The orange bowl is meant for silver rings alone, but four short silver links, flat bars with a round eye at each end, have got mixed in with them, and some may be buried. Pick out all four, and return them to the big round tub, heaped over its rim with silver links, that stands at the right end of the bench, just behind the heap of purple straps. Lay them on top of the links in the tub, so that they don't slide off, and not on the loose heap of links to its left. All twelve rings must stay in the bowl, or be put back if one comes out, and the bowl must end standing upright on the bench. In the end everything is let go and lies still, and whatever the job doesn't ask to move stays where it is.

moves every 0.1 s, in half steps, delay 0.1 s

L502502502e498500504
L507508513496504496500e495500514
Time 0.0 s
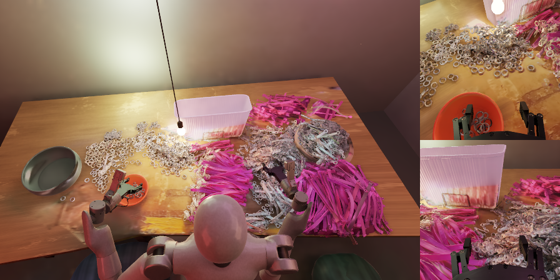C555 R581767400468526591595503532071e575795279 L401768371528558577593503464071e403771257

L516514526495508490500e487500529
L519520536491510485500e482498541
L524528542487512483500e479494550
L526530546485512483500e475488560
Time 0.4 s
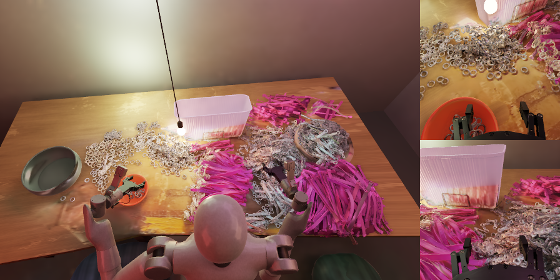C555 R581767400468526591595503532071e575795279 L405772376536559572591494459071e400770263

L526534546481512484500e474482564
L520536546477512486500e472474566
L508536543475508488500e470468566
L495534536475504492500e473462560
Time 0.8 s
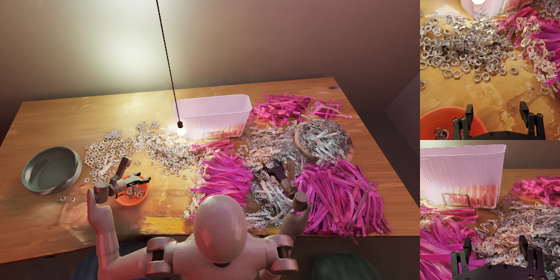C555 R581767400468526591595503532071e575795279 L410780385549564560586478454071e395766275

L483532529474502494500e475458554
L470528521474498496500e476454548
L457524514476494498500e479454538
L449518508478492500500e481456530
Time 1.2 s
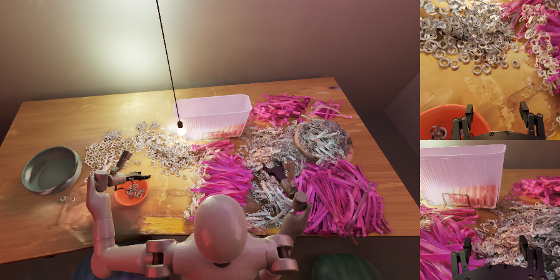C555 R581767400468526591595503532071e575795279 L406787390552571547584466459071e390758285

L448512501482490500500e486460523
L450508500486488503500e489466515
L460506496488490501500e491474509
L474502498492494501500e495484508
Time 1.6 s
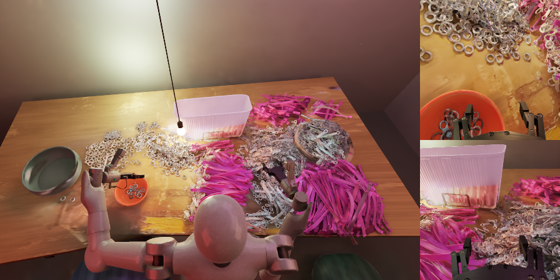C555 R581767400468526591595503532071e575795279 L396790390549577541587462469071e387751289

L488500499e498494504
hold
hold
hold
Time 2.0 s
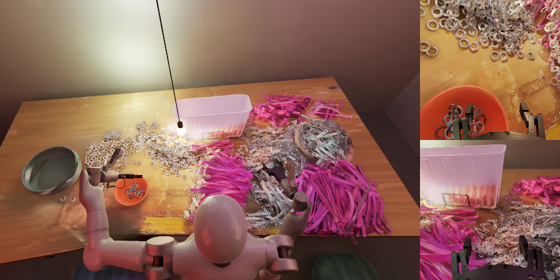C555 R581767400468526591595503532071e575795279 L394790390548578540588461471071e387749290

hold
L500500500e500500500
L504500502502504500500e500498502
L508502505502508502500e499496506
L513502507502510504500e499492508
L515502509503512506500e499490510
L517502512505516507500e499488512
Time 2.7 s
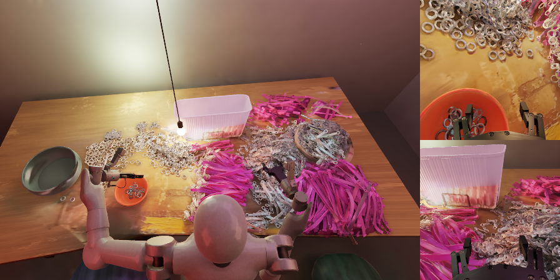C555 R581767400468526591595503532071e575795279 L396790391548579538587463466071e387748292

L519502512505518509500e499486516
L519504512503520508500e498482518
L519504512505522509500e498478518
L517504510505522510500e497476516
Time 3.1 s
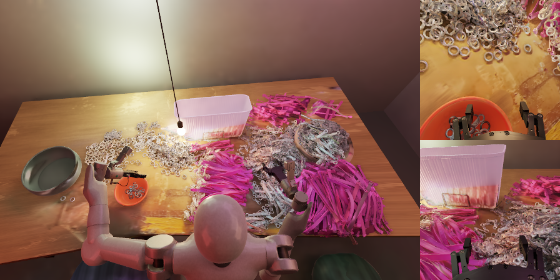C555 R581767400468526591595503532071e575795279 L400792393549580534583469453071e386745295

L511504507505522512500e497476516
L509504507505524512500e497474516
L506504503505524512500e497472514
L500506500505524512500e497470510
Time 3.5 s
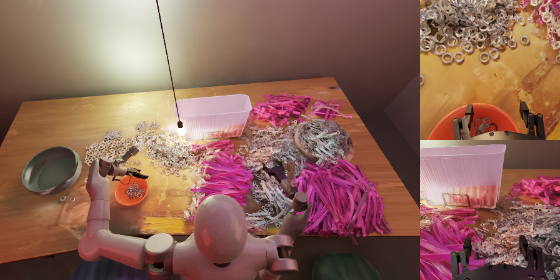C555 R581767400468526591595503532071e575795279 L402793394547583529576478439071e386740298

L494506497505522512500e497468508
L489504493505522512500e495468506
L483504490505522512500e496466504
L477504488505520512500e498466502
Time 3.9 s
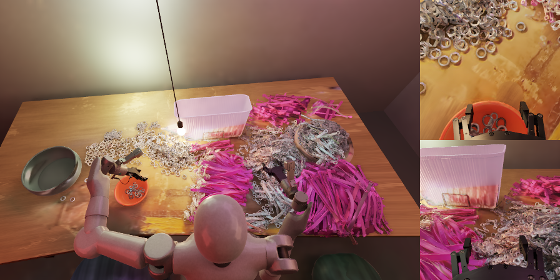C555 R581767400468526591595503532071e575795279 L401795393544586523566486426071e385734300

L473504486503520512500e498468500
L469504483503518510500e498470500
L468502479503516510500e496470496
L462502477503514510500e497472492
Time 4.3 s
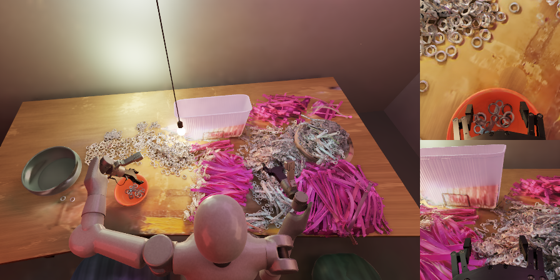C555 R581767400468526591595503532071e575795279 L396796389540589519555493417071e385728300

L462502477503514508500e499474492
L462502475501512506500e499476492
L462502475501512506500e499478492
L464500473501510506500e499480490
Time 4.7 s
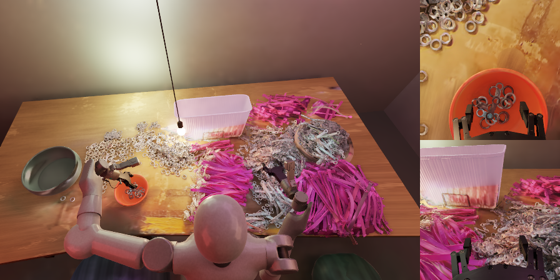C555 R581767400468526591595503532071e575795279 L389797383537591516547497412071e384723298

L466500473502508504500e497482488
L470500475502508504500e499484488
L472502477502506504500e499486490
L476500480502506502500e499488490
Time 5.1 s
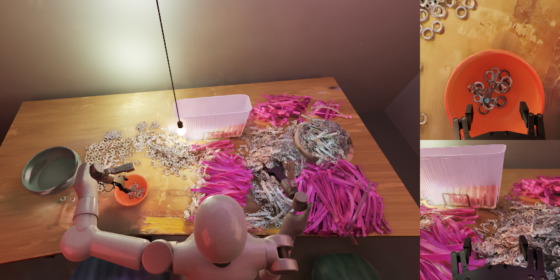C555 R581767400468526591595503532071e575795279 L382798378535593514541499409071e384719296

L480500482e499492492
L485500485500504500500e499494494
L489500489e498496496
L494500495e500496496
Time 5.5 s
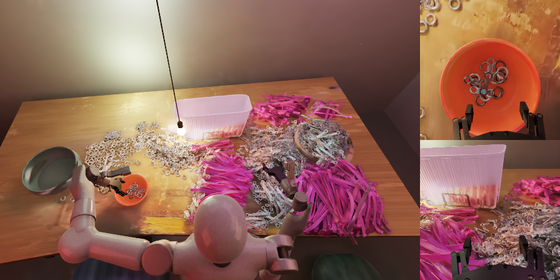C555 R581767400468526591595503532071e575795279 L378798374535593514538499407071e384718294

Le500498496
hold
hold
hold
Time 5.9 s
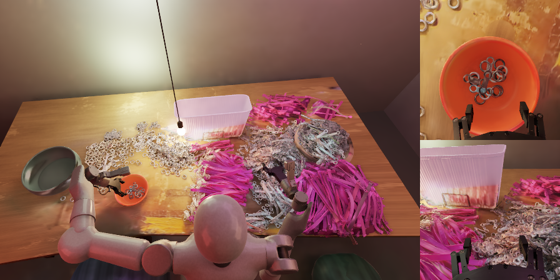C555 R581767400468526591595503532071e575795279 L378798374535593514538500407071e384718294

hold
L500512504499514506460
L499522508499528514460
L501518506497520510470
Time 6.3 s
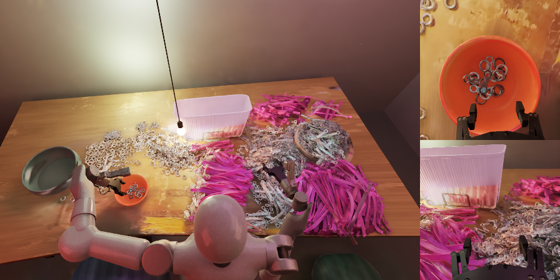C555 R581767400468526591595503532071e575795279 L378800374533594511531501405050e384717296

L501520506497520510489
L497526506497528514500
L501520506497522510500e506510523
L499520506497520510500e506512523
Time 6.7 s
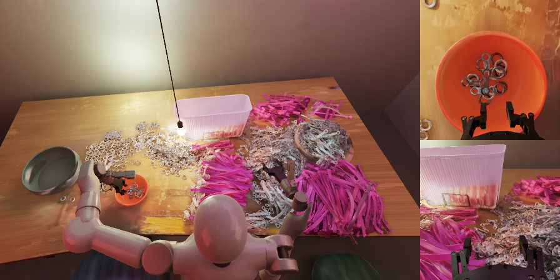C555 R581767400468526591595503532071e575795279 L377804375526596505514501401030e386717302

L501524508497526512500
L503518508497522510500
L501518506499520508500
L497522506499522510500
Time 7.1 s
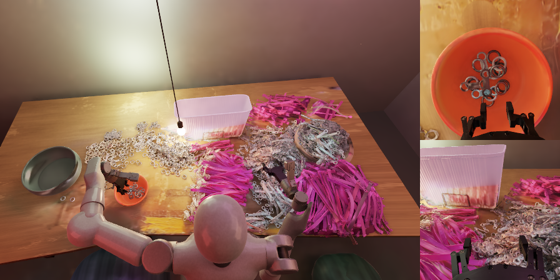C555 R581767400468526591595503532071e575795279 L377807377520598499499500400030e388718307

L501520506499522510500
L501518508501520510500
L501518506501520508500
L504518504501520508500
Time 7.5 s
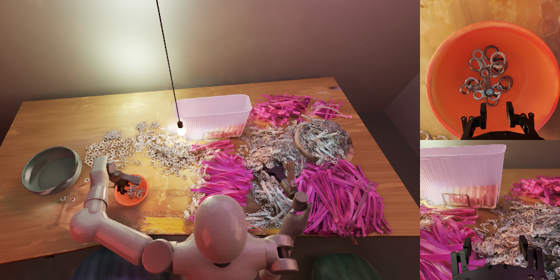C555 R581767400468526591595503532071e575795279 L377811378512599498484500401030e389718310

L504514504501516506500
L506512505501514506500
L504512504501514506500
L504512502500514504500e498512500
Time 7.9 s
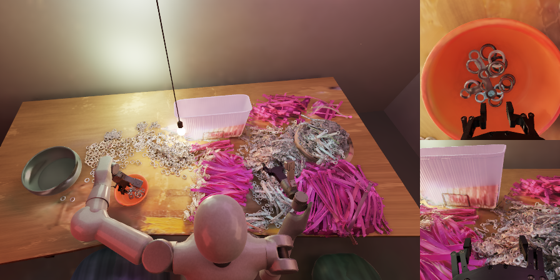C555 R581767400468526591595503532071e575795279 L377814379507600498473500404030e389718311

L504512502500512504500e498512500
L504510502502510504500
L504510504502510504500
L504506502500506502500
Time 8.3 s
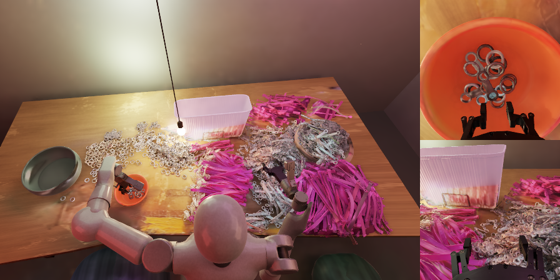C555 R581767400468526591595503532071e575795279 L377816380503600498465499406030e389719311

L504506502500508502500
L500508502502510504500
L502510502502510504500
L504510502500510504500
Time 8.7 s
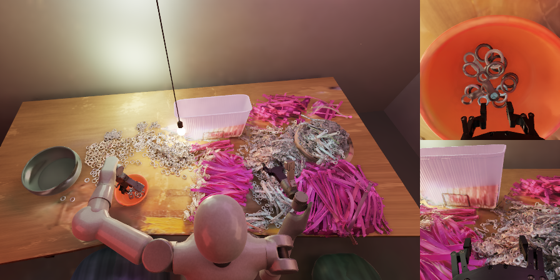C555 R581767400468526591595503532071e575795279 L376817380500600499460499408030e389719311

L504510502500510504500
L504510502502510504500
L504510502502510504500
L504508500500508502500
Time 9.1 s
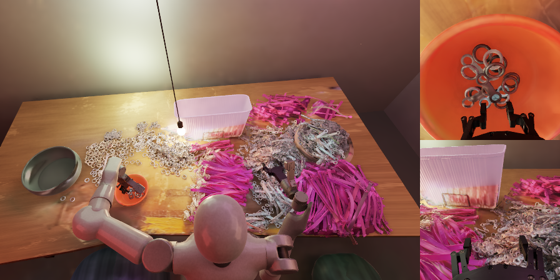C555 R581767400468526591595503532071e575795279 L376819381497600499454498411030e390720312

L504504500
Le498510496
Le496510496
hold
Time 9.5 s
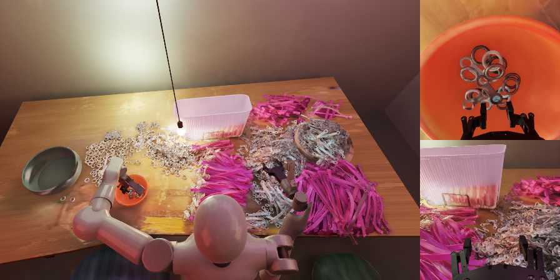C555 R581767400468526591595503532071e575795279 L377819381496600499451498413030e390720312

hold
hold
hold
hold
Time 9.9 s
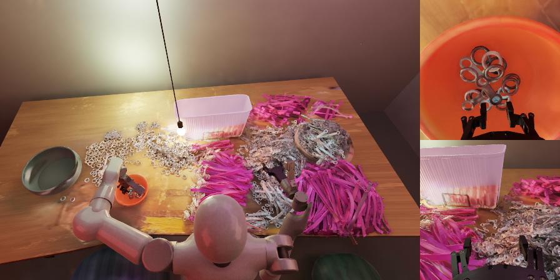C555 R581767400468526591595503532071e575795279 L377819381496600499451498413030e389721312

hold
hold
hold
R500500500500500500460 L498504498
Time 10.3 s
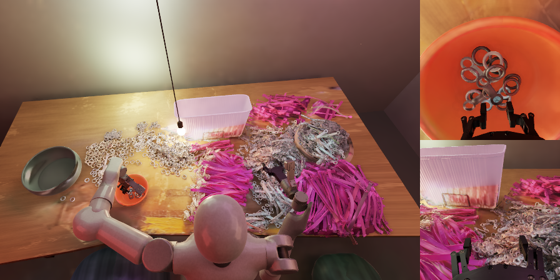C555 R581767400468526591595503532071e575795279 L377819381496600499451498413030e389721312

R500500500500500500460 L498508498
R500500500500500500466 L498510500
R500500500500500500485 L498510502
R500500500500500500495 L500510502
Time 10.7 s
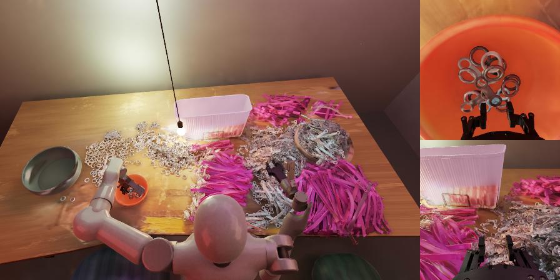C555 R581767400468526591595503532029e575795279 L376821381496600499451498413030e390721312

L500510500
Re513498491 L500508500
Re515496491 L500508500
L500508500
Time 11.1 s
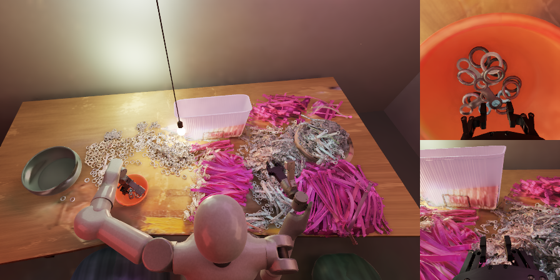C555 R581766400468525591595503532027e576795278 L376822381496600499451498413030e390722312

L500510500
L500510500
L502510500
L502510500
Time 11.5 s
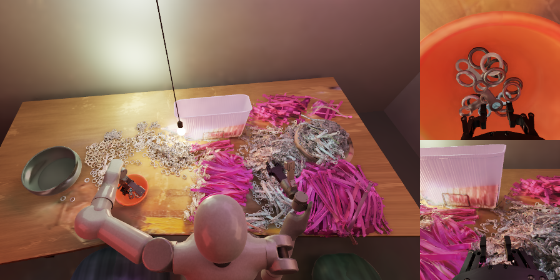C555 R581767400468526591595503532027e577795278 L376824381496600500451498413030e390722313

L502508498
L502508498
L502508498
L502506496
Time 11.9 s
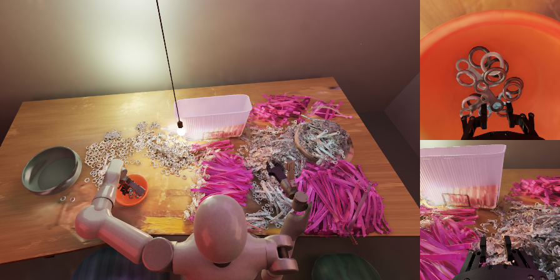C555 R581767400468526591595503532027e577795278 L376824381496600500452498413028e390723313

L502506496
L502506496
L502506496
L504506496
L504506496
L502506496
L502506496
L502506496
L502506496
L502506496498502500471
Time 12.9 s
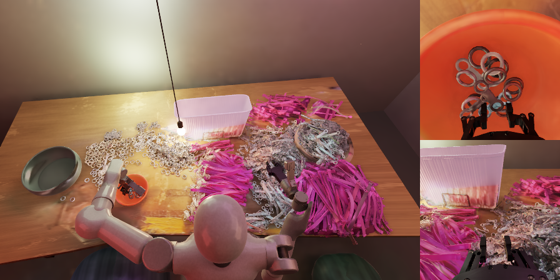C555 R581767400468526591595503532027e577795278 L376824381496600500452498413028e390723313

L502506496498502500471
L502506496498500500481
L500504496498500500481
L500504496498500500481
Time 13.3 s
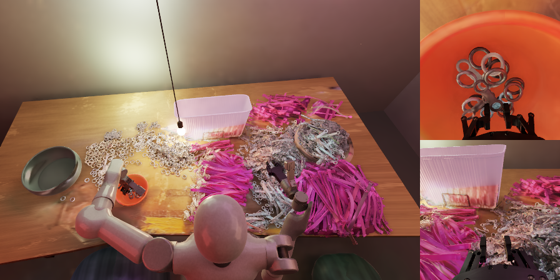C555 R581767400468526591595503532027e577795278 L376824382496600499451498413020e390723314

L502492496498500498490
L504480496496500496490
L504470500499500494490
L503466506501500494490
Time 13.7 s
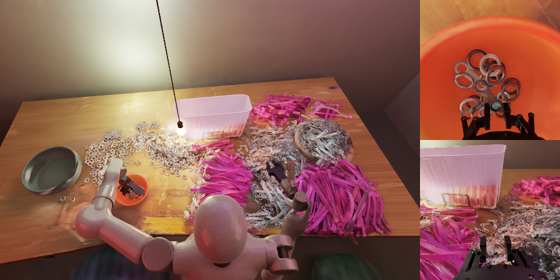C555 R581767400468526591595503532027e577795278 L377822380498600497451497413020e390722313

L502466504501500494490
L501478506
L501478506499498494490
L506472503497500490490
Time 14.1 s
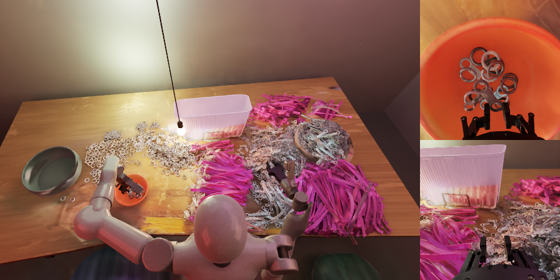C555 R581767400468526591595503532027e577795278 L377818380502600496451498413020e390721313

L505466507497500490490
L505466507497500490490
L505466507499500490490
L506466505499500490490
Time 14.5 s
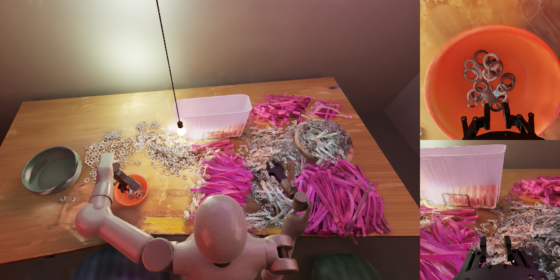C555 R581767400468526591595503532027e577795278 L378812380510599493451499413020e391720315

L505468507497500490490e513484517
L503480508e511486517
L496490504
L500496502
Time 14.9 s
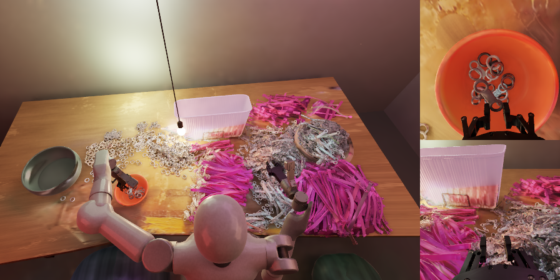C555 R581767400468526591595503532027e577795278 L379808380515598491451500413020e393719317

hold
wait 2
L517494516502500498490e504496504
L566480550507500495490e512488519
L634458592513502489490e527476537
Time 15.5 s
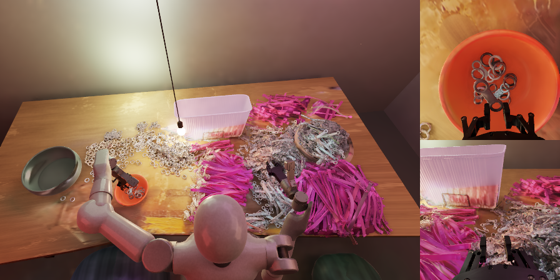C555 R581767400468526591595503532027e577795278 L382806383516598492452501413020e394718318

L700436618517506485490e544464550
L745418614516506483490e557454559
L773408589510506483490e569448560
L777410551505508484490e577442555
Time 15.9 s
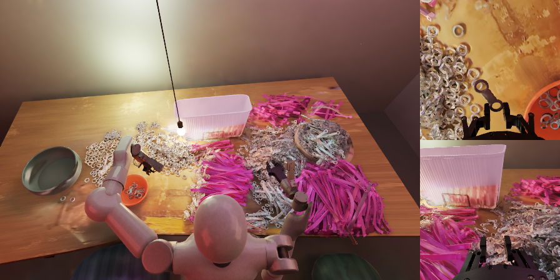C555 R581767400468526591595503532027e577795278 L423794404526596501452514413020e403711327

L766418512501510488490e580440545
L733432479498508496490e577444535
L690450459496506500490e568452524
L639466454496506502490e555462515
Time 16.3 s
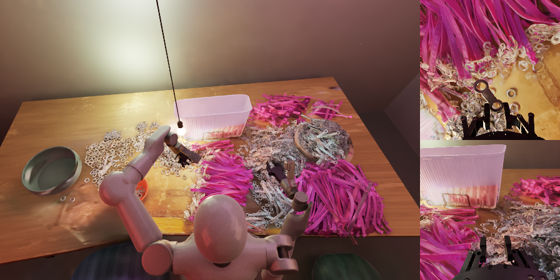C555 R581767400468526591595503532027e577795278 L474779405533594499450517415020e417700336

L579482469e535478509
L533492489e516492503
L508498499
hold
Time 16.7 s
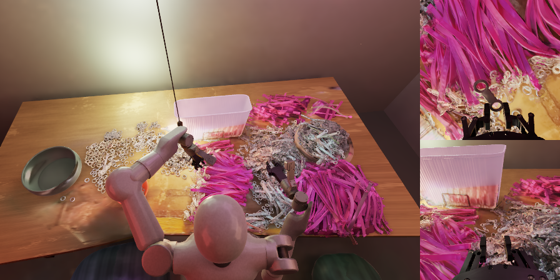C555 R581767400468526591595503532027e577794278 L488776400532595497448515416020e424696338

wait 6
R496498504500500496500e502500502
R485492515505496486500e509498507
R467482527512492475500e517496516
R450476538515488463500e524494524
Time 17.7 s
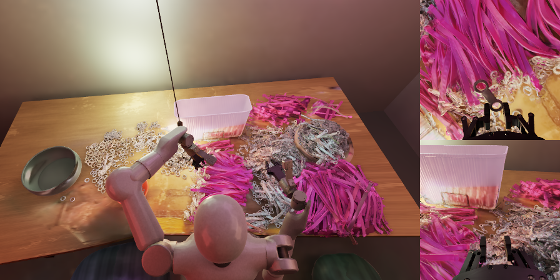C555 R580766402469526591594495534027e579794279 L488775400532595498448515416020e424696338

R430470544520484452500e531492531
R410460546527480442500e537488535
R390460540532474437500e541486538
R373462529536468433500e545482540
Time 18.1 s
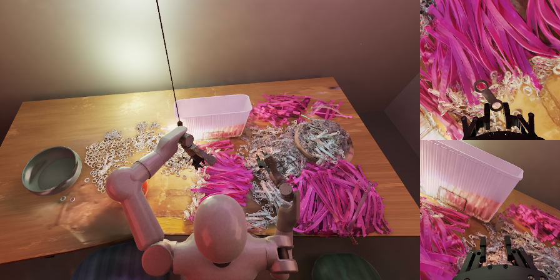C555 R565759410467522592581456539027e585792285 L488775400532595498448515416020e424696338

R360472516540466431500e547478540
R350484499540462429500e547474538
R345502480540458429500e545472538
R353518465538456433500e543470536
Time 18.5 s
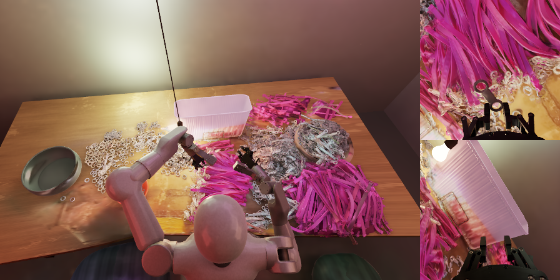C555 R537754413454516588537414535027e594788292 L488775400532595498448515416020e424696338

R364538452534456437500e539470532
R382550445531458443500e536472527
R405556443527462450500e532474521
R428556447520468460500e527478516
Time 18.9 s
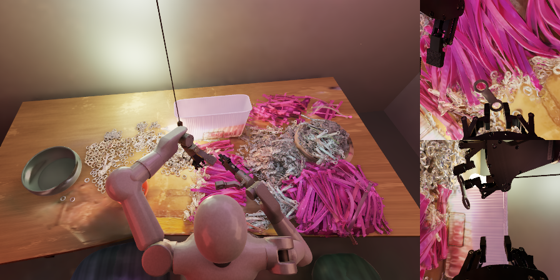C555 R511762403437520575487402515027e602783298 L488775400532595498448515416020e424695338

R451546460515476471500e519482512
R474528476508486483500e511490507
R491512491503496492500e504496504
hold
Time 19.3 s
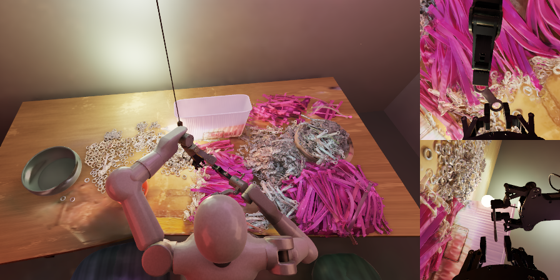C555 R502770396431525568468405503027e605779300 L488775400532595498448515416020e424695338

hold
hold
hold
hold
hold
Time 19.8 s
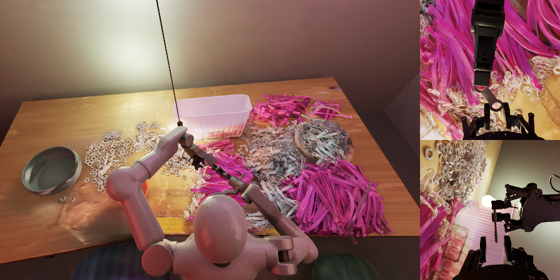C555 R502770396431526568468405503027e605779300 L488775400532595498448515416020e424695338

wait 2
R493502507504500500500
R489502513506500501500
R485504513506500503500
R489502509
R489504507
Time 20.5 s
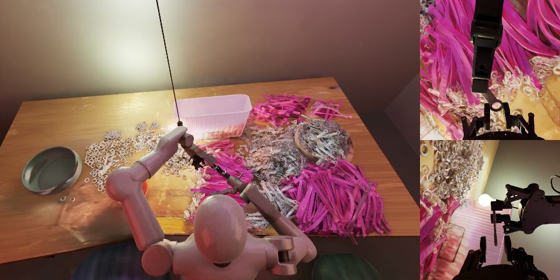C555 R500771398431523569468405499027e604780301 L488775400532595498448515416020e424695338

R489500509
R489502509
R489502509
R491502505
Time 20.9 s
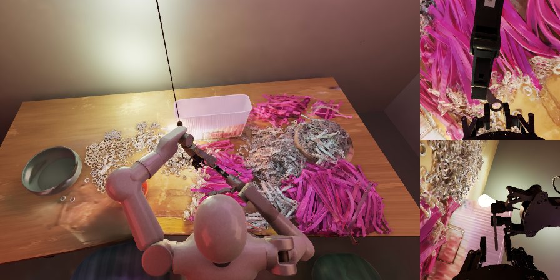C555 R499771399431522569468405499027e602781303 L488775400532595498448515416020e424695338

R494500503
hold
hold
hold
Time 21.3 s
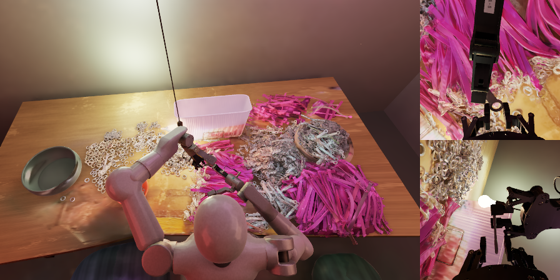C555 R498771400431522569468405499027e601781303 L488775400532595498448515416020e424695338

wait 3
R500500500500500500473
R500500500500500500473
R500500500500500500484
hold
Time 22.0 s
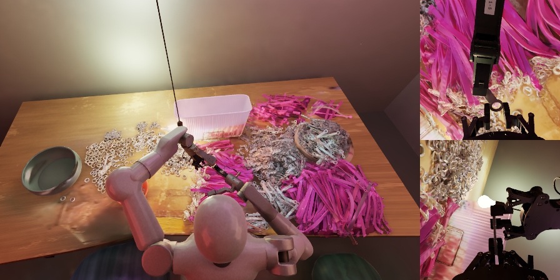C555 R497771400431522569468405499004e601781304 L488775400532595497448515416020e424696338

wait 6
L500500500498500500514
L500500500498500500509
L500500500500500500507
hold
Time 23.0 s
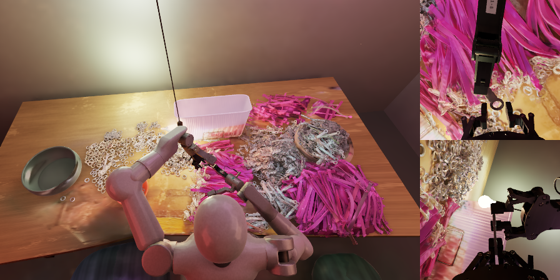C555 R498771400431522569468405499003e601781304 L488775400532595497448515416028e424696338

hold
hold
L492490501
L486478501
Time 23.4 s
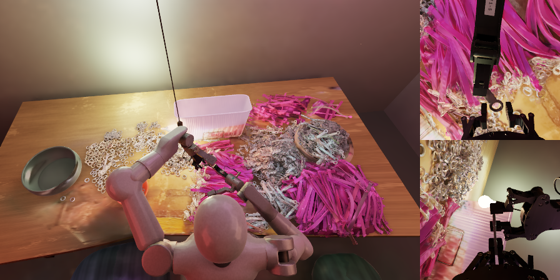C555 R498771400431522569468405499003e601781304 L488775399532595497448515416028e424695338

L484472503
L488472501
L486472501e505476488
L492480501e509476491
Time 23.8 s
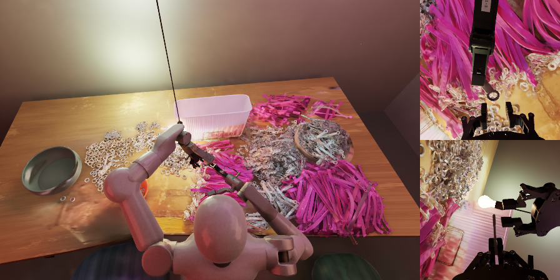C555 R498771400431522569468405499003e601781304 L485771399532595497448515416028e423694336

L494492503
hold
hold
hold
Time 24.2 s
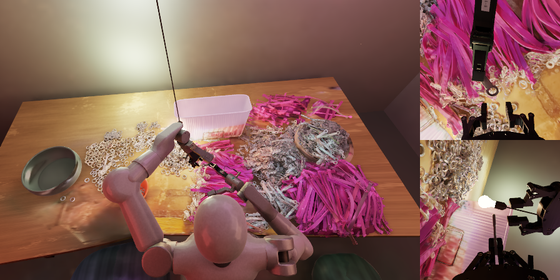C555 R498771400431522569468405499003e601781304 L484769400532595497448515416028e423691335

R513496515502506500497e500500502
R549484561504520500497e497496512
R604464622508538501497e494492526
R664438669512558503497e490488539
R724414693513574509497e488484549
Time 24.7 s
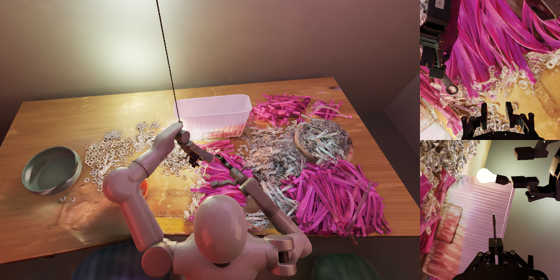C555 R513767417446519582469405502003e601780307 L484769400532595497448515416028e423691335

R782390690515586517497e485478557
R683426609509554513497e491484537
R707422585511558517497e490480539
R806406586511582531497e485472555
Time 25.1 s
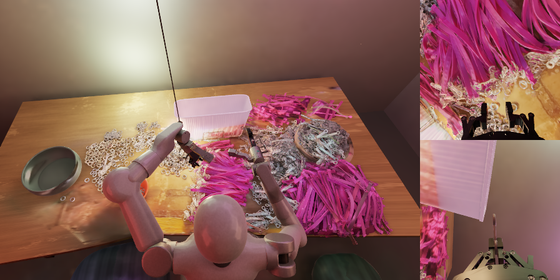C555 R558750447490509599480402507003e598777316 L484769400532595497448515416028e423691335

R728426553510560523497e490476541
R725442518509560529497e488472541
R798458492508582547497e483462555
R716466485507558535497e490468541
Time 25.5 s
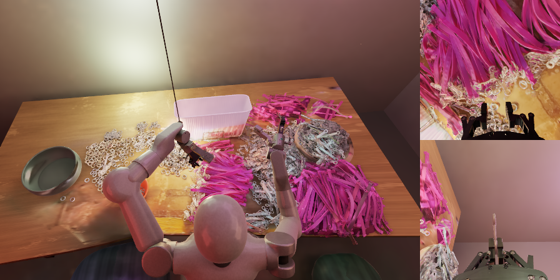C555 R612738456539506592505400505003e596772324 L484769400532595497448515416028e423691335

R684494464507552539497e488468539
R723532434505570555497e484456549
R727560408504576567497e483444553
R654588413502564568497e484444549
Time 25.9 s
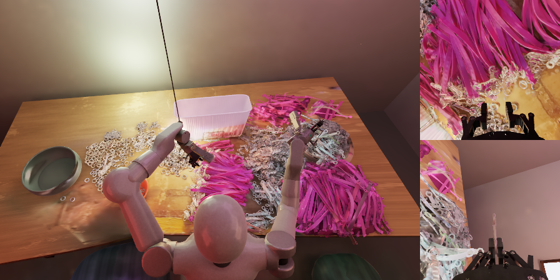C555 R658740445573523565537408490003e593763334 L484769400532595497448515416028e423691335

R595600424500554564497e484446541
R548598440499542556497e487452533
R514586459500532546497e488462525
R494564473499522534497e490470519
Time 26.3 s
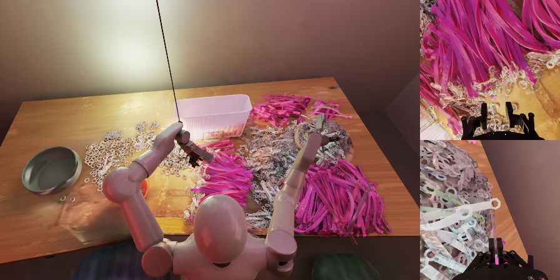C555 R677759430575555536565430471003e591754341 L484769400532595497448515416028e423691335

R491536489500510522497e493482511
R494514497499502510497e497492506
hold
hold
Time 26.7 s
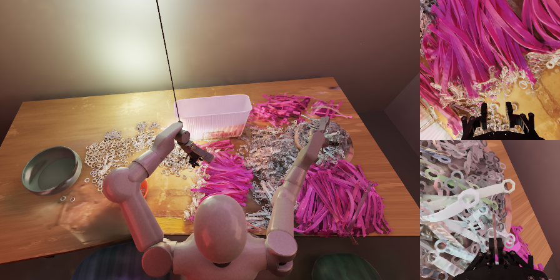C555 R676766427570565530571438467003e590750343 L484769400532595497448515416028e423691335

hold
hold
R510510501
R520516498
R524518496
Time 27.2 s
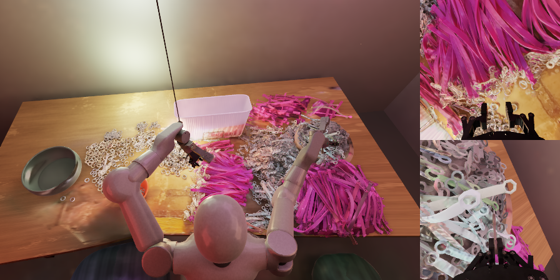C555 R677767428570565531572438467004e590750344 L484769400532595497448515416028e423691335

R520510496e493494505
R514510497e487494507
R504514502
R506514499
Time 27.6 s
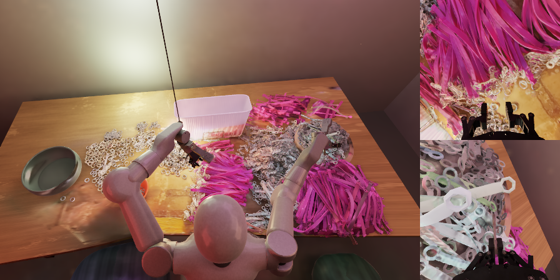C555 R681770427570565530571438467004e589749344 L484769400532595497448515416028e423691335

R506512499
R508514499
R510514499
R508508497e490496505
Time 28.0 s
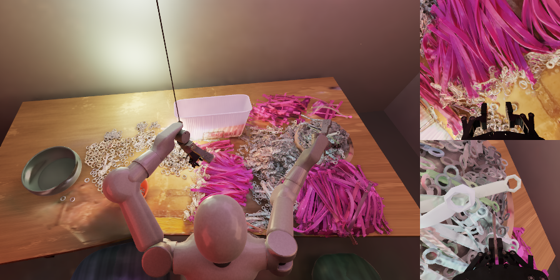C555 R681772427570565531572438467004e589749344 L484769400532595497448515416028e423691335

R504500496e487496507
R496502504
hold
hold
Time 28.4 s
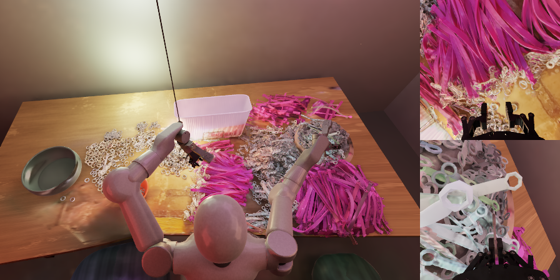C555 R682773427570565530572438467004e588748345 L484769400532595497448515416028e423691335

hold
R500498500502500500523
R500496500502502500523
R486486495500500500518
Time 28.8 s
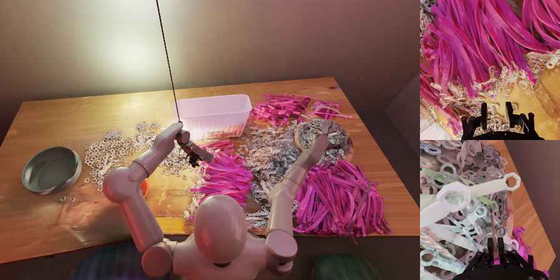C555 R683773427570565530571438467014e588748345 L484769400532595497448515416028e423691335

R473476490500500500505
R479446490
R488424495e489470515
R500440500e491470515
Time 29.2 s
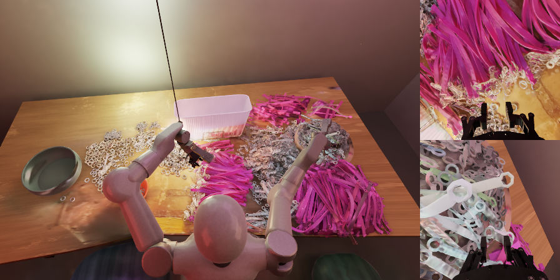C555 R679766425570565530571438467025e586749345 L484769400532595497448515416028e423691335

R495478506
R498502502
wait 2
L494500503500496500500e496502500
L473502512500484500500e484504495
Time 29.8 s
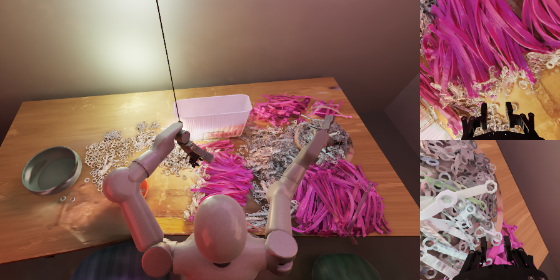C555 R679760425570564530571438466025e585746347 L484769400532595497448515416028e423691335

L444506523500470498500e465510485
L415512531500456496500e448516475
L387520534498444496500e435522466
L361528528496436498500e428528457
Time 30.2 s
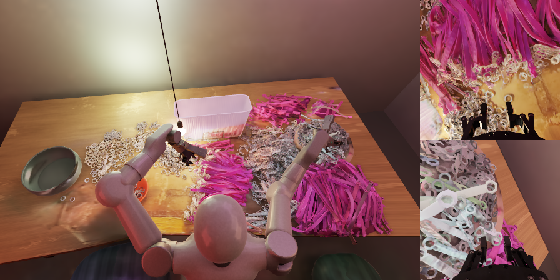C555 R679760425570564530571438466025e585746347 L472770405534594506471516406028e415693331

L340538518496428498500e420534447
L323548502494424497500e419540437
L311560481492422499500e422544429
L309568457488420503500e429548421
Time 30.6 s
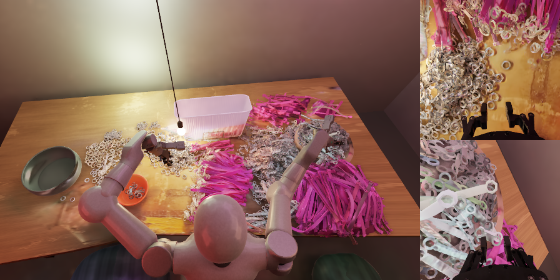C555 R679761425570565530571438466025e585746347 L438778408528594520523513404028e400700320

L315574433486422503500e435550418
L329576414484426503500e445550415
L347578396482432504500e455550418
L371574390480440504500e467546423
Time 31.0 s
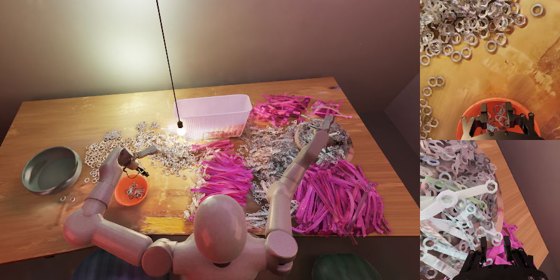C555 R679761425570565530571438466025e585746347 L401792394513597521570506429028e388710304

L399566393480448502500e476542432
L422554405484458503500e483534442
L448540425488470501500e490526455
L472524453492482501500e494516473
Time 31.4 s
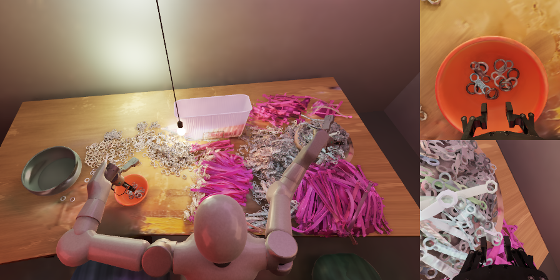C555 R679761425570565530571438466025e585746347 L382804374505599512590501456028e383717292

L488510481496494500500e499506490
L496502496
hold
hold
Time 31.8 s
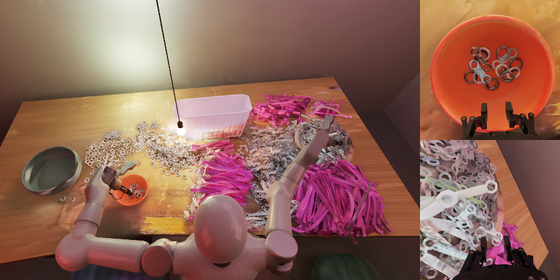C555 R679761425570565530571438466025e585746347 L380806370505599510592499461028e383719289

hold
L502504500e500502498
L512512505505500494500e498504496
L523522512511502489500e499506492
L533532517516502483500e499508490
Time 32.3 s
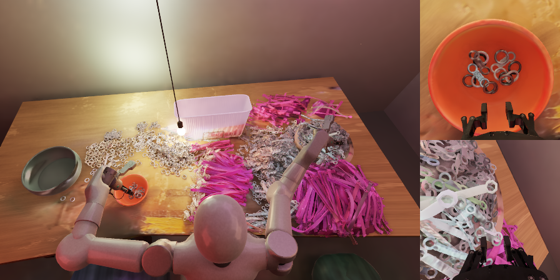C555 R679761425570565530571438466025e585746347 L381808372508599512592498460028e382719289

L542534524520498480500e499510492
L542534530524492478500e499510490
L539532536526486476500e499512488
L529526539528478476500e499512488
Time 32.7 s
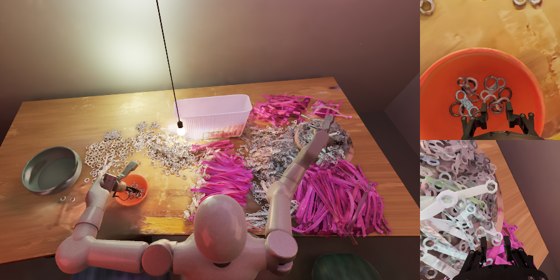C555 R679761425570565530571438466025e585746347 L390813379522593529592491462028e382721287

L512520541530470477500e497512486
L494516540528462478500e499510486
L475514534526458482500e499510486
L460514523521456486500e499508486
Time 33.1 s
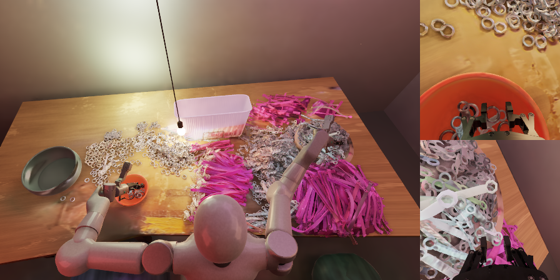C555 R679761425570565530571438466025e585746347 L391816389526579555596481481028e382723284

L451514512515456487500e499506488
L451514504511462491500e499506490
L458512500509470495500e499504492
L474508496504482498500e501502494
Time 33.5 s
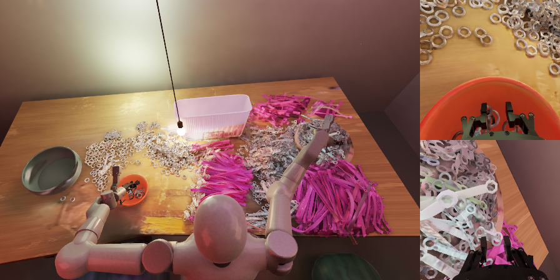C555 R679761425570565530571438466025e585746347 L382818392513570570596474507028e382725282

L492504495500494500500e500500496
hold
hold
hold
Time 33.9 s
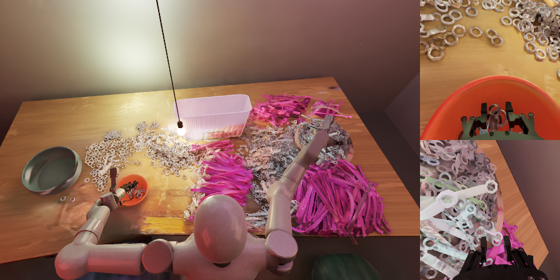C555 R679761425570565530571438466025e585746347 L380819392510570571596474512028e382725282

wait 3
L500504502500500500510
L502508502498500500510
L502510502498502500507
L500510502
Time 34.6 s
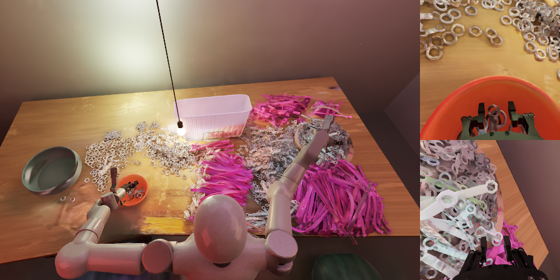C555 R679761425570565530571438466025e585746347 L380819392510570571596474512037e382725283

L500510502
L500510502498500502500
L500508500e500512500
L500508500e500514496
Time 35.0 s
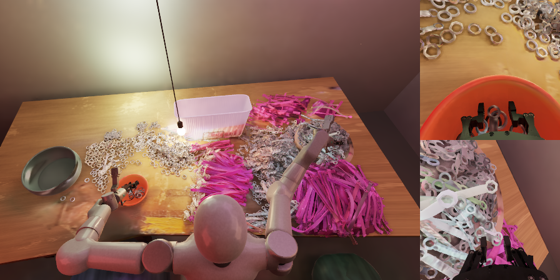C555 R679761425570565530571438466025e585746347 L380821393510570570596474512037e382724285

L498512498
L498514498
L498510502
L500510502
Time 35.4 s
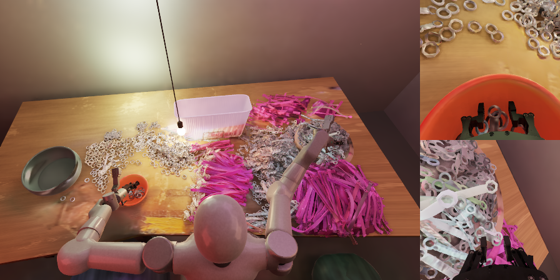C555 R679761425570565530571438466025e585746347 L380823393510571570596474512037e382726285

L500510500
L500506500
hold
hold
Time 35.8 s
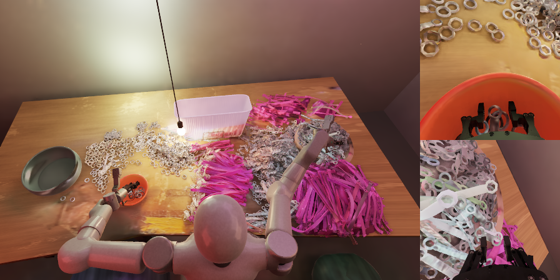C555 R679761425570565530571438466025e585746347 L381824393510571570596474512037e382726286

hold
L500502500498500500472
L500502498498500500472
L500500500500500500480
L500498500500500500490
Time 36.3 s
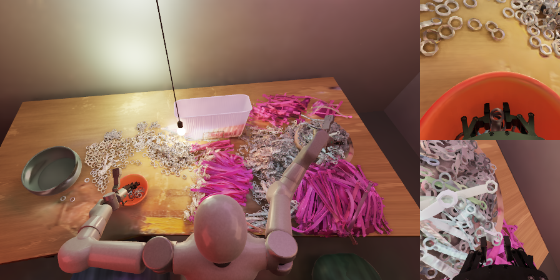C555 R679761425570565530571438466025e585746347 L381824393510571570596474512020e382726286

L500500500500500500490
L500500500500500500490
L501488494500502502490
L501480486498504502490
L501472486500506502490
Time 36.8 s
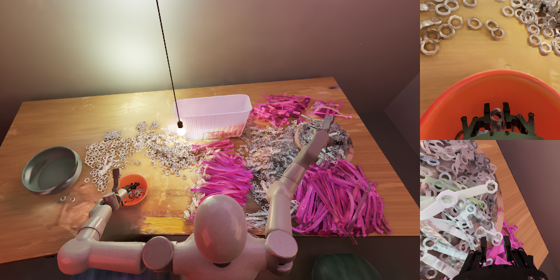C555 R679761425570565530571438466025e585746347 L381823391510572569596475511020e382726285

L501474490
L503480484498508504490
L506486476493514507490
L508486477495516508490
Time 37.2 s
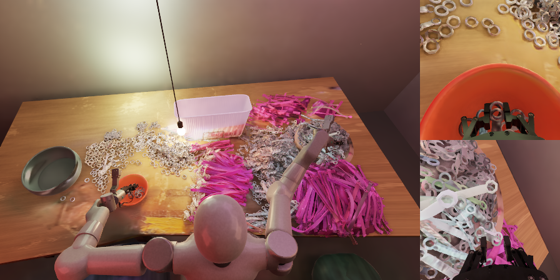C555 R679761425570565530571438466025e585746347 L381820387512574566598479506020e382726279

L508488481497514506490
L506494480497512506490
L506498480497512508490
L506500480497510506490
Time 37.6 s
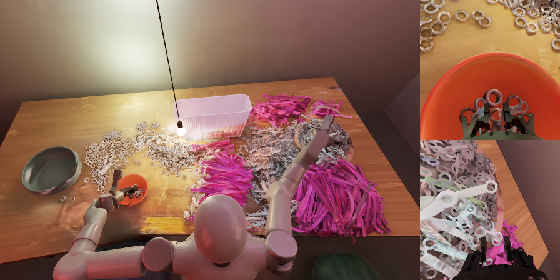C555 R679761425570565530571438466025e585746347 L381819383514577563599485497020e382726274

L507500485498510504490
L505500484497508506490
L505500486497508506490
L503500488498506504490
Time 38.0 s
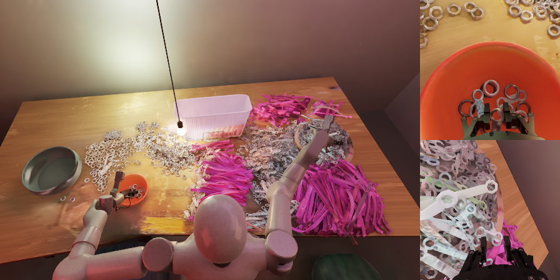C555 R679761425570565530571438466025e585746347 L382819379514579560599489491020e382727272

L503502490500506502490
L505502490500506502490
L505504490498504502490
L505504490498504502490
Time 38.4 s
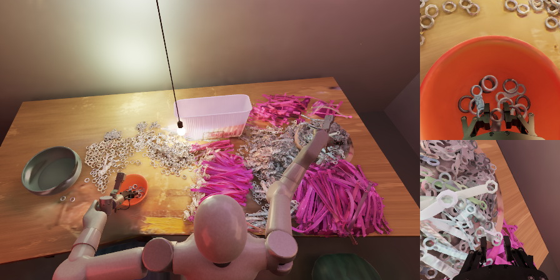C555 R679761425570565530571438466025e585746347 L382820377515580559599491487020e382727270

L503504492500504502490
L503504490500504502490
L505504490498506502490
L505504490
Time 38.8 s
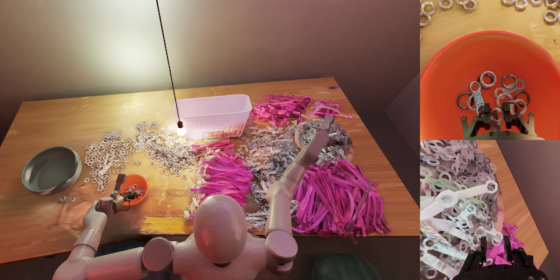C555 R679761425570565530571438466025e585746347 L383821375515580558599493484020e382727269

L503502492500504502490
L503502492
L505502492500504502490
L503504492498506502490
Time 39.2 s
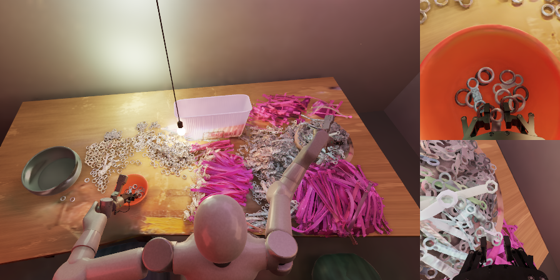C555 R679761425570565530571438466025e585746347 L383821373515581557598495482020e382727269

L503504492498504502490
L501502494
hold
hold
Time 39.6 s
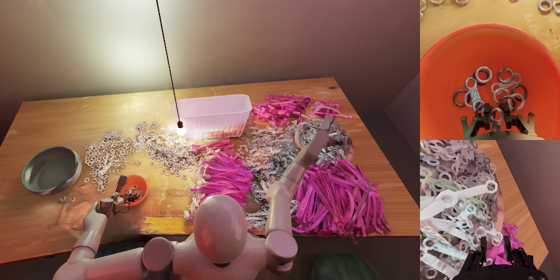C555 R679761425570565530571438466025e585746347 L383822372515581556598496480020e382727268

hold
hold
L500502500500500500514
L500500500500500500509
L500500500500500500506
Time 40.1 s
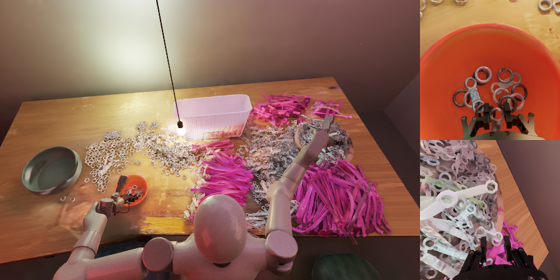C555 R679761425570565530571438466025e585746347 L383822372515582556598496480025e383727268

hold
hold
hold
L498488498498504502500
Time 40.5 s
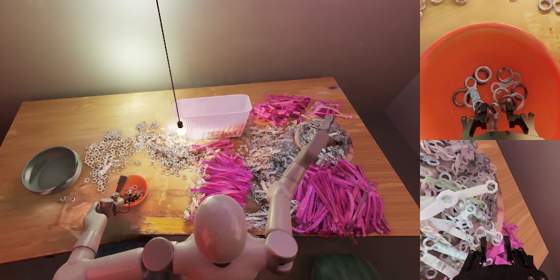C555 R679761425570565530571438466025e585746347 L383822372515582556598496480029e383727268

L498476496496508504500
L498468498498508504500
L500478502
L500482504494514503500
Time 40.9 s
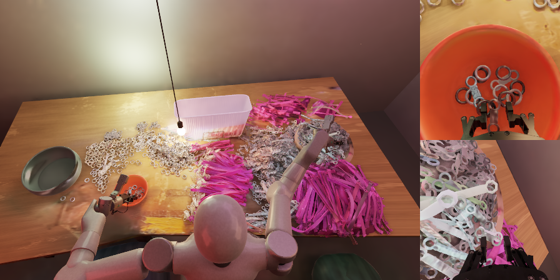C555 R679761425570565530571438466025e585746347 L383818371515583553597498476029e383727267

L500480504485528509500
L495474510485530513500
L497474510485528513500
L497476510485530511500
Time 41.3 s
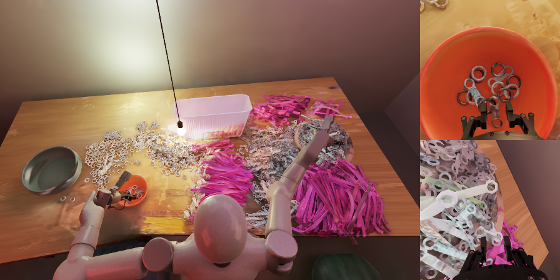C555 R679761425570565530571438466025e585746347 L383815371518589541591500458029e382726272

L497476512485530511500
L495476510485530513500
L497474510485530513500
L499474510485530511500
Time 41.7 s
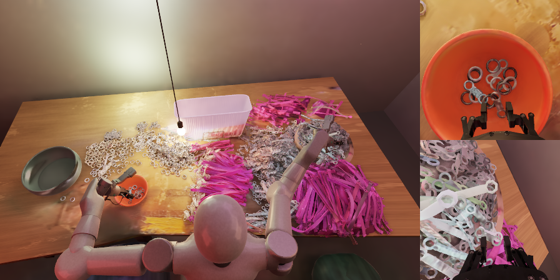C555 R679761425570565530571438466025e585746347 L382811371517595525579502439029e382725280

L499476510485530511500
L499484510493516507500
L499494508
hold
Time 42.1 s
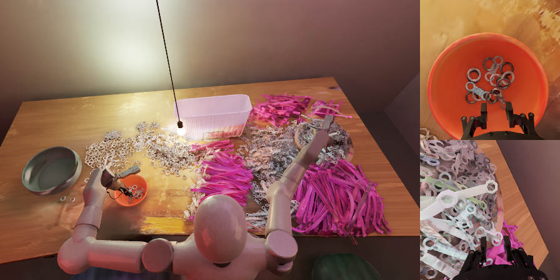C555 R679761425570565530571438466025e585746347 L382807373515598515569501427029e382723287

hold
hold
L502500504500498498500e500500504
L505506516502492498500e501498510
L507512531504482498500e502496520
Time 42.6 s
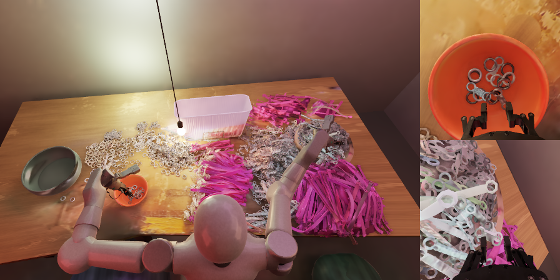C555 R679761425570565530571438466025e585746347 L382807374515598516570501429029e382723288

L509520537502474500500e505494529
L503524538502470502500e507492537
L497530534498466504500e508490541
L486532523493464507500e510488543
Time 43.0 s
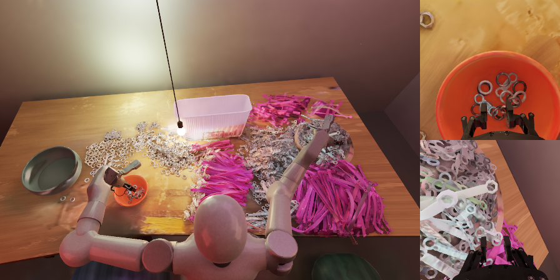C555 R679761425570565530571438466025e585746347 L383812381511597521583502444029e383722293

L481532510489466511500e512488543
L476530496487468515500e513488539
L475524488484470517500e513488535
L478518482485476515500e511490531
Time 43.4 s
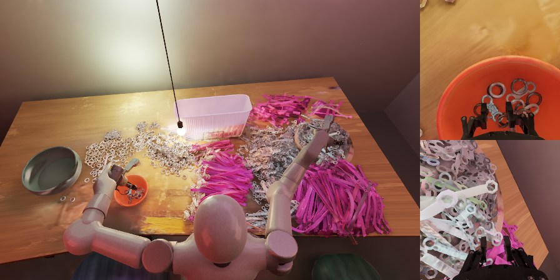C555 R679761425570565530571438466025e585746347 L379818382499599515594506467029e385720301

L482512482487484511500e510492523
L489506487491492507500e505494512
L494502497e502498504
L500500502
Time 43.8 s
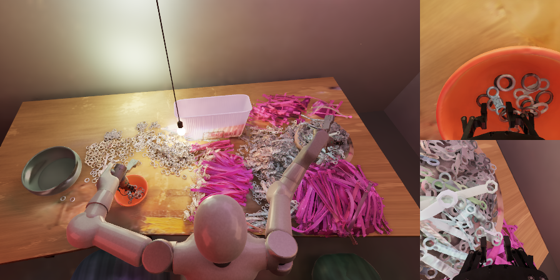C555 R679761425570565530571438466025e585746347 L376820379491599506596511476029e387719306

hold
hold
hold
L500504498500500500509
L500508498500500502509
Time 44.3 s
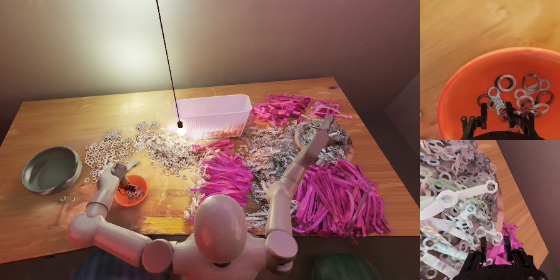C555 R679761425570565530571438466025e585746347 L376820379490599506596511476030e387719306

L500510500500498502506
L502510500
L500508500
L498508502498500502500
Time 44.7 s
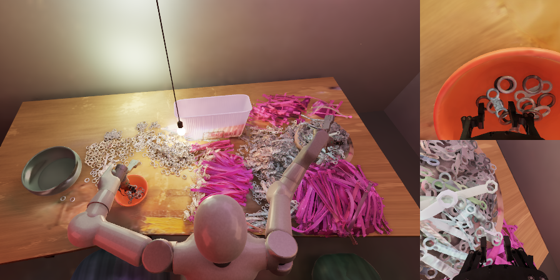C555 R679761425570565530571438466025e585746347 L376822379489599506597512477037e387719306

L500508502
L500510500
L498510498
L498508500500500502500
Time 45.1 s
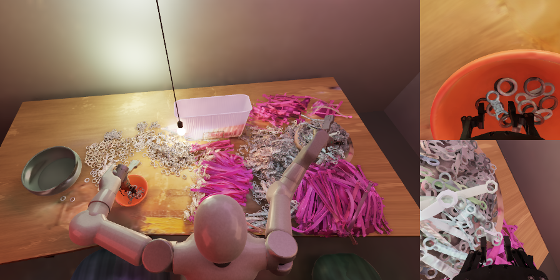C555 R679761425570565530571438466025e585746347 L376824379489599505596512476037e388720308

L498508502
L500508502498498502500
L500504502
hold
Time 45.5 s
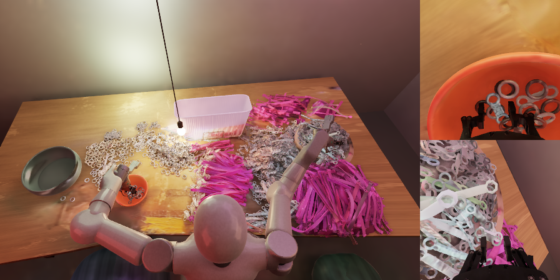C555 R679761425570565530571438466025e585746347 L376825379487599504596513477037e388720309

hold
hold
L498500500500500500463
L498500500500500500463
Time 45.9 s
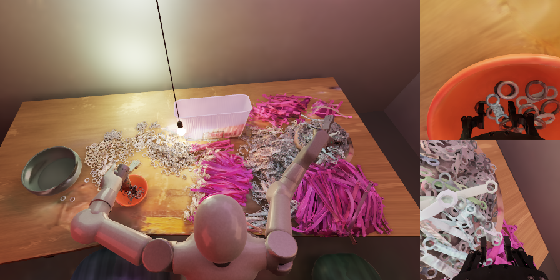C555 R679761425570565530571438466025e585746347 L376825379487599504596513477031e388721309

L500502500500500500475
L502502498500500500488
L502502498500500500488
L502502498500502500488
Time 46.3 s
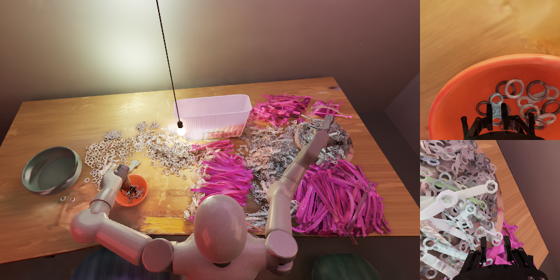C555 R679761425570565530571438466025e585746347 L375825379487599504596514477013e388720309

L502490498500506498490
L504478496500510496490
L502468500502510498490
L502468502505520494490
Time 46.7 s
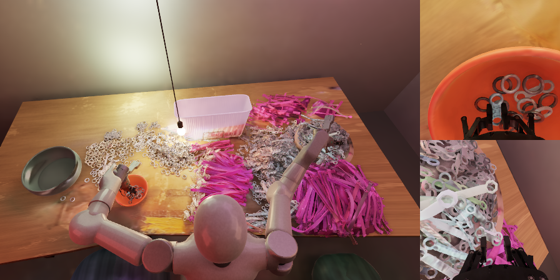C555 R679761425570565530571438466025e585746347 L376823378489599504595512472013e388719307

L504468498505530490490
L502468496505532490490
L504466498505532490490e487506465
L502466496505534490490e487514465
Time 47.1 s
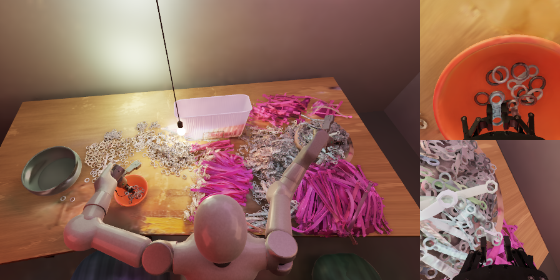C555 R679761425570565530571438466025e585746347 L377817378496600508588507453013e386716302

L506470497505534488490
L506470497505534488490
L502468498505532490490
L498468498505532490490
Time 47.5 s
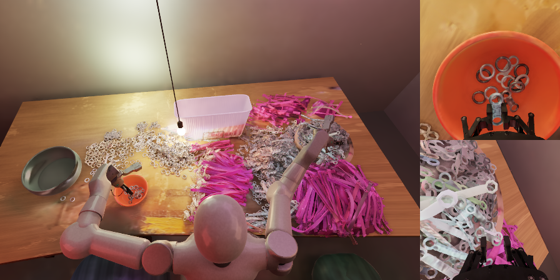C555 R679761425570565530571438466025e585746347 L379812376507599510573502432013e384718297

L500468498505532490490e495510486
L496480500505518494490e497512490
L498494502
hold
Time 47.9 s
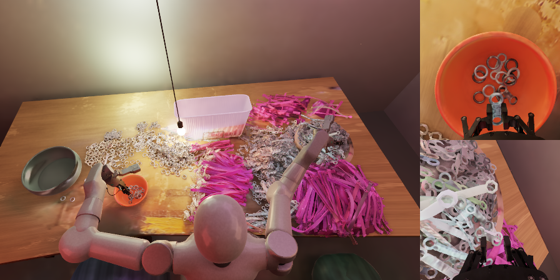C555 R679761425570565530571438466025e585746347 L379807375514598510560500420013e384719295

L498498502
L498498502
L498498502
L498498502
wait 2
L535480537506510503490e505492516
L636430617524536504490e517476554
L777372679544570506490e536458594
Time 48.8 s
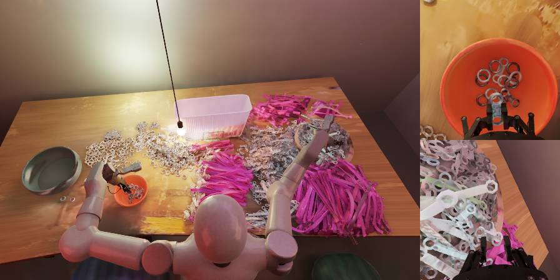C555 R679761425570565530571438466025e585746347 L385804382514598514556504417013e385717297

L710406617532552503490e528468567
L762394580534562501490e540464572
L847370551544578500490e560456592
L775400523530562499490e548466571
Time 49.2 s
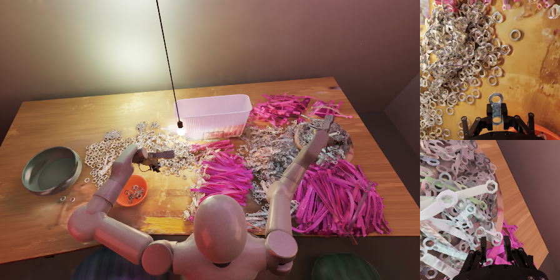C555 R679761425570565530571438466025e585746347 L437781406522592533516530406013e391711311

L705432476522548500490e542476550
L665446471520538500490e535480539
L613466472512528499490e524486526
L521494492
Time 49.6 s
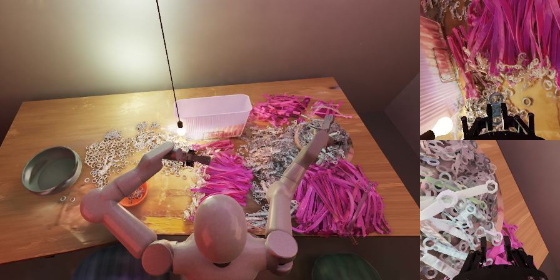C555 R679761425570565530571438466025e585746347 L479766404535586538485545412013e400705323

hold
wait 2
R504494498498498496500e500504498
R512474497496496482500e501516494
R520446498491492461500e501534486
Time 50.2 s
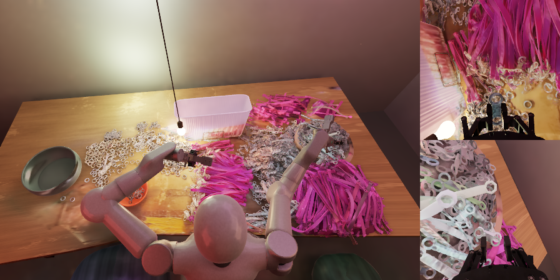C555 R679759425572563531570436468025e585748346 L481766403536585538484546413013e400705323

R516418505489486443500e502550478
R490396519484480428500e503564468
R446380541483470416500e506574458
R381384570482456408500e505582446
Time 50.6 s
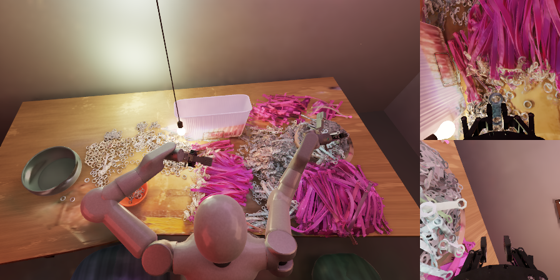C555 R679740428588530537539410481025e585757341 L481766403536585538484546413013e400705323

R303408591480444406500e506584434
R224450600480432408500e505582426
R155502588480420414500e505578418
R279524543486450453500e505546446
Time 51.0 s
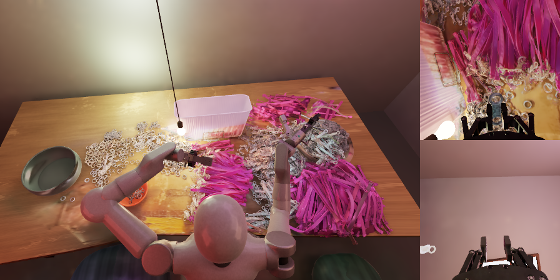C555 R634723447567482572478402496025e586773329 L481766403536585538484546413013e400705323

R254556512488446459500e505542442
R152586483489420449500e507550422
R239584481489440467500e503536442
R255594436488442475500e503530440
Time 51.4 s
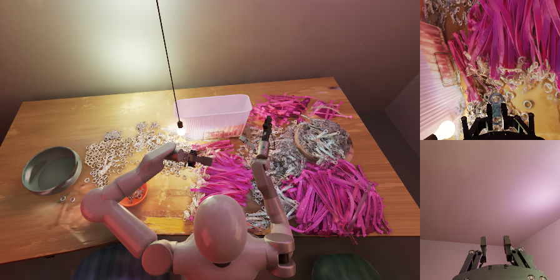C555 R576735449520474594451414486025e587783316 L481766403536585538484546413013e400705323

R187606380488422473500e505532424
R274590405487444483500e503524444
R315572385489450489500e505516448
R285570340491438491500e505518440
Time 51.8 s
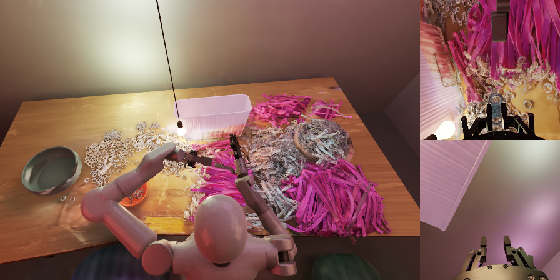C555 R527752431476481595448420471025e587788304 L481766403536585538484546413013e400705323

R280576312488434495500e504516434
R353548348490452499500e504510450
R420524407494472499500e503506470
R471508461498490500500e501502488
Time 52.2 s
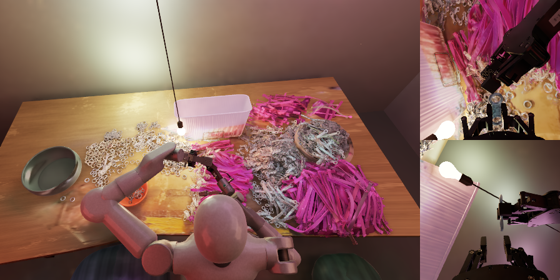C555 R491763400442487580459419458025e588790294 L481766403536585538484546413013e400705323

R495502491
hold
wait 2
R495500508502498502500
R491498513504496504500
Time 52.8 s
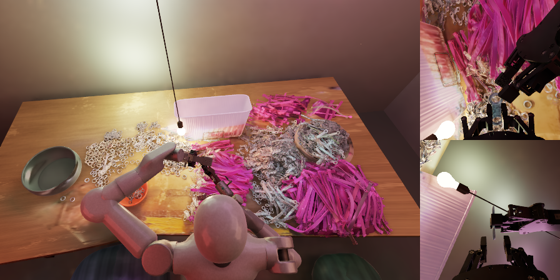C555 R489763398440487579461419457025e588791293 L481766403536585538484546413013e400705323

R490498517504496504500
R493496511
R495496512
R491496511
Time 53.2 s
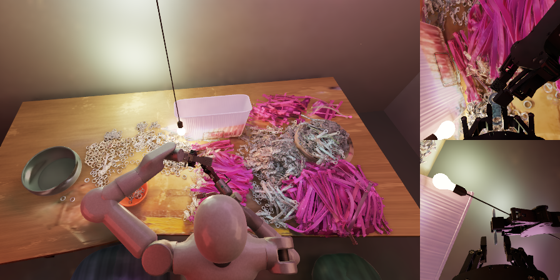C555 R487763400438485577463419455025e586791295 L481766403536585538484546413013e400705323

R491496511
R491496509
R493498507
R496500504
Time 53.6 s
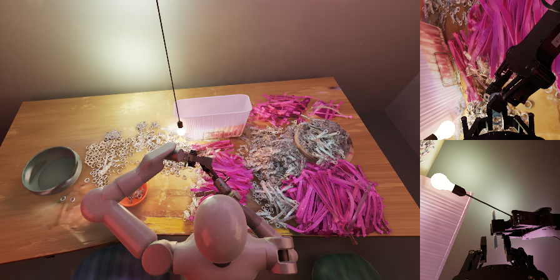C555 R486763402438484577463419455025e585791297 L481766403536585538484546413013e400705323

hold
hold
hold
R498500500500500500474
R500500500500500500474
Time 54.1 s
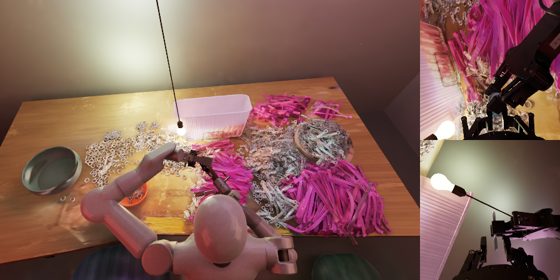C555 R486763402438485577464419455021e584791297 L481766403536585538484546413013e400705323

R500500500500500500485
hold
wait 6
L500500502500500500516
L500500502500500500516
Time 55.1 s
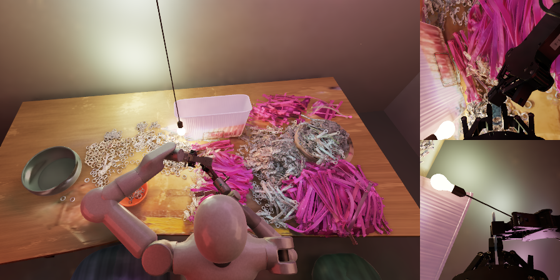C555 R485763402438485577464419455003e584791297 L481766403536585538484546413013e400705323

L500500500500500500513
hold
hold
hold
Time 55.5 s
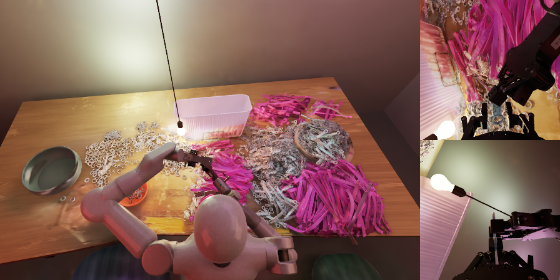C555 R485763402438485577464419455003e584791297 L481766403536585538484546413027e400705323

hold
L494492495
L487484491
L483476488
L483476488
L485474491
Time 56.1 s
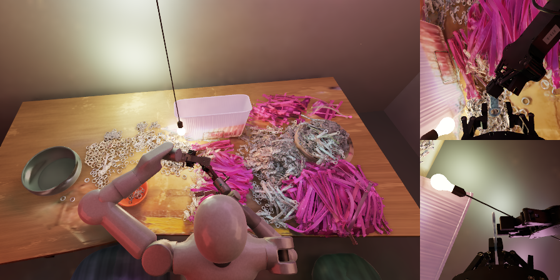C555 R485763402438485577464419455003e584791297 L478763401536585538484546412027e399704321

L491482493
L496492498
hold
hold
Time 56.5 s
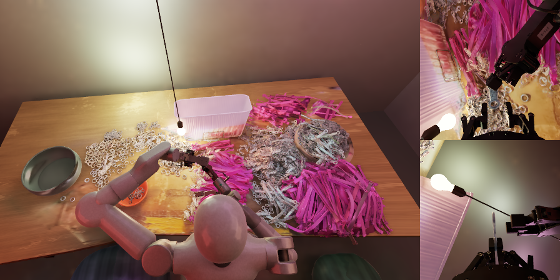C555 R485763402438485577464419455003e584791298 L477760400536585538484546413027e398703319

hold
R518500522500506500497e501498506
R573496579500524500497e504494520
R655488650500548500497e510486541
R747470701498570504497e515476560
R671472630500548504497e510482541
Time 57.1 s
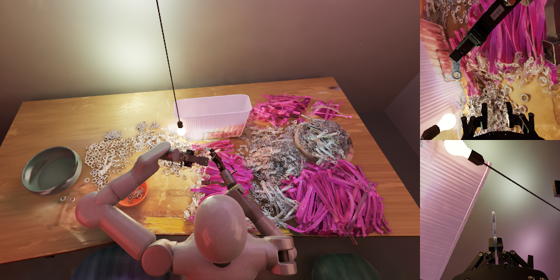C555 R508762423459485590455418465003e585789303 L477760400536585538484546413027e397703319

R726452627501558512497e514476549
R854432648498586526497e518460568
R774438603500564518497e515468552
R792432558503566530497e515462554
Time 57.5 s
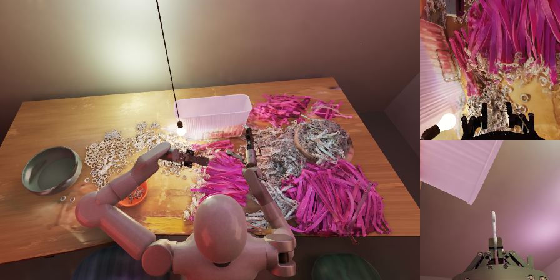C555 R562752451507485599453412490003e588783314 L477760400536585538484546413027e397703319

R702464532502546524497e509474537
R803442505505568539497e517456552
R879470462504588569497e520438564
R777466458508564549497e518452546
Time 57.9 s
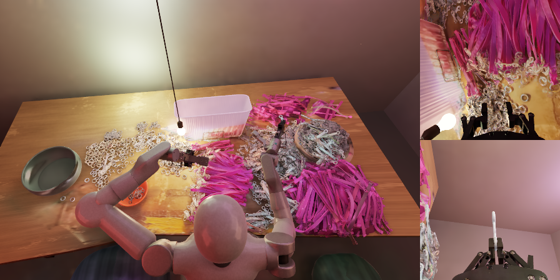C555 R619745455553493585478403506003e591776323 L477760400536585538484546413027e397703319

R723500432509554555497e514450541
R748552396510566585497e518434548
R740572373517572600497e524420550
R644588398520554596497e521426540
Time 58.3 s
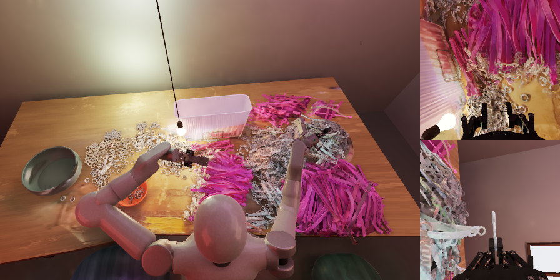C555 R672750437582526552532405498003e594764333 L477760400536585538484546413027e397703319

R572588430519538584497e515438529
R530564456516526564497e512454519
R506538480511514537497e507472511
R501514494505506514497e504488504
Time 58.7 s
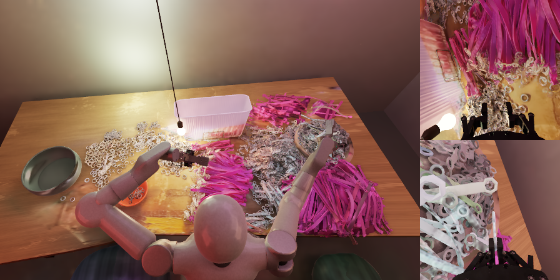C555 R686766424569562537572435475003e597753338 L477760400536585538484546413027e397703319

hold
hold
hold
hold
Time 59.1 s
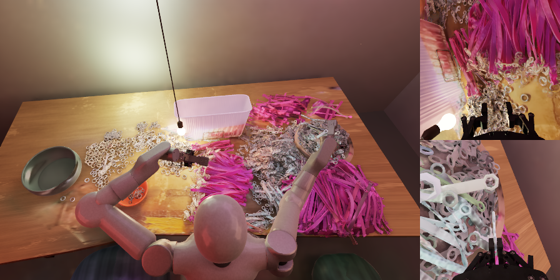C555 R686767424567565537574439473003e598752339 L477760400536585538484546413027e397703319

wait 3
R500508500
R500516500
R500522500
R498522502
R496518502
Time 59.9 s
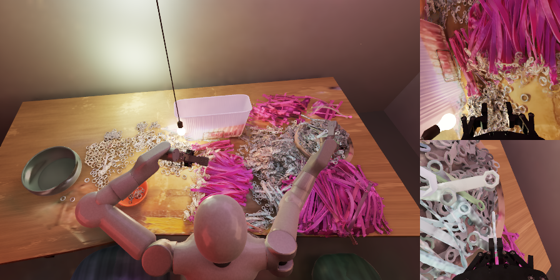C555 R687769424567564537574438473003e597753338 L477760400536585538484546413027e397703319

R496518502
R496518502e481506508
R496516502e481504508
R491510505
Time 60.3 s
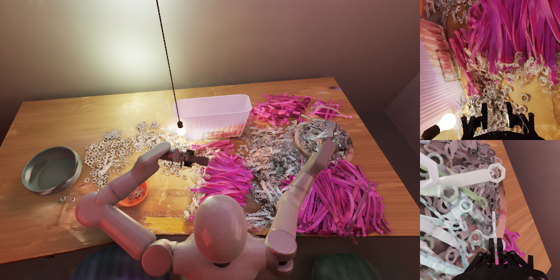C555 R687772423568564536574438473003e596754339 L477760400536585538484546413027e397703319

hold
hold
hold
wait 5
R500498500500500500523
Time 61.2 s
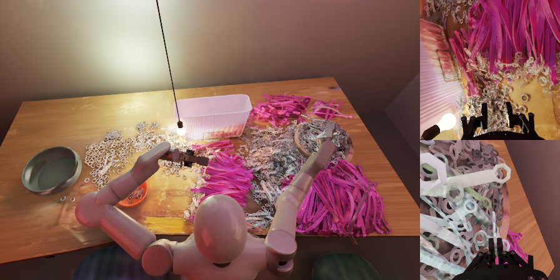C555 R687773424567564537574438473003e595754339 L477760400536585538484546413027e397703319

R498496500500500500523
R487484493500500500519
R477474488500500500505
R483448490
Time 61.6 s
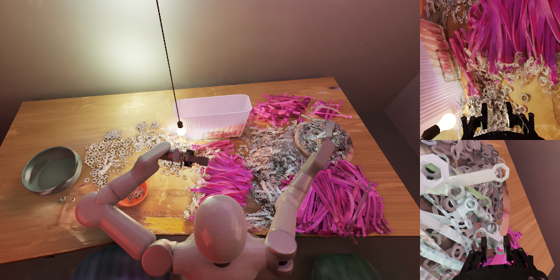C555 R685771423567565537574439473025e595754339 L477760400536585538484546413027e397703319

R490424495e497474516
R502440496e495476516
R497478506
hold
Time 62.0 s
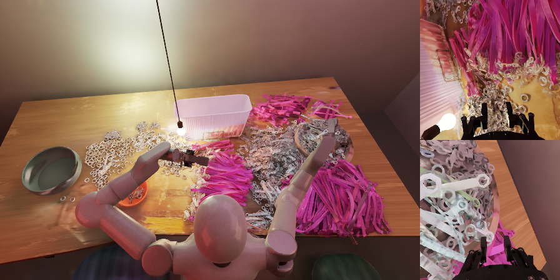C555 R683760422567564537574438473025e594752340 L477760400536585538484546413027e397703319

hold
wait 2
L471508509496488500500e495502493
L391534526486458497500e478512474
L284572533474420494500e459524444
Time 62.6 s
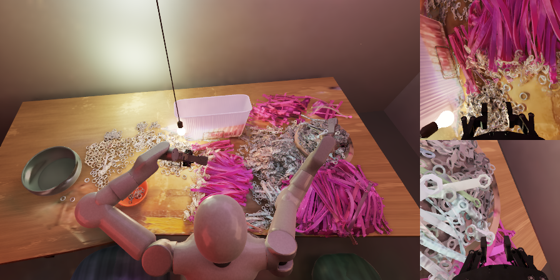C555 R683760422567565537574438473025e594752341 L472762401533586538490544411027e396704317

L200610505464392493500e447538419
L304576491476430496500e467526447
L296590450472426496500e469530441
L245628391461400492500e465542419
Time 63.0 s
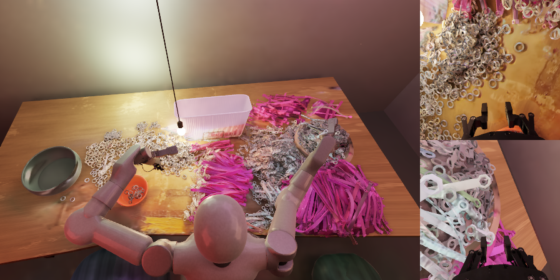C555 R683760422567565537574439473025e594752341 L426779402515593535544525414027e388710305

L307600410470426495500e474534435
L359588393472440494500e483530446
L363592367468434493500e485532442
L382584377472444496500e489528449
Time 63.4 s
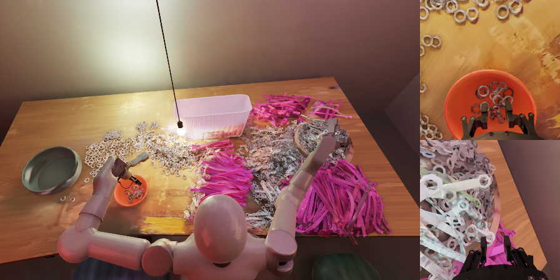C555 R683760422567565537574439473025e594752341 L389799380505598517584505446027e384716294

L460530450488478497500e496510482
L491504491
hold
hold
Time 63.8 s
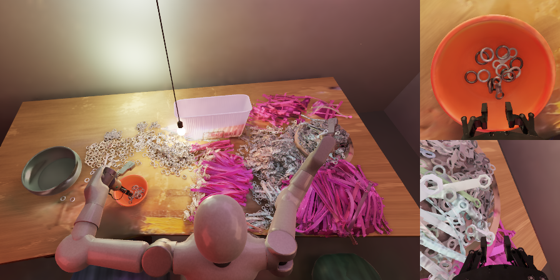C555 R683760422567565537574439473025e594752341 L379806369505599510592500461027e382719288

hold
L498502502e500500500
L499504506502504498500e500500502
L501508510505508494500e502500504
L499512516507512493500e501498508
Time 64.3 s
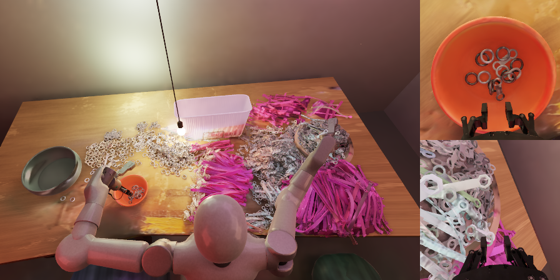C555 R683760422567565537574439473025e594752341 L379807370506599511591499459027e383719289

L500514518507514493500e503498514
L500516518507518491500e503500516
L500518518507522489500e502502520
L499518516509524489500e504502522
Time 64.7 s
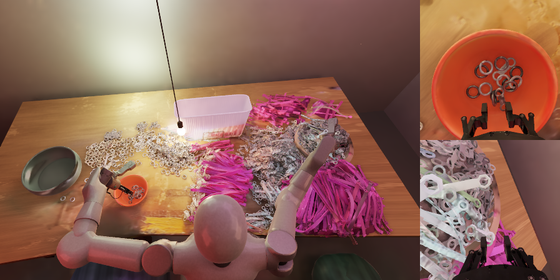C555 R683760422567565537574439473025e594752341 L380809375514598515585496448027e383719291

L499518514509526489500e504502522
L499518508507528489500e504504524
L500518504507530491500e506506525
L500518498507530491500e506508523
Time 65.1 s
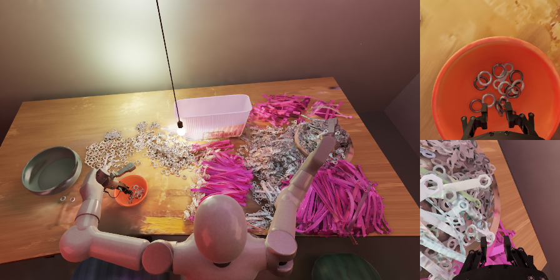C555 R683760422567565537574439473025e594752341 L380812377526595517572493431027e384720296

L499516492507532491500e506508523
L497516488505532492500e506510523
L495516484505530494500e506510523
L496514482505528494500e506510521
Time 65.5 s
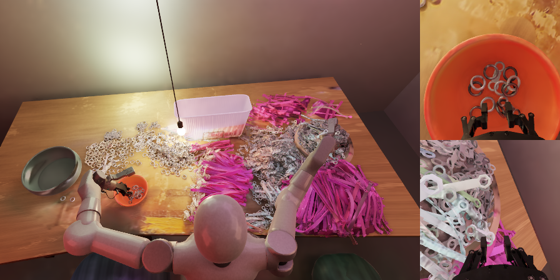C555 R683760422567565537574439473025e594752341 L380815376536592515553493416027e385721300

L494514479502526496500e506510519
L494512479500524498500e505512516
L495510484500520498500e505510512
L495508488500514498500e503508510
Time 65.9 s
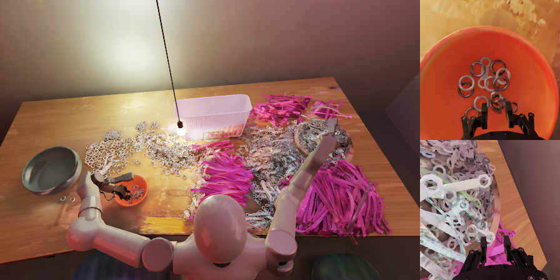C555 R683760422567565537574439473025e594752341 L379817372540591509536493407027e386723303

L499504492500508498500e501504506
L500502498e500502502
hold
hold
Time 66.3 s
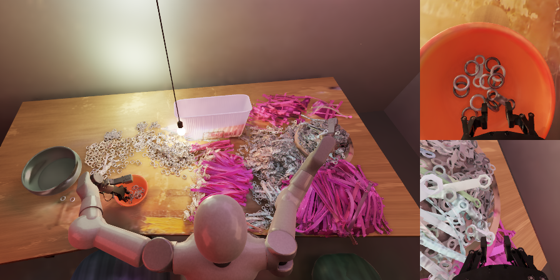C555 R683760422567565537574439473025e594752341 L379818370541591507531493405027e386724305

hold
hold
L500500502496484502500
L500500502491468505500
L500498502491464505500
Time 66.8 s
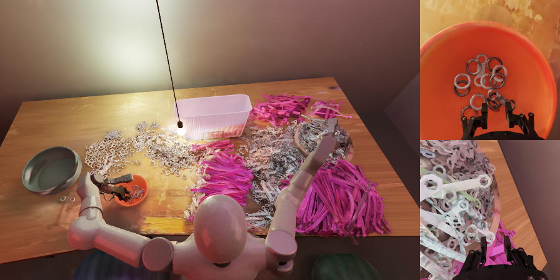C555 R683760422567565537574439473025e594752341 L379818370540591508539491408027e386723303

L502498502491464505500
L502498502490464505500
L502498500490464505500
L502498502490464505500e494508475
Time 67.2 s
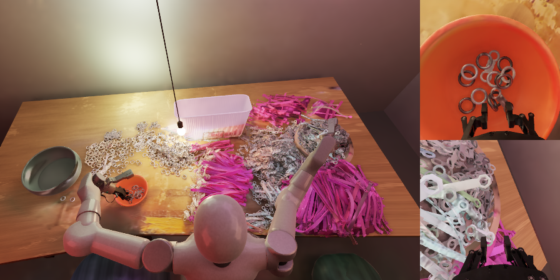C555 R683760422567565537574439473025e594752341 L378818371533594511563487423027e384722299

L502500502490464505500e494510477
L502500502491464505500
L502502500489464507500
L502500502489464507500
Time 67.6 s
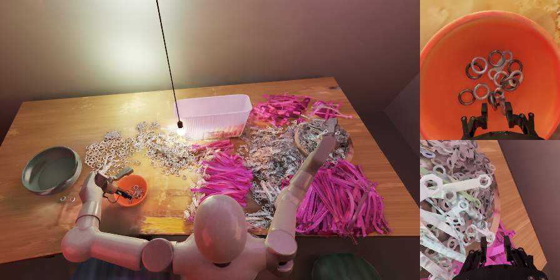C555 R683760422567565537574439473025e594752341 L378818371526596511582485444027e383723295

L504498502491464505500
L502500502496480504500
L502504502
L502508502
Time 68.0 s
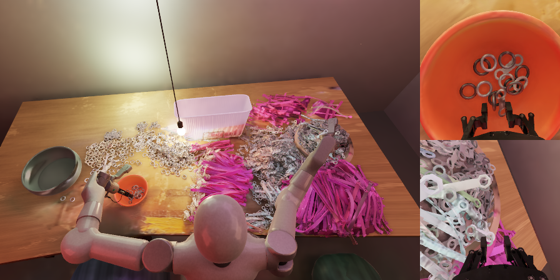C555 R683760422567565537574439473025e594752341 L378819371521597511591485462027e383723294

L500510500
L498510500
L500510500
L500510500500498500500
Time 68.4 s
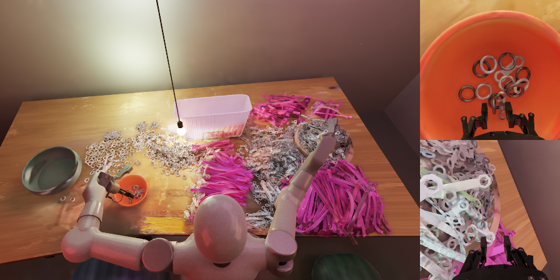C555 R683760422567565537574439473025e594752341 L379820371521597511591485462027e383723295

L500510500
L498510502
L500508502
L500506500
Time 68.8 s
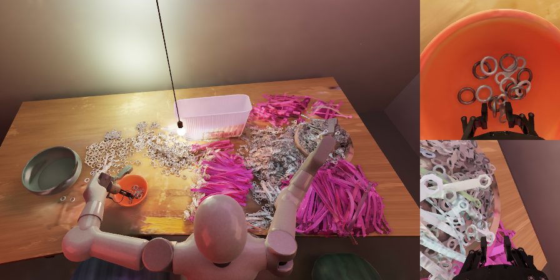C555 R683760422567565537574439473025e594752341 L379822371521597511591485462027e384723296

hold
hold
hold
hold
L500500500500500500473
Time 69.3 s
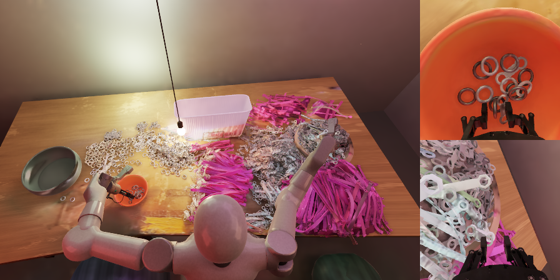C555 R683760422567565537574439473025e594752341 L379823371520597511591485462027e384724296

L500500500500500500473
L500500500500500500483
hold
hold
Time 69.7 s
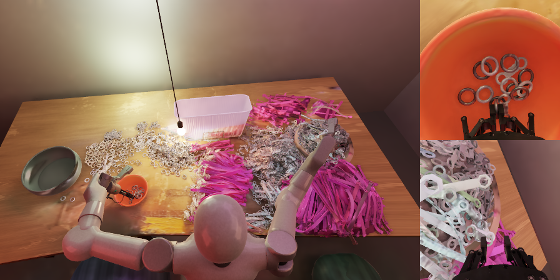C555 R683760422567565537574439473025e594752341 L379823371520597511591485462004e384724296

hold
L498488504500498502496
L495476506502496504496
L493472507503496506496
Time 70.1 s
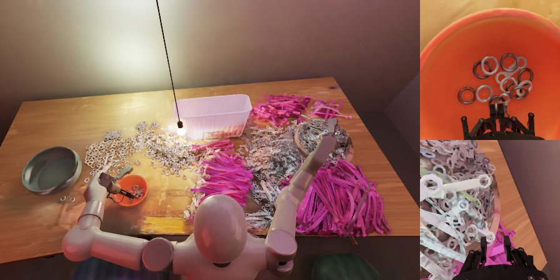C555 R683760422567565537574439473025e594752341 L379821371520597511592486463004e384723295

L491484515509490515496
L490494525514484523496
L499498514509490515496
L501500510507492513496
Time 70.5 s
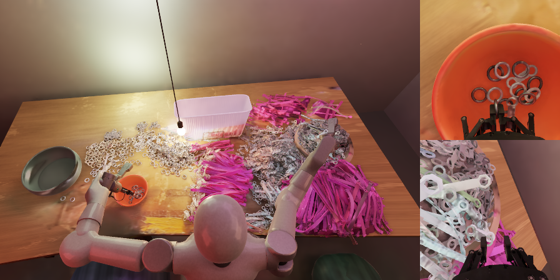C555 R683760422567565537574439473025e594752341 L377819375507598518595499470004e383723292

L493502515509488517496
L497502514507490515496
L497502512507490515496
L495502514509490515496
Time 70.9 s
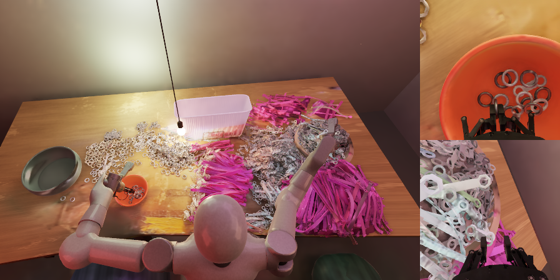C555 R683760422567565537574439473025e594752341 L375819379495597524597511478004e383724290

L495502512507490515496
L497502510505492512496
L499502510505494510496
L499502510505494510496
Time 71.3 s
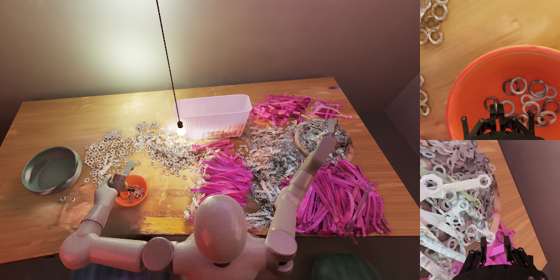C555 R683760422567565537574439473025e594752341 L374819381483594528597522486004e383724291

L499502508505494510496
L501502508505496509496
L499502508503496508496
L499500508503496506496
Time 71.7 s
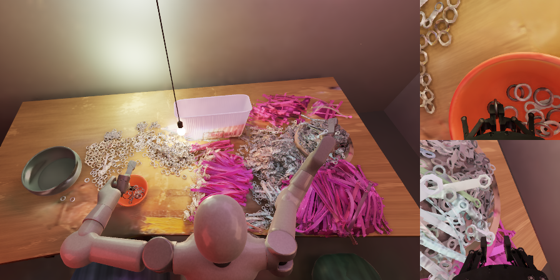C555 R683760422567565537574439473025e594752341 L373819383475592531595529491004e383725291

L501504506
L500508502502498502496
L498510502
L498510500500498502496
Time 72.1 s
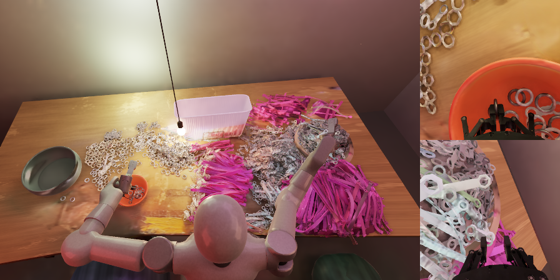C555 R683760422567565537574439473025e594752341 L374820384472590532595531493004e383725293

L498510502500498504496
L498510502
L498510500500498502496
L496508500
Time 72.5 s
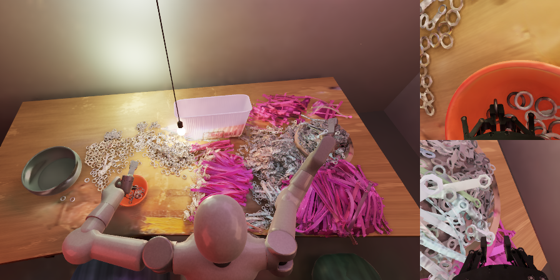C555 R683760422567565537574439473025e594752341 L374821385470590532594533494004e383726294

L496506500
L496504500
hold
hold
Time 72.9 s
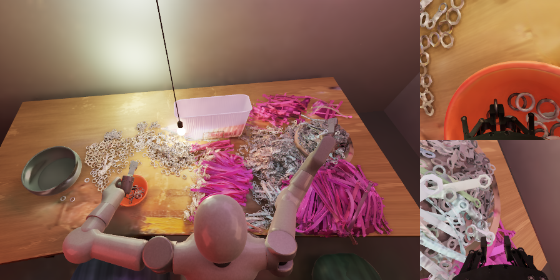C555 R683760422567565537574439473025e594752341 L373822385470590532594534495004e383726295

hold
L498500500500500502522
L500500500502500502522
L500500500500500500518
L500502496500500500505
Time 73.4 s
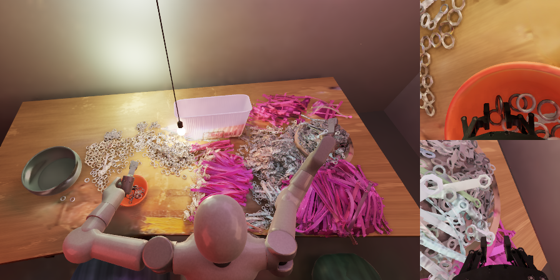C555 R683760422567565537574439473025e594752341 L373822385469589533594534495023e383726295

hold
hold
hold
L505494490498502496500
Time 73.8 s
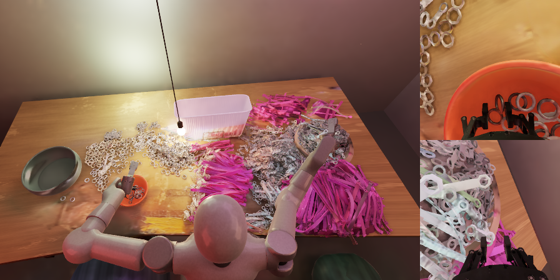C555 R683760422567565537574439473025e594752341 L373822385469589533594534495025e383726294

L508490481495504491500
L508484477495504490500
L507484485497502492500
L507490485497502492500
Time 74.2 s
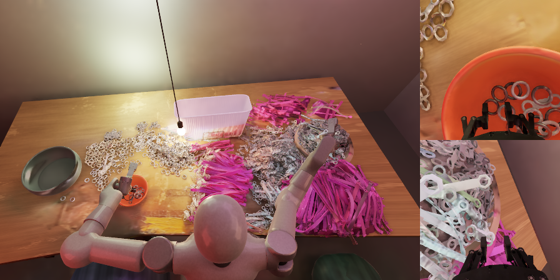C555 R683760422567565537574439473025e594752341 L374821380475592530595529492025e383725291

L510494483497504490500
L508496479497504490500
L508496481497504492500
L508496483497504494500
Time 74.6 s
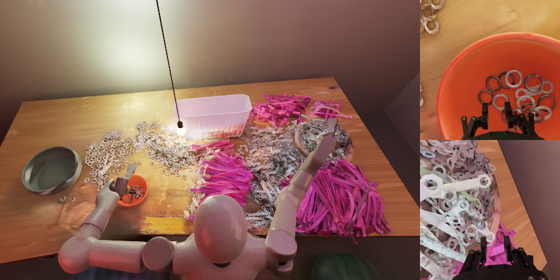C555 R683760422567565537574439473025e594752341 L376820377482594528597522489025e382725287

L507496485497504494500
L505498490497502494500
L503498490498502496500
L501498490498502496500
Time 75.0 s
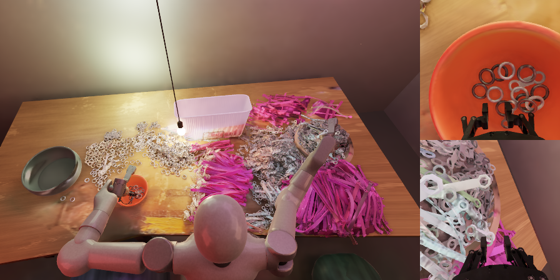C555 R683760422567565537574439473025e594752341 L378820374487596526597517486025e382725285

L505498488497502494500
L505498492
L501498492498500498500
L503498492498502496500
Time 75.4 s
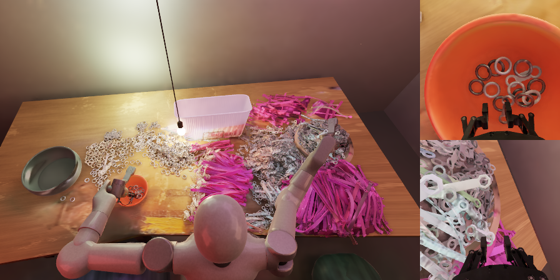C555 R683760422567565537574439473025e594752341 L378820371490597524598514484025e382725283

L503498492
L501498492498500496500
L503498492
L501498494498502498500
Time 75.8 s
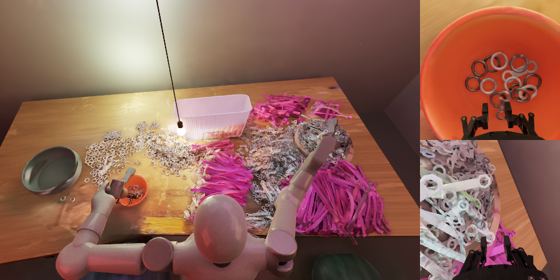C555 R683760422567565537574439473025e594752341 L379820370493597523598511483025e382725282

L503498492498502496500
L505498492
L501498492498500498500
L503498492498502496500
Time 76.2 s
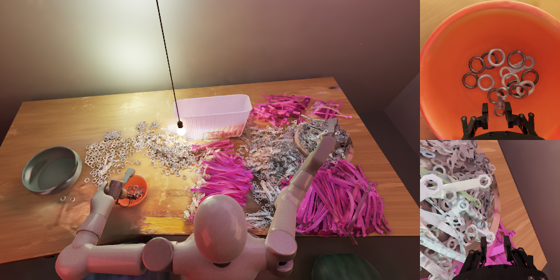C555 R683760422567565537574439473025e594752341 L380820368495597522598509482025e382725281

L503498494
L498498498
hold
hold
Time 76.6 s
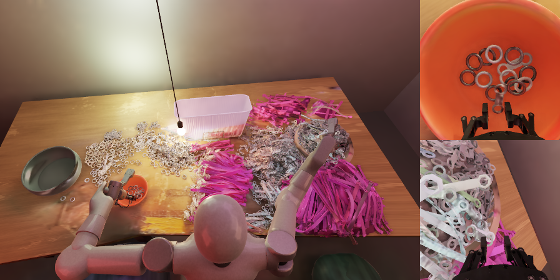C555 R683760422567565537574439473025e594752341 L380820367497598521598507481025e382725281

hold
L500504502498502500500
L500510502496504498500
L500512502
L500512500496502498500
L500512500
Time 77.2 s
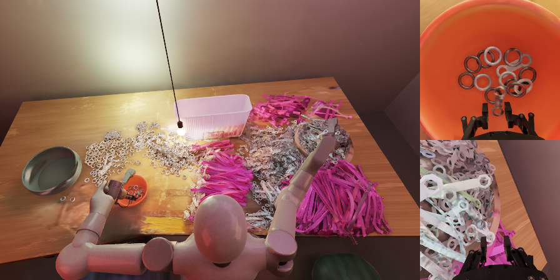C555 R683760422567565537574439473025e594752341 L380821367499598520598506479025e382725282

L498510502498502498500
L498510500496502498500
L498506500
L500508500
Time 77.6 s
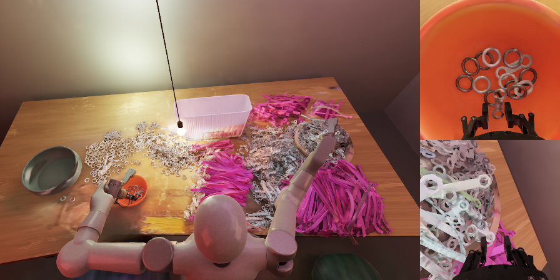C555 R683760422567565537574439473025e594752341 L380823368500598518597504478025e382725284

L500510498
L500510500
L498510500
L498510500
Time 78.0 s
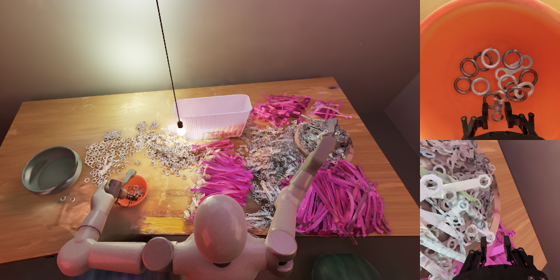C555 R683760422567565537574439473025e594752341 L381824368501598518597503477025e382725285

L498512500
L498510500
L498508498
L498504498
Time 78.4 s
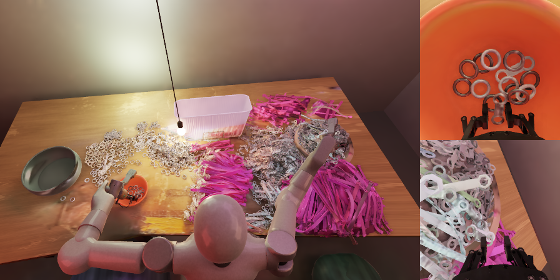C555 R683760422567565537574439473025e594752341 L380826368501598518597503477025e382725286

L498504498
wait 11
L498502498498500500474
L498502498498500500474
L502502498500500500484
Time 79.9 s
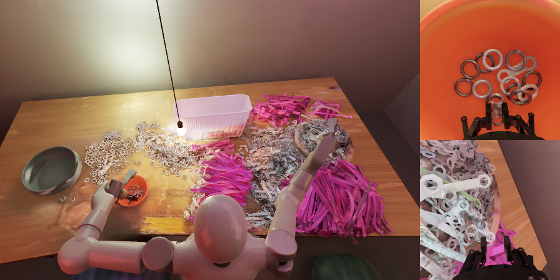C555 R683760422567565537574439473025e594752341 L380826368501598517597503477014e382725287

L500502498500500500488
L500502498500500500488
L500502498500500500488
L500488498500504500490
L500476498500508500490
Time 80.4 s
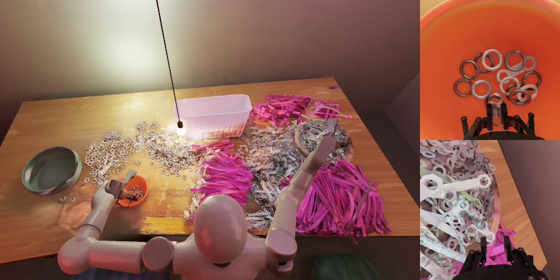C555 R683760422567565537574439473025e594752341 L380826368501598517597504477013e382725286

L502468504500508500490
L503466512502520498490
L503466514502530498490
L497476512502518498490
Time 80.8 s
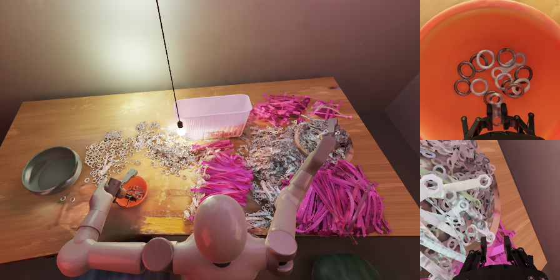C555 R683760422567565537574439473025e594752341 L381821367503599516594503465013e382725285

L497476512502518498490
L499472512500530500490
L501476512502520500490
L499476514502520498490
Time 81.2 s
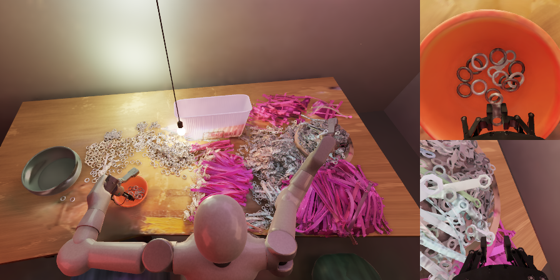C555 R683760422567565537574439473025e594752341 L381817369507599515587502450013e382724286

L499472510500530498490
L499478512502520500490
L499476512502520498490
L499472512500528498490
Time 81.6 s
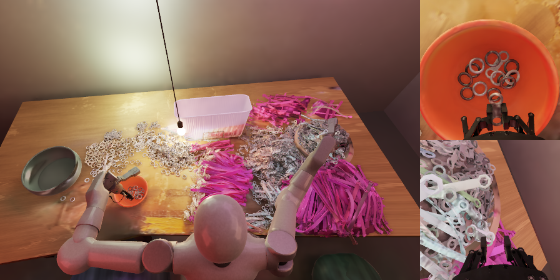C555 R683760422567565537574439473025e594752341 L381813369510599513577500436013e382723287

L499476514502518500490
L499476512502520500490
L499472510502530498490
L499478512502520500490
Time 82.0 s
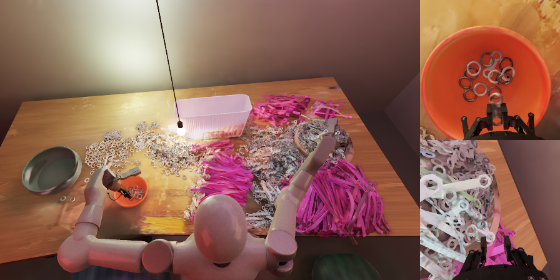C555 R683760422567565537574439473025e594752341 L381809371513599510565499424013e382722288

L497488508
L500494504
L500496504
L500496504
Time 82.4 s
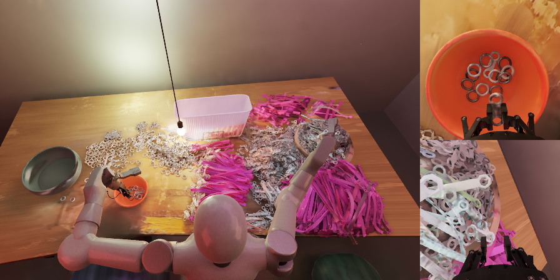C555 R683760422567565537574439473025e594752341 L381807371514599510560500420013e382722290

L500496504
L500496504
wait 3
L514492519504508498490e501496510
L558468567512526499490e507488539
L622440621524550500490e517476574
L693412656534572497490e531466601
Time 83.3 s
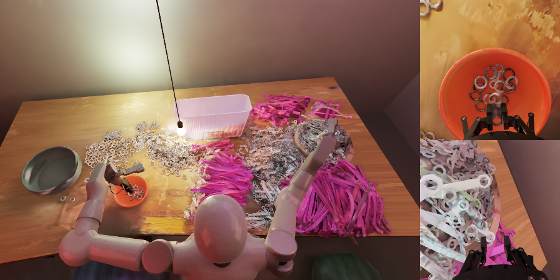C555 R683760422567565537574439473025e594752341 L388803381515598515550505413013e384720295

L752396651537586495490e548460615
L790390622537590491490e562456618
L681436560523554494490e540474568
L676442530519552494490e545476558
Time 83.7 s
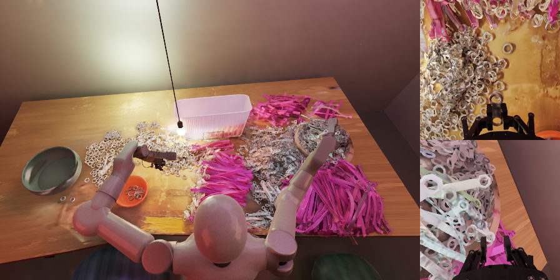C555 R683760422567565537574439473025e594752341 L436783407531592525498527404013e393713316

L715434515521564492490e558472569
L731430501521564490490e566470570
L640460486513538493490e541482538
L555484491504516496490e517492516
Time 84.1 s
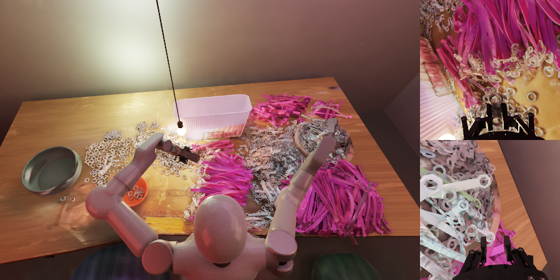C555 R683760422567565537574439473025e594752341 L474771410546586522464541416013e403708327

L512496497
hold
hold
hold
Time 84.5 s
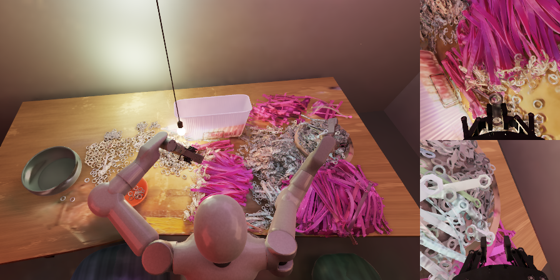C555 R683760422567565537574439473025e594752340 L478770409548585522461542418013e404707329

R498496502498498496500e498504498
R493488507492494481500e494516495
R480476518485486465500e487532489
R455468536479478448500e482548482
R421464555476468436500e476562474
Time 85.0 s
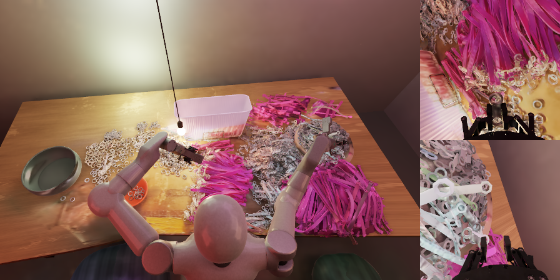C555 R680756424575554537563424482025e592757339 L478770409548585521461542418013e404707329

R373468577474458427500e471572463
R317480590475448423500e468578453
R255500595475436421500e465582441
R195528583479426426500e462582430
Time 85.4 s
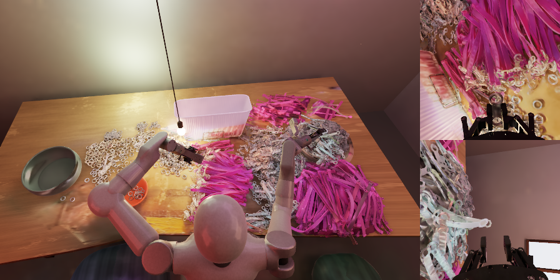C555 R651748441580519557516402510025e587770332 L478770409548585521461542418013e404707329

R303532543488454459500e476550454
R277546520489450465500e476546450
R183552500492428453500e470556429
R258558492491446471500e475542446
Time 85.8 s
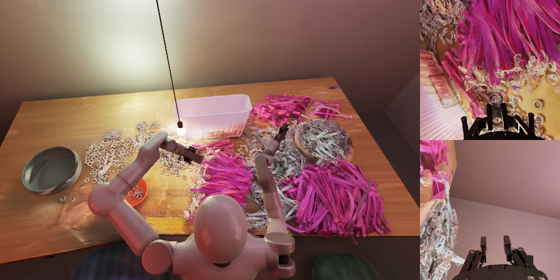C555 R600753450553499585473405516025e581781321 L478770409548585521461542418013e404707329

R263560457494448477500e477536442
R190552414498430474500e471540425
R265554429495448486500e475530442
R297536408499454492500e479524444
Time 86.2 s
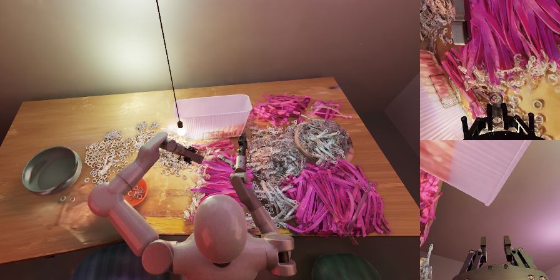C555 R544764440512496599451413503025e575790308 L478770409548585521461542418013e404707329

R259522366503442490500e476524430
R323524396498456496500e483518448
R366510402498464500500e486512455
R356494383502460500500e482512450
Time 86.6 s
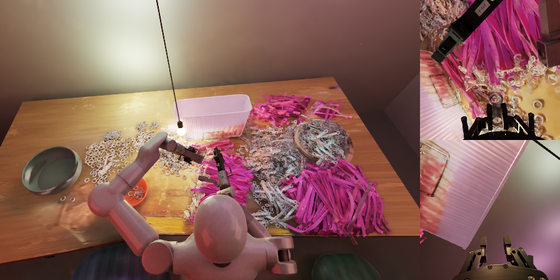C555 R507768420481496598448416486025e572794297 L478770409548585521461542418013e404707329

R360492379502462504500e482510450
R424494427500480504500e491506471
R471498469500492502500e495502488
R493500493
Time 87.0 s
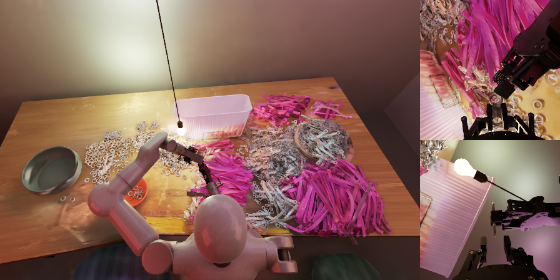C555 R486767402461494592453415475025e569795290 L478770409548585521461542418013e404707329

hold
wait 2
R497502510
R494502520504500500500
R494500522
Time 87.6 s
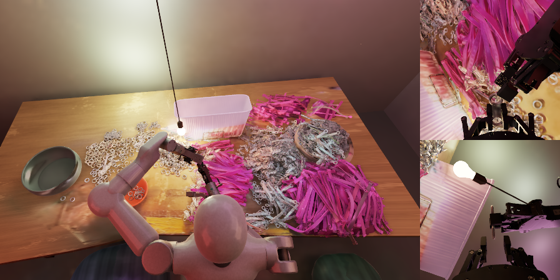C555 R485767403461494592454415474025e569795290 L478770409548585521461542418013e404707329

R497500516e513494529
R497498512e517494534
R495498512
R495500512
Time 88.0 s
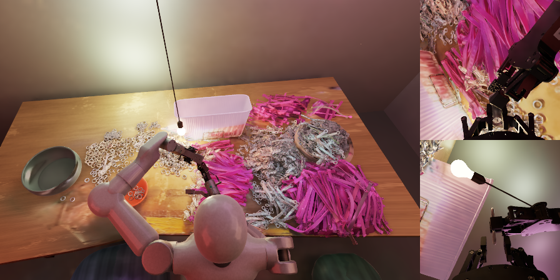C555 R484767406461492592454415473025e570794295 L478770409548585521461542418013e404707329

R495500512
R495500512e508494525
R497498508e510494521
hold
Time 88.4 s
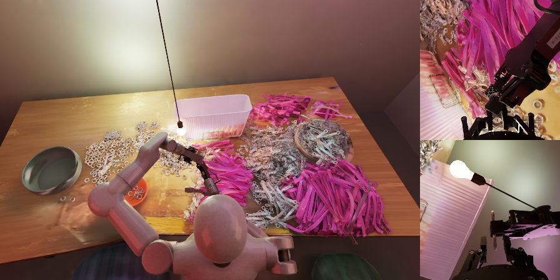C555 R483766408461492592454415473025e569794298 L478770409548585521461542418013e404707329

hold
R502504500
R502504500
hold
hold
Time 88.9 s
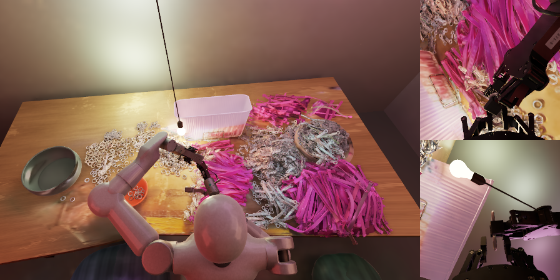C555 R483766408461492592454415473025e570793299 L478770409548585521461542418013e404707329

hold
R500500500500500500474
R500500500500500500474
R500500500500500500485
hold
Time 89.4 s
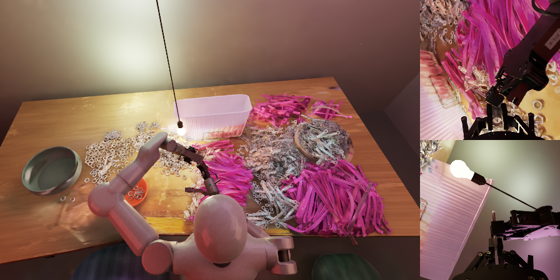C555 R483767408461492592454415473003e570793299 L478770409548585521461542418013e404707329

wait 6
L500500500500500500516
L500500500500500500516
L500500500500500500513
hold
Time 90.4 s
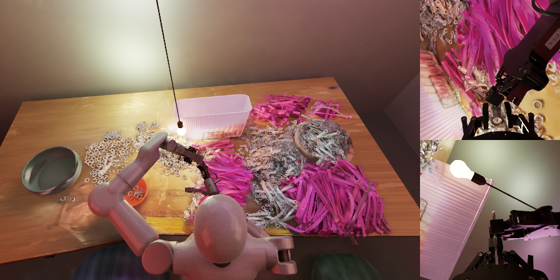C555 R483767408461492592454415473003e570793299 L478770409548585521461542418026e404707329

hold
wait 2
L492492499
L486482497
L480476496
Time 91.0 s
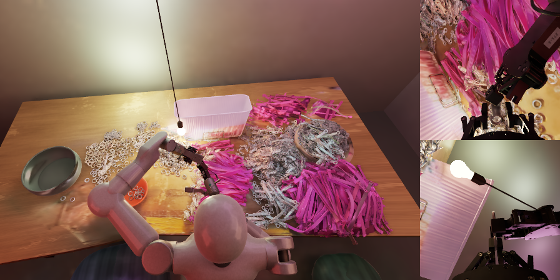C555 R483767408461492592454415473003e570793299 L477769409547585521461542418027e404707328

L482474494
L482474494
L490482495
L498492498
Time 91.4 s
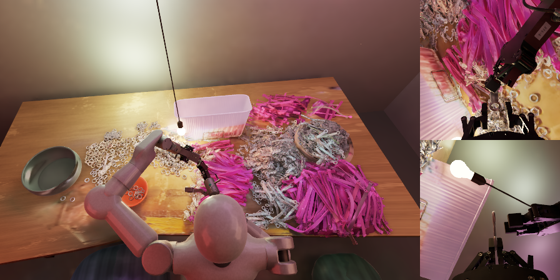C555 R483767408461492592454415473003e570793299 L474765408547585521461542418027e403705326

Le502490498
Le502490498
hold
hold
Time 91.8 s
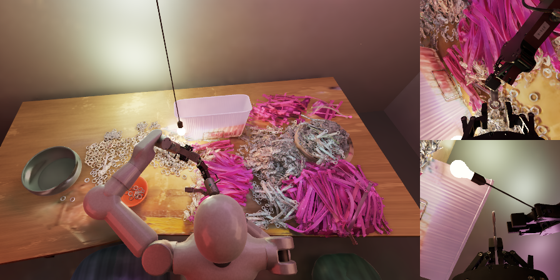C555 R483767408461492592454415473003e570793299 L473764408548585521461542418027e403704326

hold
hold
hold
hold
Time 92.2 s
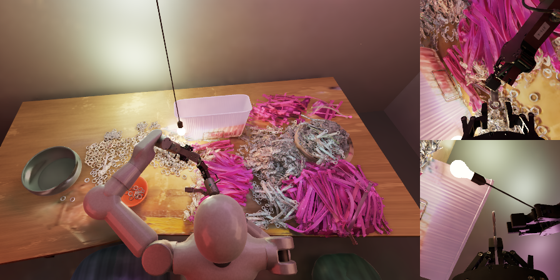C555 R483767408461492592454415473003e570793299 L473764408548585521461542418027e403704326

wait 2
R511500511502504500497e502500504
R544498542502512500497e505496514
R595498587500526500497e507492529
R650488624502540502497e512486543
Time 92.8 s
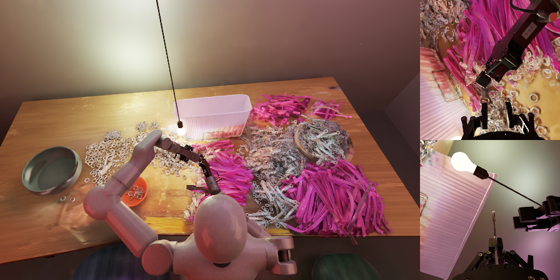C555 R489766414466492594453416475003e571793302 L474764408548585521461542418027e403704326

R702474649501552506497e515478556
R753456655503560512497e520470566
R800436645506568519497e522464570
R693456584505544512497e514476543
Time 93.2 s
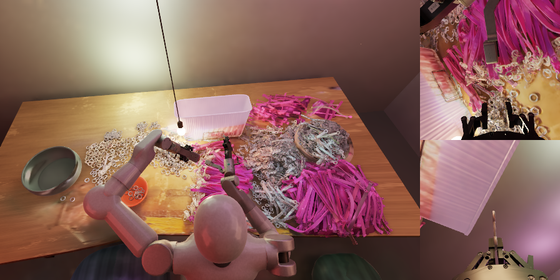C555 R532760442504489599452412492003e574788312 L474764408548585521461542418027e403704326

R713450563504546518497e514470547
R802440559507564533497e521456562
R732446537508550523497e518464546
R724454508507548529497e516460546
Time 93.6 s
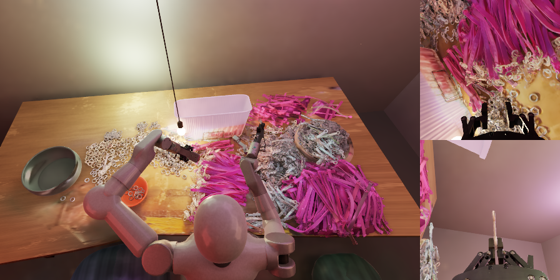C555 R582749456542489590466406504003e578781323 L474764408548585521461542418027e403704326

R797462484512564549497e521444558
R723462480511548535497e518458542
R696480459511544537497e517454538
R737510431513554557497e520440546
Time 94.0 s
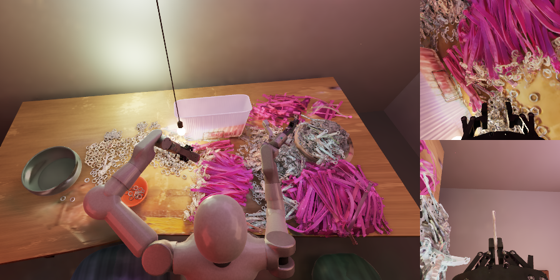C555 R628743453572498570493400505003e582772332 L474764408548585521461542418027e403704326

R760522403520564572497e528424551
R697548403521556574497e526424545
R640566416520546572497e523428536
R592572432518536568497e520436528
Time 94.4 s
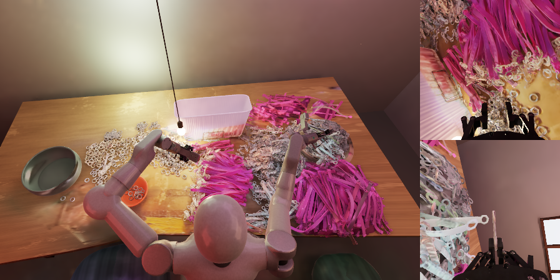C555 R672750435587531539539409486003e586759340 L474764408548585521461542418027e403704326

R553570450517528562497e518444522
R523558468516520550497e515454513
R508544483511514537497e509468509
R501528492506508523497e505478507
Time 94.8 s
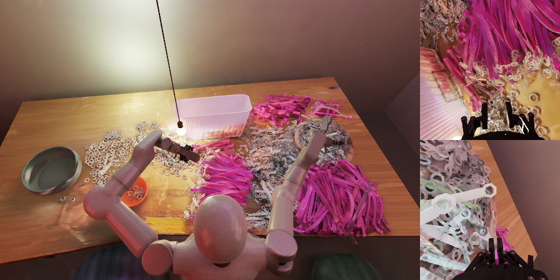C555 R682763426575560528566433467003e589749344 L474764408548585521461542418027e403704326

R498510498503502510497e502492502
R498504500
hold
hold
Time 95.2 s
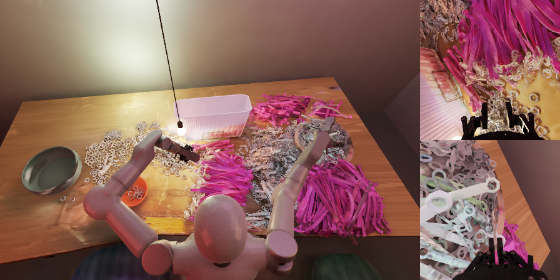C555 R682765425571564528570438465003e590746345 L474764408548585521461542418027e403704326

hold
R500512500
R500520500
R498524500
R496520502
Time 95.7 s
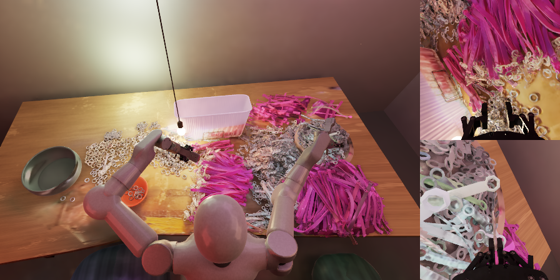C555 R683767425571564528570438464003e590747345 L474764408548585521461542418027e403704326

R496518504e481502506
R496516504e479500508
R489520507
R494516501
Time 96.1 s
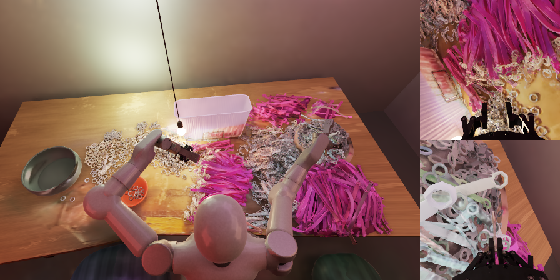C555 R683770425571564528570438464003e588748345 L474764408548585521461542418027e403704326

R496514502
R496508502
R496504504e490496505
R496504504e490496505
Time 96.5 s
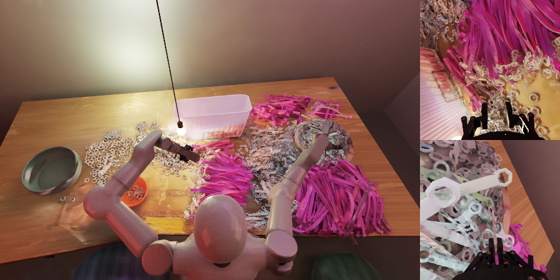C555 R683771425571564528570438464003e587748345 L474764408548585521461542418027e403704326

R493502505
R496502502
hold
hold
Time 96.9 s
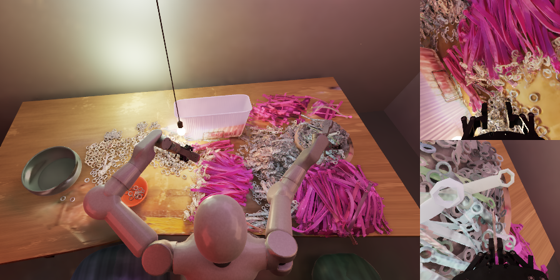C555 R682772425571565528570438464003e586748346 L474764408548585521461542418027e403704326

hold
hold
hold
hold
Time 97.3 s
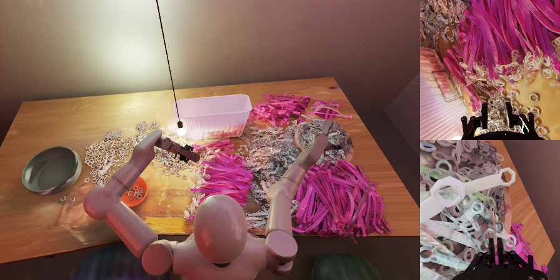C555 R682772425571565528570438465003e586748346 L474764408548585521461542418027e403704326

R500498500500500500523
R498496500500500500523
R486484495500500500519
R475474490500500500505
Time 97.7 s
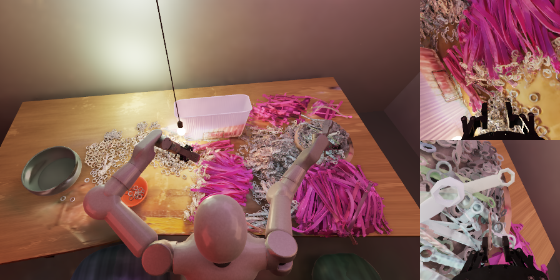C555 R681771425571565528571439465023e585748346 L474764408548585521461542418027e403704326

R481448492e477492510
R490424495e484468517
R494444503
R498480502
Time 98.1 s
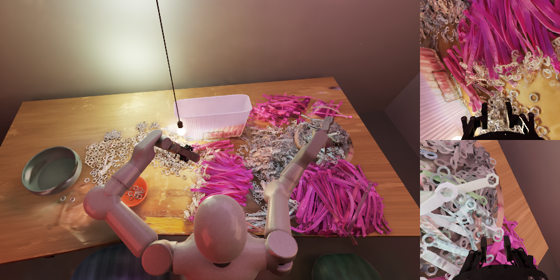C555 R678761423571565528570438465025e583746348 L474764408548585521461542418027e403704326

hold
hold
L455518508496492502500e491506491
L336568513482470504500e466522471
L192630491465442509500e441542441
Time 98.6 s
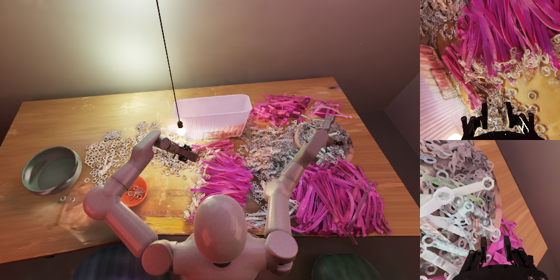C555 R678759423571565528570439465025e583745348 L466767408546586521464540415027e401705324

L273598484475456506500e458532456
L243612431469452505500e457536444
L179638357459442508500e450544425
L252610379467452509500e461536440
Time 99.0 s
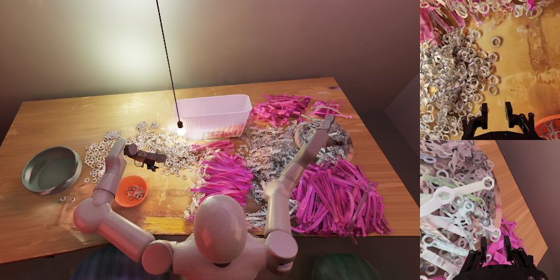C555 R678760423571565528570438465025e583745348 L412790399536592515495518402027e393712315

L327578374473466506500e476526452
L365556388480474504500e483520462
L405542417486480505500e487514471
L482508482
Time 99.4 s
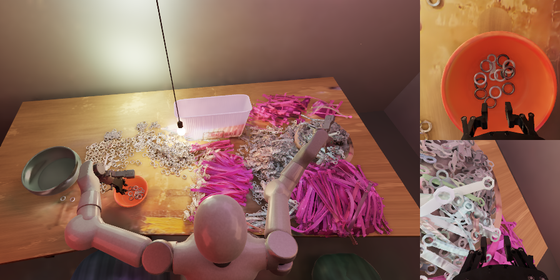C555 R678760423571565528570438465025e583745348 L376806376529596506519501402027e386717304

hold
hold
hold
L504510502500498496473
L510522505501496492473
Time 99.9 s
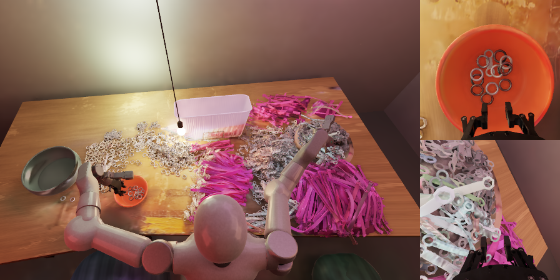C555 R678760423571565528570438465025e582745348 L375806375529595506519500402022e386718303

L512528505501496490483
L512528505501496490500
L510526505501494492500
L510526505501494492500e500522502
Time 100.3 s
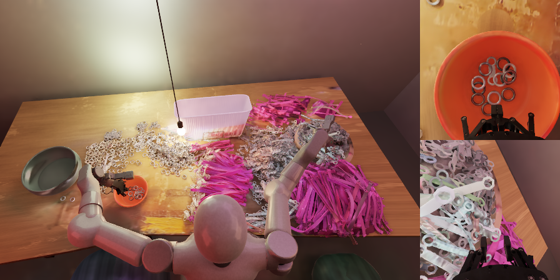C555 R678760423571565528570438465025e582745348 L378811376535593508522500402000e387720306

L510522505503496492500e500522502
L506514501
L502512500500498498500
L506514505500496496500
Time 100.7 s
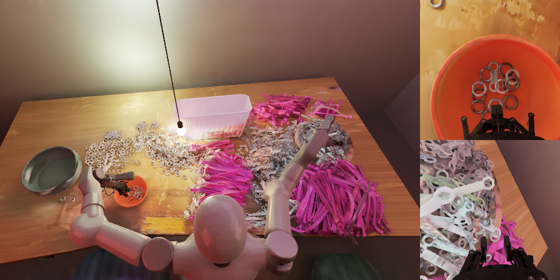C555 R678760423571565528570438465025e582745348 L380814377539592510524500403000e387724307

L508516503501496494500
L506516503
L504514502502498496500
L506512505
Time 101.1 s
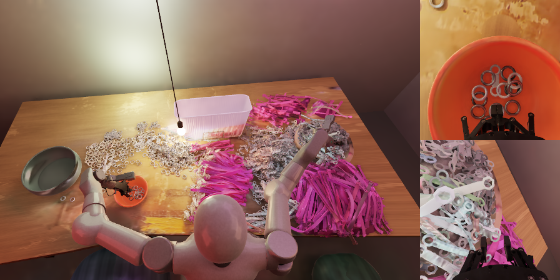C555 R678760423571565528570438465025e582745348 L381817378542590511526500403000e388725308

L502510502500498496500
L504508502
L502510500500498498500
L504510502500498496500
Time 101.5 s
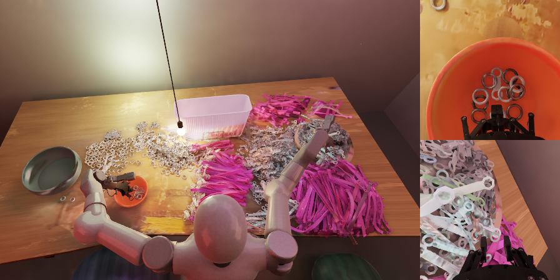C555 R678760423571565528570438465025e582745348 L382819378544589512527500404000e388727309

L504508502
L504510500500498498500
L504508502
L504508500502498496500
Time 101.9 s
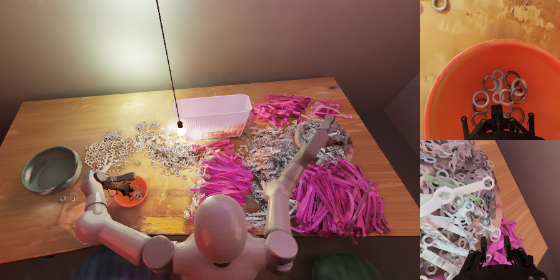C555 R678760423571565528570438465025e582745348 L383820379545588513528500404000e389728310

L504508502
L502510502500498498500
L504508502500498496500
L504506500
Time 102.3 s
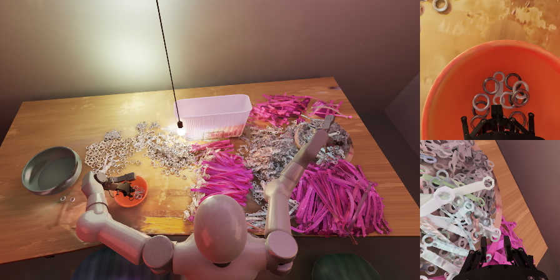C555 R678760423571565528570438465025e582745348 L384822379547587514529500404000e389729311

L500506498
hold
hold
hold
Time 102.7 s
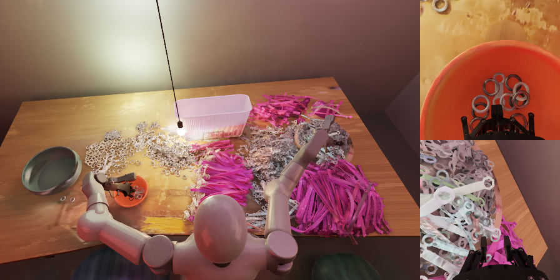C555 R678760423571565528570438465025e582745348 L384823379548587514529500404000e389730311

hold
L500506500
L500510500
L500512500
L500512502
L500510502
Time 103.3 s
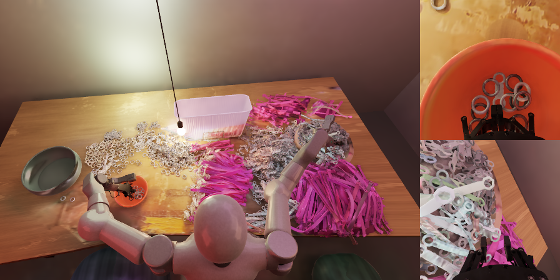C555 R678760423571565528570438465025e582745348 L384824379548587514529500404000e390731312

L500510500
L500510500
L500506500
L496504500500500502500
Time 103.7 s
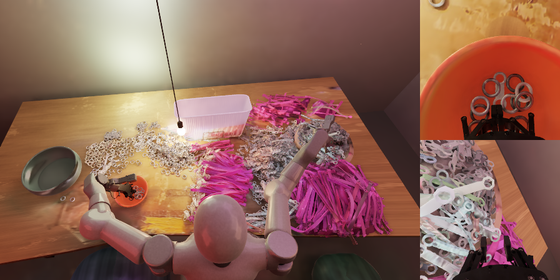C555 R678760423571565528570438465025e582745348 L384826379548587514529500404000e390732313

L492504499500500504500
L494504499
L494502499497502510500
L490502497495504516500
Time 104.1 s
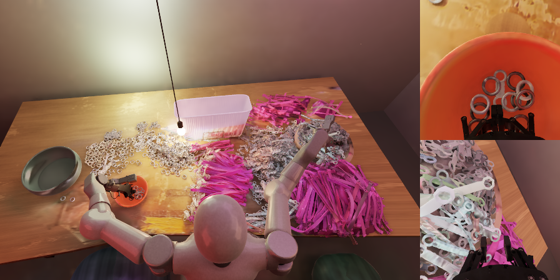C555 R678760423571565528570438465025e582745348 L383827379546588514529500404000e390732313

L492500497495506514500
L492502497494508522500
L494502497493510534500
L498502496493508537500
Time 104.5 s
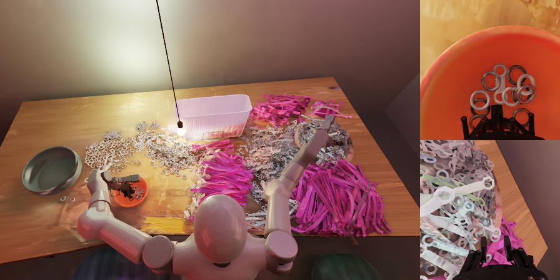C555 R678760423571565528570438465025e582745348 L381828379532594508524500403000e390728313

L498502496491506535500
L500502496491506535500e497490492
L502502498493506537500e498498496
L510500501496502518500
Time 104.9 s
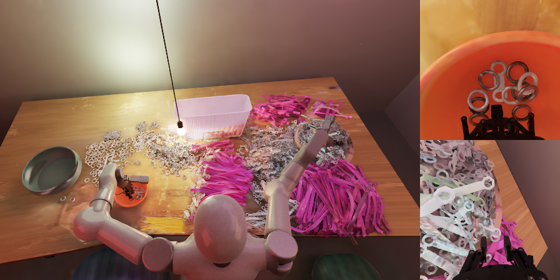C555 R678760423571565528570438465025e582745348 L379828378505600501520500402000e389723311

L510500501
hold
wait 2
L500498500500500500529
L500498500500500500529
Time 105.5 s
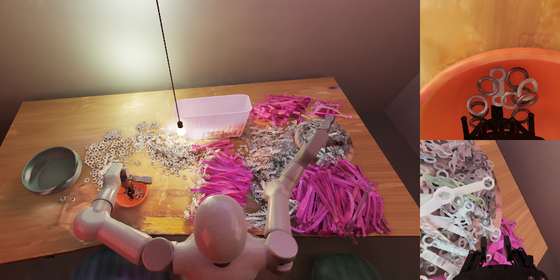C555 R678760423571565528570438465025e582745348 L381828379500600500519500402002e389722311

L500498498500500500523
L499502490498500502507
L499502490
L499500492
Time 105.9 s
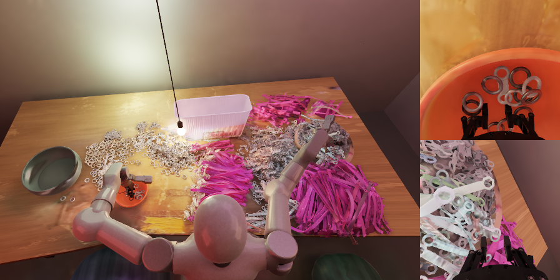C555 R678760423571565528570438465025e582745348 L381827379500600501519501402026e389722311

L499500494
L498500496e498508496
Le498510496
hold
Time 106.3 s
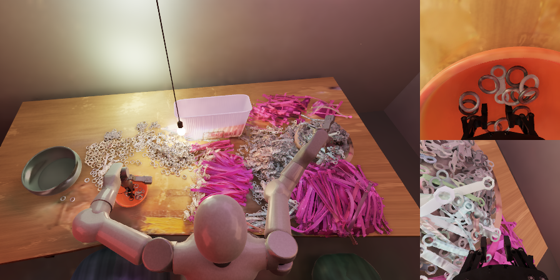C555 R678760423571565528570438465025e582745348 L381827378500600500519500402027e389722310

hold
hold
L504500498500508500500
L506500497500516500500
L508500497500516498500
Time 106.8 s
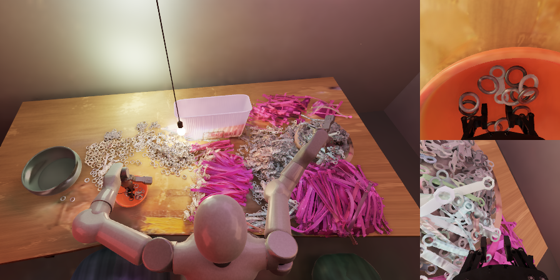C555 R678760423571565528570438465025e582745348 L381827378499600500516500401027e388723310

L508500497500512500500
L508500499500512500500
L510500499500512500500
L508500499500508500500
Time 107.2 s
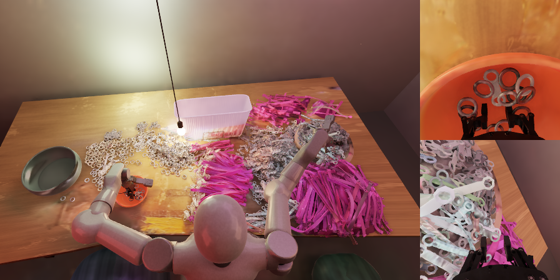C555 R678760423571565528570438465025e582745348 L382827378500600500506500400027e388722309

L506500501
hold
L502500504
L501500508500498500500
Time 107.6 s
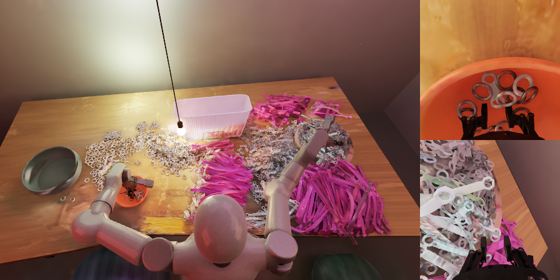C555 R678760423571565528570438465025e582745348 L383827378500600500504500400027e388722309

L501500508
L499500508500496500500
L499500510
L499500510
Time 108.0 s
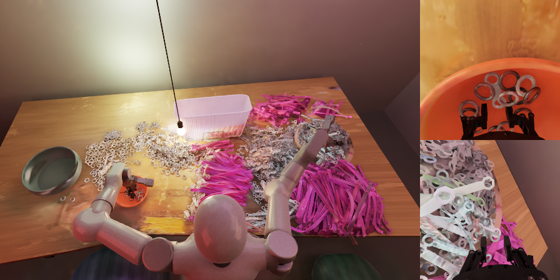C555 R678760423571565528570438465025e582745348 L383827379500600500506500400028e389722311

L499500506
hold
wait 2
L502500500502496500500
L502500496
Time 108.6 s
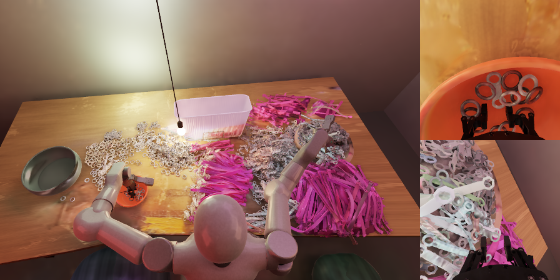C555 R678760423571565528570438465025e582745348 L383827379500600500507500400028e389723311

L504500496
L506500497498498498500
L508500497498496498500
L508500499
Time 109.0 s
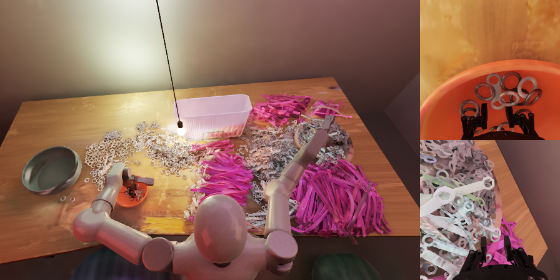C555 R678760423571565528570438465025e582745348 L384827379500600500509500400028e389723310

L510500499500498500500
L512500499500496500500
L512500499
L510504501
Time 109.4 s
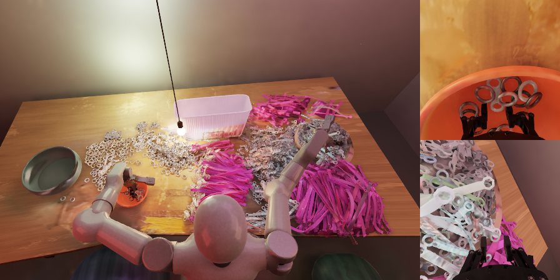C555 R678760423571565528570438465025e582745348 L385827379500600500512500401028e389723310

L508506501
L506506501
L506506501
L506506501
L506506499
L506506499
L506506499
L506506499
L506506499
L506506499
L506506499
L506506499
L506506499
L506506499
L506506499500500500472
L506506499500500500472
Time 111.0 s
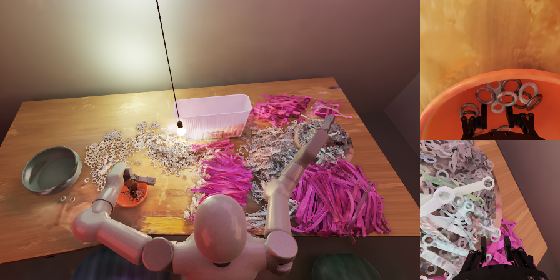C555 R678760423571565528570438465025e582745348 L385827379500600500512500401024e389723310

L502502498500500500481
L502502498500500500481
L502502498500500500481
L500490498
L498478498500502498490
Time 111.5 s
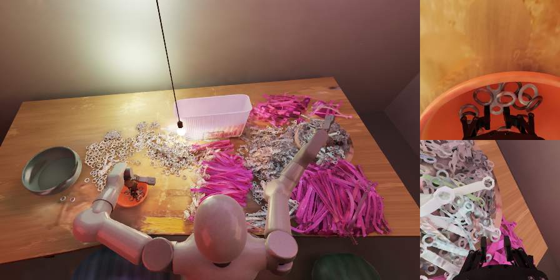C555 R678760423571565528570438465025e582745348 L386827379500600500513500401020e389722310

L494468501
L495476506
L498476504502500496490
L496470500503500492490
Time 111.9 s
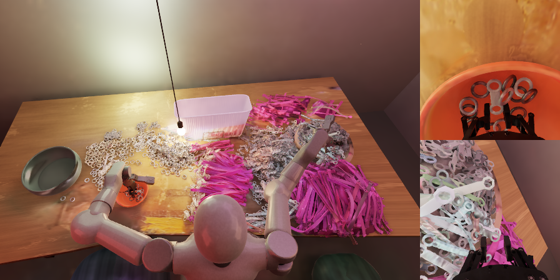C555 R678760423571565528570438465025e582745348 L385823378501600500512499401020e388721308

L494466501503498492490
L492466503503498492490
L492464503503500492490
L492468503503500492490
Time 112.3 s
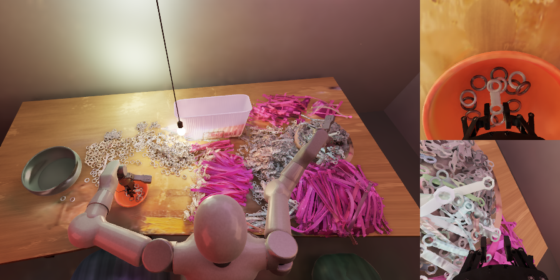C555 R678760423571565528570438465025e582745348 L384818377507600500512499401020e387720306

L494468503503498492490
L492466501503498492490
L492464501503500492490
L490464501503500492490
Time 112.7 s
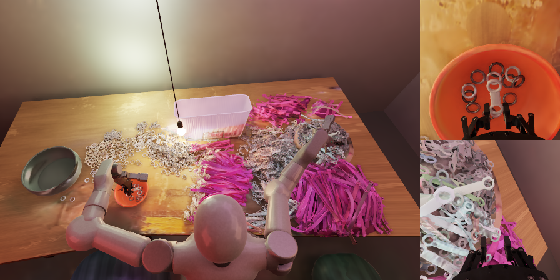C555 R678760423571565528570438465025e582745348 L384812377512599500512499401020e386720304

L492466503503498492490
L492468503503498494490
L494480503
L496490504
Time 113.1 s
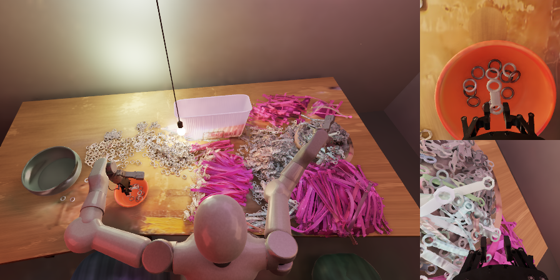C555 R678760423571565528570438465025e582745348 L383807376517599501512499401020e386719302

L498494502
L498494502
L500496502
hold
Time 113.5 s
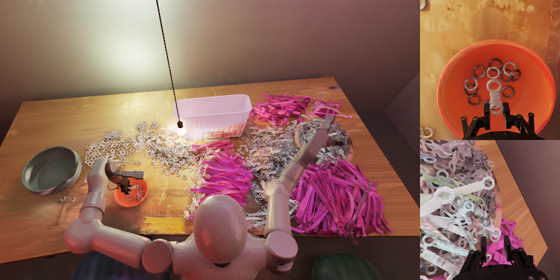C555 R678760423571565528570438465025e582745348 L382806377517598502512500401020e386719302

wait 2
L533486533508508499490e505496512
L629446612524526498490e520484548
L757394682543548496490e542470588
L696420624530538497490e532478565
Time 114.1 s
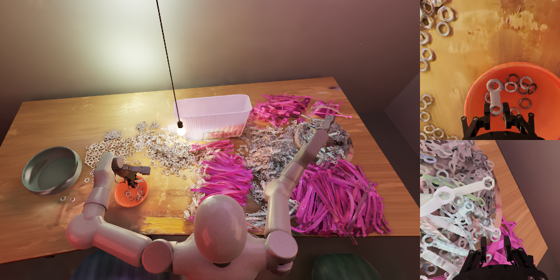C555 R678760423571565528570438465025e582745348 L399799391518598511501511401020e388717307

L740406596533544493490e544474568
L822378585543554490490e563468584
L755404549531546493490e550474565
L694428503523536494490e542482546
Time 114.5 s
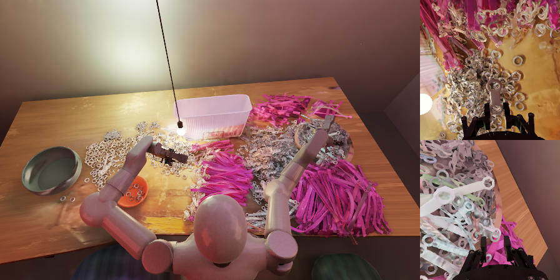C555 R678760423571565528570438465025e582745348 L452778412530591528471537412020e398711323

L657442496519526494490e535486535
L611462490510520495490e526490524
L520494498
hold
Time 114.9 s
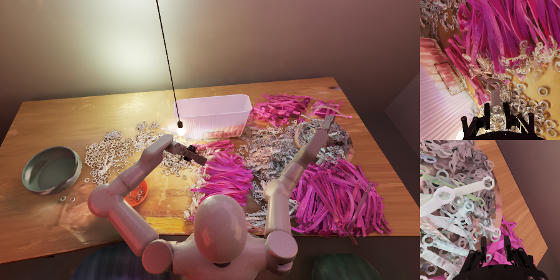C555 R678760423571565528570438465025e582745348 L477769411537587532459546421020e404709329

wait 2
R502496500498500496500e500504500
R508484499495498486500e498514496
R510468501491494469500e495532490
R503450506486488455500e491548483
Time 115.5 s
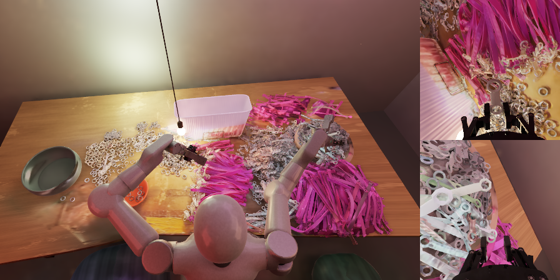C555 R679757423575560528566433467025e582747347 L477769412537587532460546421020e404709329

R482438518483482444500e490562475
R455428536482474434500e489572467
R410426558478466428500e488580457
R357438578479456424500e487584447
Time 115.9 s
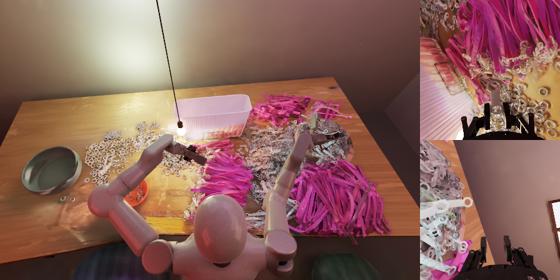C555 R673743429589528535536408484025e580760342 L477769412537587532460546421020e404709329

R299458590479446424500e486588434
R241494589480436428500e485588424
R190528575482428432500e485582416
R302534537487456463500e491550445
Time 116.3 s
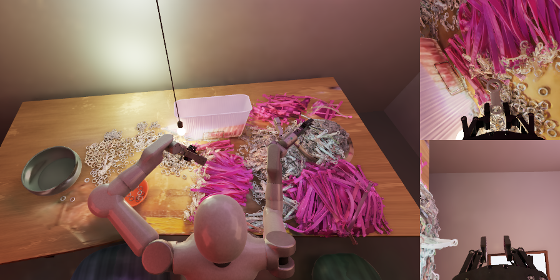C555 R629735447572490568485401500025e578775329 L477769412537587532460546421020e404709329

R282554515489452469500e491544443
R198568491489430461500e489552421
R272568488490448475500e491538439
R281570454492452481500e491532439
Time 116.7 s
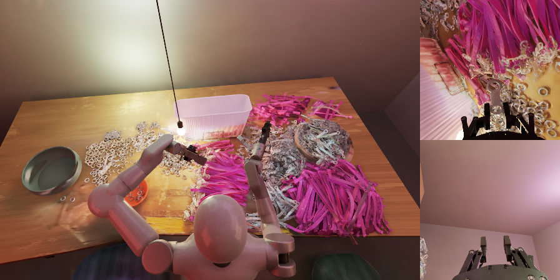C555 R578745450536482592461408497025e575786316 L477769412537587532460546421020e404709329

R216576414494434479500e491536423
R289568431491450487500e491526441
R319556412493456493500e493520443
R282550374494444495500e492520433
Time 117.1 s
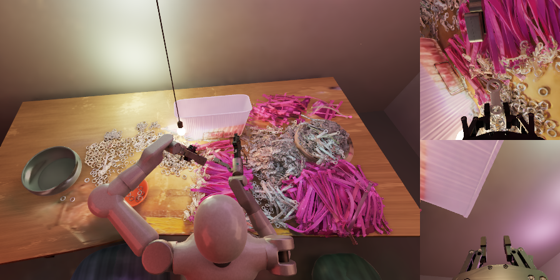C555 R534758437499484599454413485025e574792304 L477769412537587532460546421020e404709329

R261556342492438499500e491520423
R324532358494452501500e494512437
R375516388496464504500e496508453
R430506431498478504500e497504472
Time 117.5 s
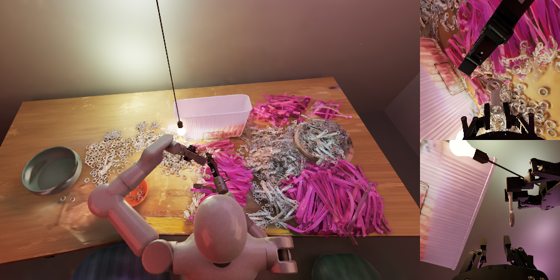C555 R494765409463488592461412473025e572795292 L477769412537587532460546421020e404709329

R472504471498492502500e499502488
R495500493
hold
hold
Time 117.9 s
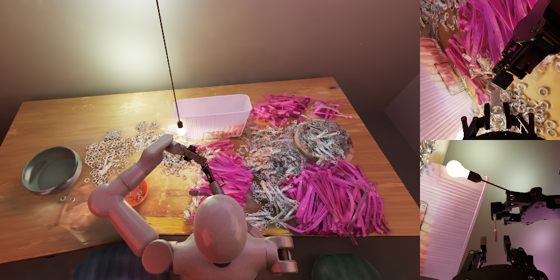C555 R488766403458488590464411472025e572795289 L477769412537587532460546421020e404709329

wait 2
R495496510503496494500
R492496517503494492500
R496498522503496492500
R497498516503498494500
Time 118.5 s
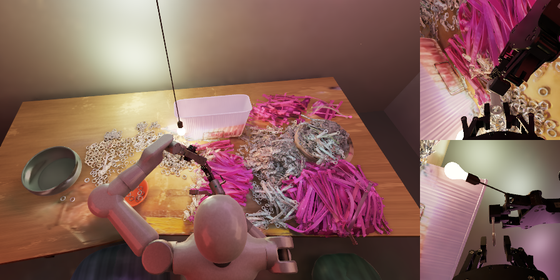C555 R487765405455489589462413469025e573795292 L477769412537587532460546421020e404709329

R497498512e512494525
R497500512e510494525
R495502514
R495502514
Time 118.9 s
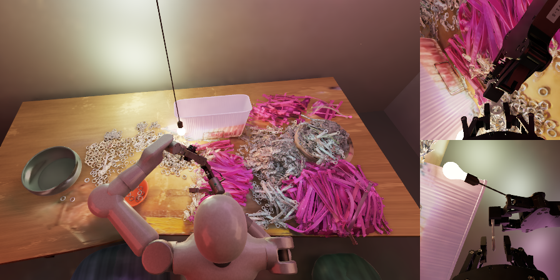C555 R486765408454489588460414468025e574794296 L477769412537587532460546421020e404709329

R495500512
R497500506
hold
hold
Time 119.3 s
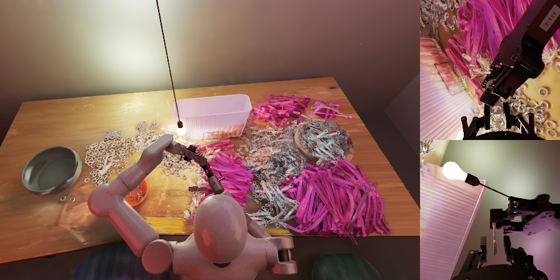C555 R485765409454489588460414468025e573794297 L477769412537587532460546421020e404709329

hold
R500502500500500500474
R500500500500500500474
R500500500500500500485
hold
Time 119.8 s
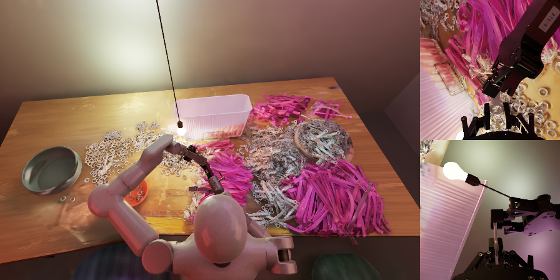C555 R485765409454489588460414469003e573794297 L477769411538587532460546421020e404709329

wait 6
L500500500500500500514
L500500500500500500509
L500500500500500500507
hold
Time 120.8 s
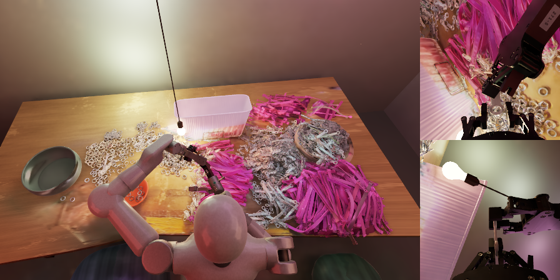C555 R485765409454489588460414468003e573794297 L477769412537587532460546421028e403709328

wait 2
L494490497
L488480495
L485472493
L487472493
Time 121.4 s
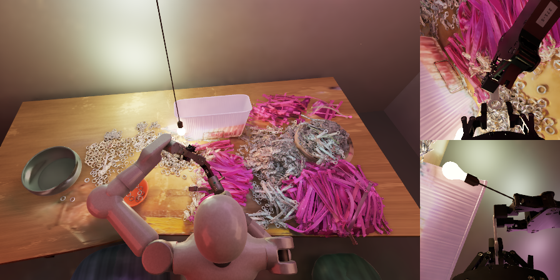C555 R485765409454489588460414468003e573794297 L475767411537587532460546421028e403708327

L487474493
L492482495
L498490496
L502496496
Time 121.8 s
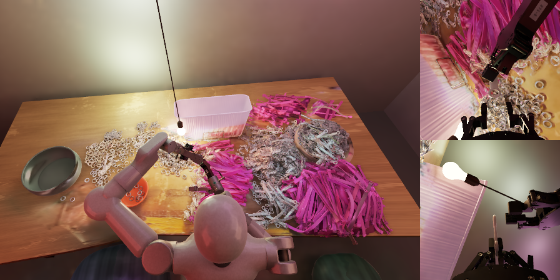C555 R485765409454489588460414468003e573793298 L472763410537587532460546421028e401707326

L502498498
L502498498
L502498498
L502498498
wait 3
R515500515500504498497e501498506
R555500553500516498497e506494519
R617492607500532500497e511488537
R683482649502548502497e517480556
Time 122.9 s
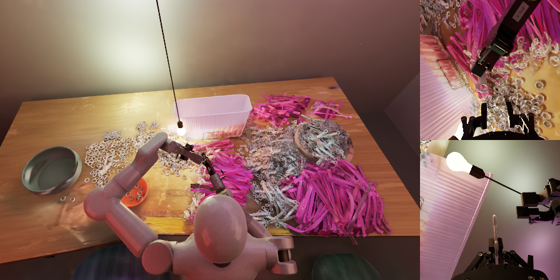C555 R492765416461490591458414472003e573793300 L473763410537587532460546421028e401707325

R752460671503562508497e522472570
R816438673505574514497e525462581
R706450601505548510497e515474552
R734438579507552517497e517466556
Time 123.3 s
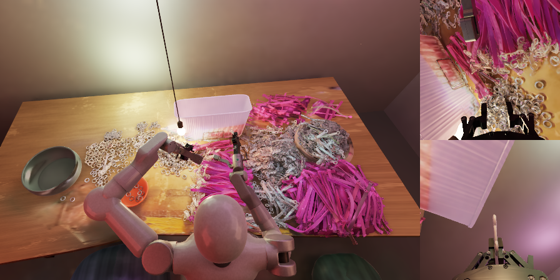C555 R541758447502487599456411490004e577787313 L473763410537587532460546421028e401707325

R837424574507574531497e524450572
R761430547508556523497e521460554
R756436511509554529497e521454554
R837448478511574551497e524434566
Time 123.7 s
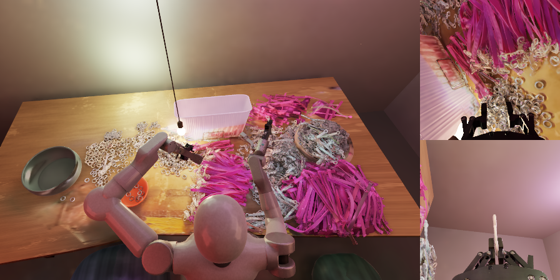C555 R593748459543488590470405502004e581779324 L473763410537587532460546421028e401707325

R753450472513556537497e522448548
R717474449512550541497e520446544
R757512414514562566497e523428552
R774524382521570580497e533410555
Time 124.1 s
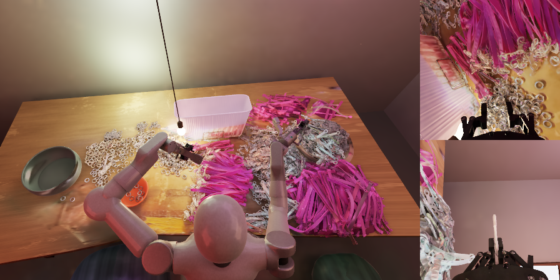C555 R647744450578504562505400501004e584768334 L473763410537587532460546421028e401707325

R696554391523558580497e530412545
R626574411521548578497e525418534
R570576434518536572497e522426526
R530562458517526560497e518440518
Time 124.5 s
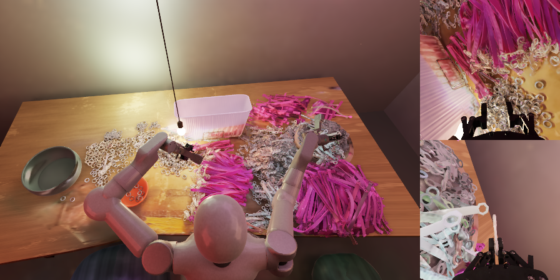C555 R683757430583545532553419477004e590752342 L473763410537587532460546421028e401707325

R508546477514518545497e513456511
R501524488508510527497e508474505
R501508494503504510497e504490502
R502500496
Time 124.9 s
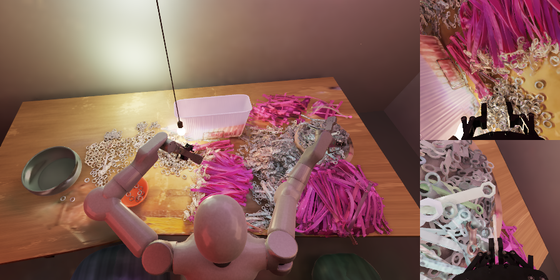C555 R685765426571564528570438465004e592744345 L473763410537587532460546421028e401707325

R504498498
hold
hold
R502498498
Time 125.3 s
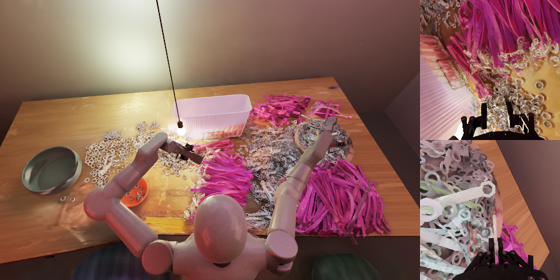C555 R685766426571565528570438465004e592743345 L473763410537587532460546421028e401707325

hold
hold
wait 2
R500510498
R500518498
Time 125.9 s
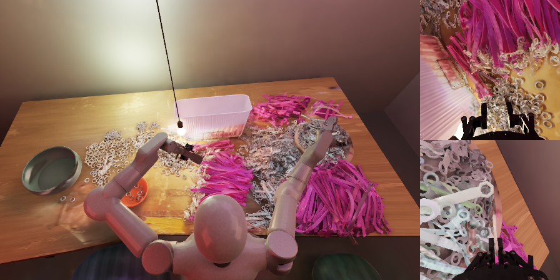C555 R685765425571565528570438464004e592743345 L473763410537587532460546421028e401707325

R500520500
R496516504
R496514504
R496516504
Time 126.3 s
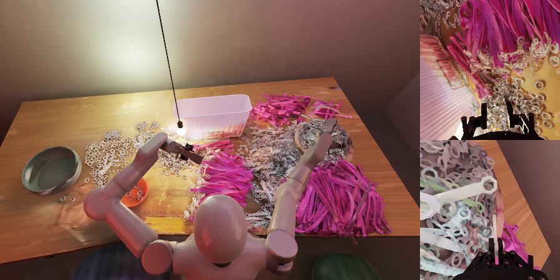C555 R686768425571564528570438464004e592745344 L473763410537587532460546421028e401707325

R496516502e483504507
R496516504e481502508
R491512507
R496502504
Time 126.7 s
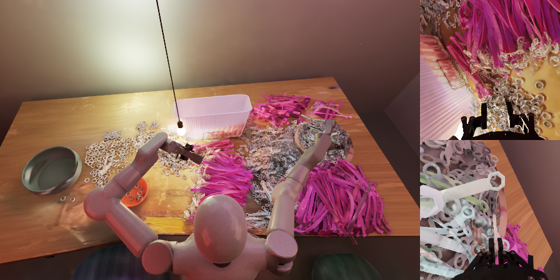C555 R686771425571565528570438464004e590745345 L473763410537587532460546421028e401707325

R496500504
R496500504
R496500504
R498500502
R498498502
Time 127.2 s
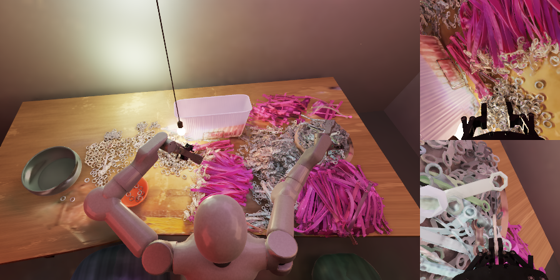C555 R685772425571565528570438464004e590745345 L473763410537587532460546421028e401707325

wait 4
R496496498500500500523
R492492497500500500523
R485470493500500500518
R475450490500500500505
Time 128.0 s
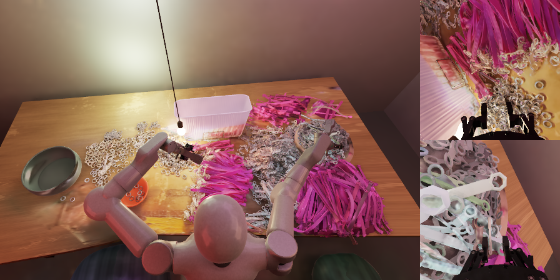C555 R684770425571565528570438465023e589746345 L473763410537587532460546421028e401707325

R485416493
R496396500e496448518
R506424499e495456516
R497476506
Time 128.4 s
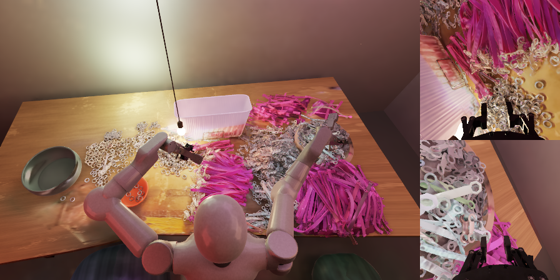C555 R682754423572564527569437465026e589742347 L473763410537587532460546421028e401707325

R498504504
hold
hold
hold
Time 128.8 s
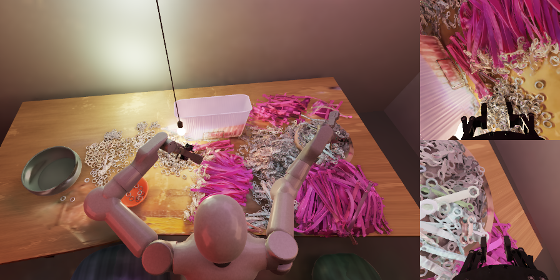C555 R681753424571565528570438464026e588740348 L473763410537587532460546421028e401707325

hold
hold
hold
hold
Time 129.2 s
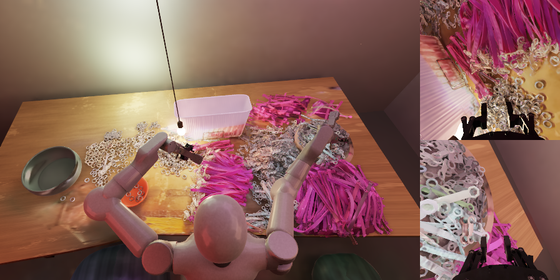C555 R681753424571565528570438464026e588740348 L473763410537587532460546421028e401707325

hold
hold
hold
hold
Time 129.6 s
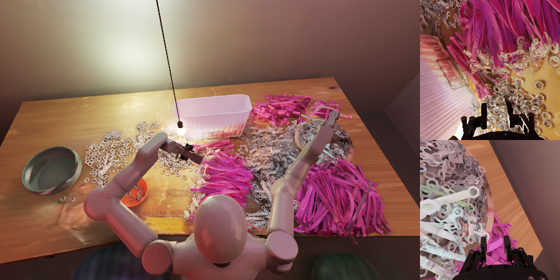C555 R681753424571565528570438464026e588740348 L473763410537587532460546421028e401707325

hold
hold
hold
hold
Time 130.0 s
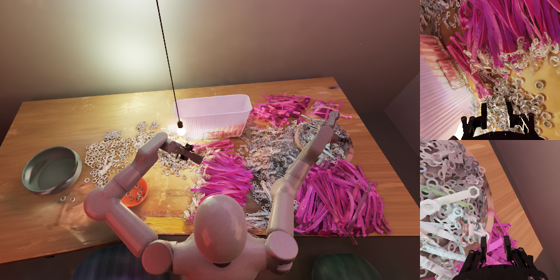C555 R681753424571565528570438464026e588740348 L473763410537587532460546421028e401707325

done
